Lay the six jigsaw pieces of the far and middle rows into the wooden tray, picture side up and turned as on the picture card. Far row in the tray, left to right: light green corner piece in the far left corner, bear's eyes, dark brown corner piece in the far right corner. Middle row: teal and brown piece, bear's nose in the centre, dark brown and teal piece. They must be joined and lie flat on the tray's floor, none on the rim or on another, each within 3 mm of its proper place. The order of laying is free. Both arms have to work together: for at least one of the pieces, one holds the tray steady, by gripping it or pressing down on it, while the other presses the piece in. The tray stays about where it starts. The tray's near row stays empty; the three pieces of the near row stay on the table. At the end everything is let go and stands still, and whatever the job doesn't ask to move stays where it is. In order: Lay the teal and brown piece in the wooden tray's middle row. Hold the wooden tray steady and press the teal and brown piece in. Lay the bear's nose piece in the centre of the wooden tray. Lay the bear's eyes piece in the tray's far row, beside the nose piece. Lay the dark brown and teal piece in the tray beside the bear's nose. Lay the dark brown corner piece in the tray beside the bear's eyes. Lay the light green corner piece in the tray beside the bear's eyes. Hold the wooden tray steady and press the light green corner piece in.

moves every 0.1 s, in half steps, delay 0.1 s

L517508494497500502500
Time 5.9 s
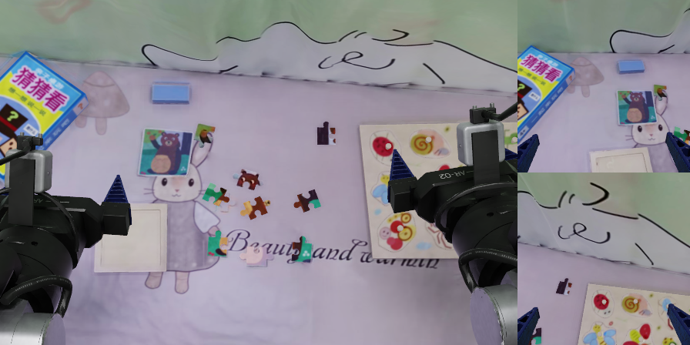C571 R553697326485555582598501518104e566695221 L442703319507560580600498492104e436696212

L532514487493500504500
L556520480491504501500e487498498
L563522477490504499500e478496499
L541518482492502503500
L540516485492502503500
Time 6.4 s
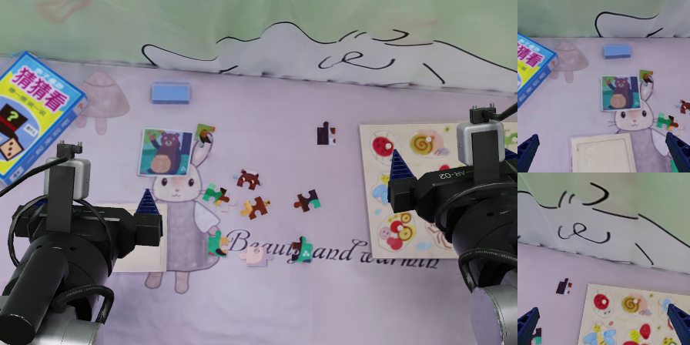C571 R553697326485555582598501518104e566695221 L451707316506565576600499492104e436696213

L549518484489502502500e487496520
L557520481486504500500e477492531
L546518483486504504500
L539514487488504503500
L538514488487504501500e486490539
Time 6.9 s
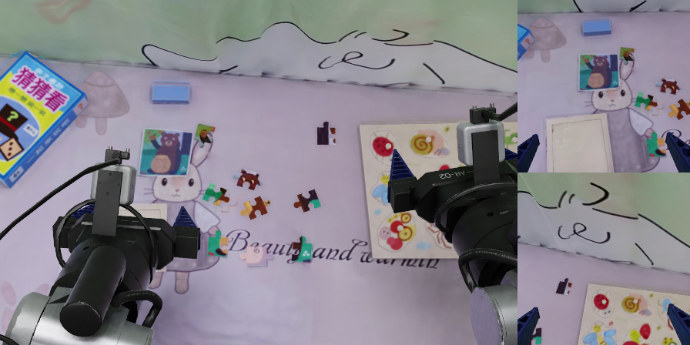C571 R553697326485555582598501518104e566695221 L462712311506573568600500491104e435695218

L530512491487502501500e475486546
L524510492488502503500
L514506496491502501500
L514504496491502501500e482486532
L512504497489502502500e477482538
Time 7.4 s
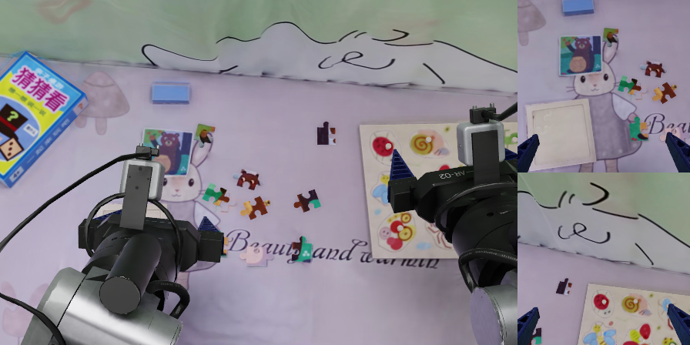C571 R553697326485555582598501518104e566695221 L468714309507580560599499489104e434693227

L511504498492502503500
L508504497492500503500
L511506495489502502500e488484533
L511502498491502501500e476480534
L503502501492502503500
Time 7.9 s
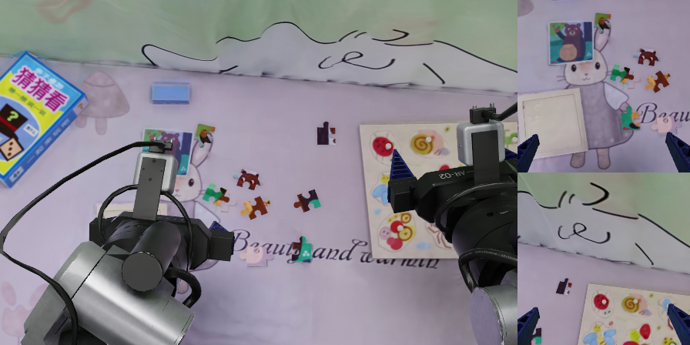C571 R553697326485555582598501518104e566695221 L471715308507585553599499488104e430690235

L506504499491502501500
L506502499491500501500
L504500500494500501500e473474533
hold
hold
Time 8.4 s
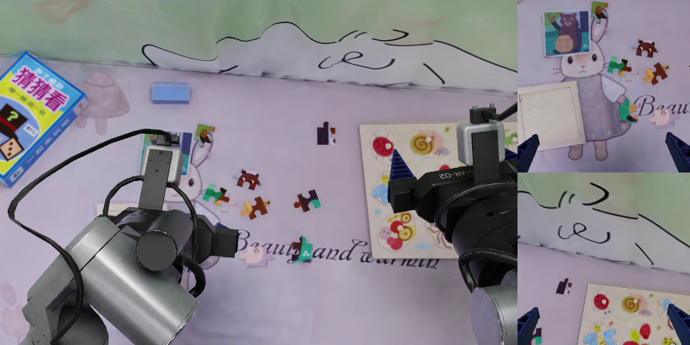C571 R553697326485555582598501518104e566695221 L472716307506588547599500488104e427685241

hold
hold
L505518511500504500460
L510536520498506501460
L510554524497506502460
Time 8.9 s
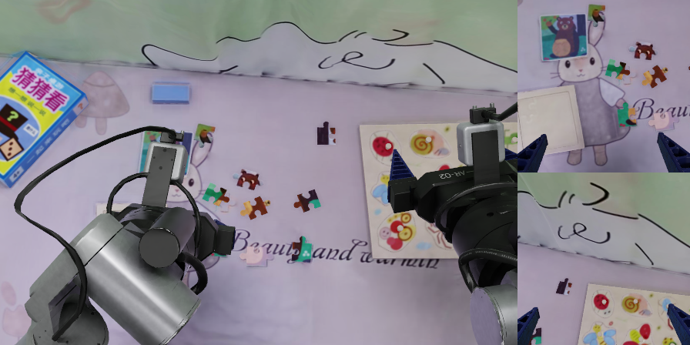C571 R553697326485555582598501518104e566695221 L473718309507588547599500486080e426685242

L513562529498506501469e493492507
L508548521498504501482e487490510
L505546520497506502494
L512552528498510501500
L511556526497510502500
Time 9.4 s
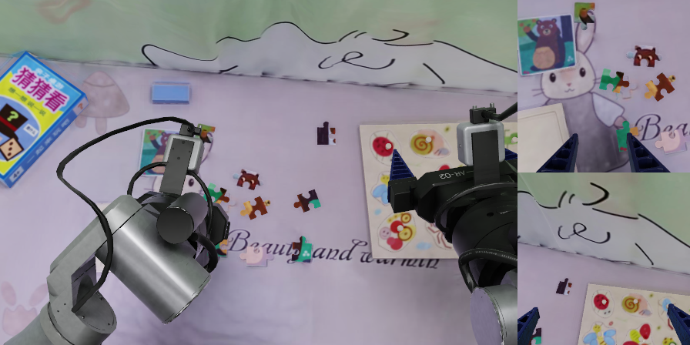C571 R553697326485555582598501518104e566695221 L476731316509589545598500480041e426684243

L509550523497510502500
L508540521497510499500
L508536516497510499500
L508532516498510501500
L508528514497508502500
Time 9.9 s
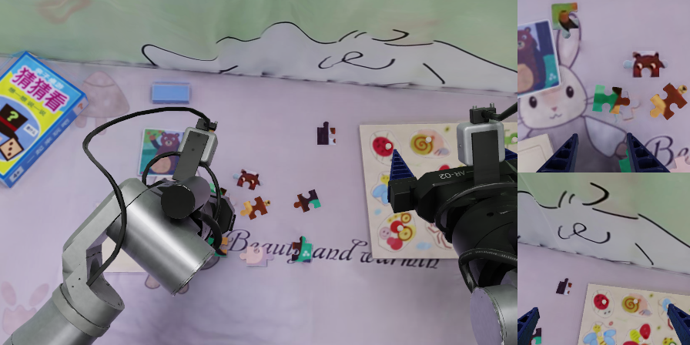C571 R553697326485555582598501518104e566695221 L479742322513590542596500471041e428683245

L504516507
L503512505498506501500
L504514507500510500500
L503512508500506500500
L500510504498506501500
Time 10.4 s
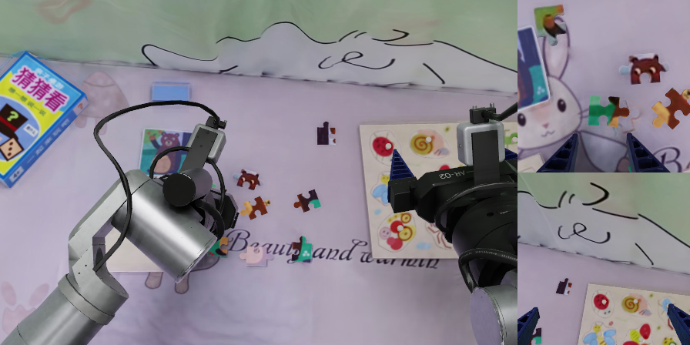C571 R553697326485555582598501518104e566695221 L480746324515590540594500465041e430682247

L505510504498508501500
L503508505498506501500
L503508505498506501500
L503508505498508501500
L504506502498508501500
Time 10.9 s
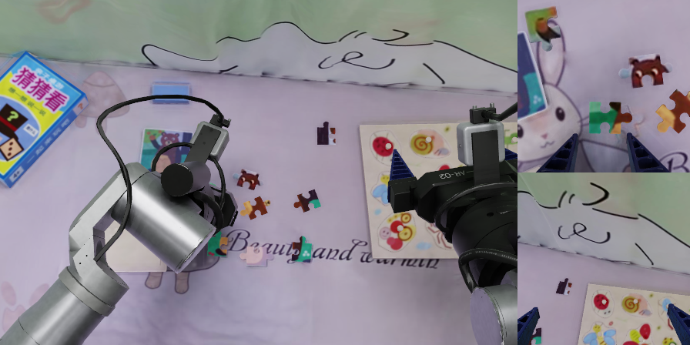C571 R553697326485555582598501518104e566695221 L480749325516591538592500460041e431681249

L503504501
hold
hold
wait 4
L501508502
L501514502
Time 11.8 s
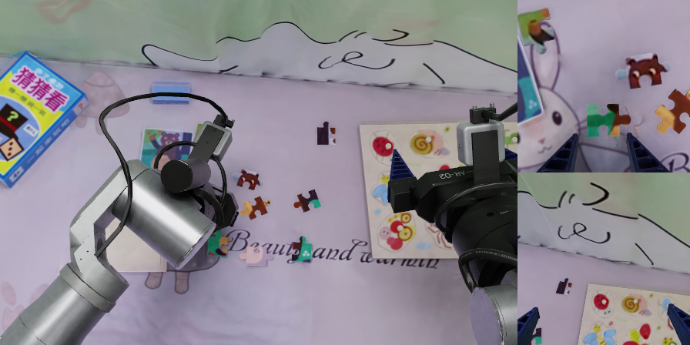C571 R553697326485555582598501518104e566695221 L481750325517591537590500457041e431681249

L500514500
L500510500
L499510498
L499510498
L500512496
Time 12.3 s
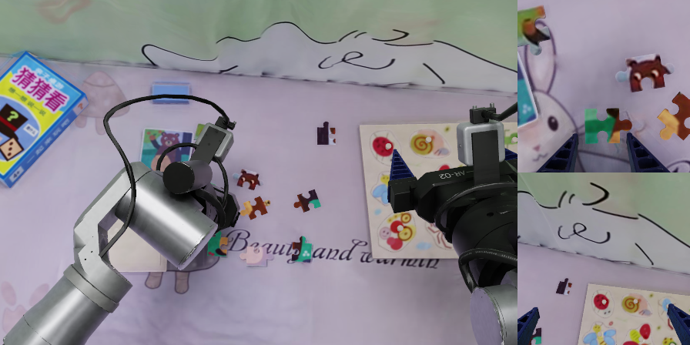C571 R553697326485555582598501518104e566695221 L481752326517591537590500457041e432681249

L499512494
L497508495
L498504497
L498504497
L498504497
L498504497
L498504497
L498502497
L498502497
L498504497500500500476
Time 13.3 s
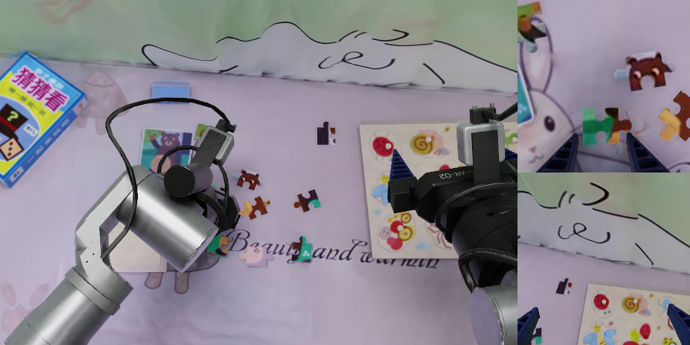C571 R553697326485555582598501518104e566695221 L481753325517591537590500457041e432682249

L498504497500500500476
L496502498498500501486
L496502498498500501491
L496502498498500501491
L496502498498500501491
L496494498500498500490
L494484499
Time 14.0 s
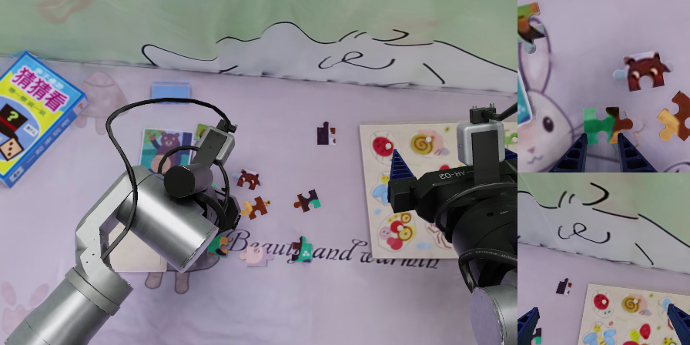C571 R553697326485555582598501518104e566695221 L481753325518591537590500457027e431682249

L481474493500494500490
L468466489499490498490
L450478479499490498490
L437490473502490499490
L448500476500490500490
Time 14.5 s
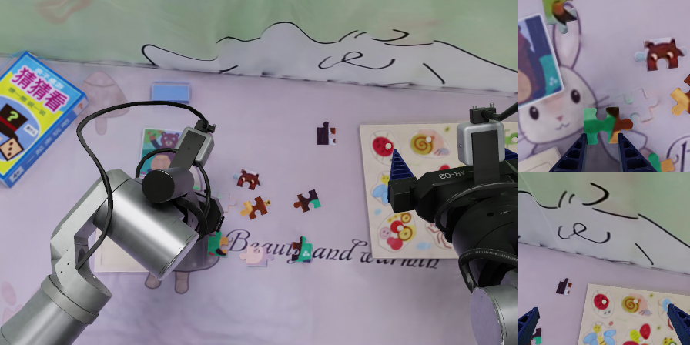C571 R553697326485555582598501518104e566695221 L473748322516591538593500462027e426682245

L450498477500490500490
L440496476500490500490
L456500482500492500490
L464498484500492500490
L455496481500490500490
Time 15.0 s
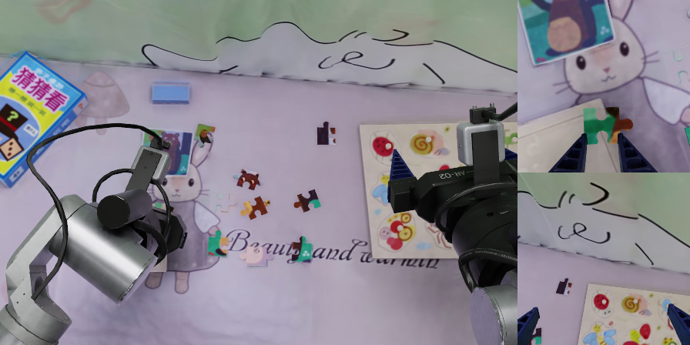C571 R553697326485555582598501518104e566695221 L461748316512591539595500469027e417682237

L447498479500486500490
L455498481499486498490
L462500484500488500490
L465500486500488500490
L471502487500488500490
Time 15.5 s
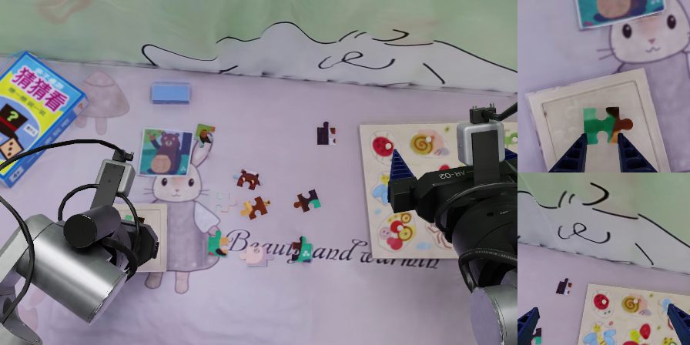C571 R553697326485555582598501518104e566695221 L451749311508591540598500479027e411682231

L473502491500486500490e498508478
L484500493500492500490e502508485
L487500494500492500490
L485500495500490500490
L488502496500492500490
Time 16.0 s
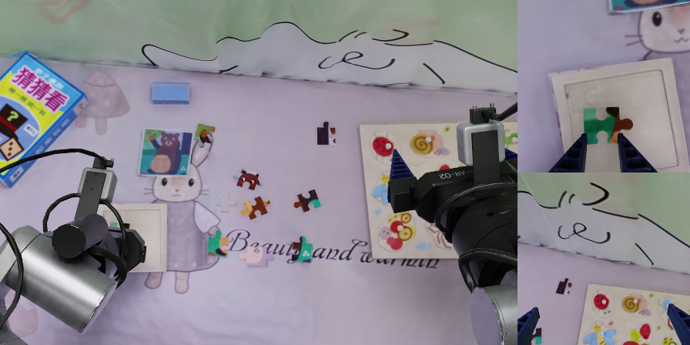C571 R553697326485555582598501518104e566695221 L446749309505591540599500488027e411683227

L491502496502492499490
L491502496502490499490
L492502498500492500490
L493500500500492500490
L493502500500490500490
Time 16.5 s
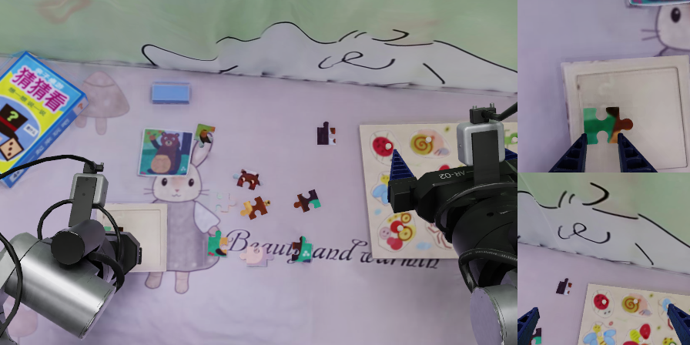C571 R553697326485555582598501518104e566695221 L444750308502591541600500495027e411684225

L494504499500492500490
L496504498500494500490
L496502498
hold
hold
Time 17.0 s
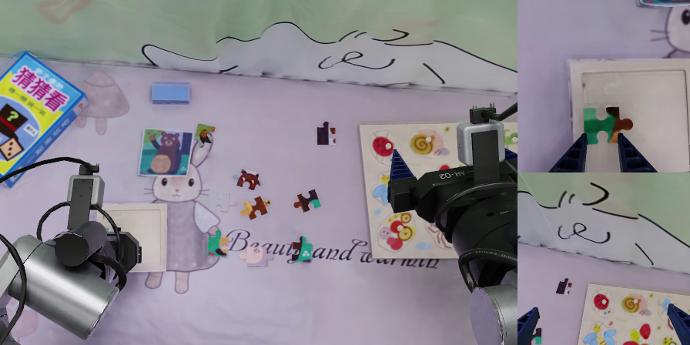C571 R553697326485555582598501518104e566695221 L443751308500591541600500499027e412685225

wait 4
L500504500500502500490
L502510499500504500490
L502510499
L501506497
hold
hold
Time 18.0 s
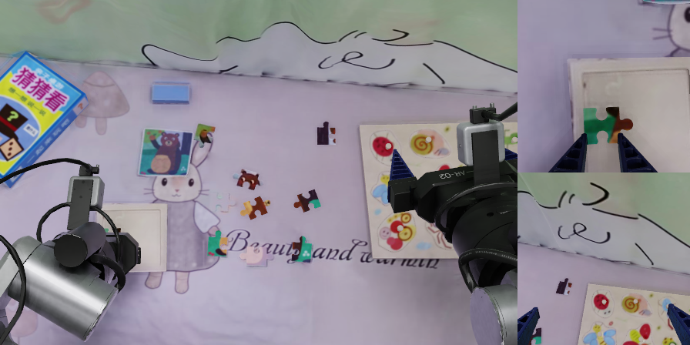C571 R553697326485555582598501518104e566695221 L443752308500591541600500498027e412685224

hold
hold
hold
hold
hold
hold
hold
L502500499
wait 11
L500500500499500498514
L500500500500500500506
hold
hold
hold
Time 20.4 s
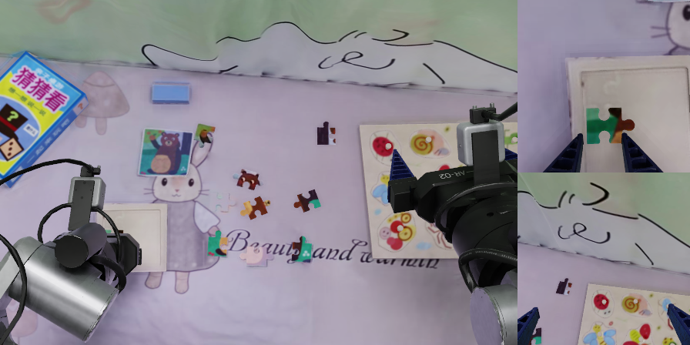C571 R553697326485555582598501518104e566695221 L443752308501591541600500498033e412685224

hold
L500494500
L500486500
L500488500
L498492504
L498496504
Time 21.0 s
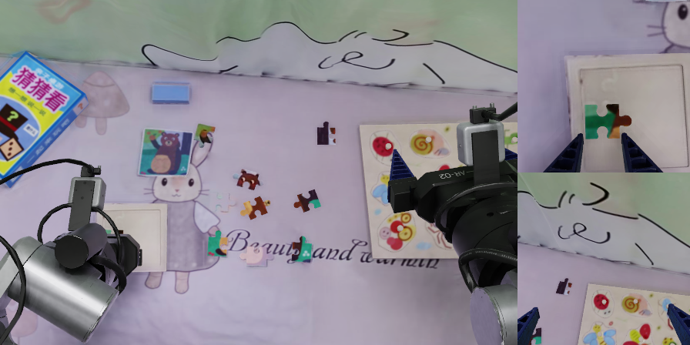C571 R553697326485555582598501518104e565695221 L443751307501591541600500498033e412685224

L498498504
L498498504
L498498504
L498498504
L498498504
L498498504
L499498503
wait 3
R482510494500498500460 L498494501499504498474
R466520491499494498460 L498488501500508500474
R446530484497492499460e520500478 L495490503503516501486
R440534483497492499460e528498478 L497496502502524499500
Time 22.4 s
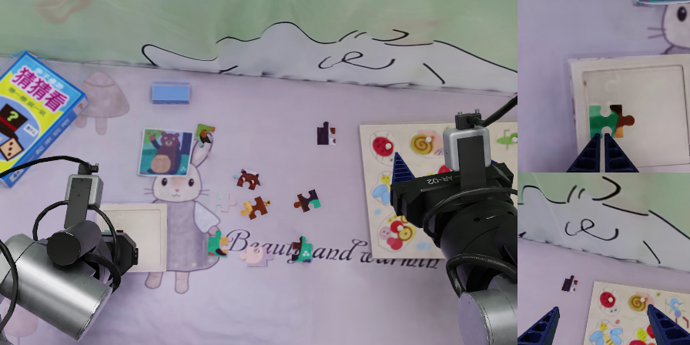C571 R549699325484556581598500520066e565695218 L443749308503591541600500493005e410684225

R453530485498492497460 L492502498500518500500
R453530485497492499463 L492504498500518500500
R445534483498492501479e518498487 L493504497500524500500
R443536484497492499493e528496492 L489504497500522500500
R442536482498490497500 L492502498500522500500
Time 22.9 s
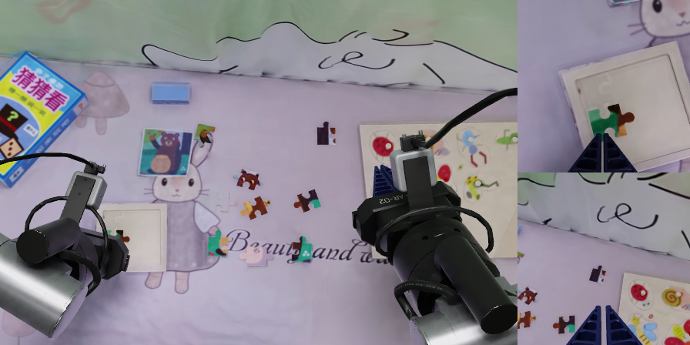C571 R535707321479557580597500526006e569695214 L442749308512591541596500473004e405680224

R437536482497490499500 L493502497500524500500
R442536482497492499500e513498502 L494502499500522500500
R443534484497492499500e522496510 L496502500500524500500
R437534482499490498500 L497502499502526499500
R442532482497490499500 L494502499503522501500
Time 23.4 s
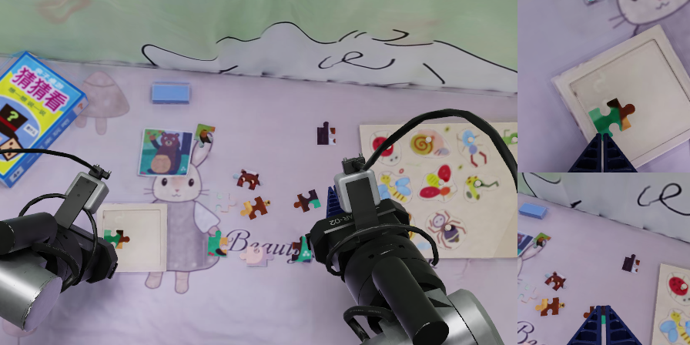C571 R521715317474558577595500533006e571695215 L441749308521590538588499452004e401676225

R441536480497492499500e508498514 L496504498500520500500
R440536483499492498500e513498520 L498506497500522500500
R442534482499490498500 L497504499500518500500
R443534484497490499500 L499506498498514501500
R437536482497490499500e491500520 L500504500500512500500
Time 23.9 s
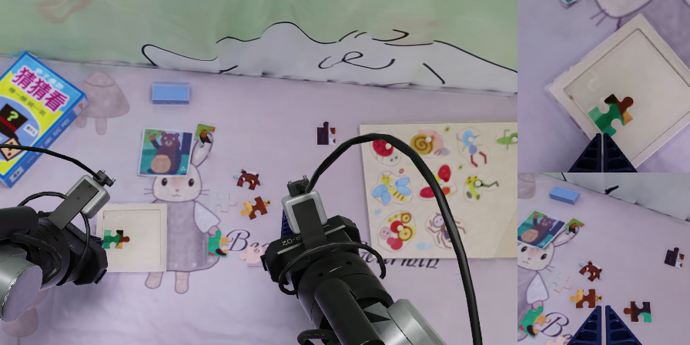C571 R506724313468560574592500539006e570695217 L440749308528590534578500437004e399673226

R443532484499492498500e497498525 L501504497500510500500
R443532484499492498500 L498504497
R440534483499490498500
R445532483499492498500e490498525
R446534484499492498500e492496533
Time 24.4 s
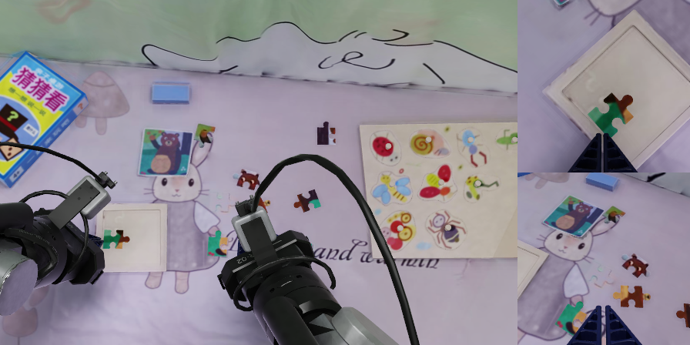C571 R491732309464561571589500546006e566695220 L440750308530590533574500433004e398672227

R440534483499488498500
R456526485497492499500
R458524489499492498500
R449528487499490498500e488492538
R447530483497488499500e492490547
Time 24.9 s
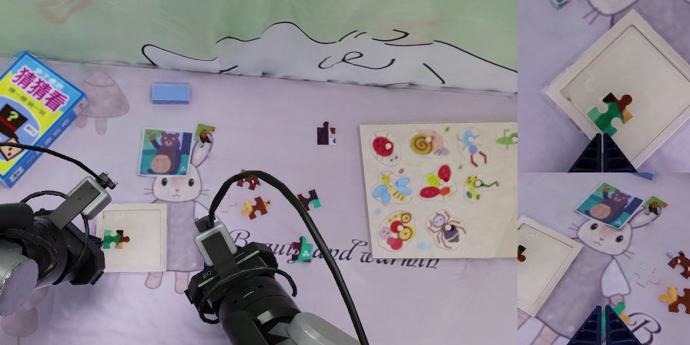C571 R479739305459562567585501552006e562695225 L440750308530590532574500433004e398672227

R455528488500486496500
R460524489498488497500
R462518488497488499500
R469512491499488498500e498486542
R473508491498488497500e502484548
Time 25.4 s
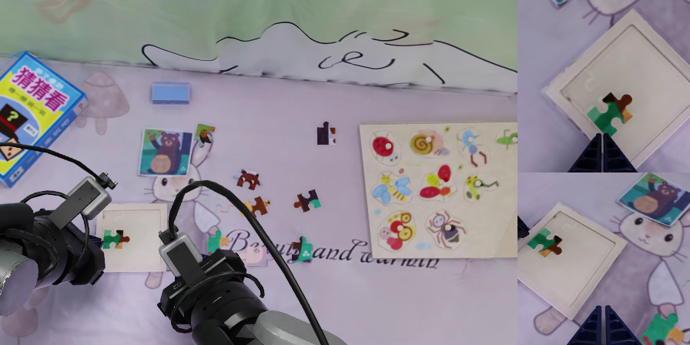C571 R468745302453564561579501561006e559693233 L440750308530590532574500433004e398672227

R485502498501490497500
R487504498499492498500
R488510496499492498500
R488506496499494498500
R490508495499492498500e504484533
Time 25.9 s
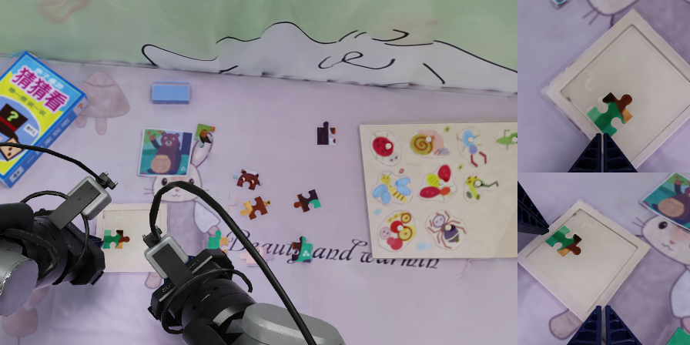C571 R464747301449565556575500567006e559690240 L440750308530590532574500433004e398672227

R489508497499490498500e508482540
R496508500501492497500
R494506499499492498500
R496510498499490498500
R501508502499492498500
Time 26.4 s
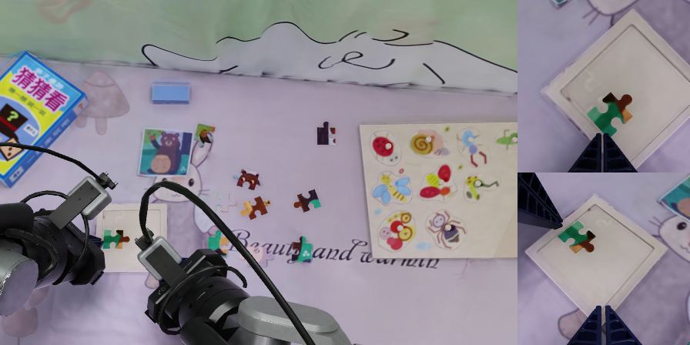C571 R462748301446566552569500572006e559688246 L440750308530590532574500433004e398672227

R502506499e506486525
Re504488521
hold
hold
hold
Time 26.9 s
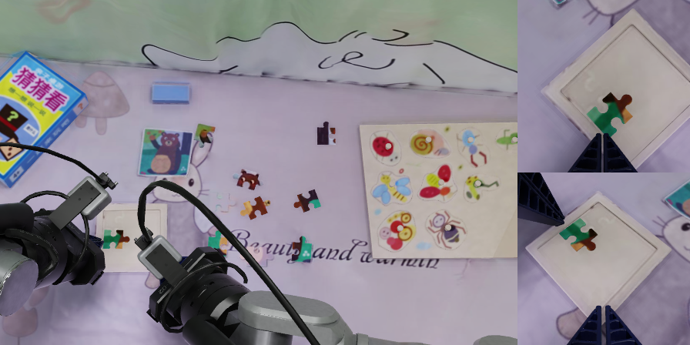C571 R462749301445567550568500574006e560686249 L440750308530590532574500433004e398672227

hold
R500506500
R500512500500498500500
R502510499
R502508499
R500508500
R502508499e499494510
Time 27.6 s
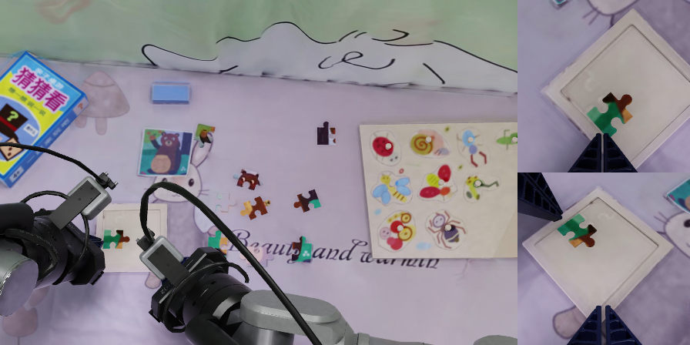C571 R462751301445567550567500574006e560686249 L440750308530590532574500433004e398672227

R502506496e502494511
R503504498
R503504498
R503502498
R503502498
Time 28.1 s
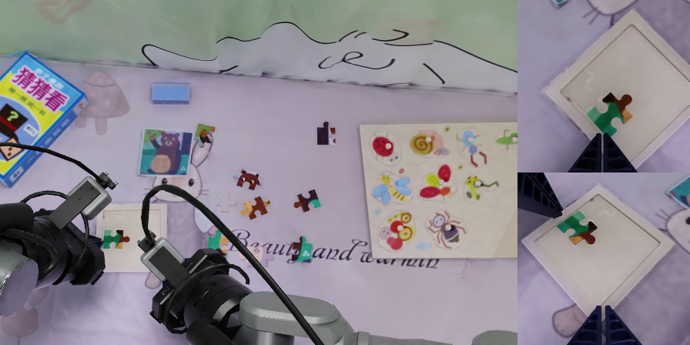C571 R462752301444567550567500574006e561685250 L440750308530590532574500433004e398672227

R502504499
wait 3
L505502504
L509506511
L512506511
L509506511
L507504507
L504506502
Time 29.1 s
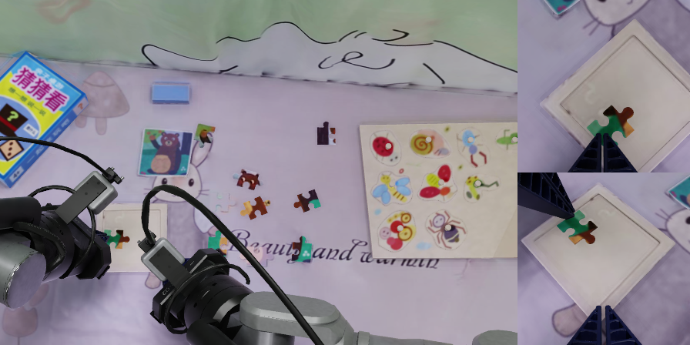C571 R462752301444567550567500574006e561685250 L442751310530590532574500433004e400673229

L500508500
L500508500
L502506499
L502506496
L501508494
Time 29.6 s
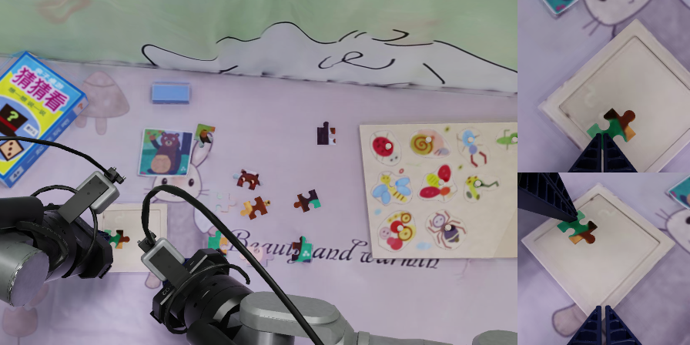C571 R462752301444567550567500574006e561685250 L442752311530590532574500433004e401674230

L501506494
L501506494
L501506494
L501504494
L501504494
L501506494
L501504494
L501504494
L501504494
L501504494
L501504494
L501504494
L501504494
L500504496
L498504497
L496504498
L494504499
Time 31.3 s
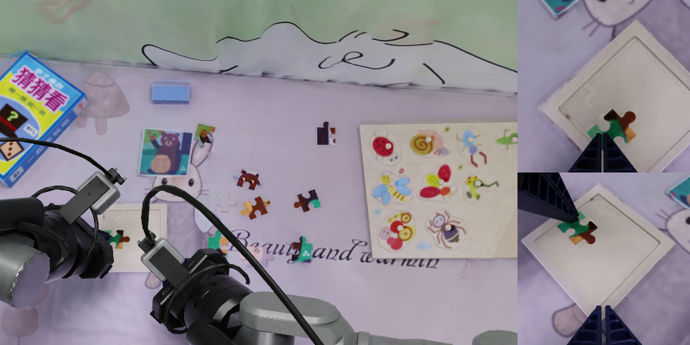C571 R462752301444567550567500574006e561685250 L442752311530590533574500433004e401674229

L494504499
L494504499
L494504499
L494504499
L494504499
L494504499
L494504499
L494504499
L494502499
L493502500
L494502501
L492500503
L492500503
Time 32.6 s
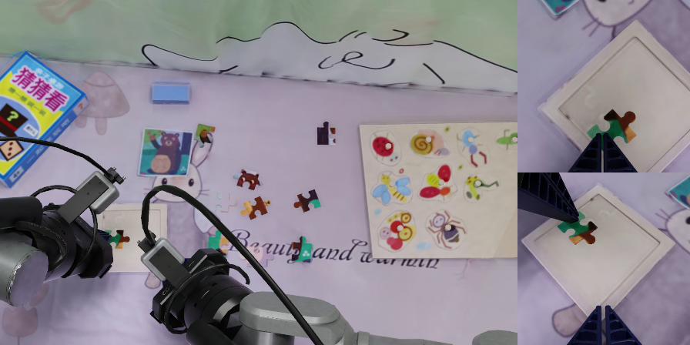C571 R462752301444567550567500574006e561685250 L442752311530590532574499433004e401674230

L492502503
L492502503
L492502503
L494502501
L494500501
L494500501
L494502501
L491502501501496502500
L489500502
L491502501
L491502501
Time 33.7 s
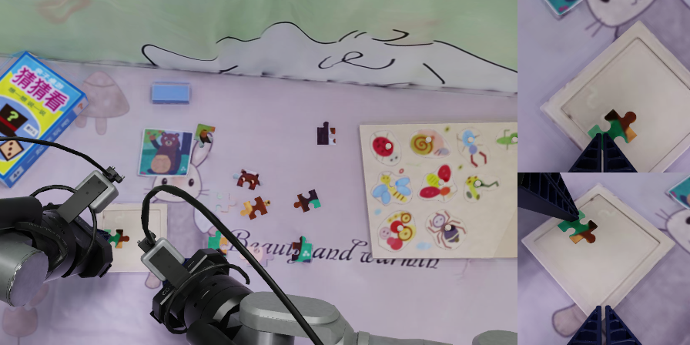C571 R462752301444567550567500574006e561685250 L442752311530589533575500434004e401674230

L491502501
L491502501
L491502501
L493502500
L493502500
L491502501
L491500501
L493500500
L493502500
L493502500
L493502500
L493500500
L493500500
L493502500
L493502500
L493502500
L493500500
L497498502
L499496503
L499492503
L500488504
L497486499
L494486499
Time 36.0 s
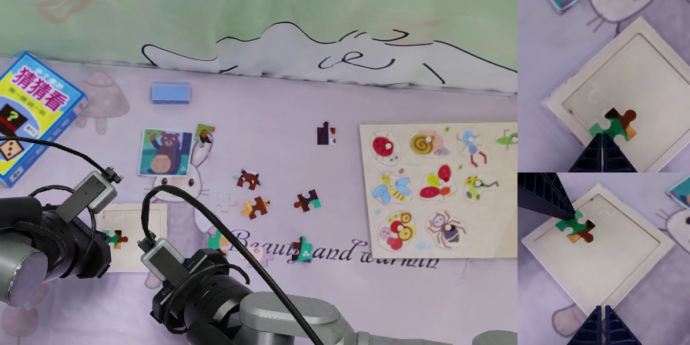C571 R462752301444567550567500574006e561685250 L441752310529590533575500434004e400674229

L494490494
L494492494
L495490496
L495490496
L496492498
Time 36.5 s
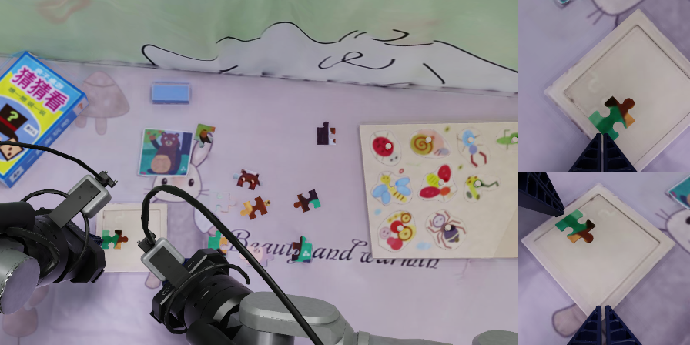C571 R462752301444567550567500574006e561685250 L439750308529590533575500434004e399673227

L498494501
L500494504
L500494504
L500494504
L500494504
L500494504
L500494504
L502496503
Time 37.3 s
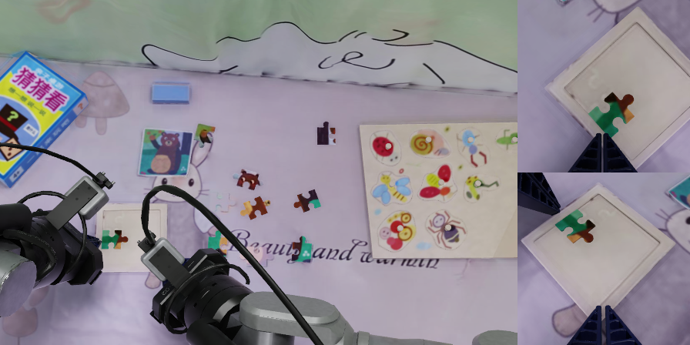C571 R462752301444567550567500574006e561685250 L439750308529590533575500434004e398672227

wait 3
R501500502
R499498503
R499494503
R498490501
R499488498
R500486500
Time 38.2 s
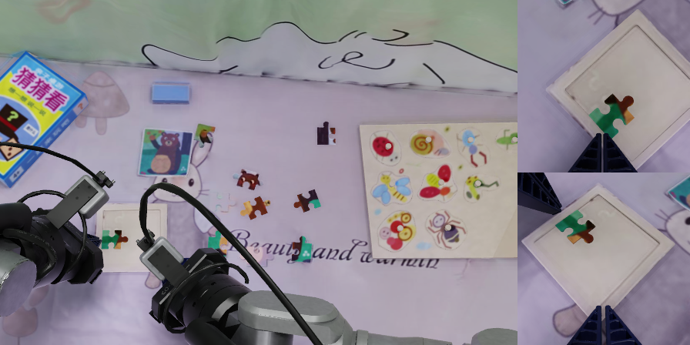C571 R462751300445567549567500574006e560685251 L439749308529590533575500434004e398672227

R501490502e503492512
R499494503e500492512
hold
hold
hold
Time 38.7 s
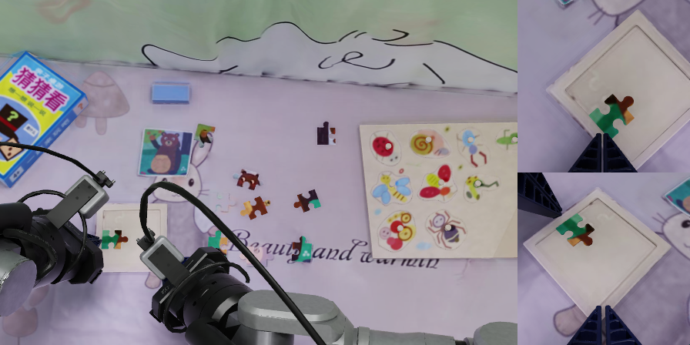C571 R462750301445567550567500574006e561684252 L439749308529590533575500434004e398672227

hold
R502490499500502500500 L507496500500500500536
R504480500 L514492503500500500536
R522472505499508498500 L536494508500506500523
R541468510498514497500 L553500510498510501505
R557478512496516498500 L566502511497510499500
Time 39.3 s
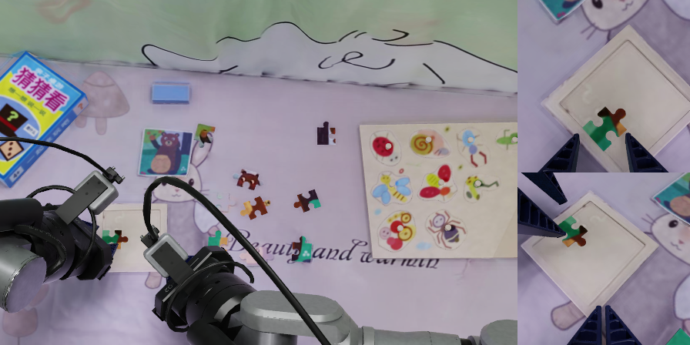C571 R466746301448568551570499571006e564683253 L444748310530590533574500432039e400673229

R566492511497514499500 L564502512500508500500
R566498511499512498500 L558502511500508500500
R564498512499512498500 L560502510498508501500
R568496514497514499500 L562502513498508501500
R567496513496512498500 L560502510498508501500
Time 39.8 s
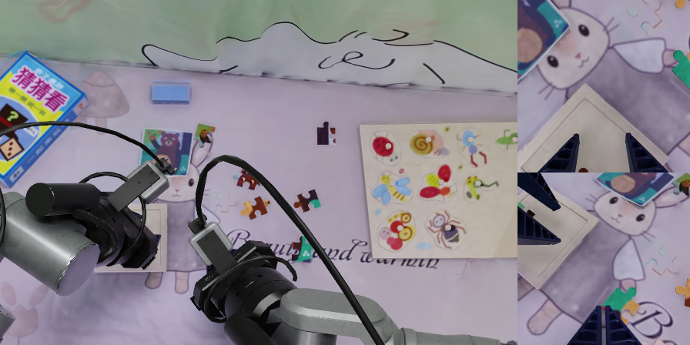C571 R482744304456570556578500563006e574682251 L460748313532590530569500427039e408676237

R563490510496512498500 L553504510498508501500
R565484514499514498500 L553504510498508501500
R562484513499512498500 L547504508498508501500
R563484510497512499500 L545502508500508500500
R567482513497514499500e540492480 L542504507501508502500
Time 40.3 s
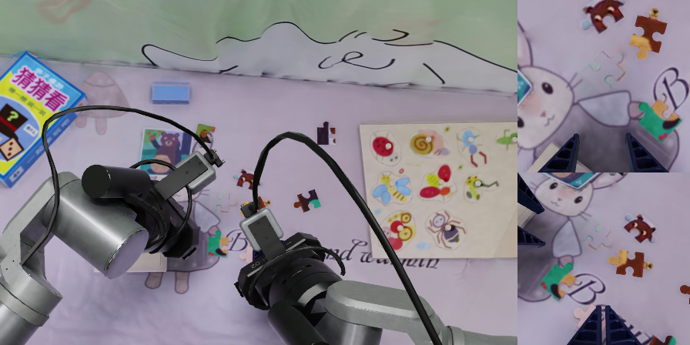C571 R499742307463573558584500554006e585679249 L474748316534590527564499423039e417678245

R564484512497512499500e535492481 L539504506499508503500
R563484510497512499500 L536504506498508501500
R568484512496514498500 L532502506498508501500
R564484512497512499500 L529504505498508501500
R563484515499512498500 L528502504498510501500
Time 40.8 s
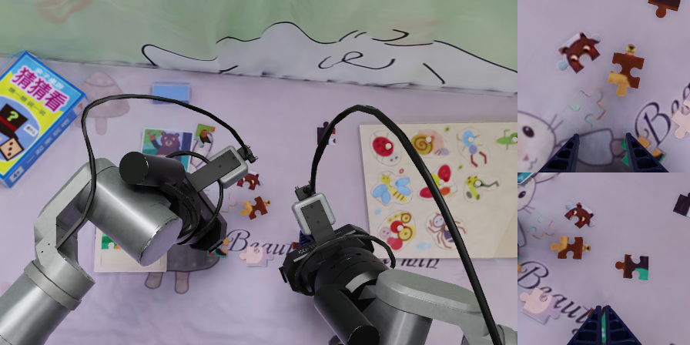C571 R516738309471575559590500544006e594676246 L484748318535590525558500419039e423678250

R567484513497514499500 L527504502498510501500
R556486510497512499500 L521504503500508500500e523504507
R551486511497514499500 L518504503500508500500e520504506
R547486508497514499500e515494486 L515504502498506501500
R541488510499512498500e513496487 L514502500498506501500
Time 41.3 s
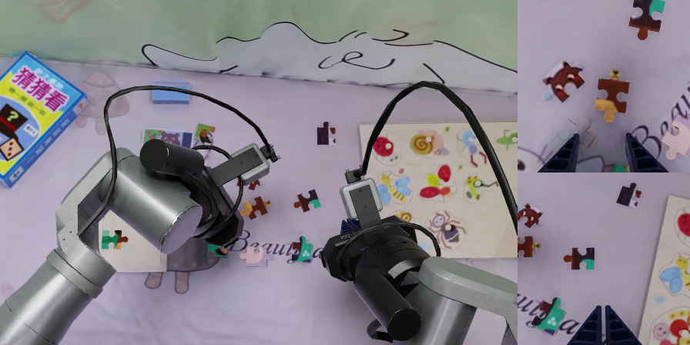C571 R530735312479577560594500533006e602671244 L490748319536591522552500415039e429678253

R532492506497510499500 L514502500498508501500
R529494505497510499500 L513504502499508503500
R526494508497510499500 L513502502501508502500
R519494505497508499500 L512504500500510500500
R518494506499508498500 L512504500498510501500
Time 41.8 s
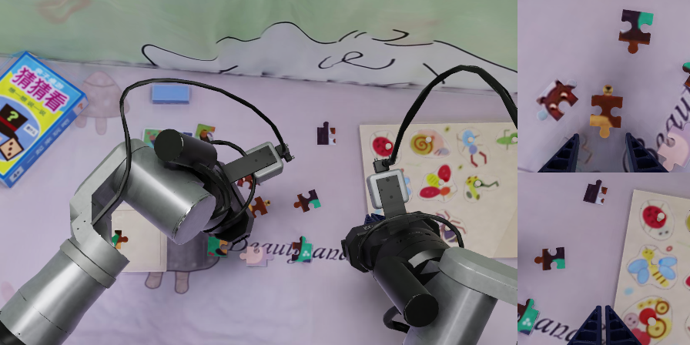C571 R538734313485579560597500525006e604669242 L494748320537591519546500411039e432676255

R509496504 L507502500498506501500
R502496503 L503506498498506501500
R499496503 L501514497
L502516499500506500500
L502512499
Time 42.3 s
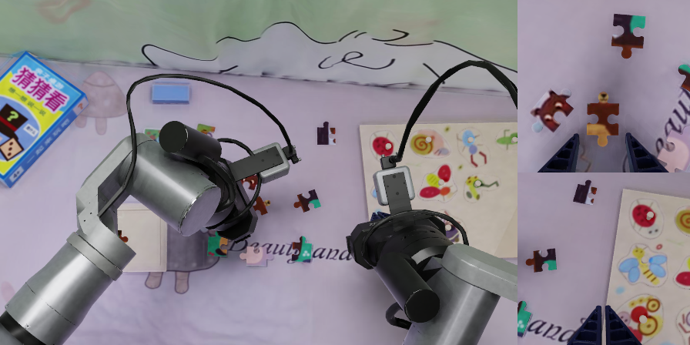C571 R540733314487579560598500522006e604669242 L496749320538591517541500409039e434676257

L500508500500504500500
L503508498500504500500
L502506499
L501504497
hold
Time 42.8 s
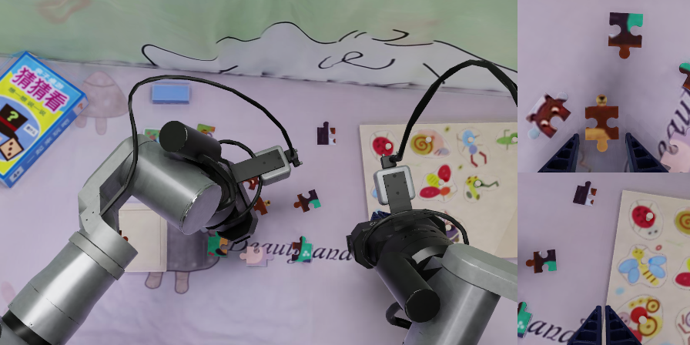C571 R540733314487579560598500522006e604669242 L496750320538591516539500408039e435676257

hold
L499508498
L500512500
L499514498
L499512498
L499512498
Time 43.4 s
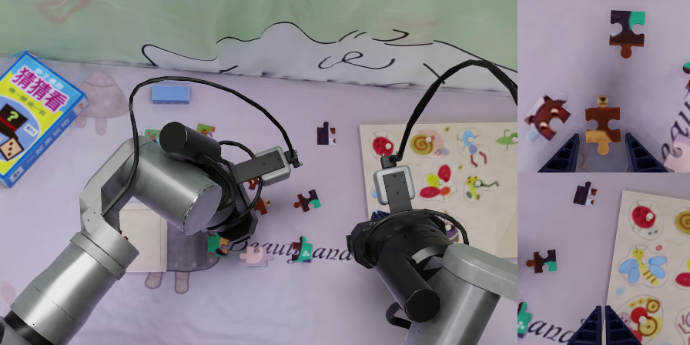C571 R540733314487579560598500522006e604669242 L496752321538591516538500408039e436676257

L498510497
L497508495
L498508497
L498506497
L498504497
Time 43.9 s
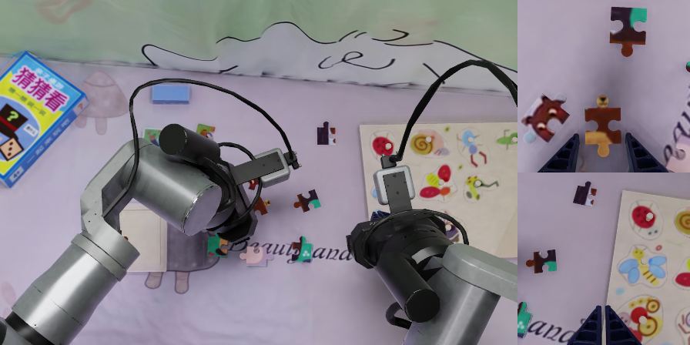C571 R540733314487579560598500522006e604669242 L496753321539591516538500408039e436676257

L501504497
L498504497
L498504497
L498504497
L498504497
L498504497
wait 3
L497502499499500503477
L497502499499500503477
L501500497498502501486
L503498501500502500491
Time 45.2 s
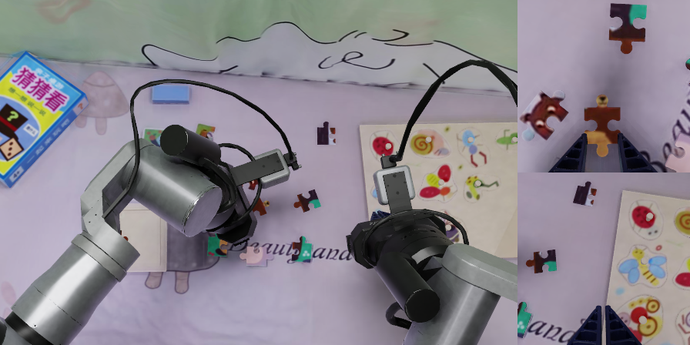C571 R540733314487579560598500522006e604669242 L495753320538591516538500408027e436676257

L503496501500500500491
L502496499500500500491
L500488500502498499490
L498478501501494497490
L481470495501486497490
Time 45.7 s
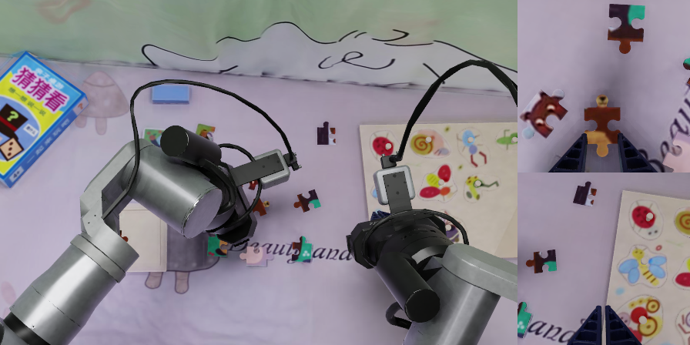C571 R540733314487579560598500522006e604669242 L495752320538591516539500408027e434676256

L463464493502478499490
L445478487500476500490
L439488486502478499490
L439496486502480499490
L443496484502478499490
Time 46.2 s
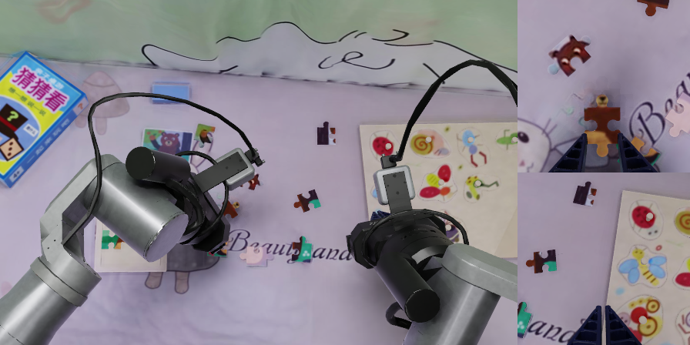C571 R540733314487579560598500522006e604669242 L483748317534591523556500417027e424678249

L437494482500474500490
L454496486500482500490
L457496491502482499490
L446494489502474499490
L440496487500468500490
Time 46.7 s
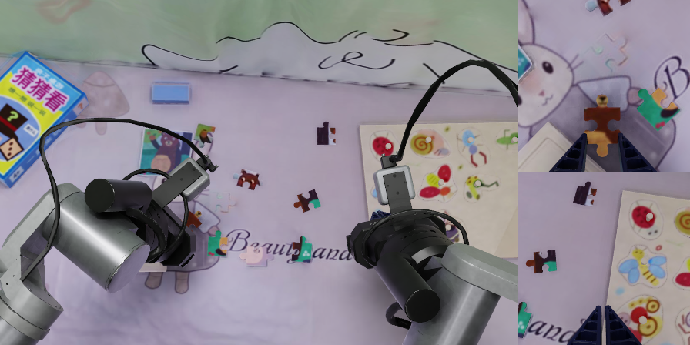C571 R540733314487579560598500522006e604669242 L469748312529591529572500431027e415680240

L450496488500470500490
L459496490502470499490
L463496493502468499490e498514466
L470498493500470500490e506516472
L476500496500470500490
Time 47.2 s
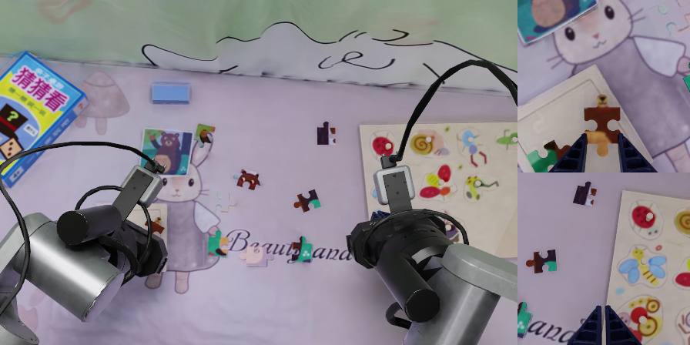C571 R540733314487579560598500522006e604669242 L457748309519591536589500454027e411682231

L486498500502482499490
L487500498502484499490
L486500500502478499490
L490500499499482498490
L491500501499482498490
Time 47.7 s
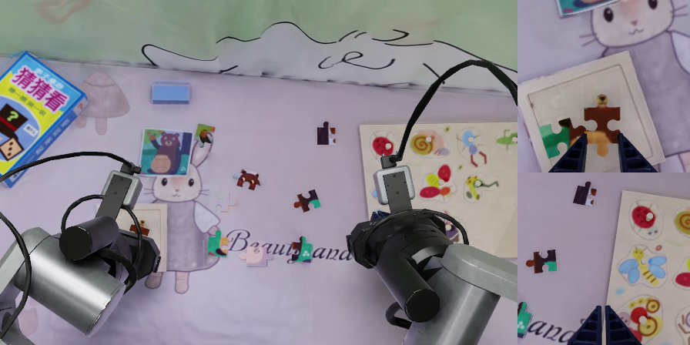C571 R540733314487579560598500522006e604669242 L453749308511591539596500472027e413684227

L489500502500476500490
L493502500500480500490
L497500502502480499490
L494502501502476499490
L498502501500482500490
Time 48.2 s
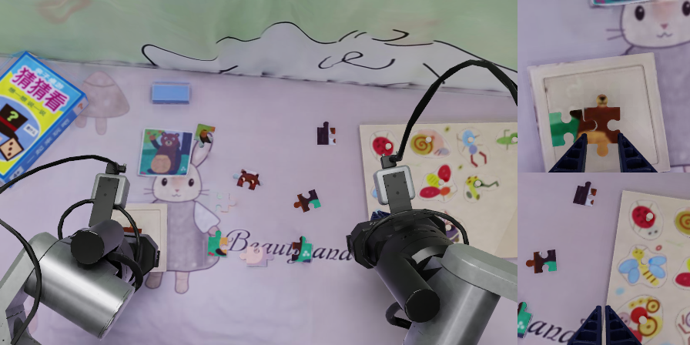C571 R540733314487579560598500522006e604669242 L450750308504591540600500491027e416687226

L499502503500486500490
L500500504500492500490
L500498504
L499496506
L500496504
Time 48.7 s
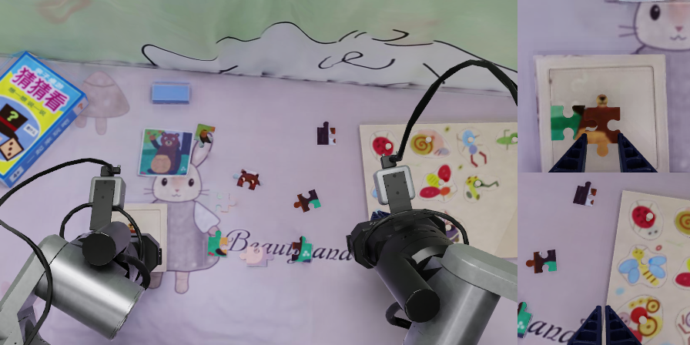C571 R540733314487579560598500522006e604669242 L450751307500592540600500499027e418688225

L500496504
L500496504
L500496504
L500496504
L500496504
L500496504
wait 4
L500504500
L500508500500498500490
L500506500
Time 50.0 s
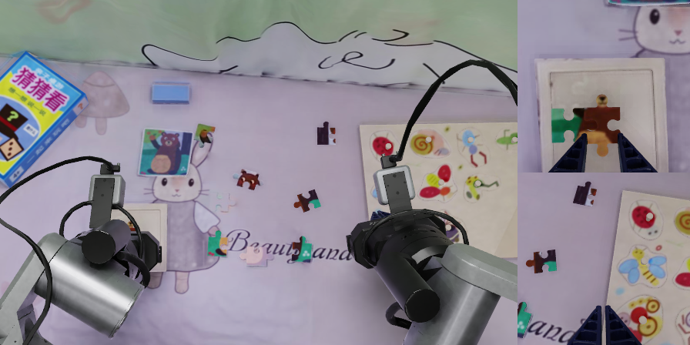C571 R540733314487579560598500522006e604669242 L450751308500592540600500500027e418688226

hold
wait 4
L501504497
L501506494
L502504496
hold
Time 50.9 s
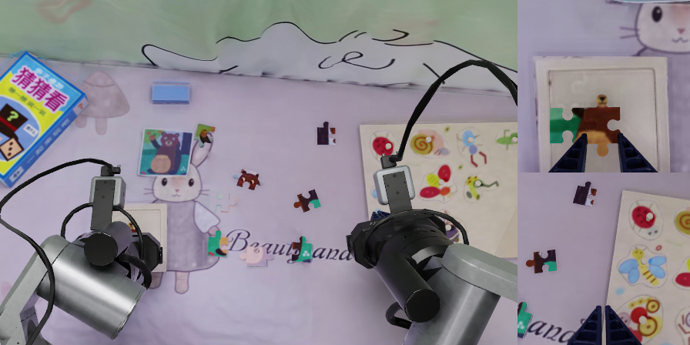C571 R540733314487579560598500522006e604669242 L450752308500591540600500500027e419688225

hold
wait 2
L501498502502500499490
L499498503
hold
hold
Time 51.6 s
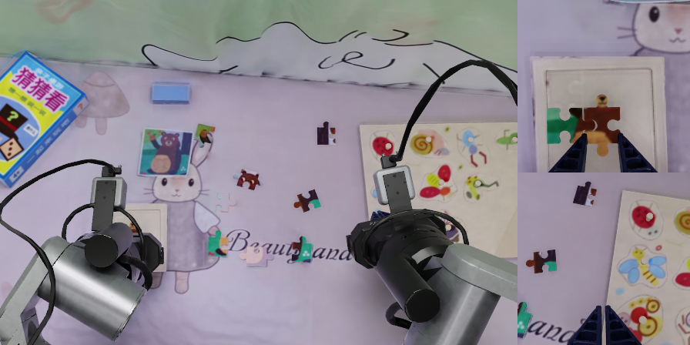C571 R540733314487579560598500522006e604669242 L450752308500591541600500500027e419688225

hold
hold
hold
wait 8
L500500500500500500514
L500500500500500500506
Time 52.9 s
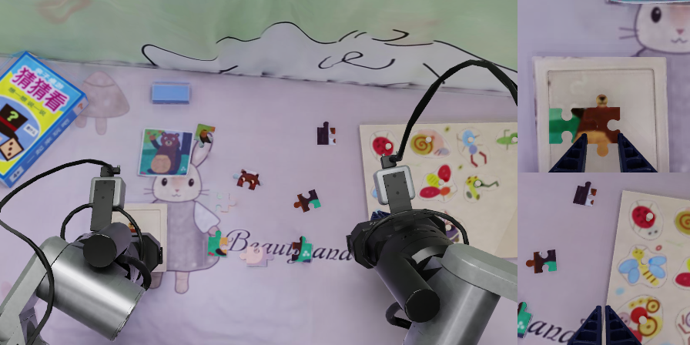C571 R540733314487579560598500522006e604669242 L450752308500591541600500500028e419688225

hold
hold
hold
hold
L504492502500502500507
L507484503501502502507
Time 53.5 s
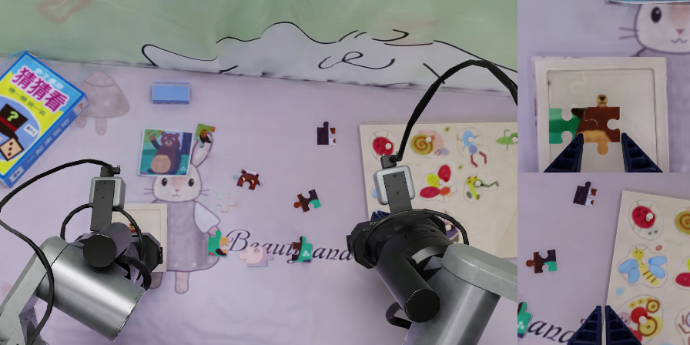C571 R540733314487579560598500522006e604669242 L450752308500591541600500500034e419688225

L527478516501504502505
L547480527502506499500
L562488535502506499500
L563498534498506501500
L559500531
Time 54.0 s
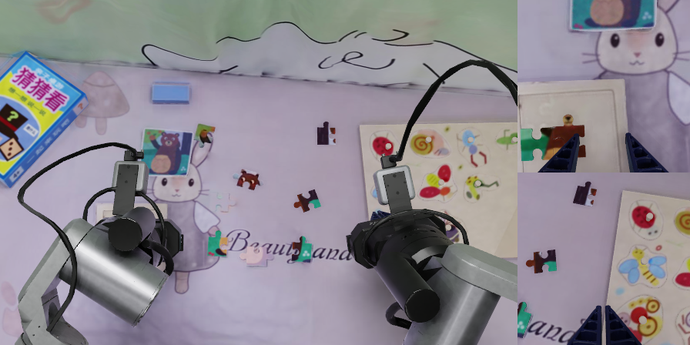C571 R540733314487579560598500522006e604669242 L460748313502591542600499496039e424688232

L557500531501506502500
L561500533501508502500
L549500526
L545498526500506500500
L553500528498506501500
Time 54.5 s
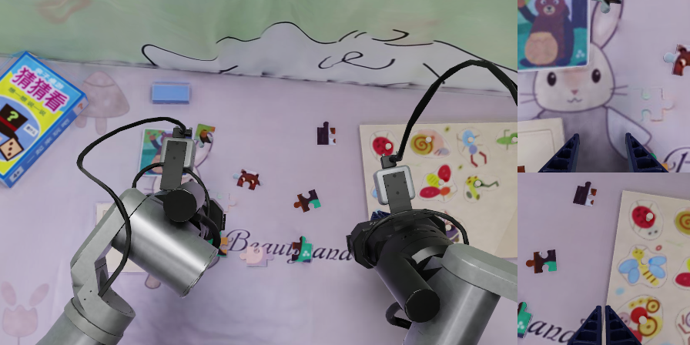C571 R540733314487579560598500522006e604669242 L473748320504591541600500491039e434687241

L557498531500508500500
L550500528501508502500e521476541
L540502522501508502500e513474539
L534498521501510502500
L528502515498508501500
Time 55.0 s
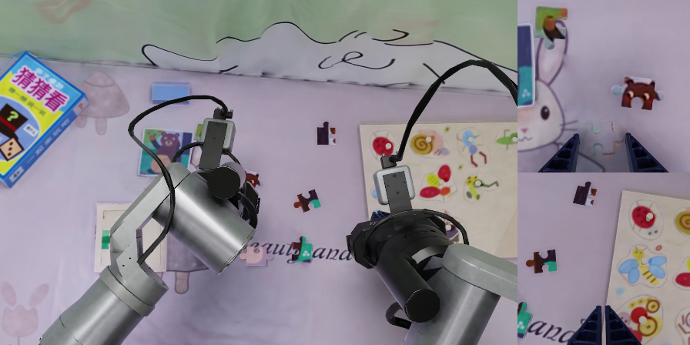C571 R540733314487579560598500522006e604669242 L486748327507591541599500484039e440683250

L528502515500508500500
L515502509
L513502506501506502500e498482520
L517502508499506503500e499478524
L511500510501506502500
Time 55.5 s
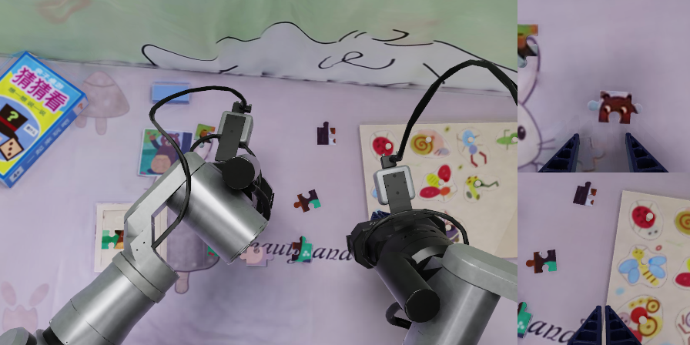C571 R540733314487579560598500522006e604669242 L491749329509591540598499479039e443680254

L509502506500504500500
L508506505500506500500
L510504505
L509504504501506502500e498484515
L509504504499508503500e497482518
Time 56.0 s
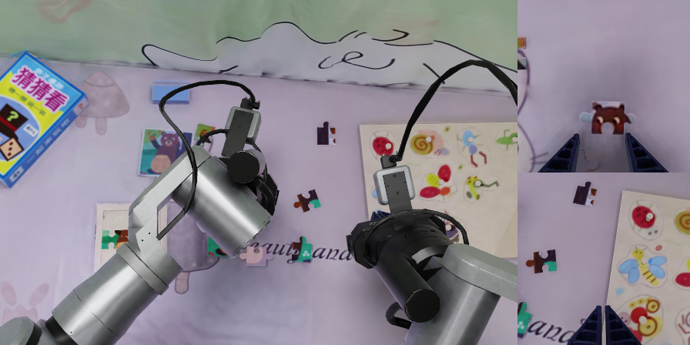C571 R540733314487579560598500522006e604669242 L493750331511591540597499475039e443678256

L501502506499506503500
L502502503
hold
hold
hold
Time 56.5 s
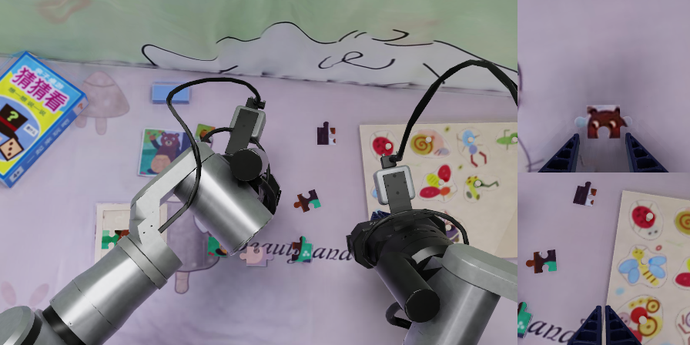C571 R540733314487579560598500522006e604669242 L494750331512591539596500472039e443676258

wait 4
L500506500
L500510500
L499510498
L499510498
L499510498
L498510497e491494505
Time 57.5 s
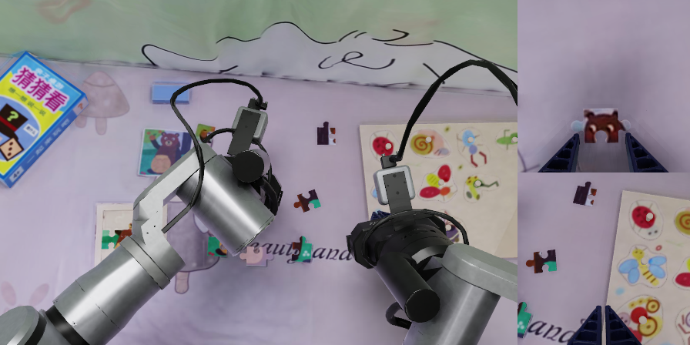C571 R540733314487579560598500522006e604669242 L495752331512591539596500472039e444676258

L497510495e488492507
L496504500
L497500499
hold
hold
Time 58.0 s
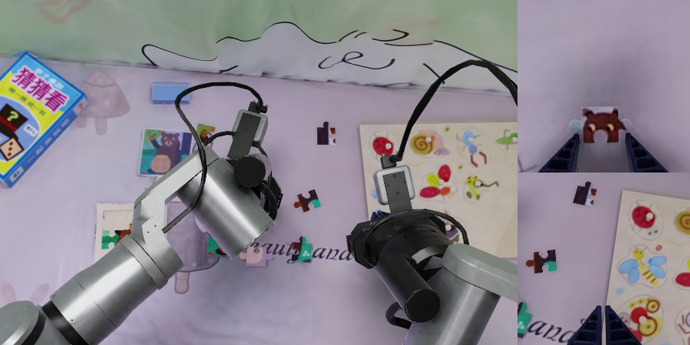C571 R540733314487579560598500522006e604669242 L494753331512591539596500471039e443675259

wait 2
L499502498500500500477
L499502498500500500478
L499502498500500500487
L500502500500500500491
L498502501500500500491
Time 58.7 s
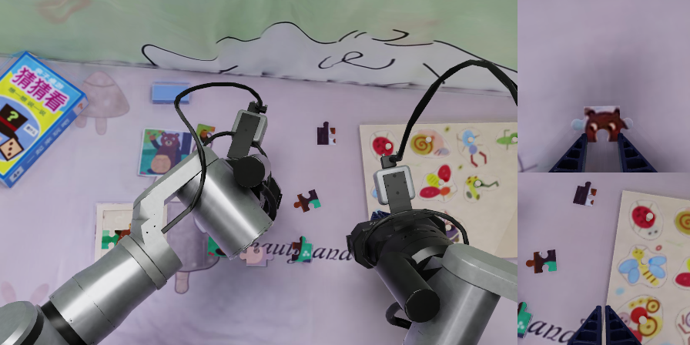C571 R540733314487579560598500522006e604669242 L494753331512591539596500471027e442675259

L498502501500500500491
L497492499
L497482499
L480472494502496499490
L462468488502494499490
L443482481500494500490
L440494476500494500490
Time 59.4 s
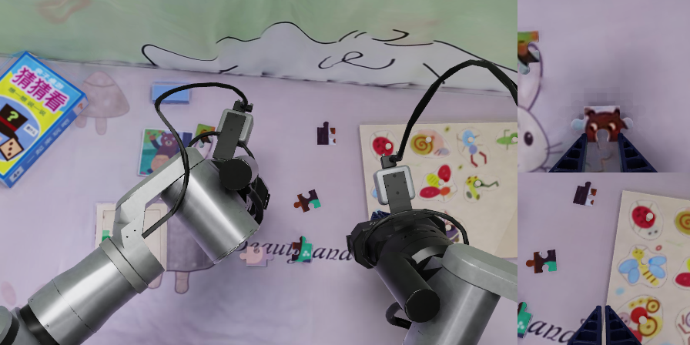C571 R540733314487579560598500522006e604669242 L488748329511591540597500474027e436675258

L443500476
L444500478500494500490
L437498478502492499490
L452500483
L457500484499496498490
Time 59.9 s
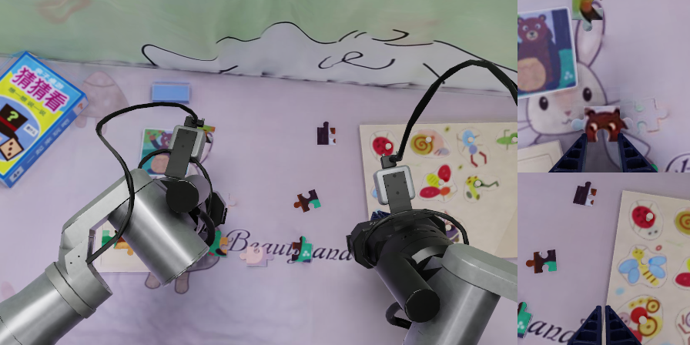C571 R540733314487579560598500522006e604669242 L473748323508591541598501479027e422676251

L450498484499494498490
L442500482500492500490
L453498482502492499490
L460500485502492499490
L462500488500492500490
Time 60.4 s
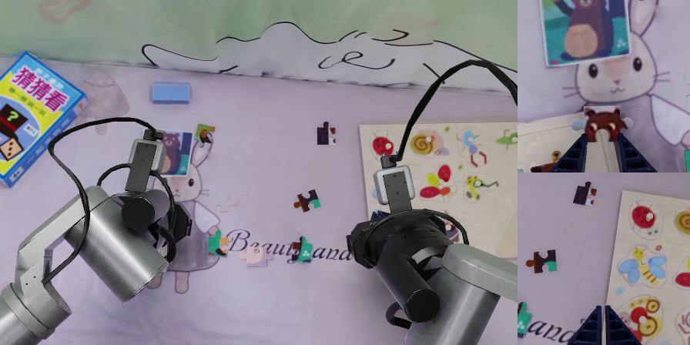C571 R540733314487579560598500522006e604669242 L461748319506591541599500485027e413676245

L469502491500490500490
L474502492500490500490
L485502495
L485502498502496499490
L483504496502494499490
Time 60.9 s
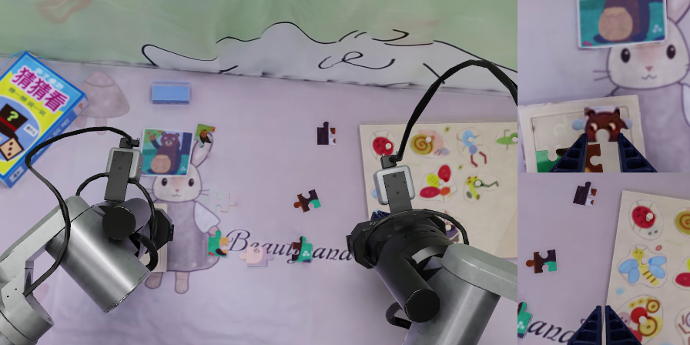C571 R540733314487579560598500522006e604669242 L454749316504591541600500491027e410676241

L483504496
L490502499500496500490
L490502499500494500490e504510491
L490504499500494500490e505510490
L492506498500494500490
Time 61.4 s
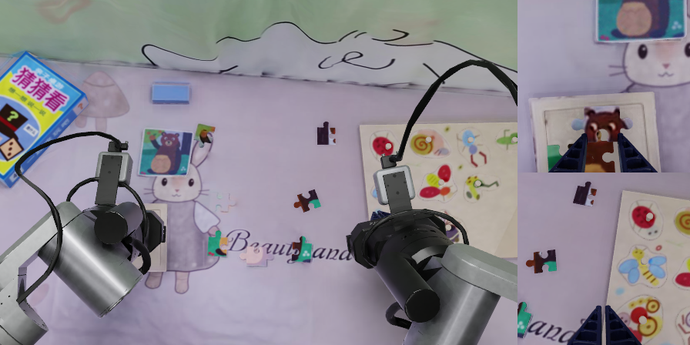C571 R540733314487579560598500522006e604669242 L451750315502591541600500495027e409676239

L493504500500494500490
L494506499500494500490
L496506500
L497504499
hold
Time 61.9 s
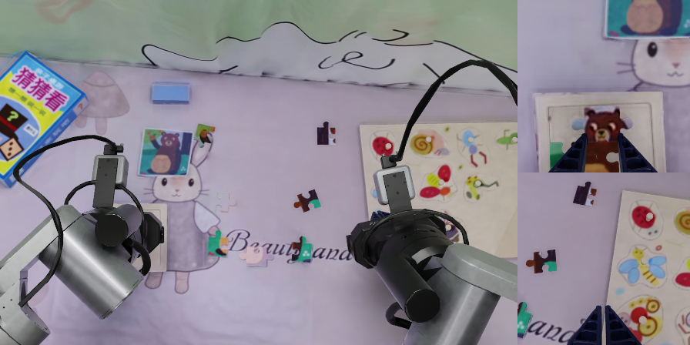C571 R540733314487579560598500522006e604669242 L450751315500591541600500499027e410677238

hold
hold
L498504501
L498506501
L499504498
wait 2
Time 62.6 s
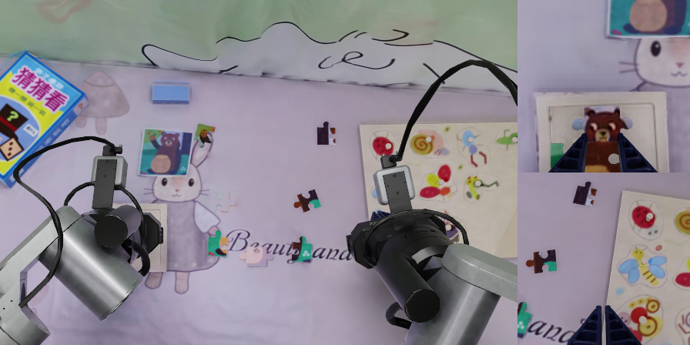C571 R540733314487579560598500522006e604669242 L450752315500591541600500499027e410678238

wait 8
L500500500500500500514
L500500500500500500506
hold
hold
hold
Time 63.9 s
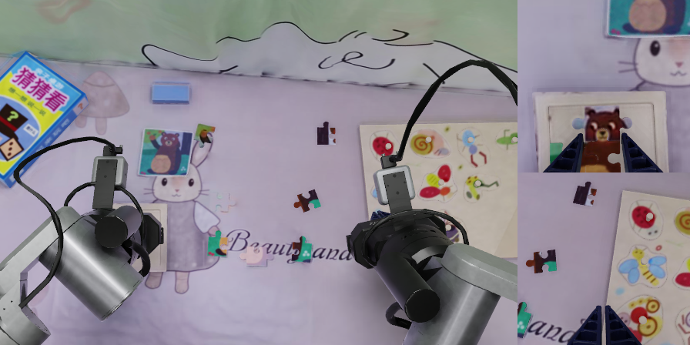C571 R540733314487579560598500522006e604669242 L450752315500591541600500499033e410678238

hold
L503494501500502500507
L508486502502506499507
L529482505502514499505
L546480509502520499500
L566486511502522499500
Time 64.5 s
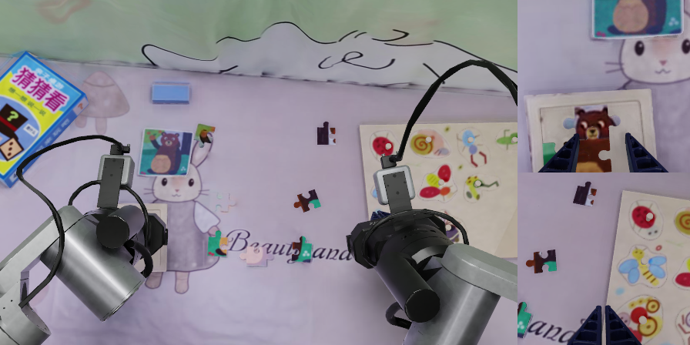C571 R540733314487579560598500522006e604669242 L454750315503591541600500493039e410677239

L571494512503522501500
L560498510501520502500
L558498511503518501500
L567498513502520499500
L561498511502518499500
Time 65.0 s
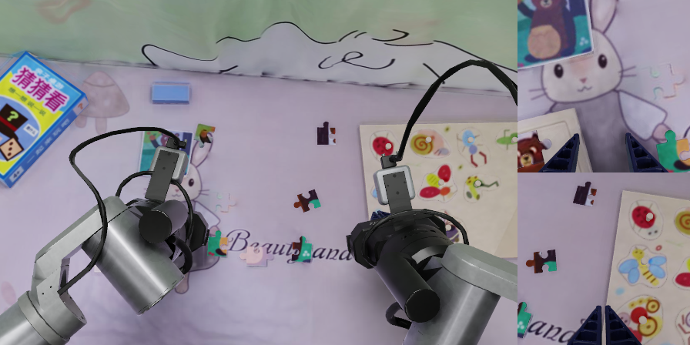C571 R540733314487579560598500522006e604669242 L471749317511590541597500475039e417678245

L558498514503518501500
L566500511503522501500
L558498511502518499500e538506516
L557498512500518500500e540504515
L563498515502522499500
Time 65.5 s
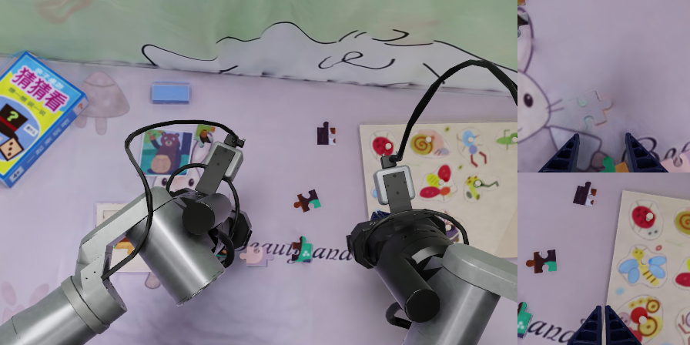C571 R540733314487579560598500522006e604669242 L487749319519590540591500458039e426679250

L545496512502516499500
L540498508500516500500
L552498508503524501500
L558496511503528498500
L549500510502528499500
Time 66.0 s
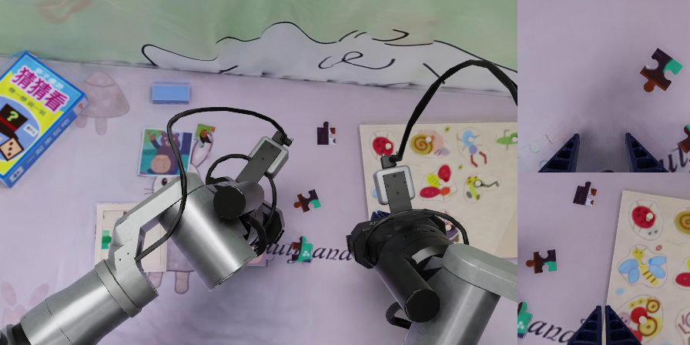C571 R540733314487579560598500522006e604669242 L500748321527589536581500441039e434678255

L538500512503526501500
L536500508502526499500
L530500507502526499500
L524500509502526499500
L513500506502516499500
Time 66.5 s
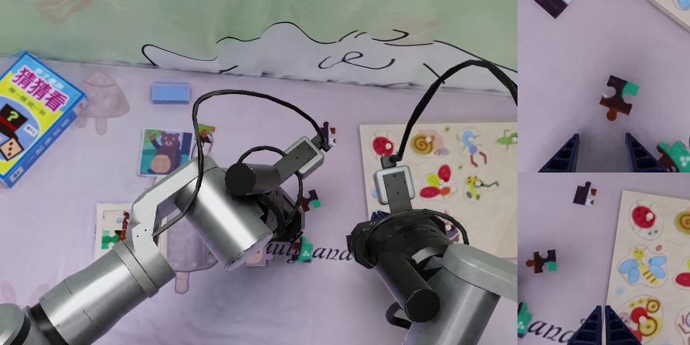C571 R540733314487579560598500522006e604669242 L510749322536588529564499423039e439675259

L511502507502514499500
L515502505502520499500
L511500507503516501500
L509500506500516500500
L511502503500520500500
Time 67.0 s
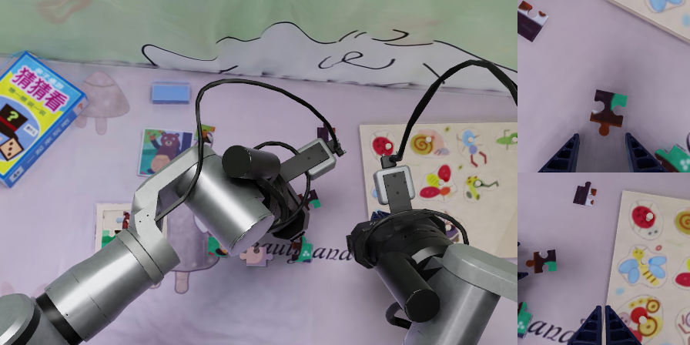C571 R540733314487579560598500522006e604669242 L514749322541588524551500414039e442673261

L505500509502516499500
L506500506502516499500
L506502506502518499500
L504500507502516499500
L500500507502510499500e506484513
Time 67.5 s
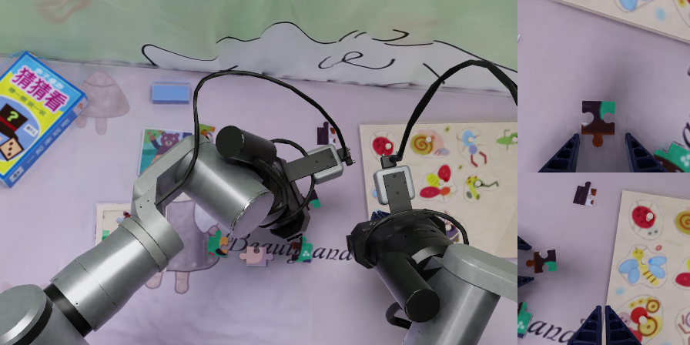C571 R540733314487579560598500522006e604669242 L516751322545588517535500406039e445671263

L501498506e500486512
L497500507
L499498506
L499498506
L500498504
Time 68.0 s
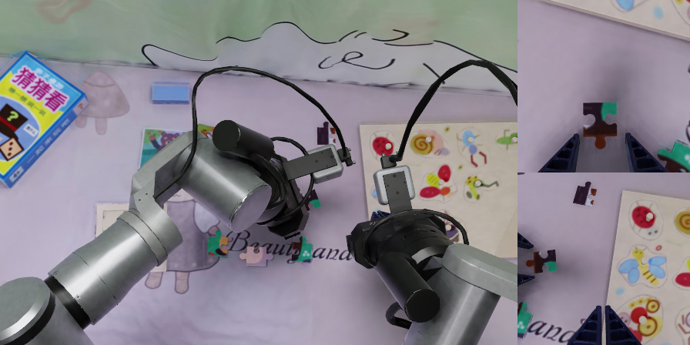C571 R540733314487579560598500522006e604669242 L516751322546587516533500405039e445669264

hold
L501496502
L499496503
L499498503
hold
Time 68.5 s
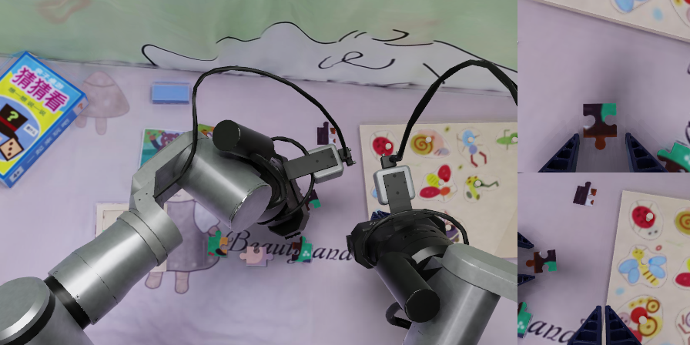C571 R540733314487579560598500522006e604669242 L516751322546587516532500405039e445669264

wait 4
L502504503
L503508505
L505510504
L502508503
L501506502
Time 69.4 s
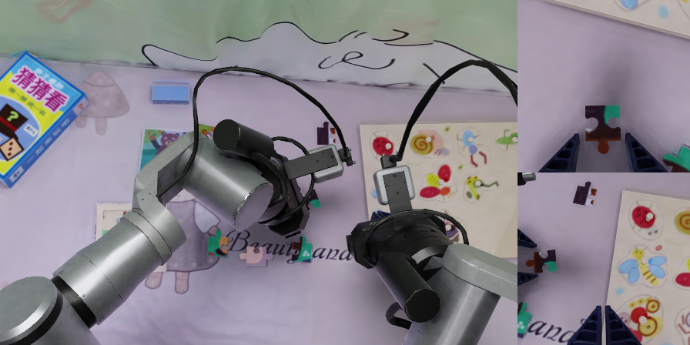C571 R540733314487579560598500522006e604669242 L516752323546587516532501405039e447669264

L500506500
L501504497
L501504497
L501504497
L501504497
L499504498
L498504497
L498504497
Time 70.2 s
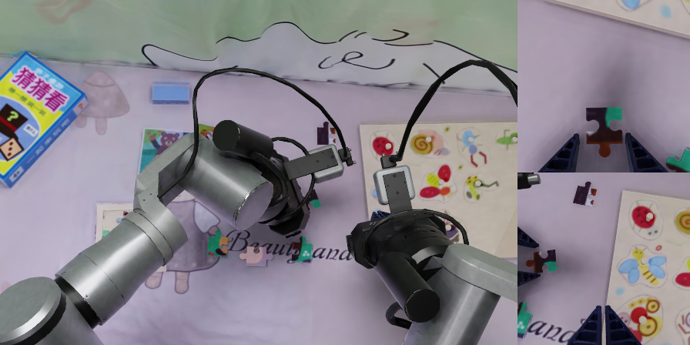C571 R540733314487579560598500522006e604669242 L516753324546587516532501405039e448669264

L498504497
L498504497
L498504497
L498504497
L498504497497500499477
L498504497497500499477
L497502499500500500487
L497502499501500502491
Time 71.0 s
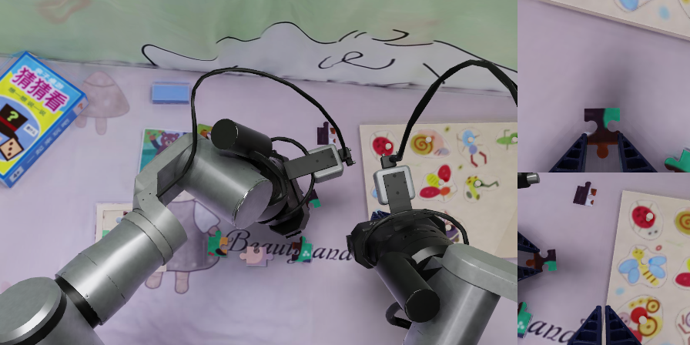C571 R540733314487579560598500522006e604669242 L517753323547587516532500405027e448669264

L496504498498500501491
L497504499498500501491
L496492500
L494482501
L480472494502498499490
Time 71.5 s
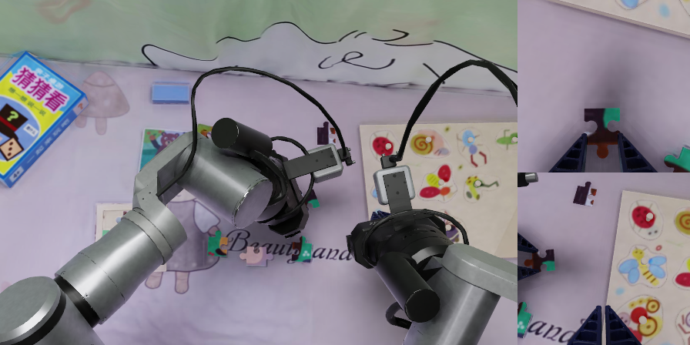C571 R540733314487579560598500522006e604669242 L516753323546587515532500405027e447669264

L467466488
L457484480
L460494480500498500490
L461502482
L469502484
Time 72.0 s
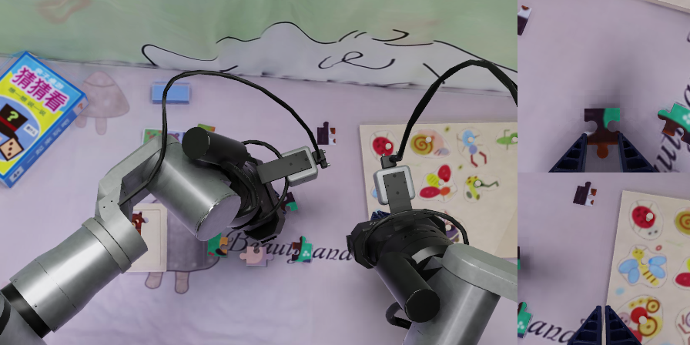C571 R540733314487579560598500522006e604669242 L506748320546587517534501406027e434670262

L474506488499498498490
L478506490
L487504494
L491504496500498500490
L491506496
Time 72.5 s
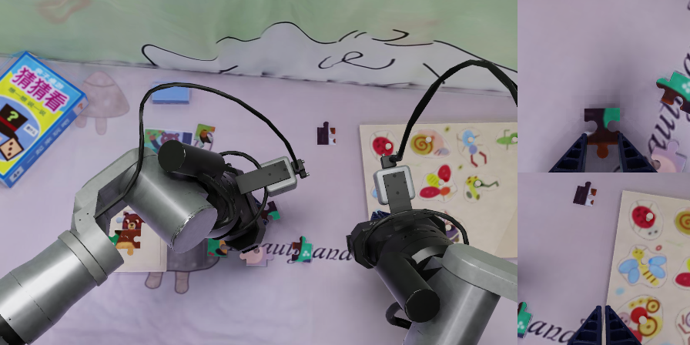C571 R540733314487579560598500522006e604669242 L501750318546587517535500406027e428671259

L492506498500496500490
L493506497
L495508496
L494508499
L496506500500498500490
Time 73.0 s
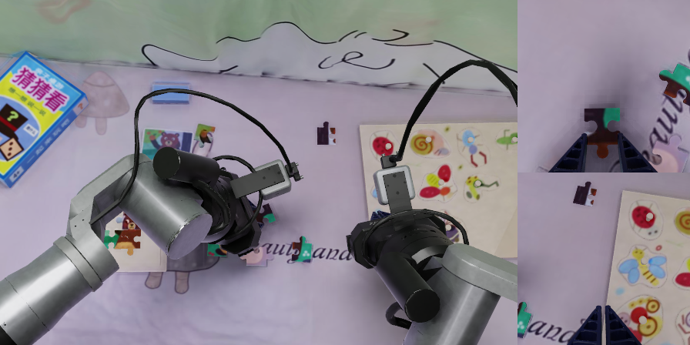C571 R540733314487579560598500522006e604669242 L499752317545587518537500407027e427672258

L497506499
L499506498
L499506498
L499504498
hold
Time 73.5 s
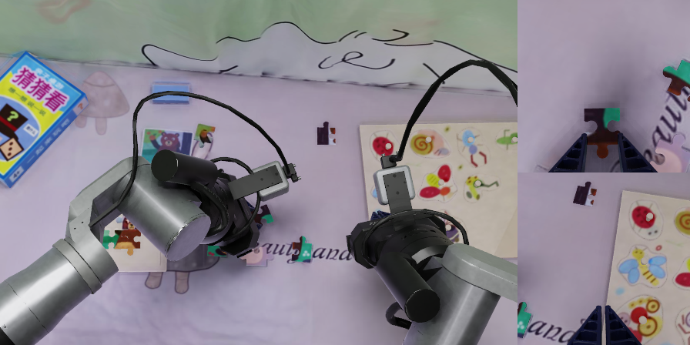C571 R540733314487579560598500522006e604669242 L498753317545587519538500408027e427672258

hold
hold
L500500500500500500514
L500500500500500500510
L500500500500500500506
hold
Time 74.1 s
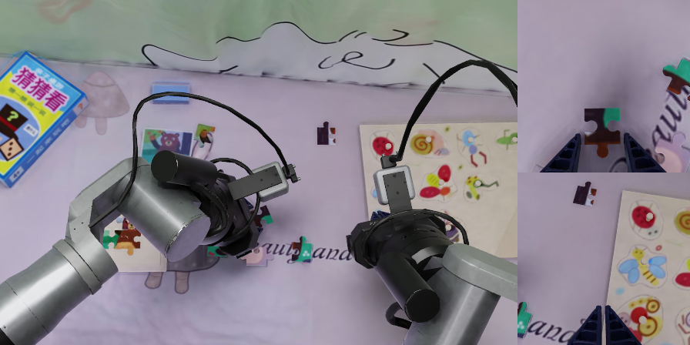C571 R540733314487579560598500522006e604669242 L498753317545587519538500408037e427672257

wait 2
L500494500500496500500
L500488500500492500500
L500492500500482500500
L501496502500474500500
L503498498498468501500
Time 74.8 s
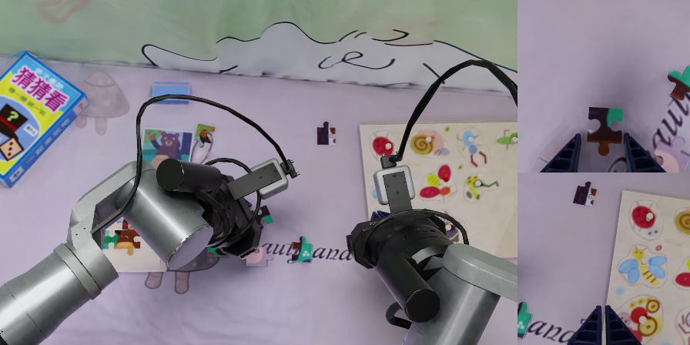C571 R540733314487579560598500522006e604669242 L498752317543587522545500411037e426672257

L505496497498464501500
L507492496498464501500
L505490497498464501500
L508490497499464498500
L508494497497464499500
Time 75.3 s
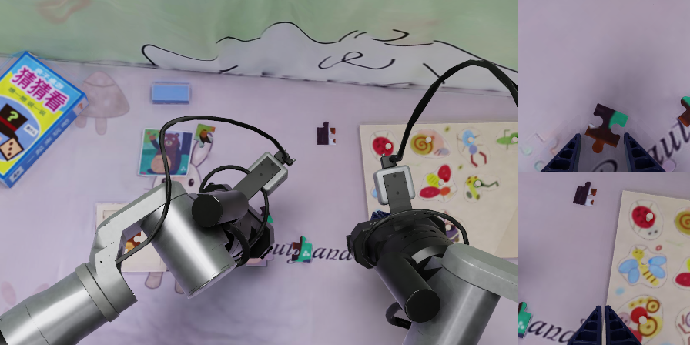C571 R540733314487579560598500522006e604669242 L498751317531588535574501432037e428677254

L507496496498464501500
L508496497498462501500
L507500496497462499500
L506500499497462499500
L501502497497462499500
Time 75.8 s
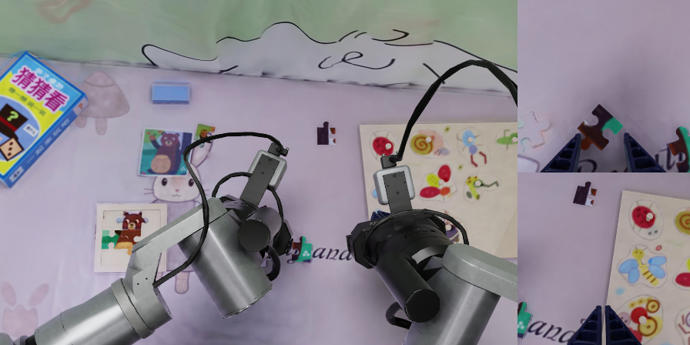C571 R540733314487579560598500522006e604669242 L500750317517589542592500462037e436681252

L503500498497464499500
L502502499497462502500
L500500500498462501500
L501498502497462499500
L498500501497462499500e531488516
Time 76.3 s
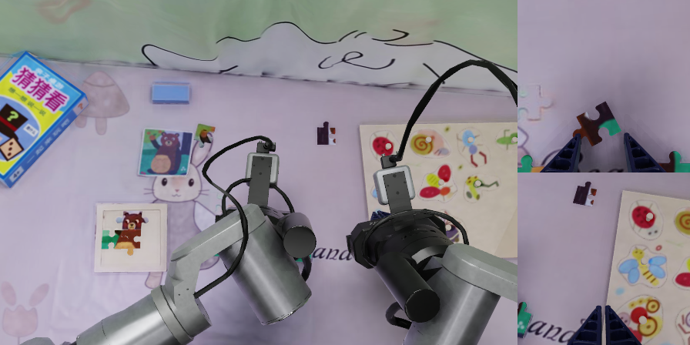C571 R540733314487579560598500522006e604669242 L500751316502590543600500495037e446683251

L501498502497462499500e530484522
L499498503498464501500
L501498502498468501500
L498498504498470501500
L498498504500476500500e517480520
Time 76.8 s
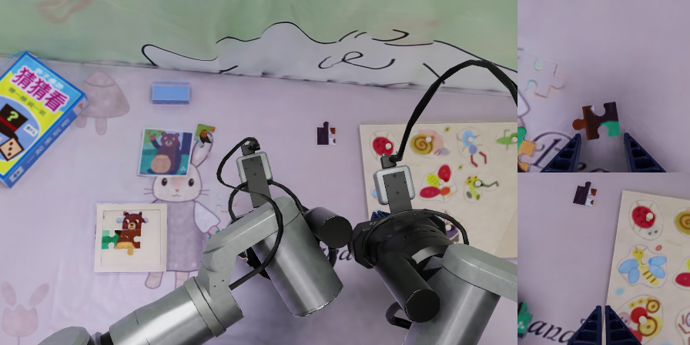C571 R540733314487579560598500522006e604669242 L500751316490591540597499525037e454681253

L499498503500482500500e508478524
L497498507501492502500
hold
hold
hold
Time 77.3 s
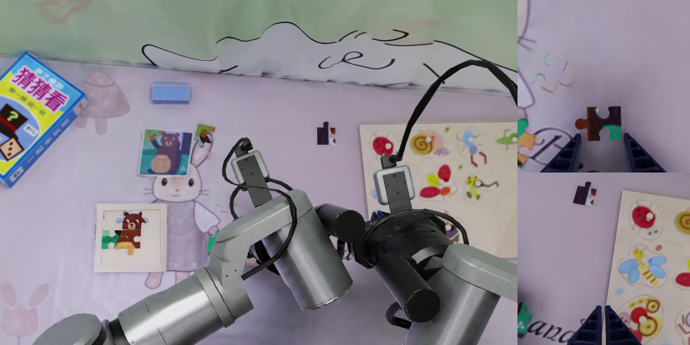C571 R540733314487579560598500522006e604669242 L500751316485591538593500538037e456678256

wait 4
L500504500
L502508499
L502508499
L500508500e495486515
L497510499e493484519
L493504504
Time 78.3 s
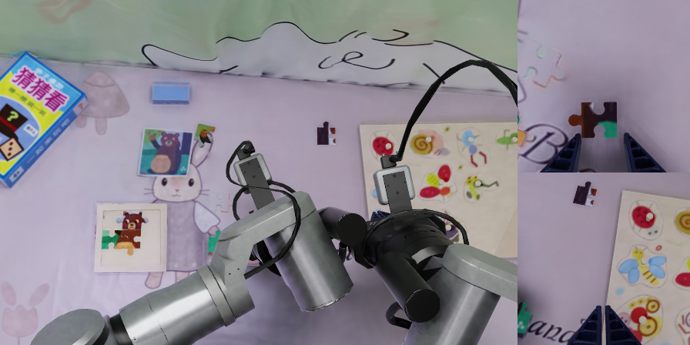C571 R540733314487579560598500522006e604669242 L501753316486591538592499538037e456677257

L497506499
hold
hold
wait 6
L497500499500500500480
L498500501498500501480
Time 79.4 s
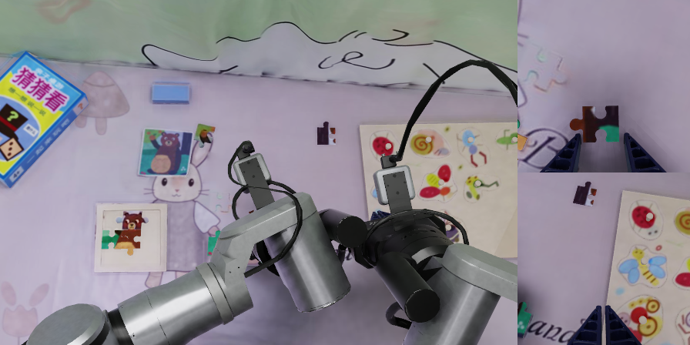C571 R540733314487579560598500522006e604669242 L501753316485591538593499538032e456676258

L498500501498500501489
L498500501500500500491
L497492499500500500491
L496484498500502500491
L480476494500504500490e458486516
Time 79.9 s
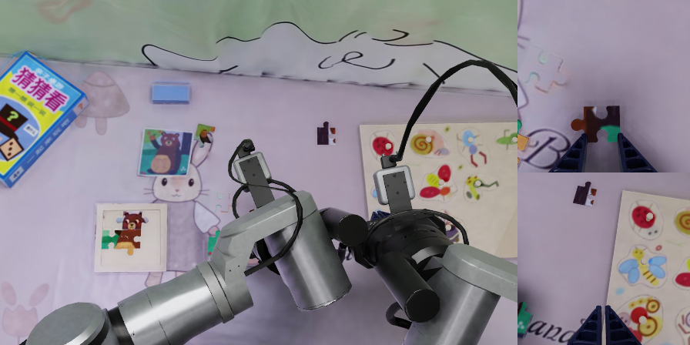C571 R540733314487579560598500522006e604669242 L500753316485591538593500537027e456676258

L463470493500508500490e438486517
L440478495501510502490
L437494485500510500490
L441502485500506500490
L446502484500508500490
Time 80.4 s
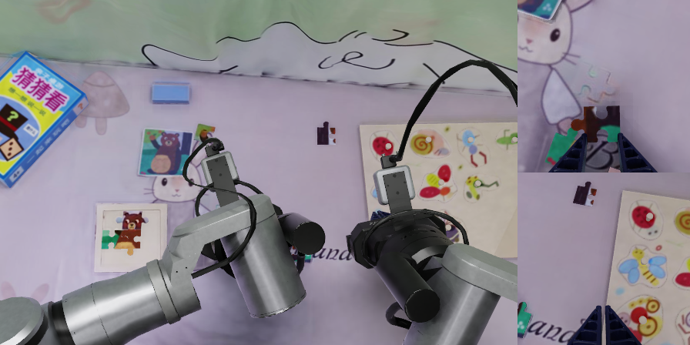C571 R540733314487579560598500522006e604669242 L488748314487591539595500532027e439674259

L437502482500510500490
L454502486
L462502488499506498490
L452500487499510498490
L439502489498510501490
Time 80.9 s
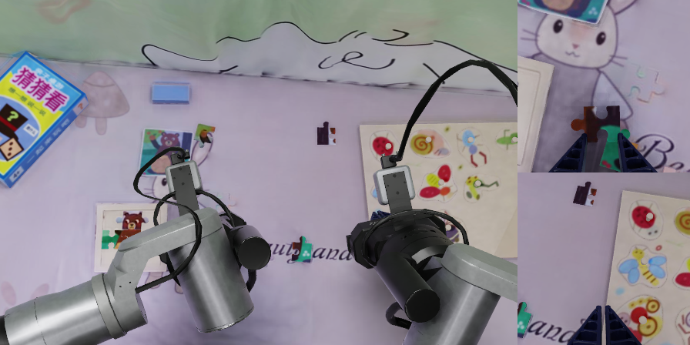C571 R540733314487579560598500522006e604669242 L475748311490591540597500525027e426673256

L453500489500510500490
L459500490500510500490
L463502490500510500490
L470504493500510500490
L474504492499510498490
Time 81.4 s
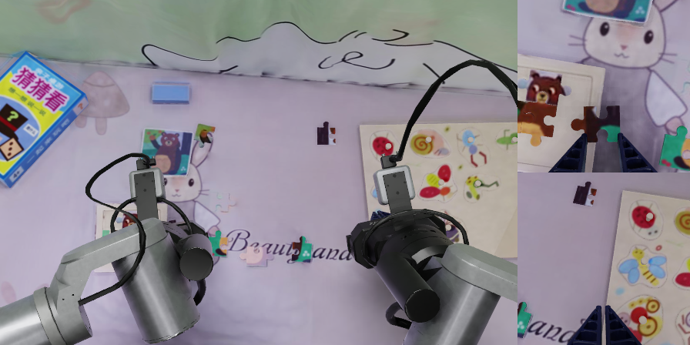C571 R540733314487579560598500522006e604669242 L464748309493591541599500516027e413670251

L483502496
L485504495500504500490e488504484
L486504497500508500490e488504484
L485504495
L489502497500506500490
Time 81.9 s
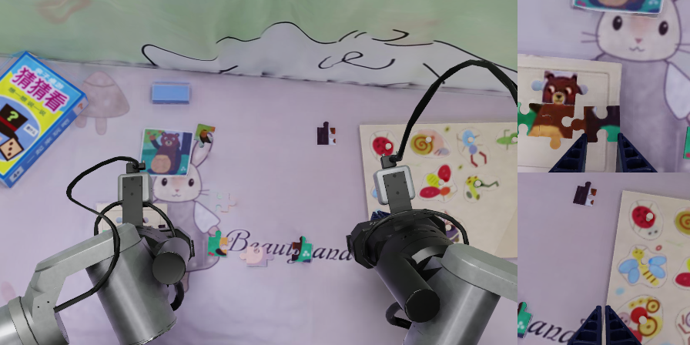C571 R540733314487579560598500522006e604669242 L460749308496591541600500509027e409669248

L491504496500508500490
L489506497
L492506495500506500490
L492508495500508500490
L492508495498508501490
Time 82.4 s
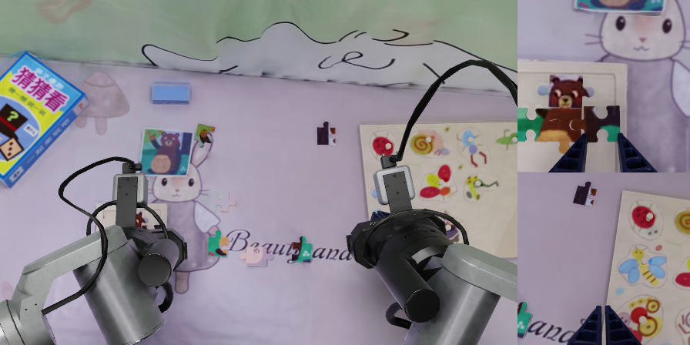C571 R540733314487579560598500522006e604669242 L458750308499591542600499504027e407668246

L497508495
L497504499
hold
hold
hold
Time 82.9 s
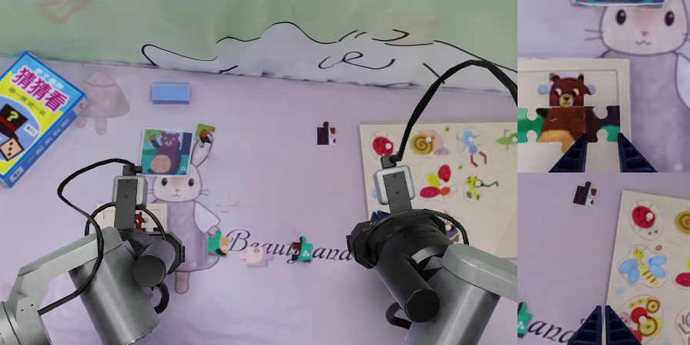C571 R540733314487579560598500522006e604669242 L458751308500591541600500501027e406668246

L497502499
L497504499500502500490
L499504498
L496504498
L498504497
L498502497
L498502497
L498502497
L498502497
L498502497
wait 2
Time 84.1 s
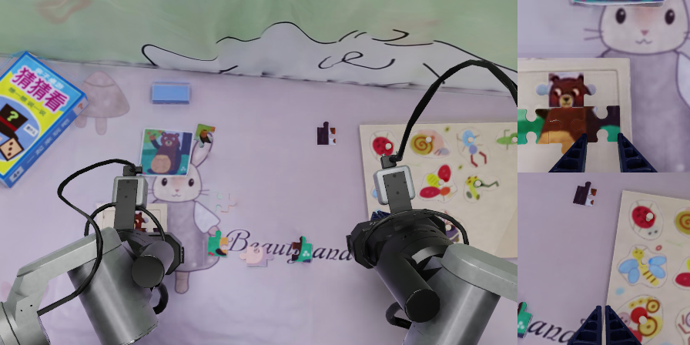C571 R540733314487579560598500522006e604669242 L457752308500591541600500500027e406668246

hold
hold
hold
hold
hold
hold
hold
hold
L499500498
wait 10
L500500500500500500514
L500500500500500500506
hold
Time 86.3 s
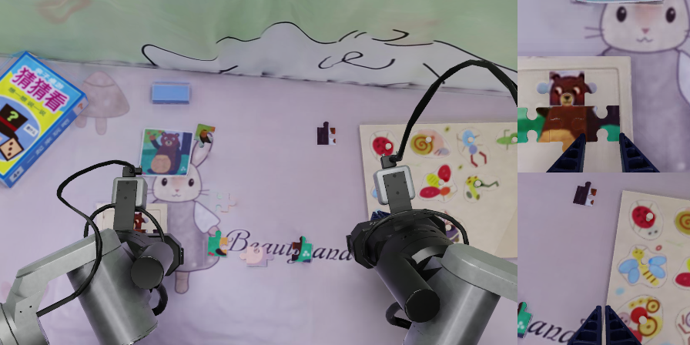C571 R540733314487579560598500522006e604669242 L457752307500591541600500500032e405668246

hold
hold
hold
R493508516500502500535 L500492500
R487514532498504501535 L500484500
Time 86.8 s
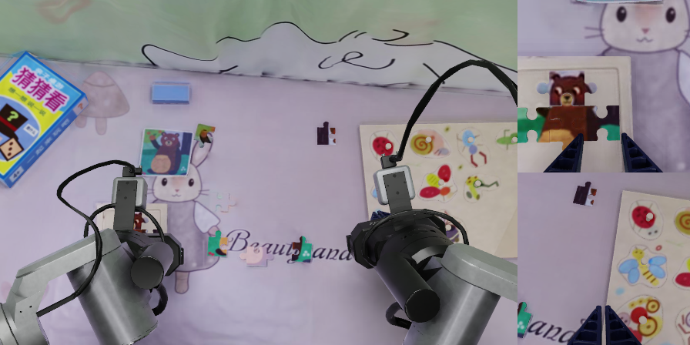C571 R540733314487579560598500522011e603669243 L457751307500591541600500500033e405668246

R480522548498504501523 L501474502
R478526559499504498505 L501466506
R485520540 L503476505
R485520540499504498500 L503486505
R481526552497506499500 L502490503
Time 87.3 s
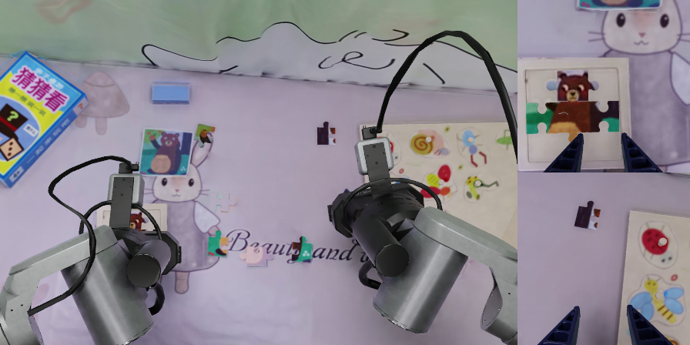C571 R535738325489579560598500518040e595672250 L457747307500591541600500500033e404666246

R482516539 L501490506
R489516535500504500500 L503494505
R484522543497506499500 L502496503
R482522547497508499500 L502496503
R484520543497508499500e449508520 L502496503
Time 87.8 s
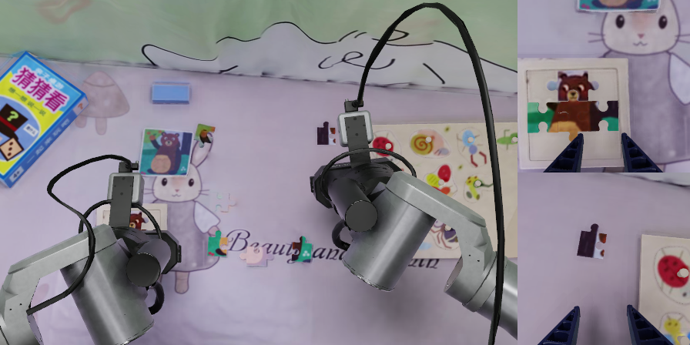C571 R530743336492580559599500514040e584674256 L457746307500591540600500500033e404666246

R487518536497506499500e455508514 L502496503
R489512535500508500500 L502496503
R493510530500508500500
R491510524497506499500
R498504515
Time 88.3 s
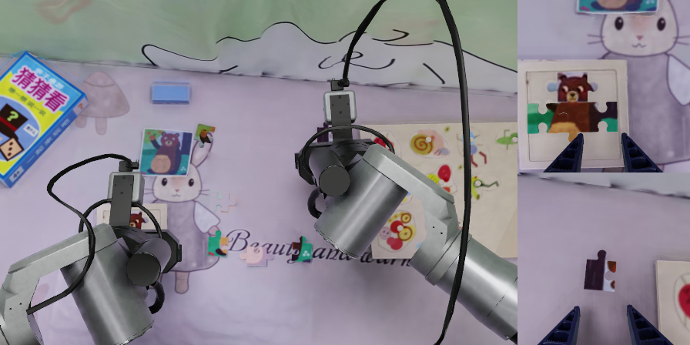C571 R527747344495582558600500508040e574675260 L457745307500591541600500500033e404666246

R497502514500504500500
R497504514500506500500
R494502513
R498500513498506501500
R498502513498506501500
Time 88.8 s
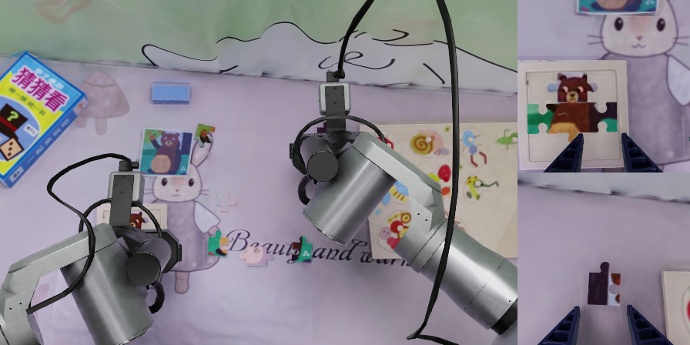C571 R526748347498582557600500504040e569674263 L457745307500591541600500500033e404666246

R496502509
R497502507500504500500
R497502507497506499500
R497502507
R500502504500504500500
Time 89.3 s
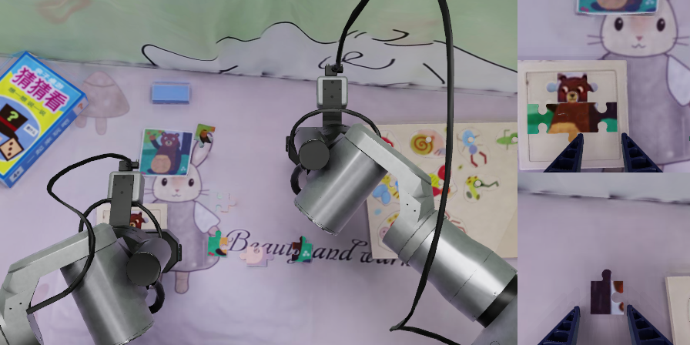C571 R525749349500583556600500500040e565673264 L457745307500591541600500500033e404666246

hold
hold
hold
hold
R503506498
R505512497
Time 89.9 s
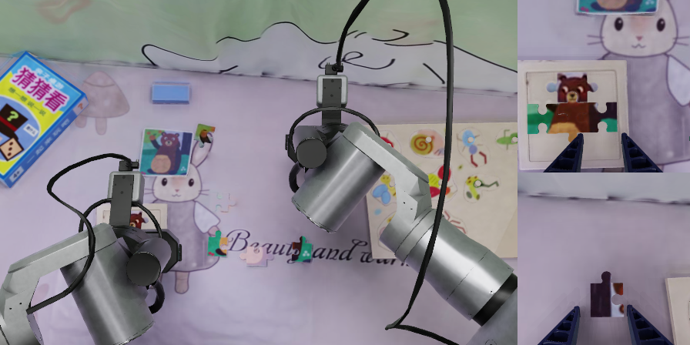C571 R525750350501583556600500499040e564673264 L457745307500591541600500500033e404666246

R504514495
R502510496500502500500
R501508497
R501508497
R502510496
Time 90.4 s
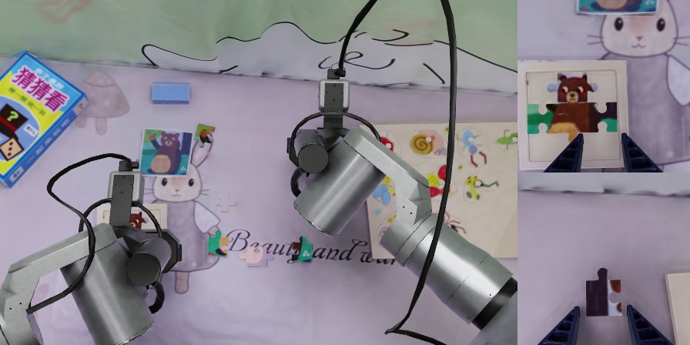C571 R526752349501583556600500498040e564674264 L457745307500591541600500500033e404666246

R501510494
R502506496
R501504497
R501504497
R501504497
R501504497
R501504497
R502504496
R501504494
R500504496497500499477
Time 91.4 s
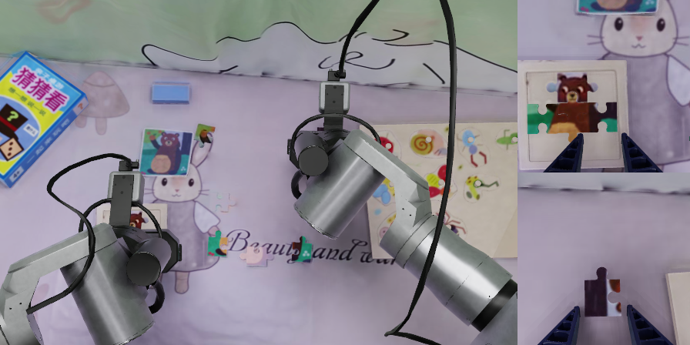C571 R526753349501582557600500498040e564674263 L457745307500591541600500500033e404666246

R501504497497500499477
R498504497498500501486
R500504496500500500491
R500504496500500500491
R500504496497500499491
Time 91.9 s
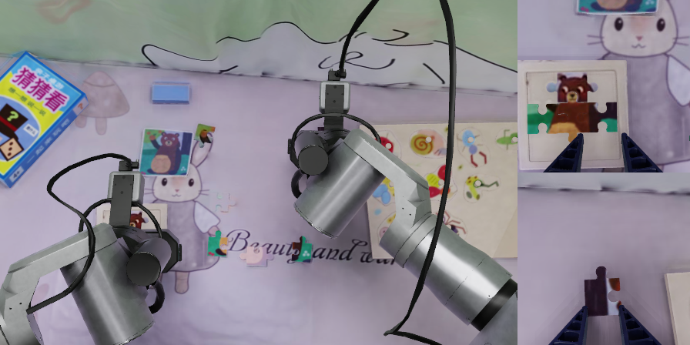C571 R526753349501583556600500497027e564674263 L457745307500591541600500500033e404666246

R498494497500496500490
R497482495
R492474476500488500490
R482470459500480500490
R479484443500476500490
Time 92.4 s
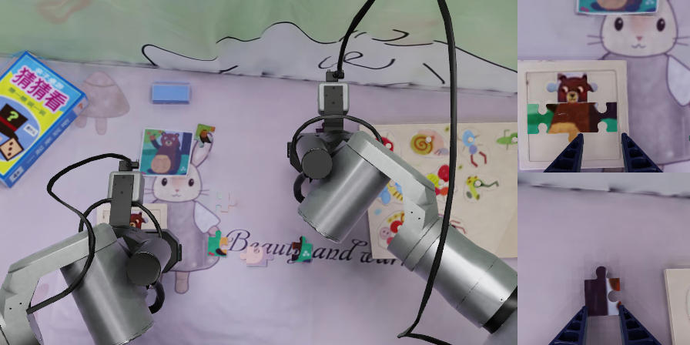C571 R525749346498583556600500503027e568674262 L457745307500591541600500500033e404666246

R473494437500474500490
R477502437497474499490
R478502445498474501490
R483504454500474500490
R485506457500474500490
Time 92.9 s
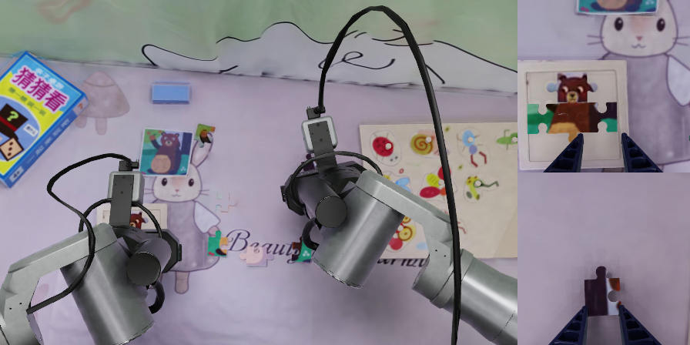C571 R519747332485583554597500526027e578676257 L457745307500591541600500500033e404666246

R488506465500474500490
R491508470500474500490
R494506483499484498490
R495508484499486498490
R493508485500482500490
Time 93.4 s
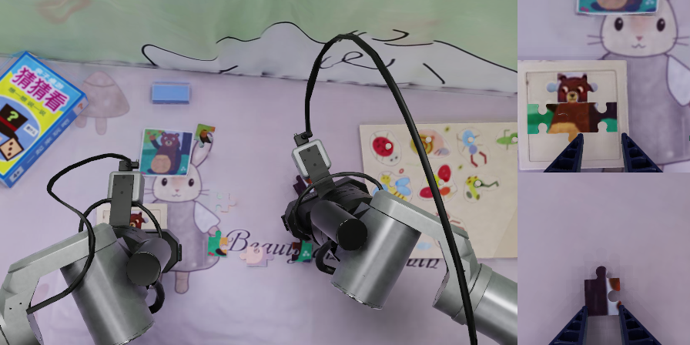C571 R517749325475583551590500544027e584676255 L457745307500591541600500500033e404666246

R499508487498484501490
R500510488497484499490
R499510491499482498490e507498496
R500508493502484499490e507500496
R500506496500486500490
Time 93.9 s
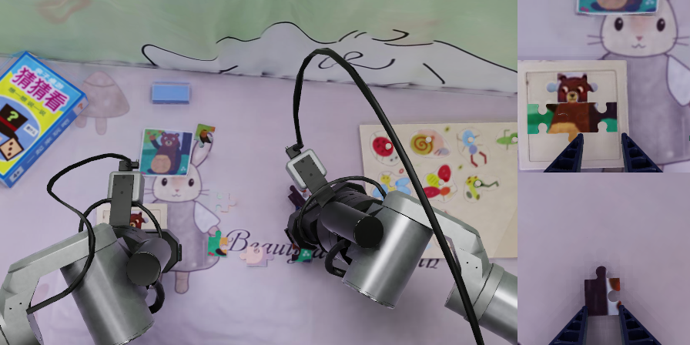C571 R516751323468583546582500558027e587674254 L457745307500591541600500500033e404666246

R500508496499482498490
R502506499500484500490
R504508500500488500490
R504506500
hold
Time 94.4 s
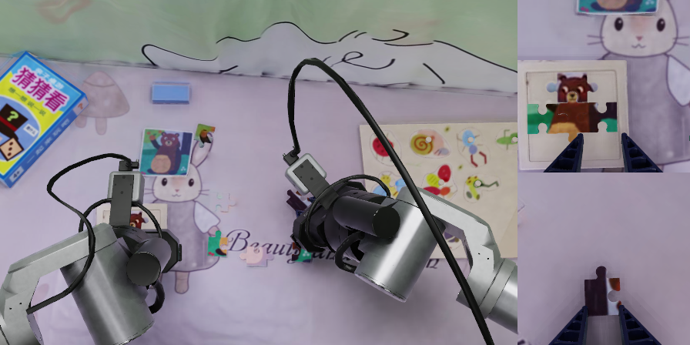C571 R515752322462583541574500567027e588672255 L457745307500591541600500500033e404666246

hold
hold
R500500500500500500514
R500500500500500500510
R500500500500500500507
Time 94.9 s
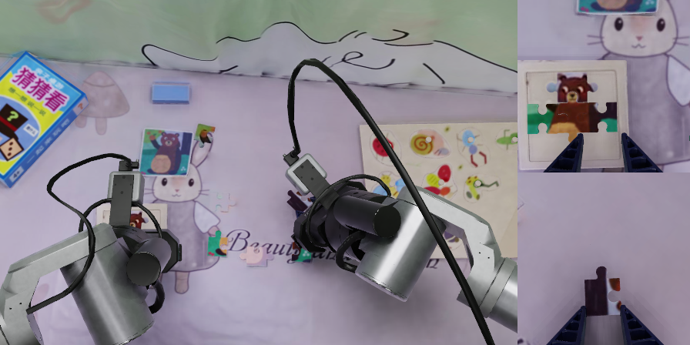C571 R516753322462583541574500568033e589672255 L457745307500591541600500500033e404666247

hold
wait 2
R500492500500502500500 L520502506500506500507
R500482500501506502500 L540504511500510500507
R509468499504512502500 L558508514500514500505
R517460494504516502500 L564510517501514502500
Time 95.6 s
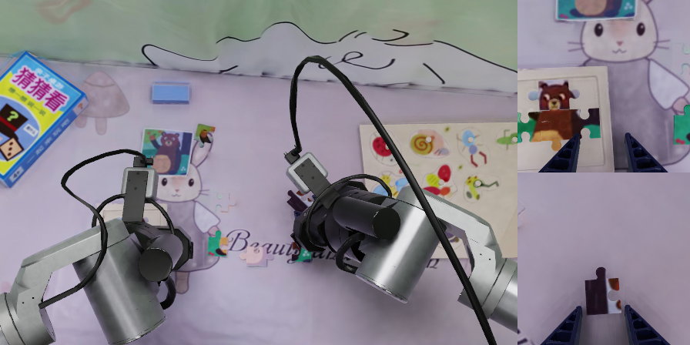C571 R516750322463582543576500565036e590672255 L463746309503591541600499495039e407667249

R515466493502512503500 L552506515501510502500
R529478487504512502500 L551506513498512501500
R552490482504516502500 L559508515498514501500
R556496477504516502500 L564508517500514500500e551518518
R556482480504518502500 L560506517501514502500e549516514
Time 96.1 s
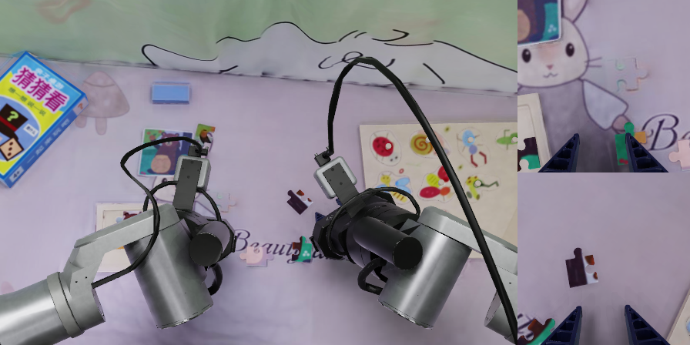C571 R525745319468580550584500554036e597672248 L479747313507591540599500484039e418670255

R558472476504520502500 L560506517500514500500
R549474481504516502500e531498455 L550504516500512500500
R546474479504516502500e528498454 L545504512500512500500
R554466481506520501500 L548502513501516502500
R549468481504516502500 L542500511501514502500
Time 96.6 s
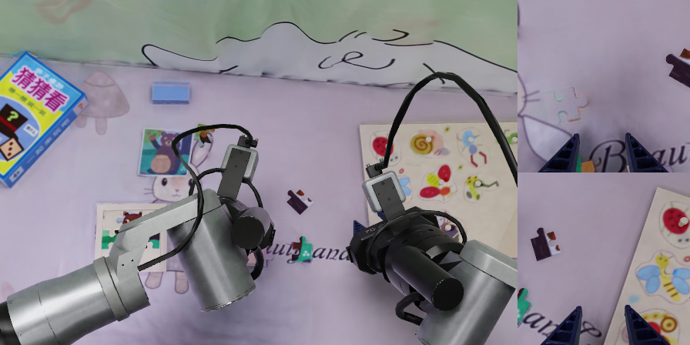C571 R539739314476578557592500540036e606670237 L493748317512591539596500472039e429671259

R548466482504516502500 L537502510500514500500
R556464480506522501500 L540502511500516500500
R542472484506516501500 L531502509500512500500
R537474484506516501500 L529502508500514500500
R541472486506520501500 L526504508499516503500
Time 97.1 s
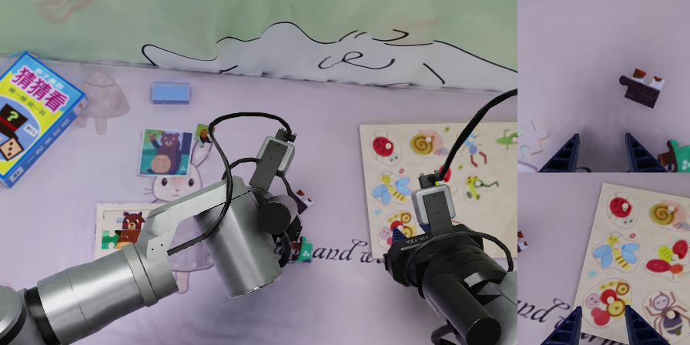C571 R551731309484576564597500524036e612667228 L502748319517591538592500460039e437670262

R530480488503516501500 L522502505500512500500
R525482491504516500500e498510473 L520502506500514500500
R524482492506518501500e495514473 L522504505500516500500
R514488492504512502500 L518502506500512500500
R511492495503508501500 L514506503501512502500
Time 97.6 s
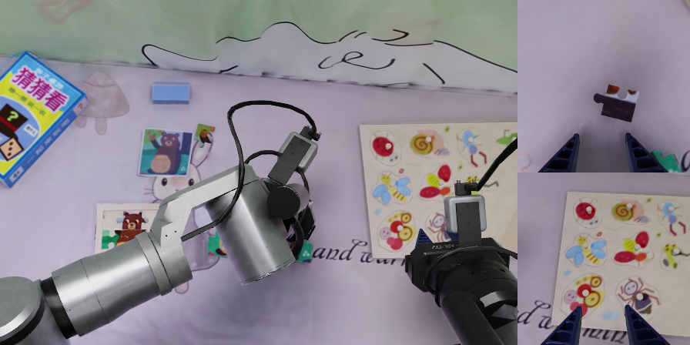C571 R559727306494573568600500510036e614667222 L509748321522591535585500448039e441669264

R510494496503508501500 L515506505501516502500
R506494499503506501500 L513504502500512500500
R503496501 L508504505500510500500
L510506501500514500500
L508506502500514500500
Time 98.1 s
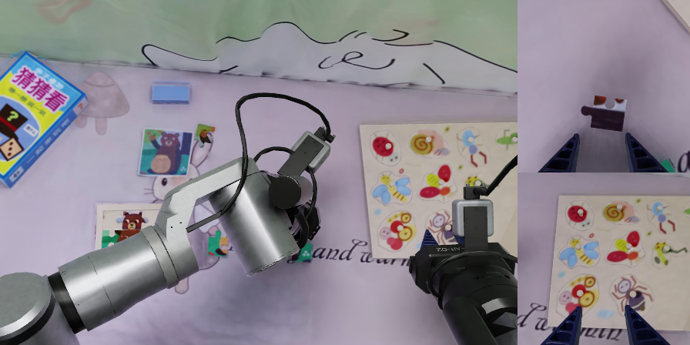C571 R560726306496572569600500505036e613668220 L512749322525591532579500439039e443668265

L508506502500514500500
L508506502501516502500
L504506502501514502500
L501506502500510500500
L500506500
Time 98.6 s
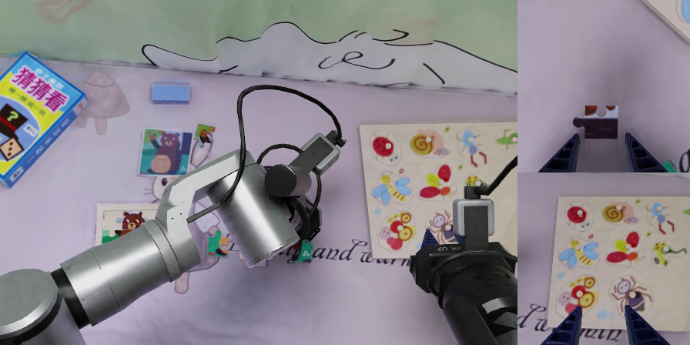C571 R560725306496572569600500505036e613668220 L514750322529591529571500429039e445667266

hold
hold
hold
L499506498
L497510499
L497512499
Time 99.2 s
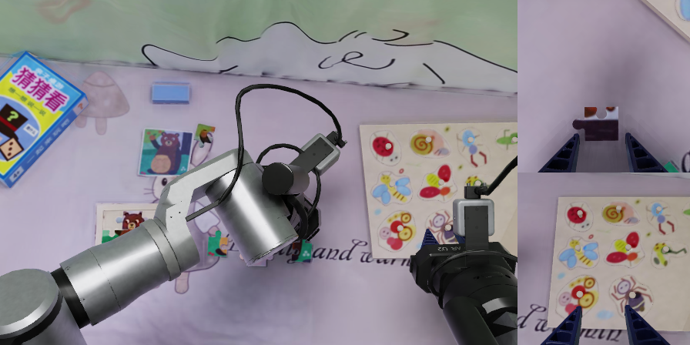C571 R560725306497572570600500505036e613668220 L514751322530591529570500428039e445667266

L496512498
L499512498
L498510497
L498510497
L498506497
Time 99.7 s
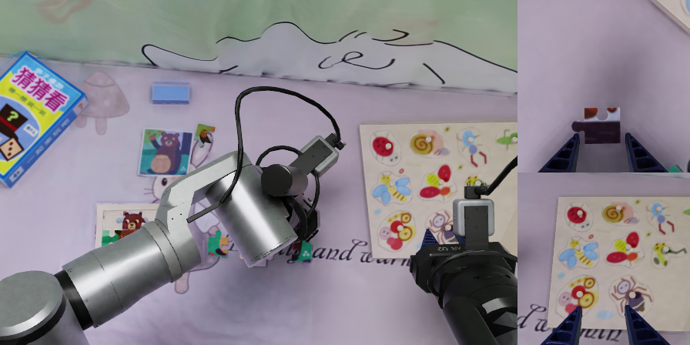C571 R560725306497572570600500505036e613668220 L513753322530591529570500428039e445668265

L498504497
L498504497
L498504497
L498504497
L498504497
L498504497
L498504497
L499502498498500501478
L499502498498500501478
L497502499498500501486
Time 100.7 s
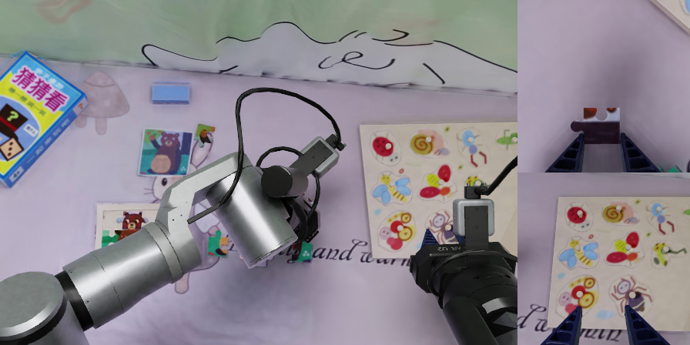C571 R560725306497572570600500505036e613668220 L514753322530591529569500428029e445668265

L497502499500500500491
L497496499500496500491
L499490498500492500491
L494482499500482500490
L490476499502474499490
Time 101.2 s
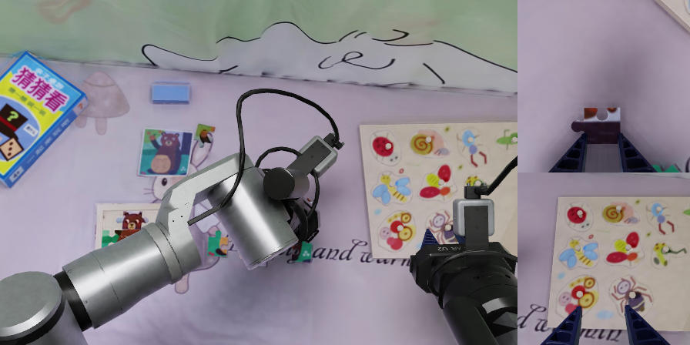C571 R560725306497572570600500505036e613668220 L513752322528591530573500432027e445668265

L476478499502468499490
L466480498500466500490
L458488498500464500490
L458492498499464498490
L456498494499464498490
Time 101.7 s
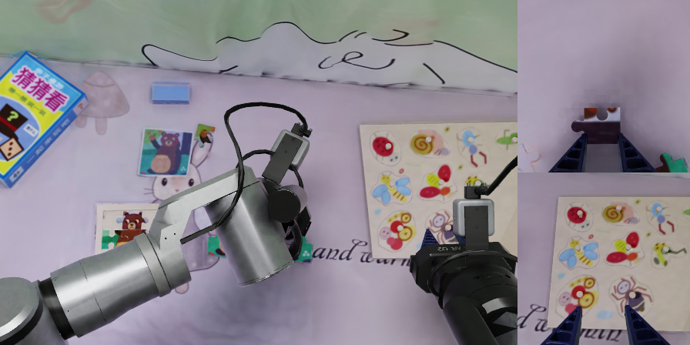C571 R560725306497572570600500505036e613668220 L505748321517591538591501458027e440669264

L456498497500464500490
L456498494500464500490
L453496496502464499490
L453498496500464500490
L455498495500464500490
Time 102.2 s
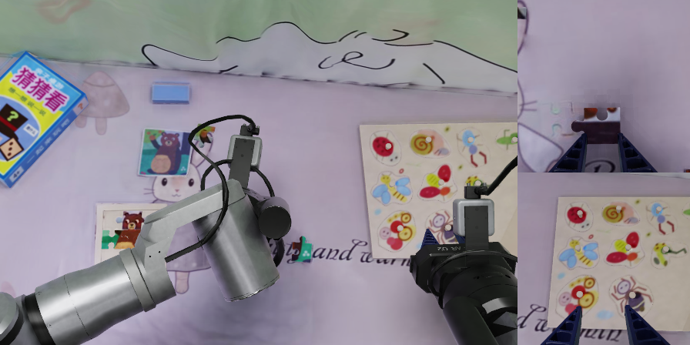C571 R560725306497572570600500505036e613668220 L494748320505591541599500487027e436672261

L457496499500462500490
L456498497499462498490
L454498498501464497490
L453498496500464500490
L453498496500462500490
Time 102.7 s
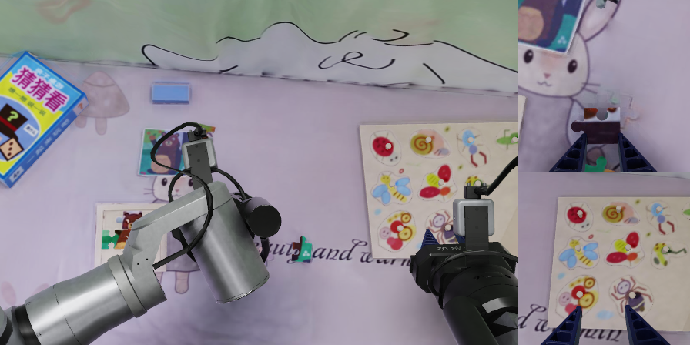C571 R560725306497572570600500505036e613668220 L481748319490591540597500524027e433674258

L456498497500462500490
L457500496500462500490
L461498498500462500490e506512491
L463500497500462500490
L467502497499462498490
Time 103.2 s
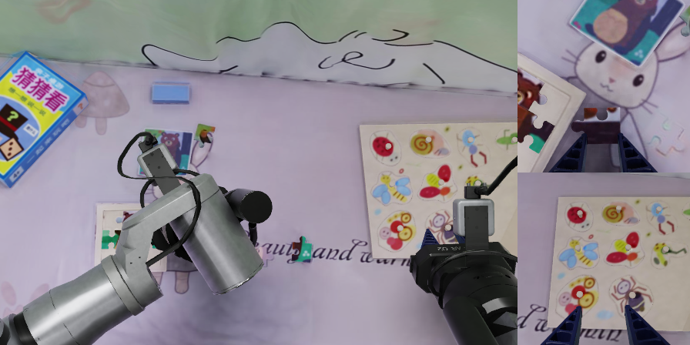C571 R560725306497572570600500505036e613668220 L470748318477591535583500555027e434676256

L470502497499464498490
L474502500500462500490
L477504498500462500490
L481502500500462500490
L485500502500462500490
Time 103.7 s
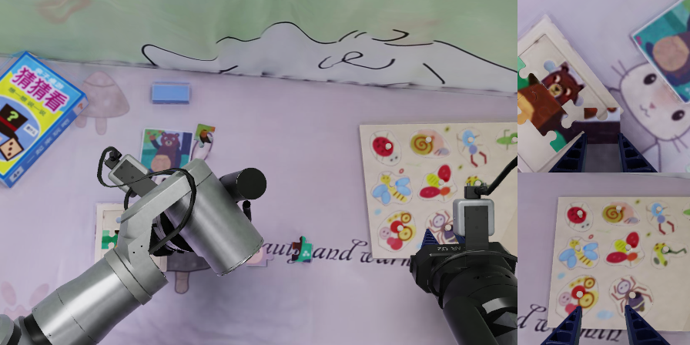C571 R560725306497572570600500505036e613668220 L463749317467591525560500580027e437677257

L488500503500464500490e519484519
L492498503500478500490e506482517
L490498504501478502490
L491502501500468500490
L492502503500464500490
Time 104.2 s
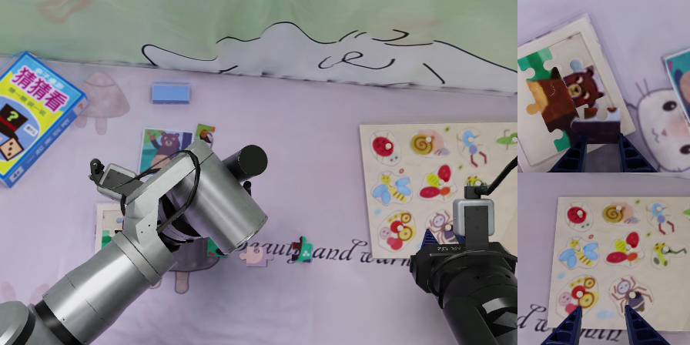C571 R560725306497572570600500505036e613668220 L460750317462591515536500593027e442674260

L492500503500462500490
L495500503500466500490
L497500502500468500490e521474522
L499500503500476500490e513474520
L494496506501484502490
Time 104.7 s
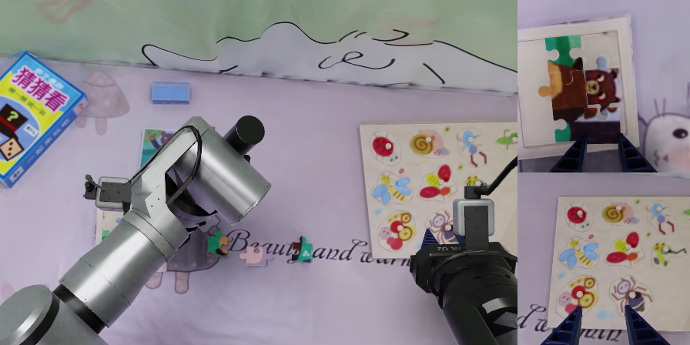C571 R560725306497572570600500505036e613668220 L459751316460592502506500600027e449671263

L498498504501492502490
L502498503
L502498503
L502496503
L502498503
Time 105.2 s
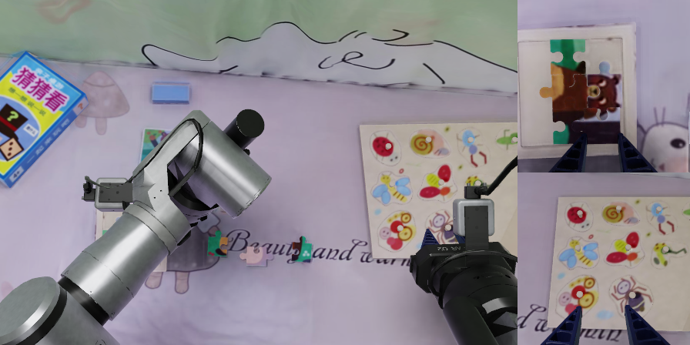C571 R560725306497572570600500505036e613668220 L459751316459591500501500600027e450669264

L502498503
L502496503
L502496503
L502496503
L502496503
L502496503
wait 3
L501502502
L501506502499498498490
L499506503
hold
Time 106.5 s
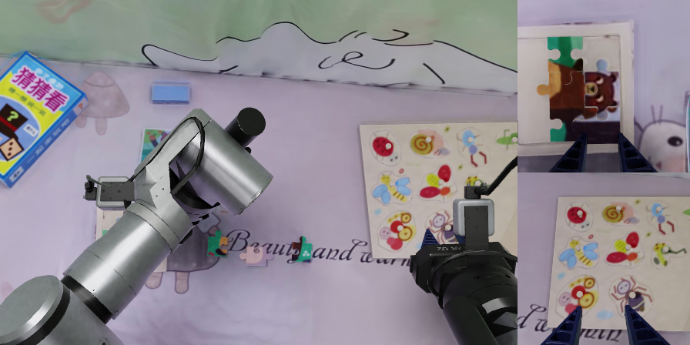C571 R560725306497572570600500505036e613668220 L459751317459591500500500600027e451668265

hold
hold
hold
L502500499
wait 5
L499500498
L498500497
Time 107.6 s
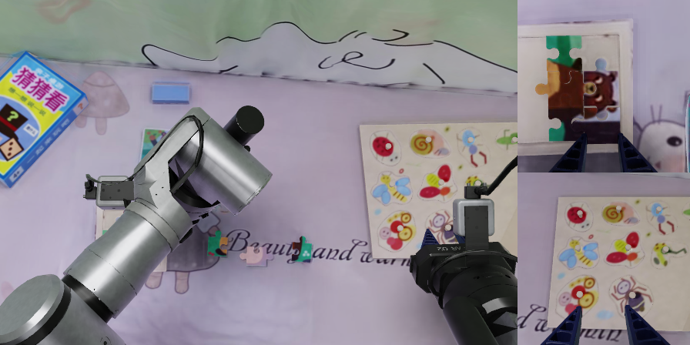C571 R560725306497572570600500505036e613668220 L459752317459591500500500600027e451668265

L496502498
L496502498
hold
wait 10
L501502502
hold
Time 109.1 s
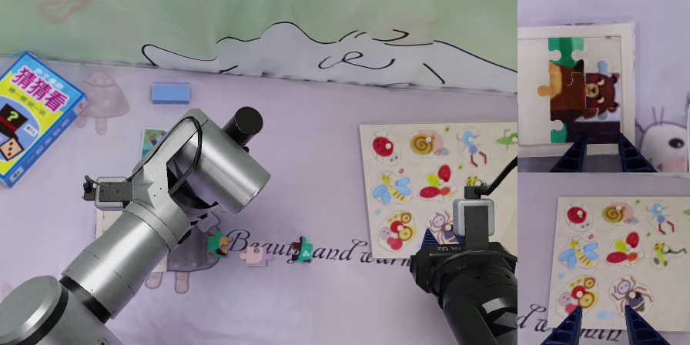C571 R560725306497572570600500505036e613668220 L459752317459591499500501600027e451668265

hold
L502498503
L502498503
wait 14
L503498501
hold
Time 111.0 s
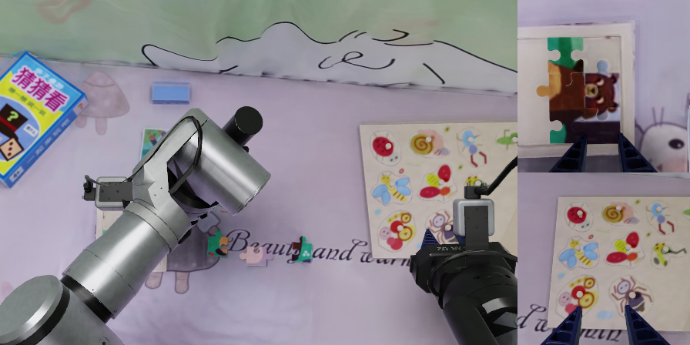C571 R560725306497572570600500505036e613668220 L459752317459591500500500600027e451668265

hold
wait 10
L497502499
hold
hold
hold
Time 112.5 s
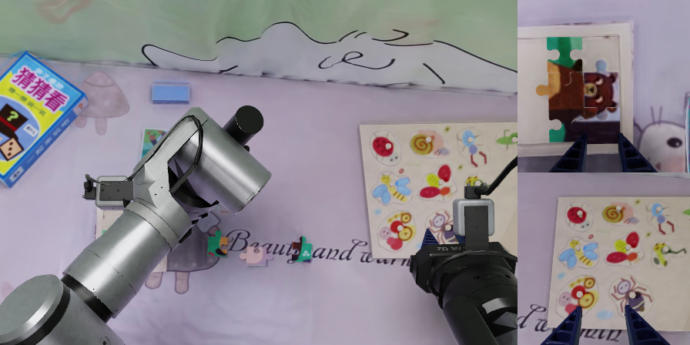C571 R560725306497572570600500505036e613668220 L459752317459591500500500600027e451668265

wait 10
L500500500502500499514
L500500500500500500506
hold
hold
hold
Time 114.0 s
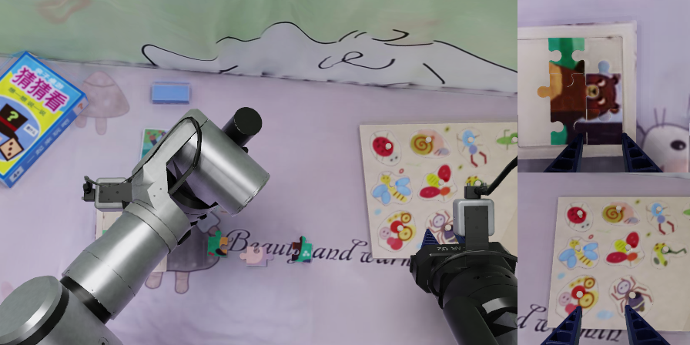C571 R560725306497572570600500505036e613668220 L459752317459591499500501600033e451668265

hold
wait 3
R500500500500500500471 L501494502501504502507
R500500500500500500471 L502488503502508503507
R500500500500500500482 L505486511501518506505
L506486517500526507500
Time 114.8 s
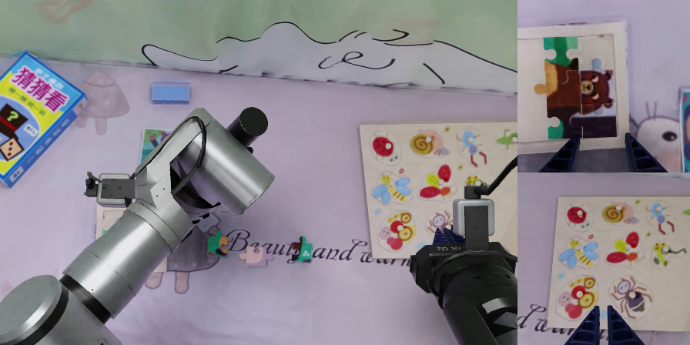C571 R560725306497572570600500505007e613668220 L459750318458591502504500600039e451668265

L517488534503534508500
L521492546504538510500e530474514
L522496547503536512500e539472514
L515494552506536513500
L518498548505536511500
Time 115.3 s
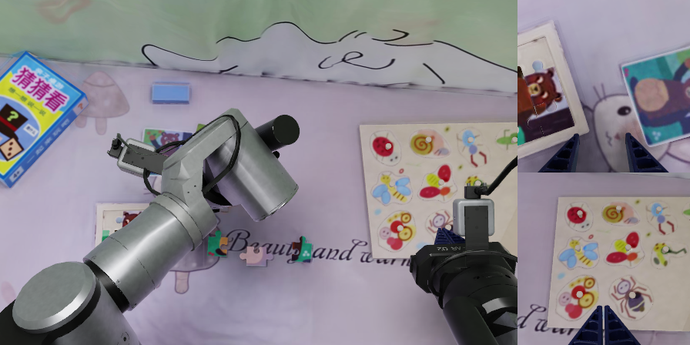C571 R560725306497572570600500505004e613668220 L465748327455587518535499594039e457664267

L516498549505536511500
L511498529504520507500
L498498508
L496500500
L496502498
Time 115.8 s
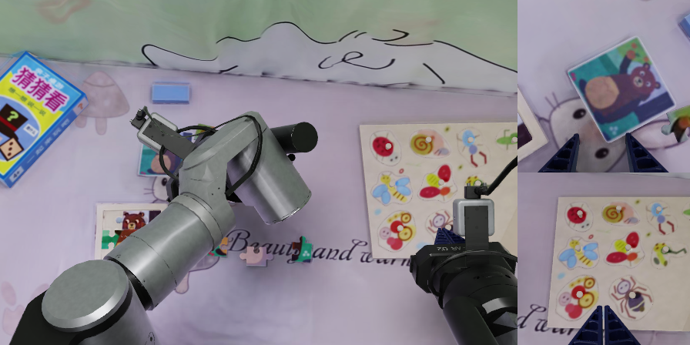C571 R560725306497572570600500505004e613668220 L468748335455584529553499585039e462662267

L496502498
L496502498
L496502498
L496502498
L496502498
L496502498
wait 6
L500500500499512503500
L500500500501524506500
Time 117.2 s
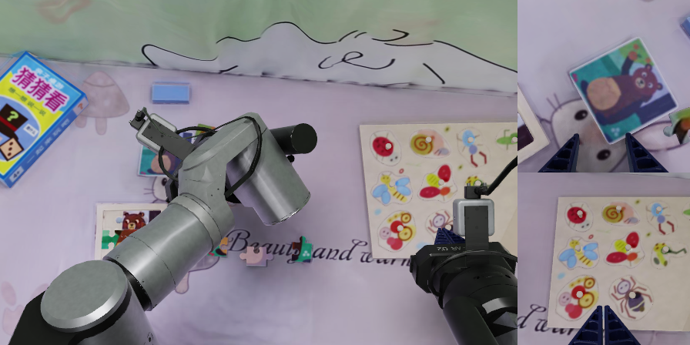C571 R560725306497572570600500505004e613668220 L467748335454584530554499584039e461663267

L503502501504532507500
L508502502504534507500
L509502504506536506500
L510500508506536506500
L511502510506536506500
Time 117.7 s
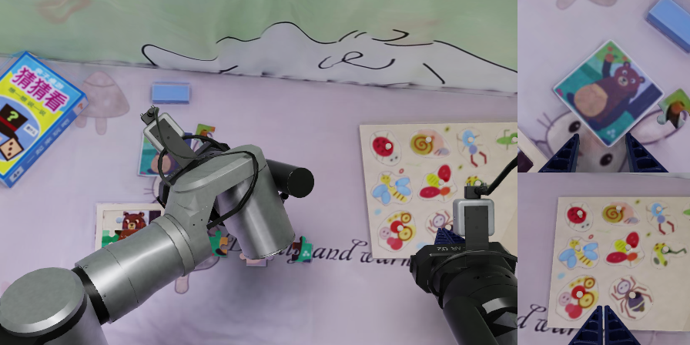C571 R560725306497572570600500505004e613668220 L468748336459579545575500566039e449667266

L515500517508536505500
L514502519507534503500
L515502524507534503500
L516502526509536504500
L517504527509536504500
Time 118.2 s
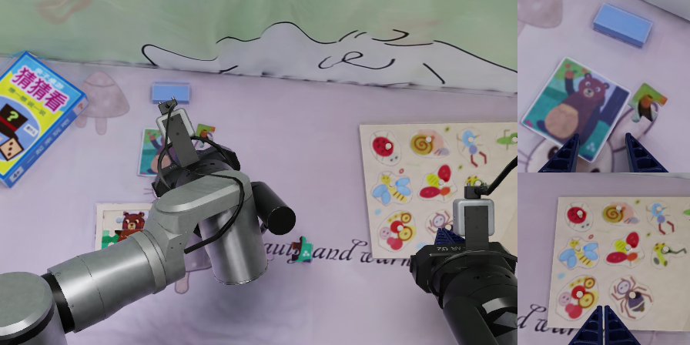C571 R560725306497572570600500505004e613668220 L471748342473574562592500540039e440667265

L517506527507534503500
L513504529508534502500
L512504528510534501500
L510506524508534502500
L508504514503520501500
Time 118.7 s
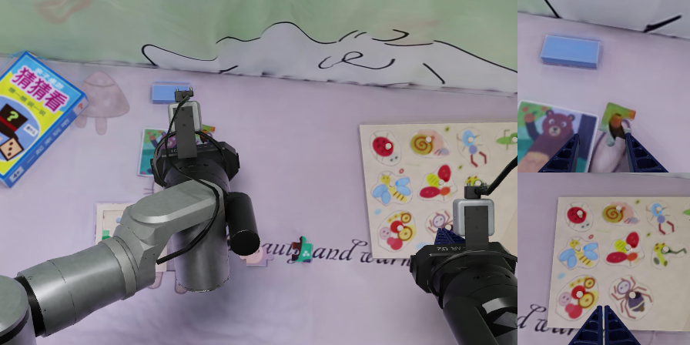C571 R560725306497572570600500505004e613668220 L474749348491569572599500513039e434667264

L503504512504518500500
L509504515507522500500
L500506512506518501500
L504504510503516501500
L502504511504516500500
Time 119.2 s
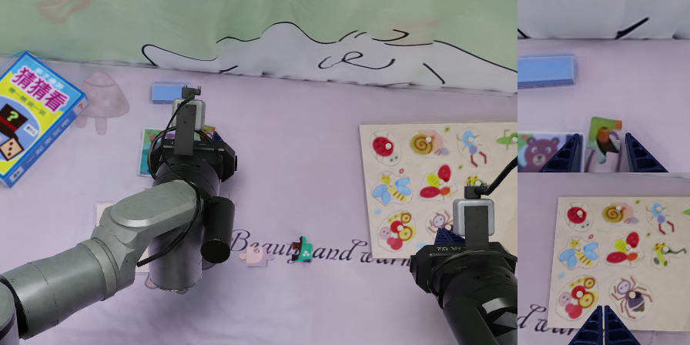C571 R560725306497572570600500505004e613668220 L477750352507565576600500491039e430666263

L502502511504514500500
L500504507503514501500
L501502509503514501500
L500502507503510501500
L500502507503506501500
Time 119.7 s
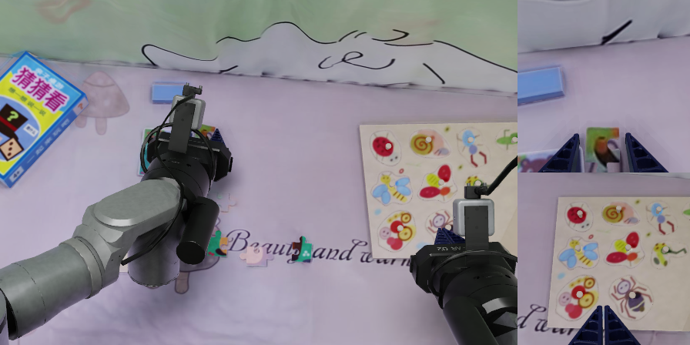C571 R560725306497572570600500505004e613668220 L478750354517562576598500479039e428666263

hold
hold
hold
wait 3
L503504501
L504508500
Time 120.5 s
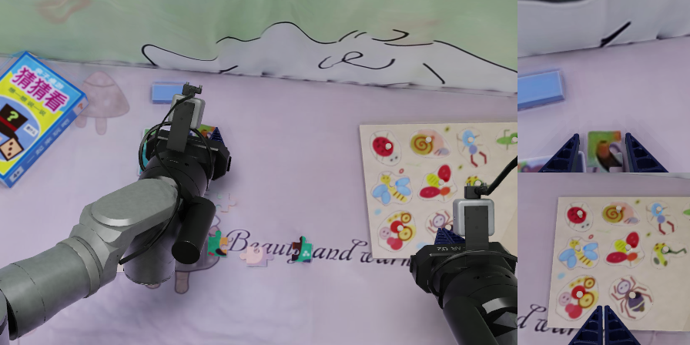C571 R560725306497572570600500505004e613668220 L478751355518562577597500477039e429666263

L503508501
L500506500
L498506501
L500508500
L500506500
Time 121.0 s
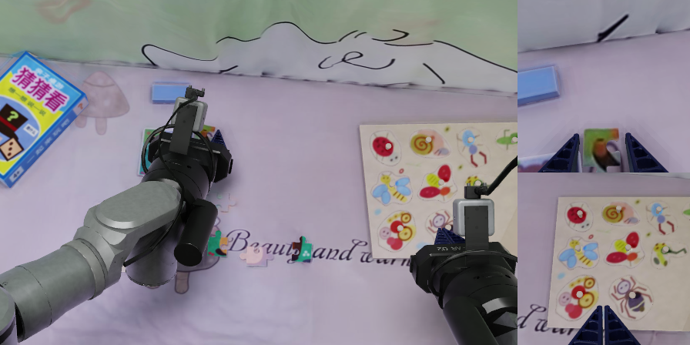C571 R560725306497572570600500505004e613668220 L478753355518562577597501476039e430667263

hold
hold
hold
hold
L499502498499500498477
L499502498499500498477
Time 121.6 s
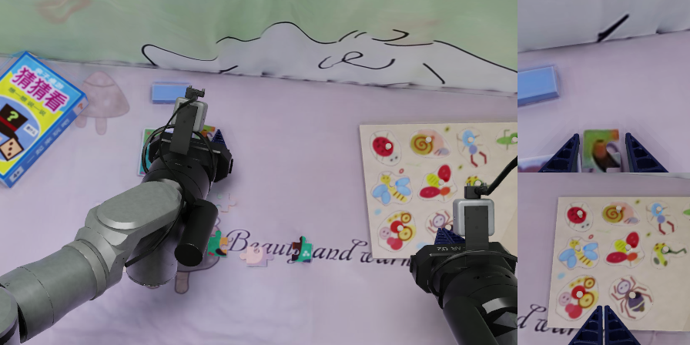C571 R560725306497572570600500505004e613668220 L479753355518561577597500476035e431668262

L494502499500500500487
L494502499500498500491
L494502499500498500491
L496502500500498500491
L496492498
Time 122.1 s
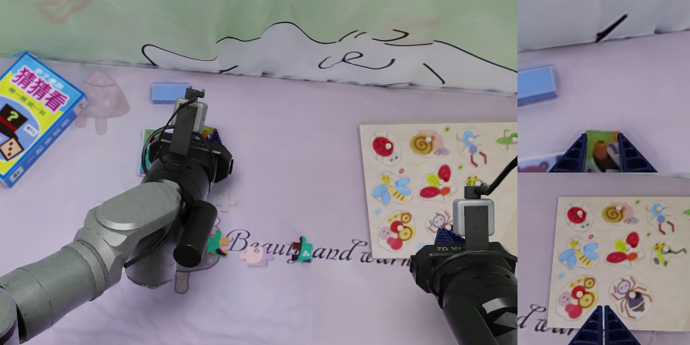C571 R560725306497572570600500505004e613668220 L479753355519561577597500476027e430668262

L496482498
L483470484500498500490
L473464472500496500490
L459478457
L458492448499498498490
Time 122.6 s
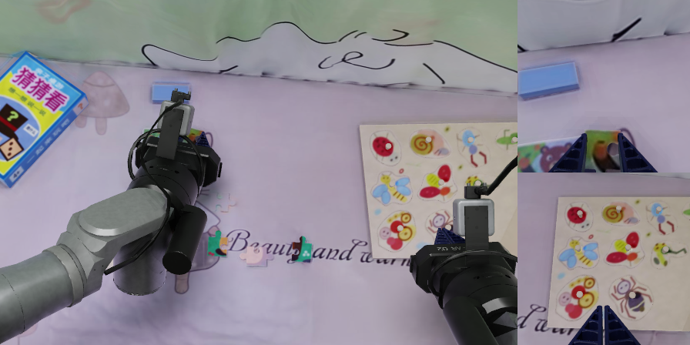C571 R560725306497572570600500505004e613668220 L473748350516562577598500479027e422665261

L455500450499496498490
L458500451501496497490
L453498451502494499490
L464500461
L470498462499496498490
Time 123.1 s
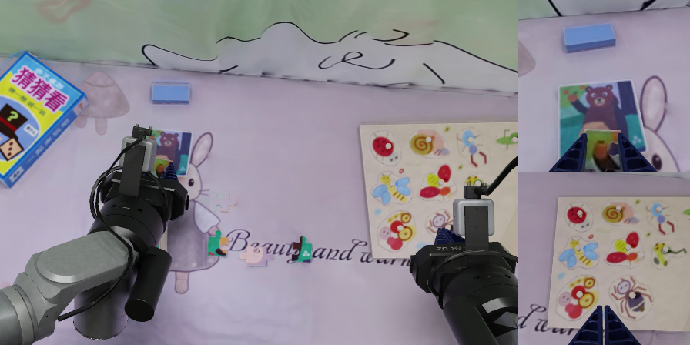C571 R560725306497572570600500505004e613668220 L461748338514561578598500483027e408664252

L458496458500494500490
L454498456500494500490e463504455
L463498459499494498490e468506456
L467498466499492498490
L471498473500494500490
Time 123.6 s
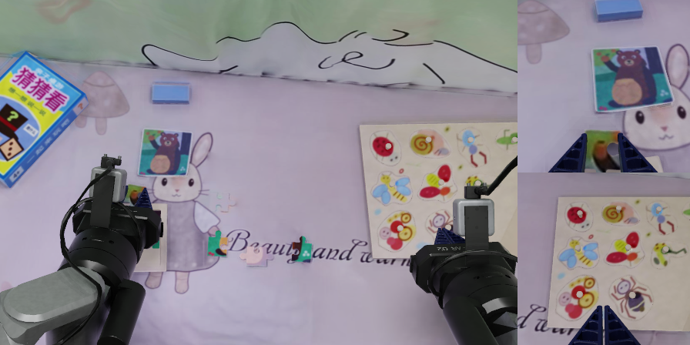C571 R560725306497572570600500505004e613668220 L451748328510562578599500487027e400664243

L476498477502494499490
L477500479502492499490
L481504481500494500490
L483502484500494500490
L485502488500492500490
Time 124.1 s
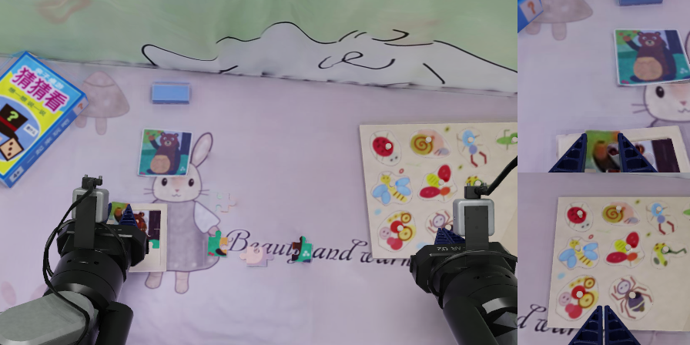C571 R560725306497572570600500505004e613668220 L446749322506562578600499493027e397664238

L489504490500494500490
L494502494502494499490
L495502496502494499490
L497502499
L498502501500496500490
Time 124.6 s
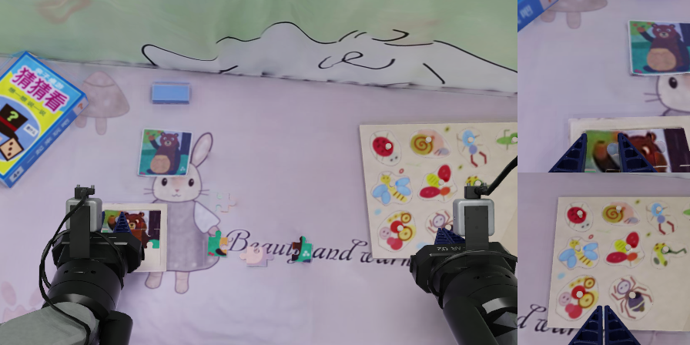C571 R560725306497572570600500505004e613668220 L443750319502562579600499498027e397666237

R480504498500498500500
R458510498500494500500
R439516496502490499500 L497498502
R434518496502490499500 L497498502
R445514494501492502500
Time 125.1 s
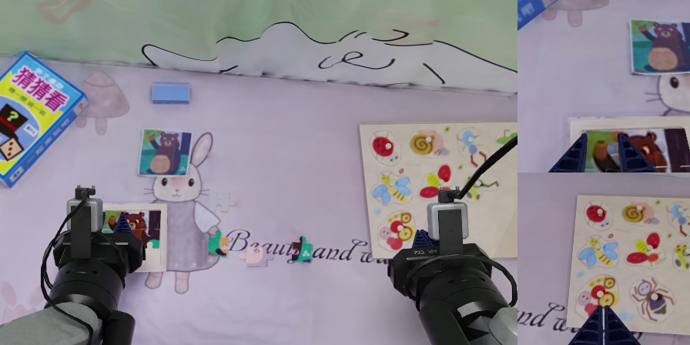C571 R551727305494571570600500509004e608673222 L443751319501562579600499499027e397666237

R447514498503492501500
R437516497502490499500
R431518495500490500500
R432516497503490501500e454534505
R431518495503490501500e452534502
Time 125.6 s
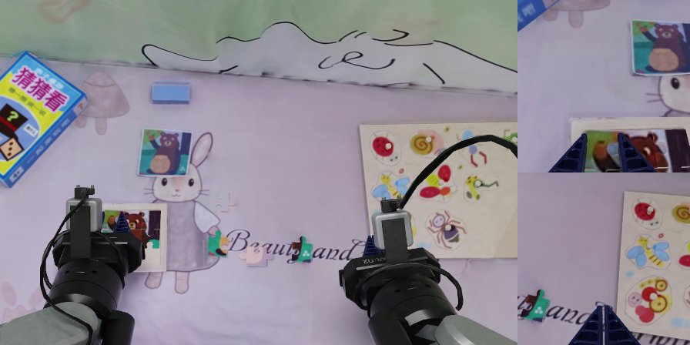C571 R535731305488570571598500517004e599681225 L443751320501562579600499499027e397666237

R433520494501490502500
R432518497502490499500
R430518497502490499500
R433518494503490501500
R434518496503488501500
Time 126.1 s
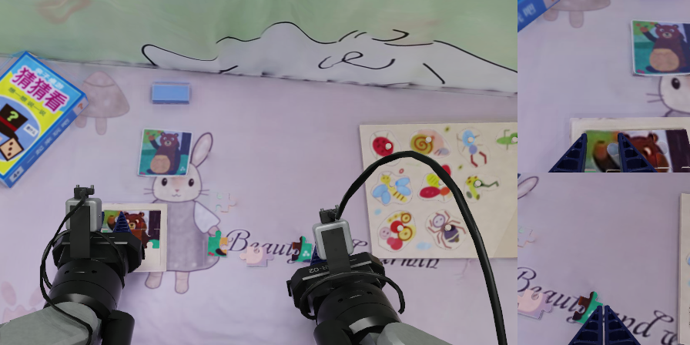C571 R518735304481568571597500526004e587688227 L443751320501562579600499499027e397666237

R431520495502488499500
R432516497502490499500
R434518496503490501500
R431518498503490501500e454514502
R437518497500490500500e455510504
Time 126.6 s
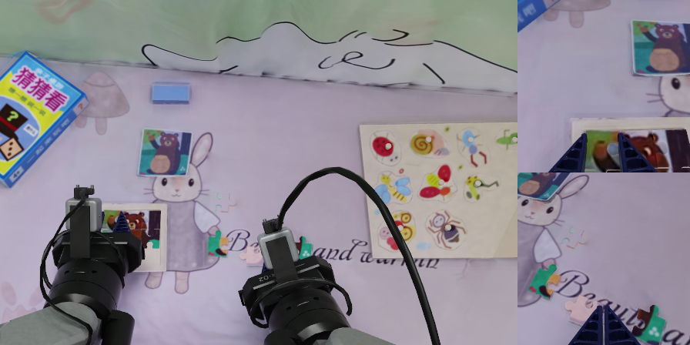C571 R500740303474567570594500535004e577691230 L443751320501562579600499499027e397666237

R435516498501488502500
R434518496503488501500
R448514497503490501500
R448514497503490501500
R442516498503488501500
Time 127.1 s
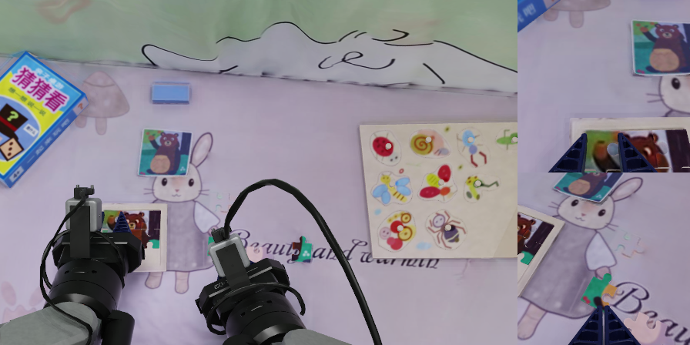C571 R485743302467565568590500543004e567693232 L443751320501562579600499499027e397666237

R437512497503484501500e474492535
R447508498504484500500e482488539
R454502498504484500500
R458502498503484501500
R464504499504486502500
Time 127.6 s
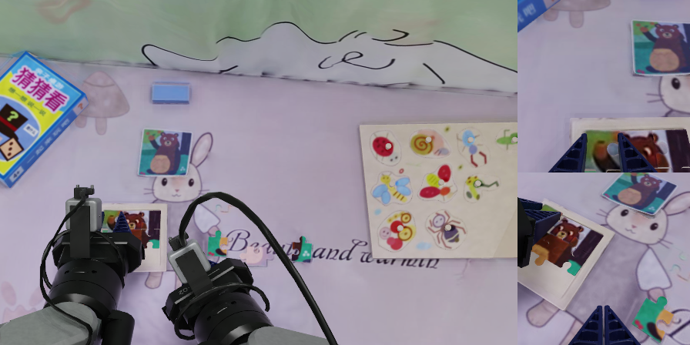C571 R471745301457563565584500555004e562691238 L443751320501562579600499499027e397666237

R470506497504486502500
R485504498500490500500e501490525
R488506500500492500500e505486530
R487506501503490501500
R487508498503490501500
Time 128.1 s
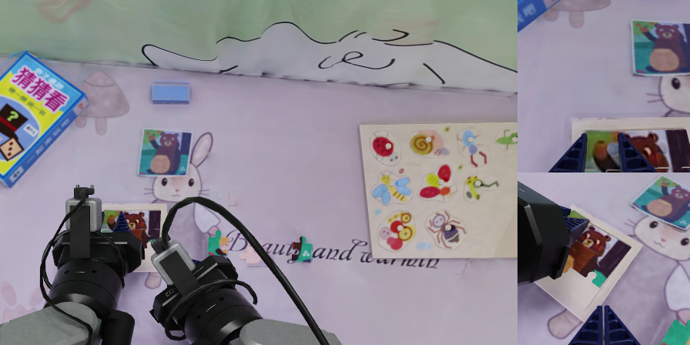C571 R465746301450561561578501563004e561689243 L443751320501562579600499499027e397666237

R494508501503490501500
R493508500503490501500
R496508500502492499500
R494508499500490500500e508488521
R498510501501488502500e512486523
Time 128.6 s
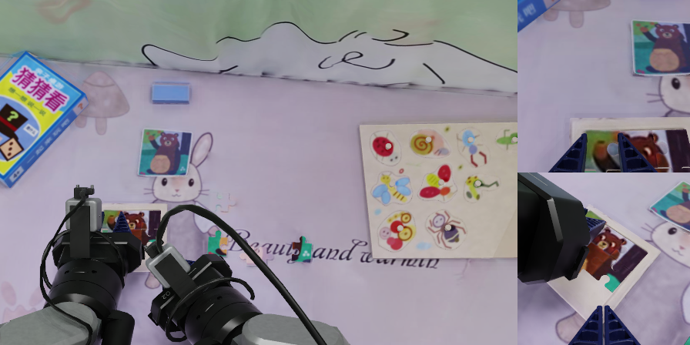C571 R462748301444559558572501569004e562688245 L443751320501562579600499499027e397666237

R501510502503490501500
R503508501503494501500
R500504500
R503504501
hold
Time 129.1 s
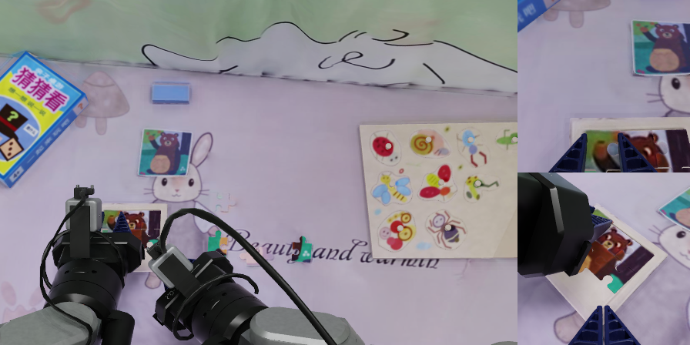C571 R462749301440558555568500573004e564686248 L443751320501562579600499499027e398666237

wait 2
R501506497 L500504500500496500490
R501510497 L498506501500494500490
R500512496499498498500 L500508500500494500490
R501508497 L499506498
R500506500 L501504497
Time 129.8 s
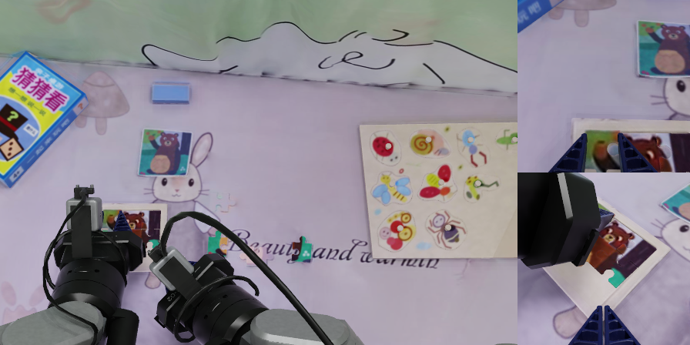C571 R462751300440558555567500574004e564687247 L443751320498561579600500503027e399667237

R502506499
R503506498
R502504499
hold
hold
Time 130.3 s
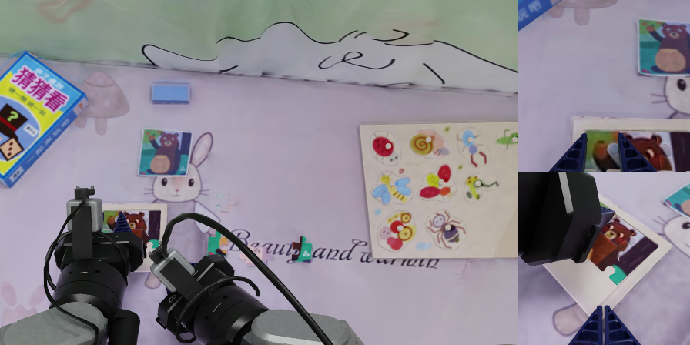C571 R462752300440558555567500574004e564687247 L443752320498561579600500503027e399668237

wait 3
R503504501
R503504498 L502498499
R503504498 L502498499
R503504498 L500500500
R503504498
R503504498
R503504498
R503504498
R503504498
R503504498
R503504498 L500500500500500500514
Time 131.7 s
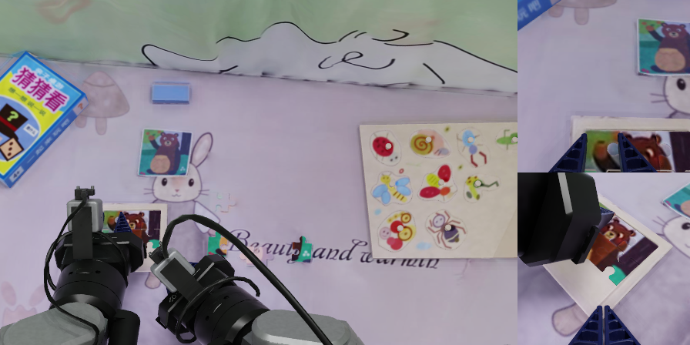C571 R462752300439558555567500574004e564687247 L443752320498561579600500503027e399668237

R503504498 L500500500500500500506
R503504498
R503504498
R503504498
R503504498
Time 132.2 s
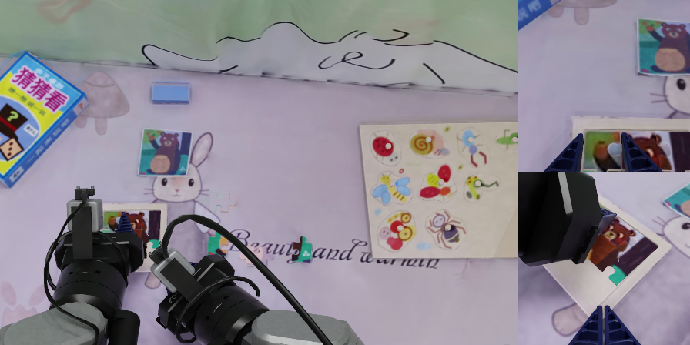C571 R462752300439558555567500574004e564687247 L443752320498561579600500503033e399668237

R503504498
R503504498
R503504498
R503504498
R502504499 L500498500500500500480
R502504499 L500496500500500500480
R503504498 L502498499500500500489
R503504498 L502498499500502500500
R502504499
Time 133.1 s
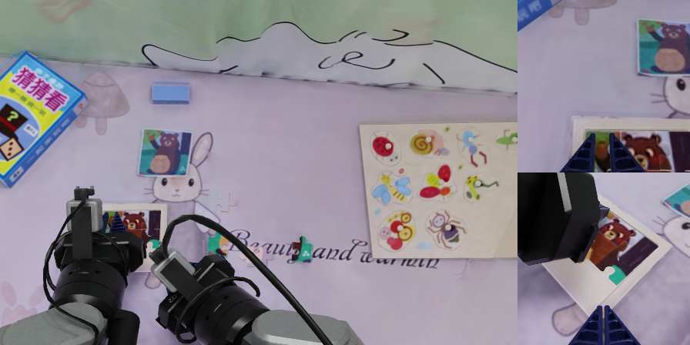C571 R462752300439558555567500574004e564687247 L443751320498561579600499503014e399668237

R502504499 L502500499501504502500
R503504498 L502502499
R503504498 L501508497
R502504499 L500510496
R502504499 L502510492
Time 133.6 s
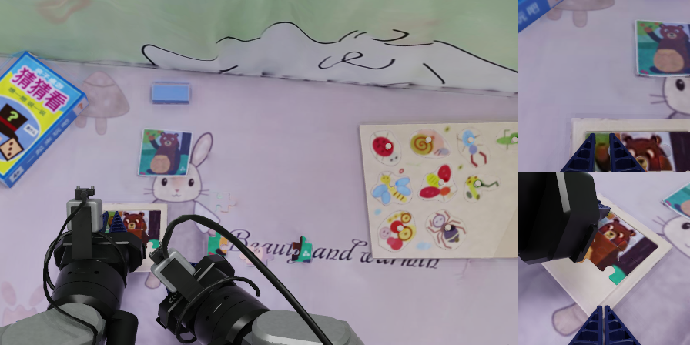C571 R462752300439558555567500574004e564687247 L443751320499561579600500502014e398668237

R503504498 L500506493
R503504498 L501506494
R502504499 L501504494
R502504499 L501504494
R503504498 L501504494
R503504498 L501504494
R502504499 L501504494
R502504499 L501504494
R503504498 L501504497
R503504498 L501504497
R502504499 L501504497
R502504499 L501504497
R501500502 L500500500
R499498503 L499496503
R499494503 L499492503
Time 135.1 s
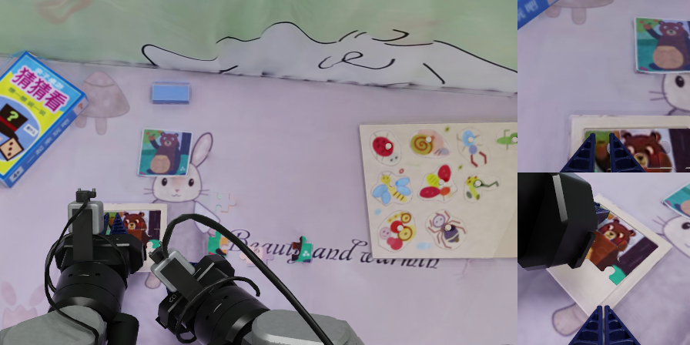C571 R462752300440558555567500574004e564687247 L443752319499561579600500501014e399668236

R499490503 L499488503
R499486498 L502486503
R498484497 L503484505
R496488498 L501486506
R496494498 L500490507
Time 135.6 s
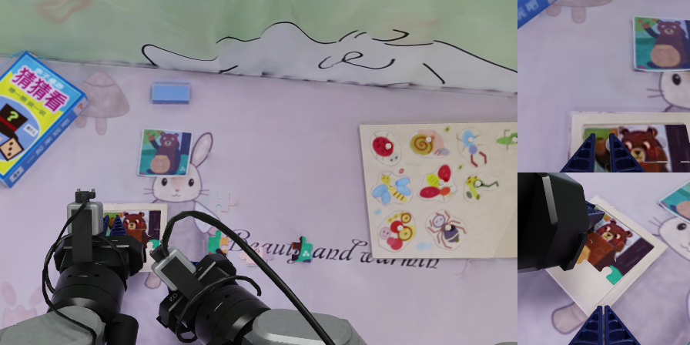C571 R463750300440559555568500574004e565686247 L443751318499562579600500501014e398667236

R494494499 L501492509
R496494500 L501492509
R496494500 L501492509
R496494500 L500494507
R494494499 L500494507
R494494499 L500494507
R496496500 L500494507
R496496500 L500494507
R496496500 L499496506
R496496500 L499496506
R496496500 L500496504
L500496504
L500496504
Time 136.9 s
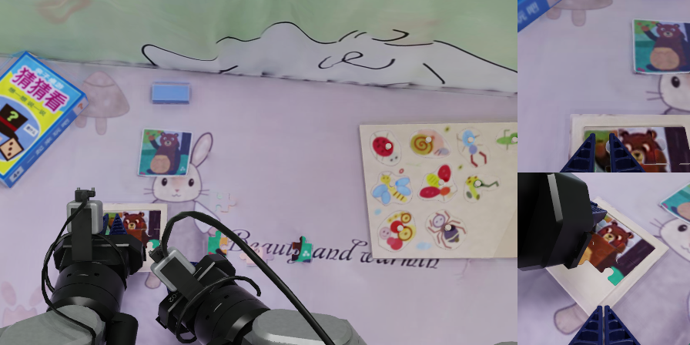C571 R463750300440558555567500574004e564686248 L443750319499561579600500501014e398667236

L500496504
L500496504
L499496503
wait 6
R499502503
R496506505
R498508504 L499506498
R501508502 L499510498
R503506501 L500512496
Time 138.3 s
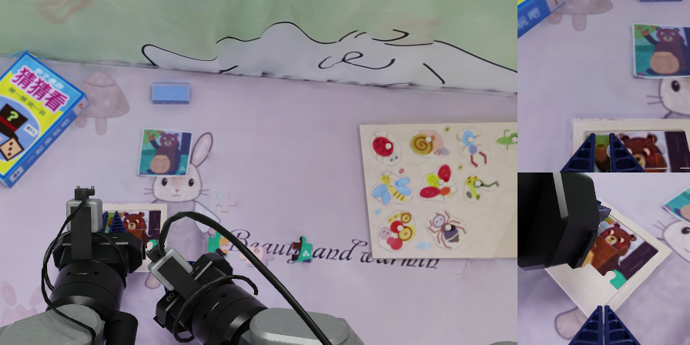C571 R462750300440558555567500574004e564687248 L443750319499561580600500501014e398667237

R504508500 L500510496
R505508497 L500510496
R503506498 L500510496
R503504498 L502510496
R503504501 L502510496
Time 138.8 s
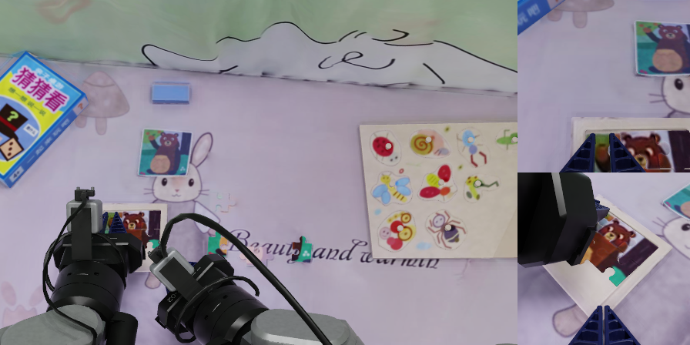C571 R462751300440558555567500574004e564687247 L443751320499561580600500501014e398667236

L500510496
L500508496
Re503494508 L501508494
Re503494508 L501506494
L500506496
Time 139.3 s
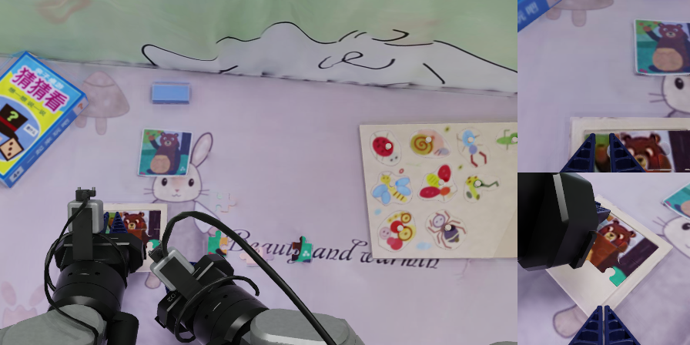C571 R462751300439558555567500574004e564686248 L443752320499560580600500501014e399668236

R504502500 L500506496
R504502500 L500506496
L501506494
L501506494
L500504496
L500504496
L500504496
L500504496
L501504497
L501504497
L501502497
L501502497
hold
L501502497
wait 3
R502502499
R503504498 L500502500
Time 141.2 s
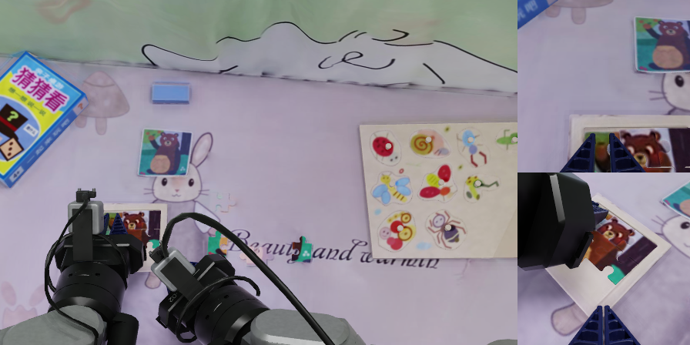C571 R462752300440558555567500574004e564686248 L443752319499561579600500501014e399668236

R502504499
R502504499 L499502503
R502504499
R502504499
R502504499
L500502504
L500500504
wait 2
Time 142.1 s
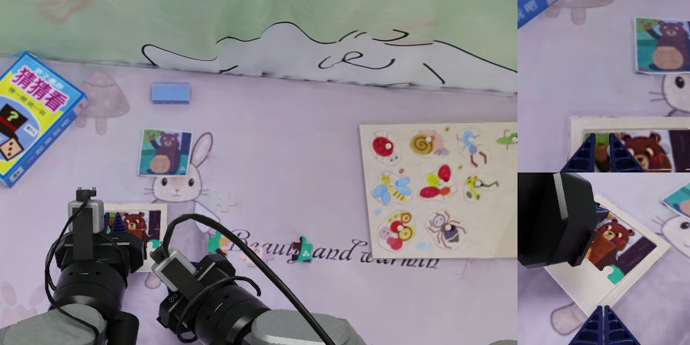C571 R462752300440558555567500574004e564686248 L443752320499561579600500501014e399668237

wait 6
L499502503
L499500503
L500500504
L499500506
L499498506
L499496503
L499496503
L499490503
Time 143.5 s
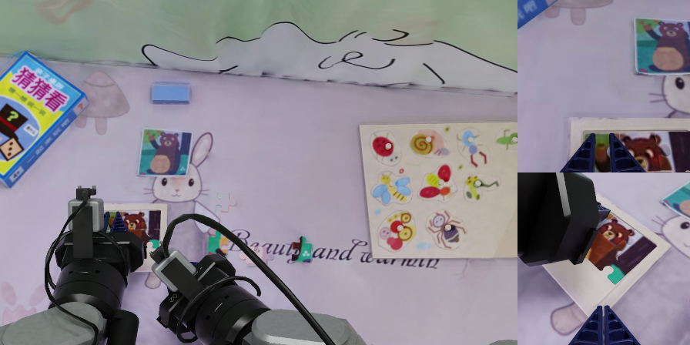C571 R462752300440558555567500574004e564686248 L443752320499561579600500501014e399668237

L500486504
L500488507
L500492507
L500494507
L501494506
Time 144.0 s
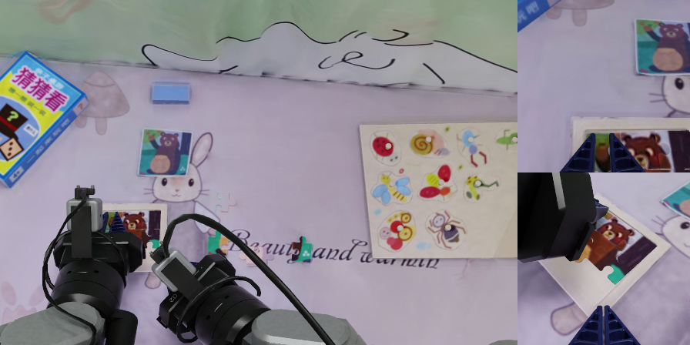C571 R462752300440558555567500574004e564686248 L443751320499562579600500501014e398667237

L501494506
L501494506
L501494506
L500494507
L500494507
L500496504
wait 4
R500500500
R498496501
R498492501
R498488501
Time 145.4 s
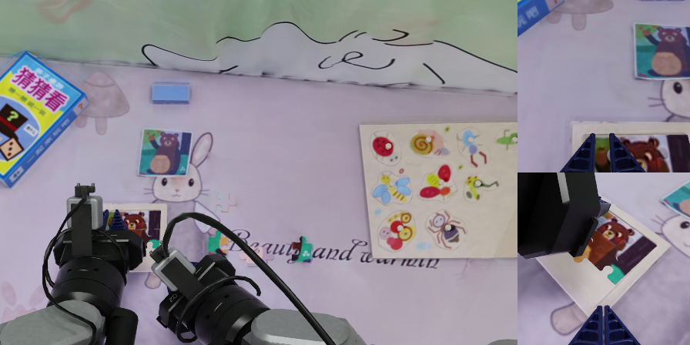C571 R463752300440558555567500574004e564686248 L443750320499561579600500501014e398667237

R498486501
R500486500
R500490500
R498494501
R498496501
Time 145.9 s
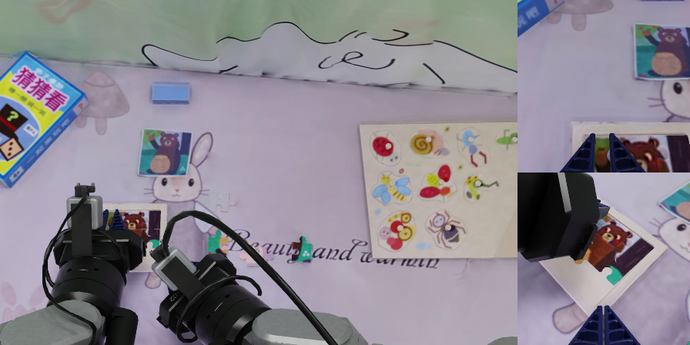C571 R463750300440558555567500574004e565686249 L443750320499561579600500501014e398667237

R498496501
R498496501
R497494502
R497494502
R498496501
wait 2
R499490503501500502540 L500492500497502499540
R501480502500502500540 L500484500494502499540
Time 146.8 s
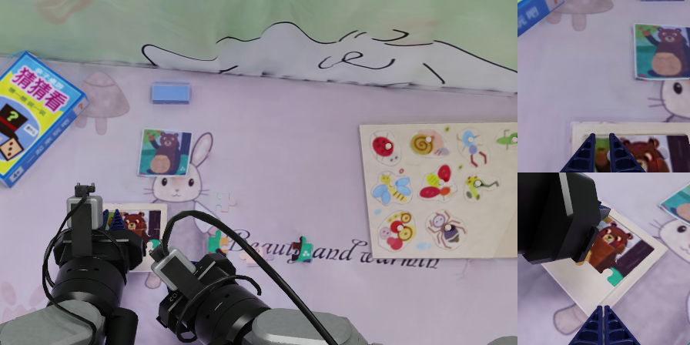C571 R463749300440558555567500574010e565685249 L443750320499561579600500501020e398666237

R506462501498506497540 L501466497490504499540
R507444503496508498540 L502452492486508500540
R530446503496508498540 L503448475484508501531
R553458502496510498527 L505454455481508500515
R546472502498508497511 L505470459486508500500
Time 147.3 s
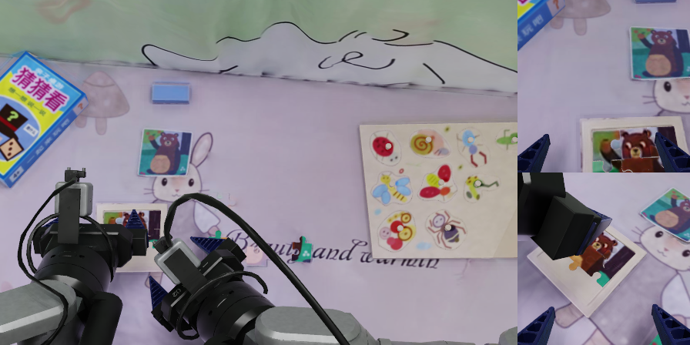C571 R468740300445562556572500570083e569683251 L442741317502571571600500497087e392655240

R546484498496506498500 L502476461488508500500
R560492498496506498500 L502480450484508501500
R560496503496508498500 L501482457487506501500
R551480499496508498500 L501476467487506501500e488472491
R554464500496508498500 L499472465484506501500
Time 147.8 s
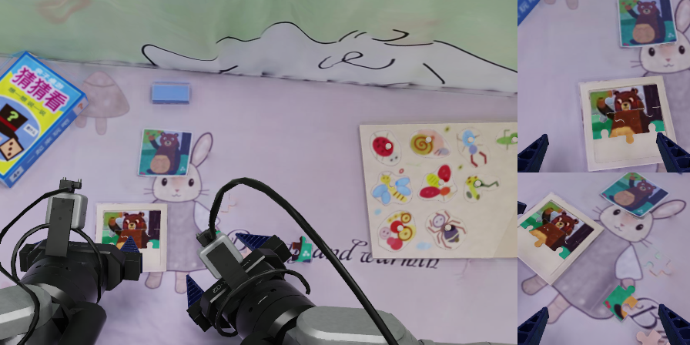C571 R483738300451566558576500565089e579681250 L442734306506579561600500491089e388644239

R548462501496508498500 L500470477488504500500
R548462501496508498500e532490492 L501476483489506502500
R550460502494508499500e534488491 L500478486488506503500
R543468501496508498500 L500482488489504502500
R534472502497506499500 L500488493493504500500
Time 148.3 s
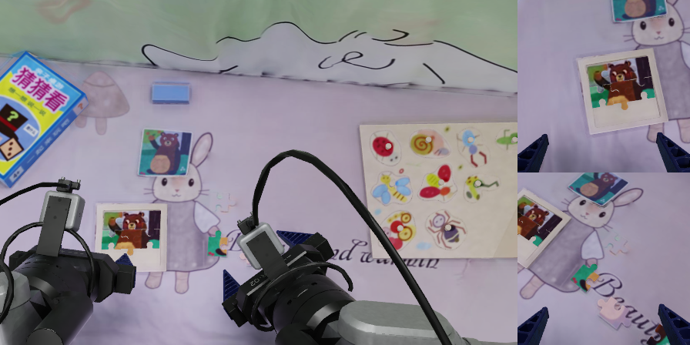C571 R496729300458570558581500559089e588677250 L442728300507586550599500486089e386637239

R531476500497506499500 L500492496496502500500
R530478503496508498500 L501494497496502500500
R516482499 L501496497
R515484505500504500500
R514486503499504498500
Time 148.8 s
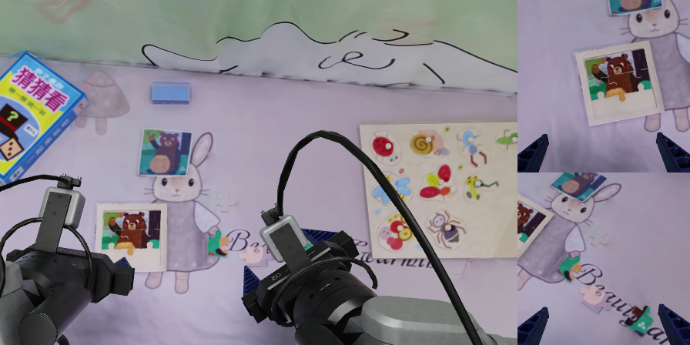C571 R503725300462572558584500555089e592674250 L442727299508588547599500484089e386634239

R510488501497504499500
R509488504
R509490504499504498500
R508492502
R506490501498504501500
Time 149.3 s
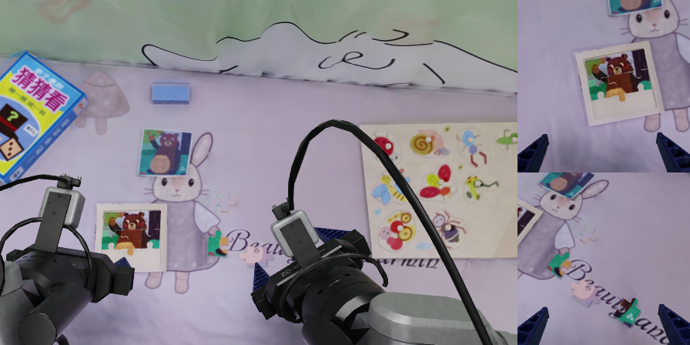C571 R507723300465574558585499552089e593673251 L442727299508588547599500484089e386634239

R506492501
R501494502
hold
hold
hold
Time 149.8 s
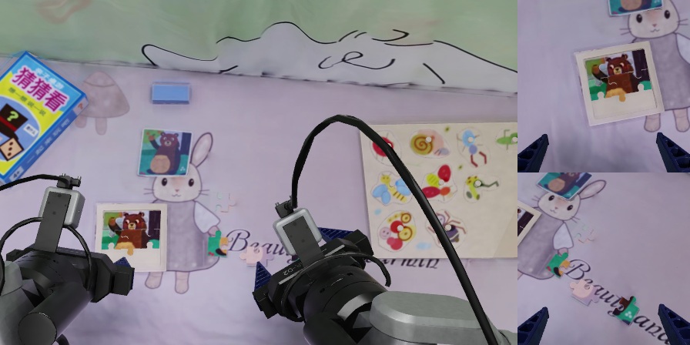C571 R508722300466574558586500551089e593673251 L442727299508588547599500484089e386634239

hold
hold
hold
hold
hold
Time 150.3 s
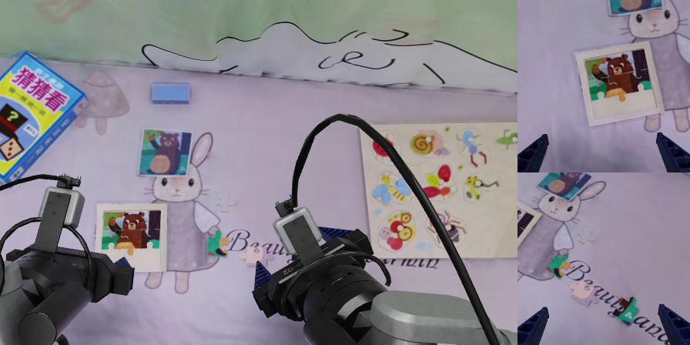C571 R508722300466574558586500551089e593673251 L442727299508588547599500484089e386634239

hold
hold
hold
hold
hold
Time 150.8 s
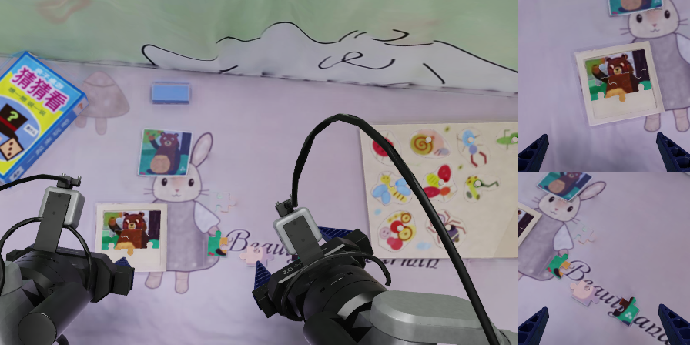C571 R507722300466574558586500551089e593673251 L442727299508588547599500484089e386634239

done
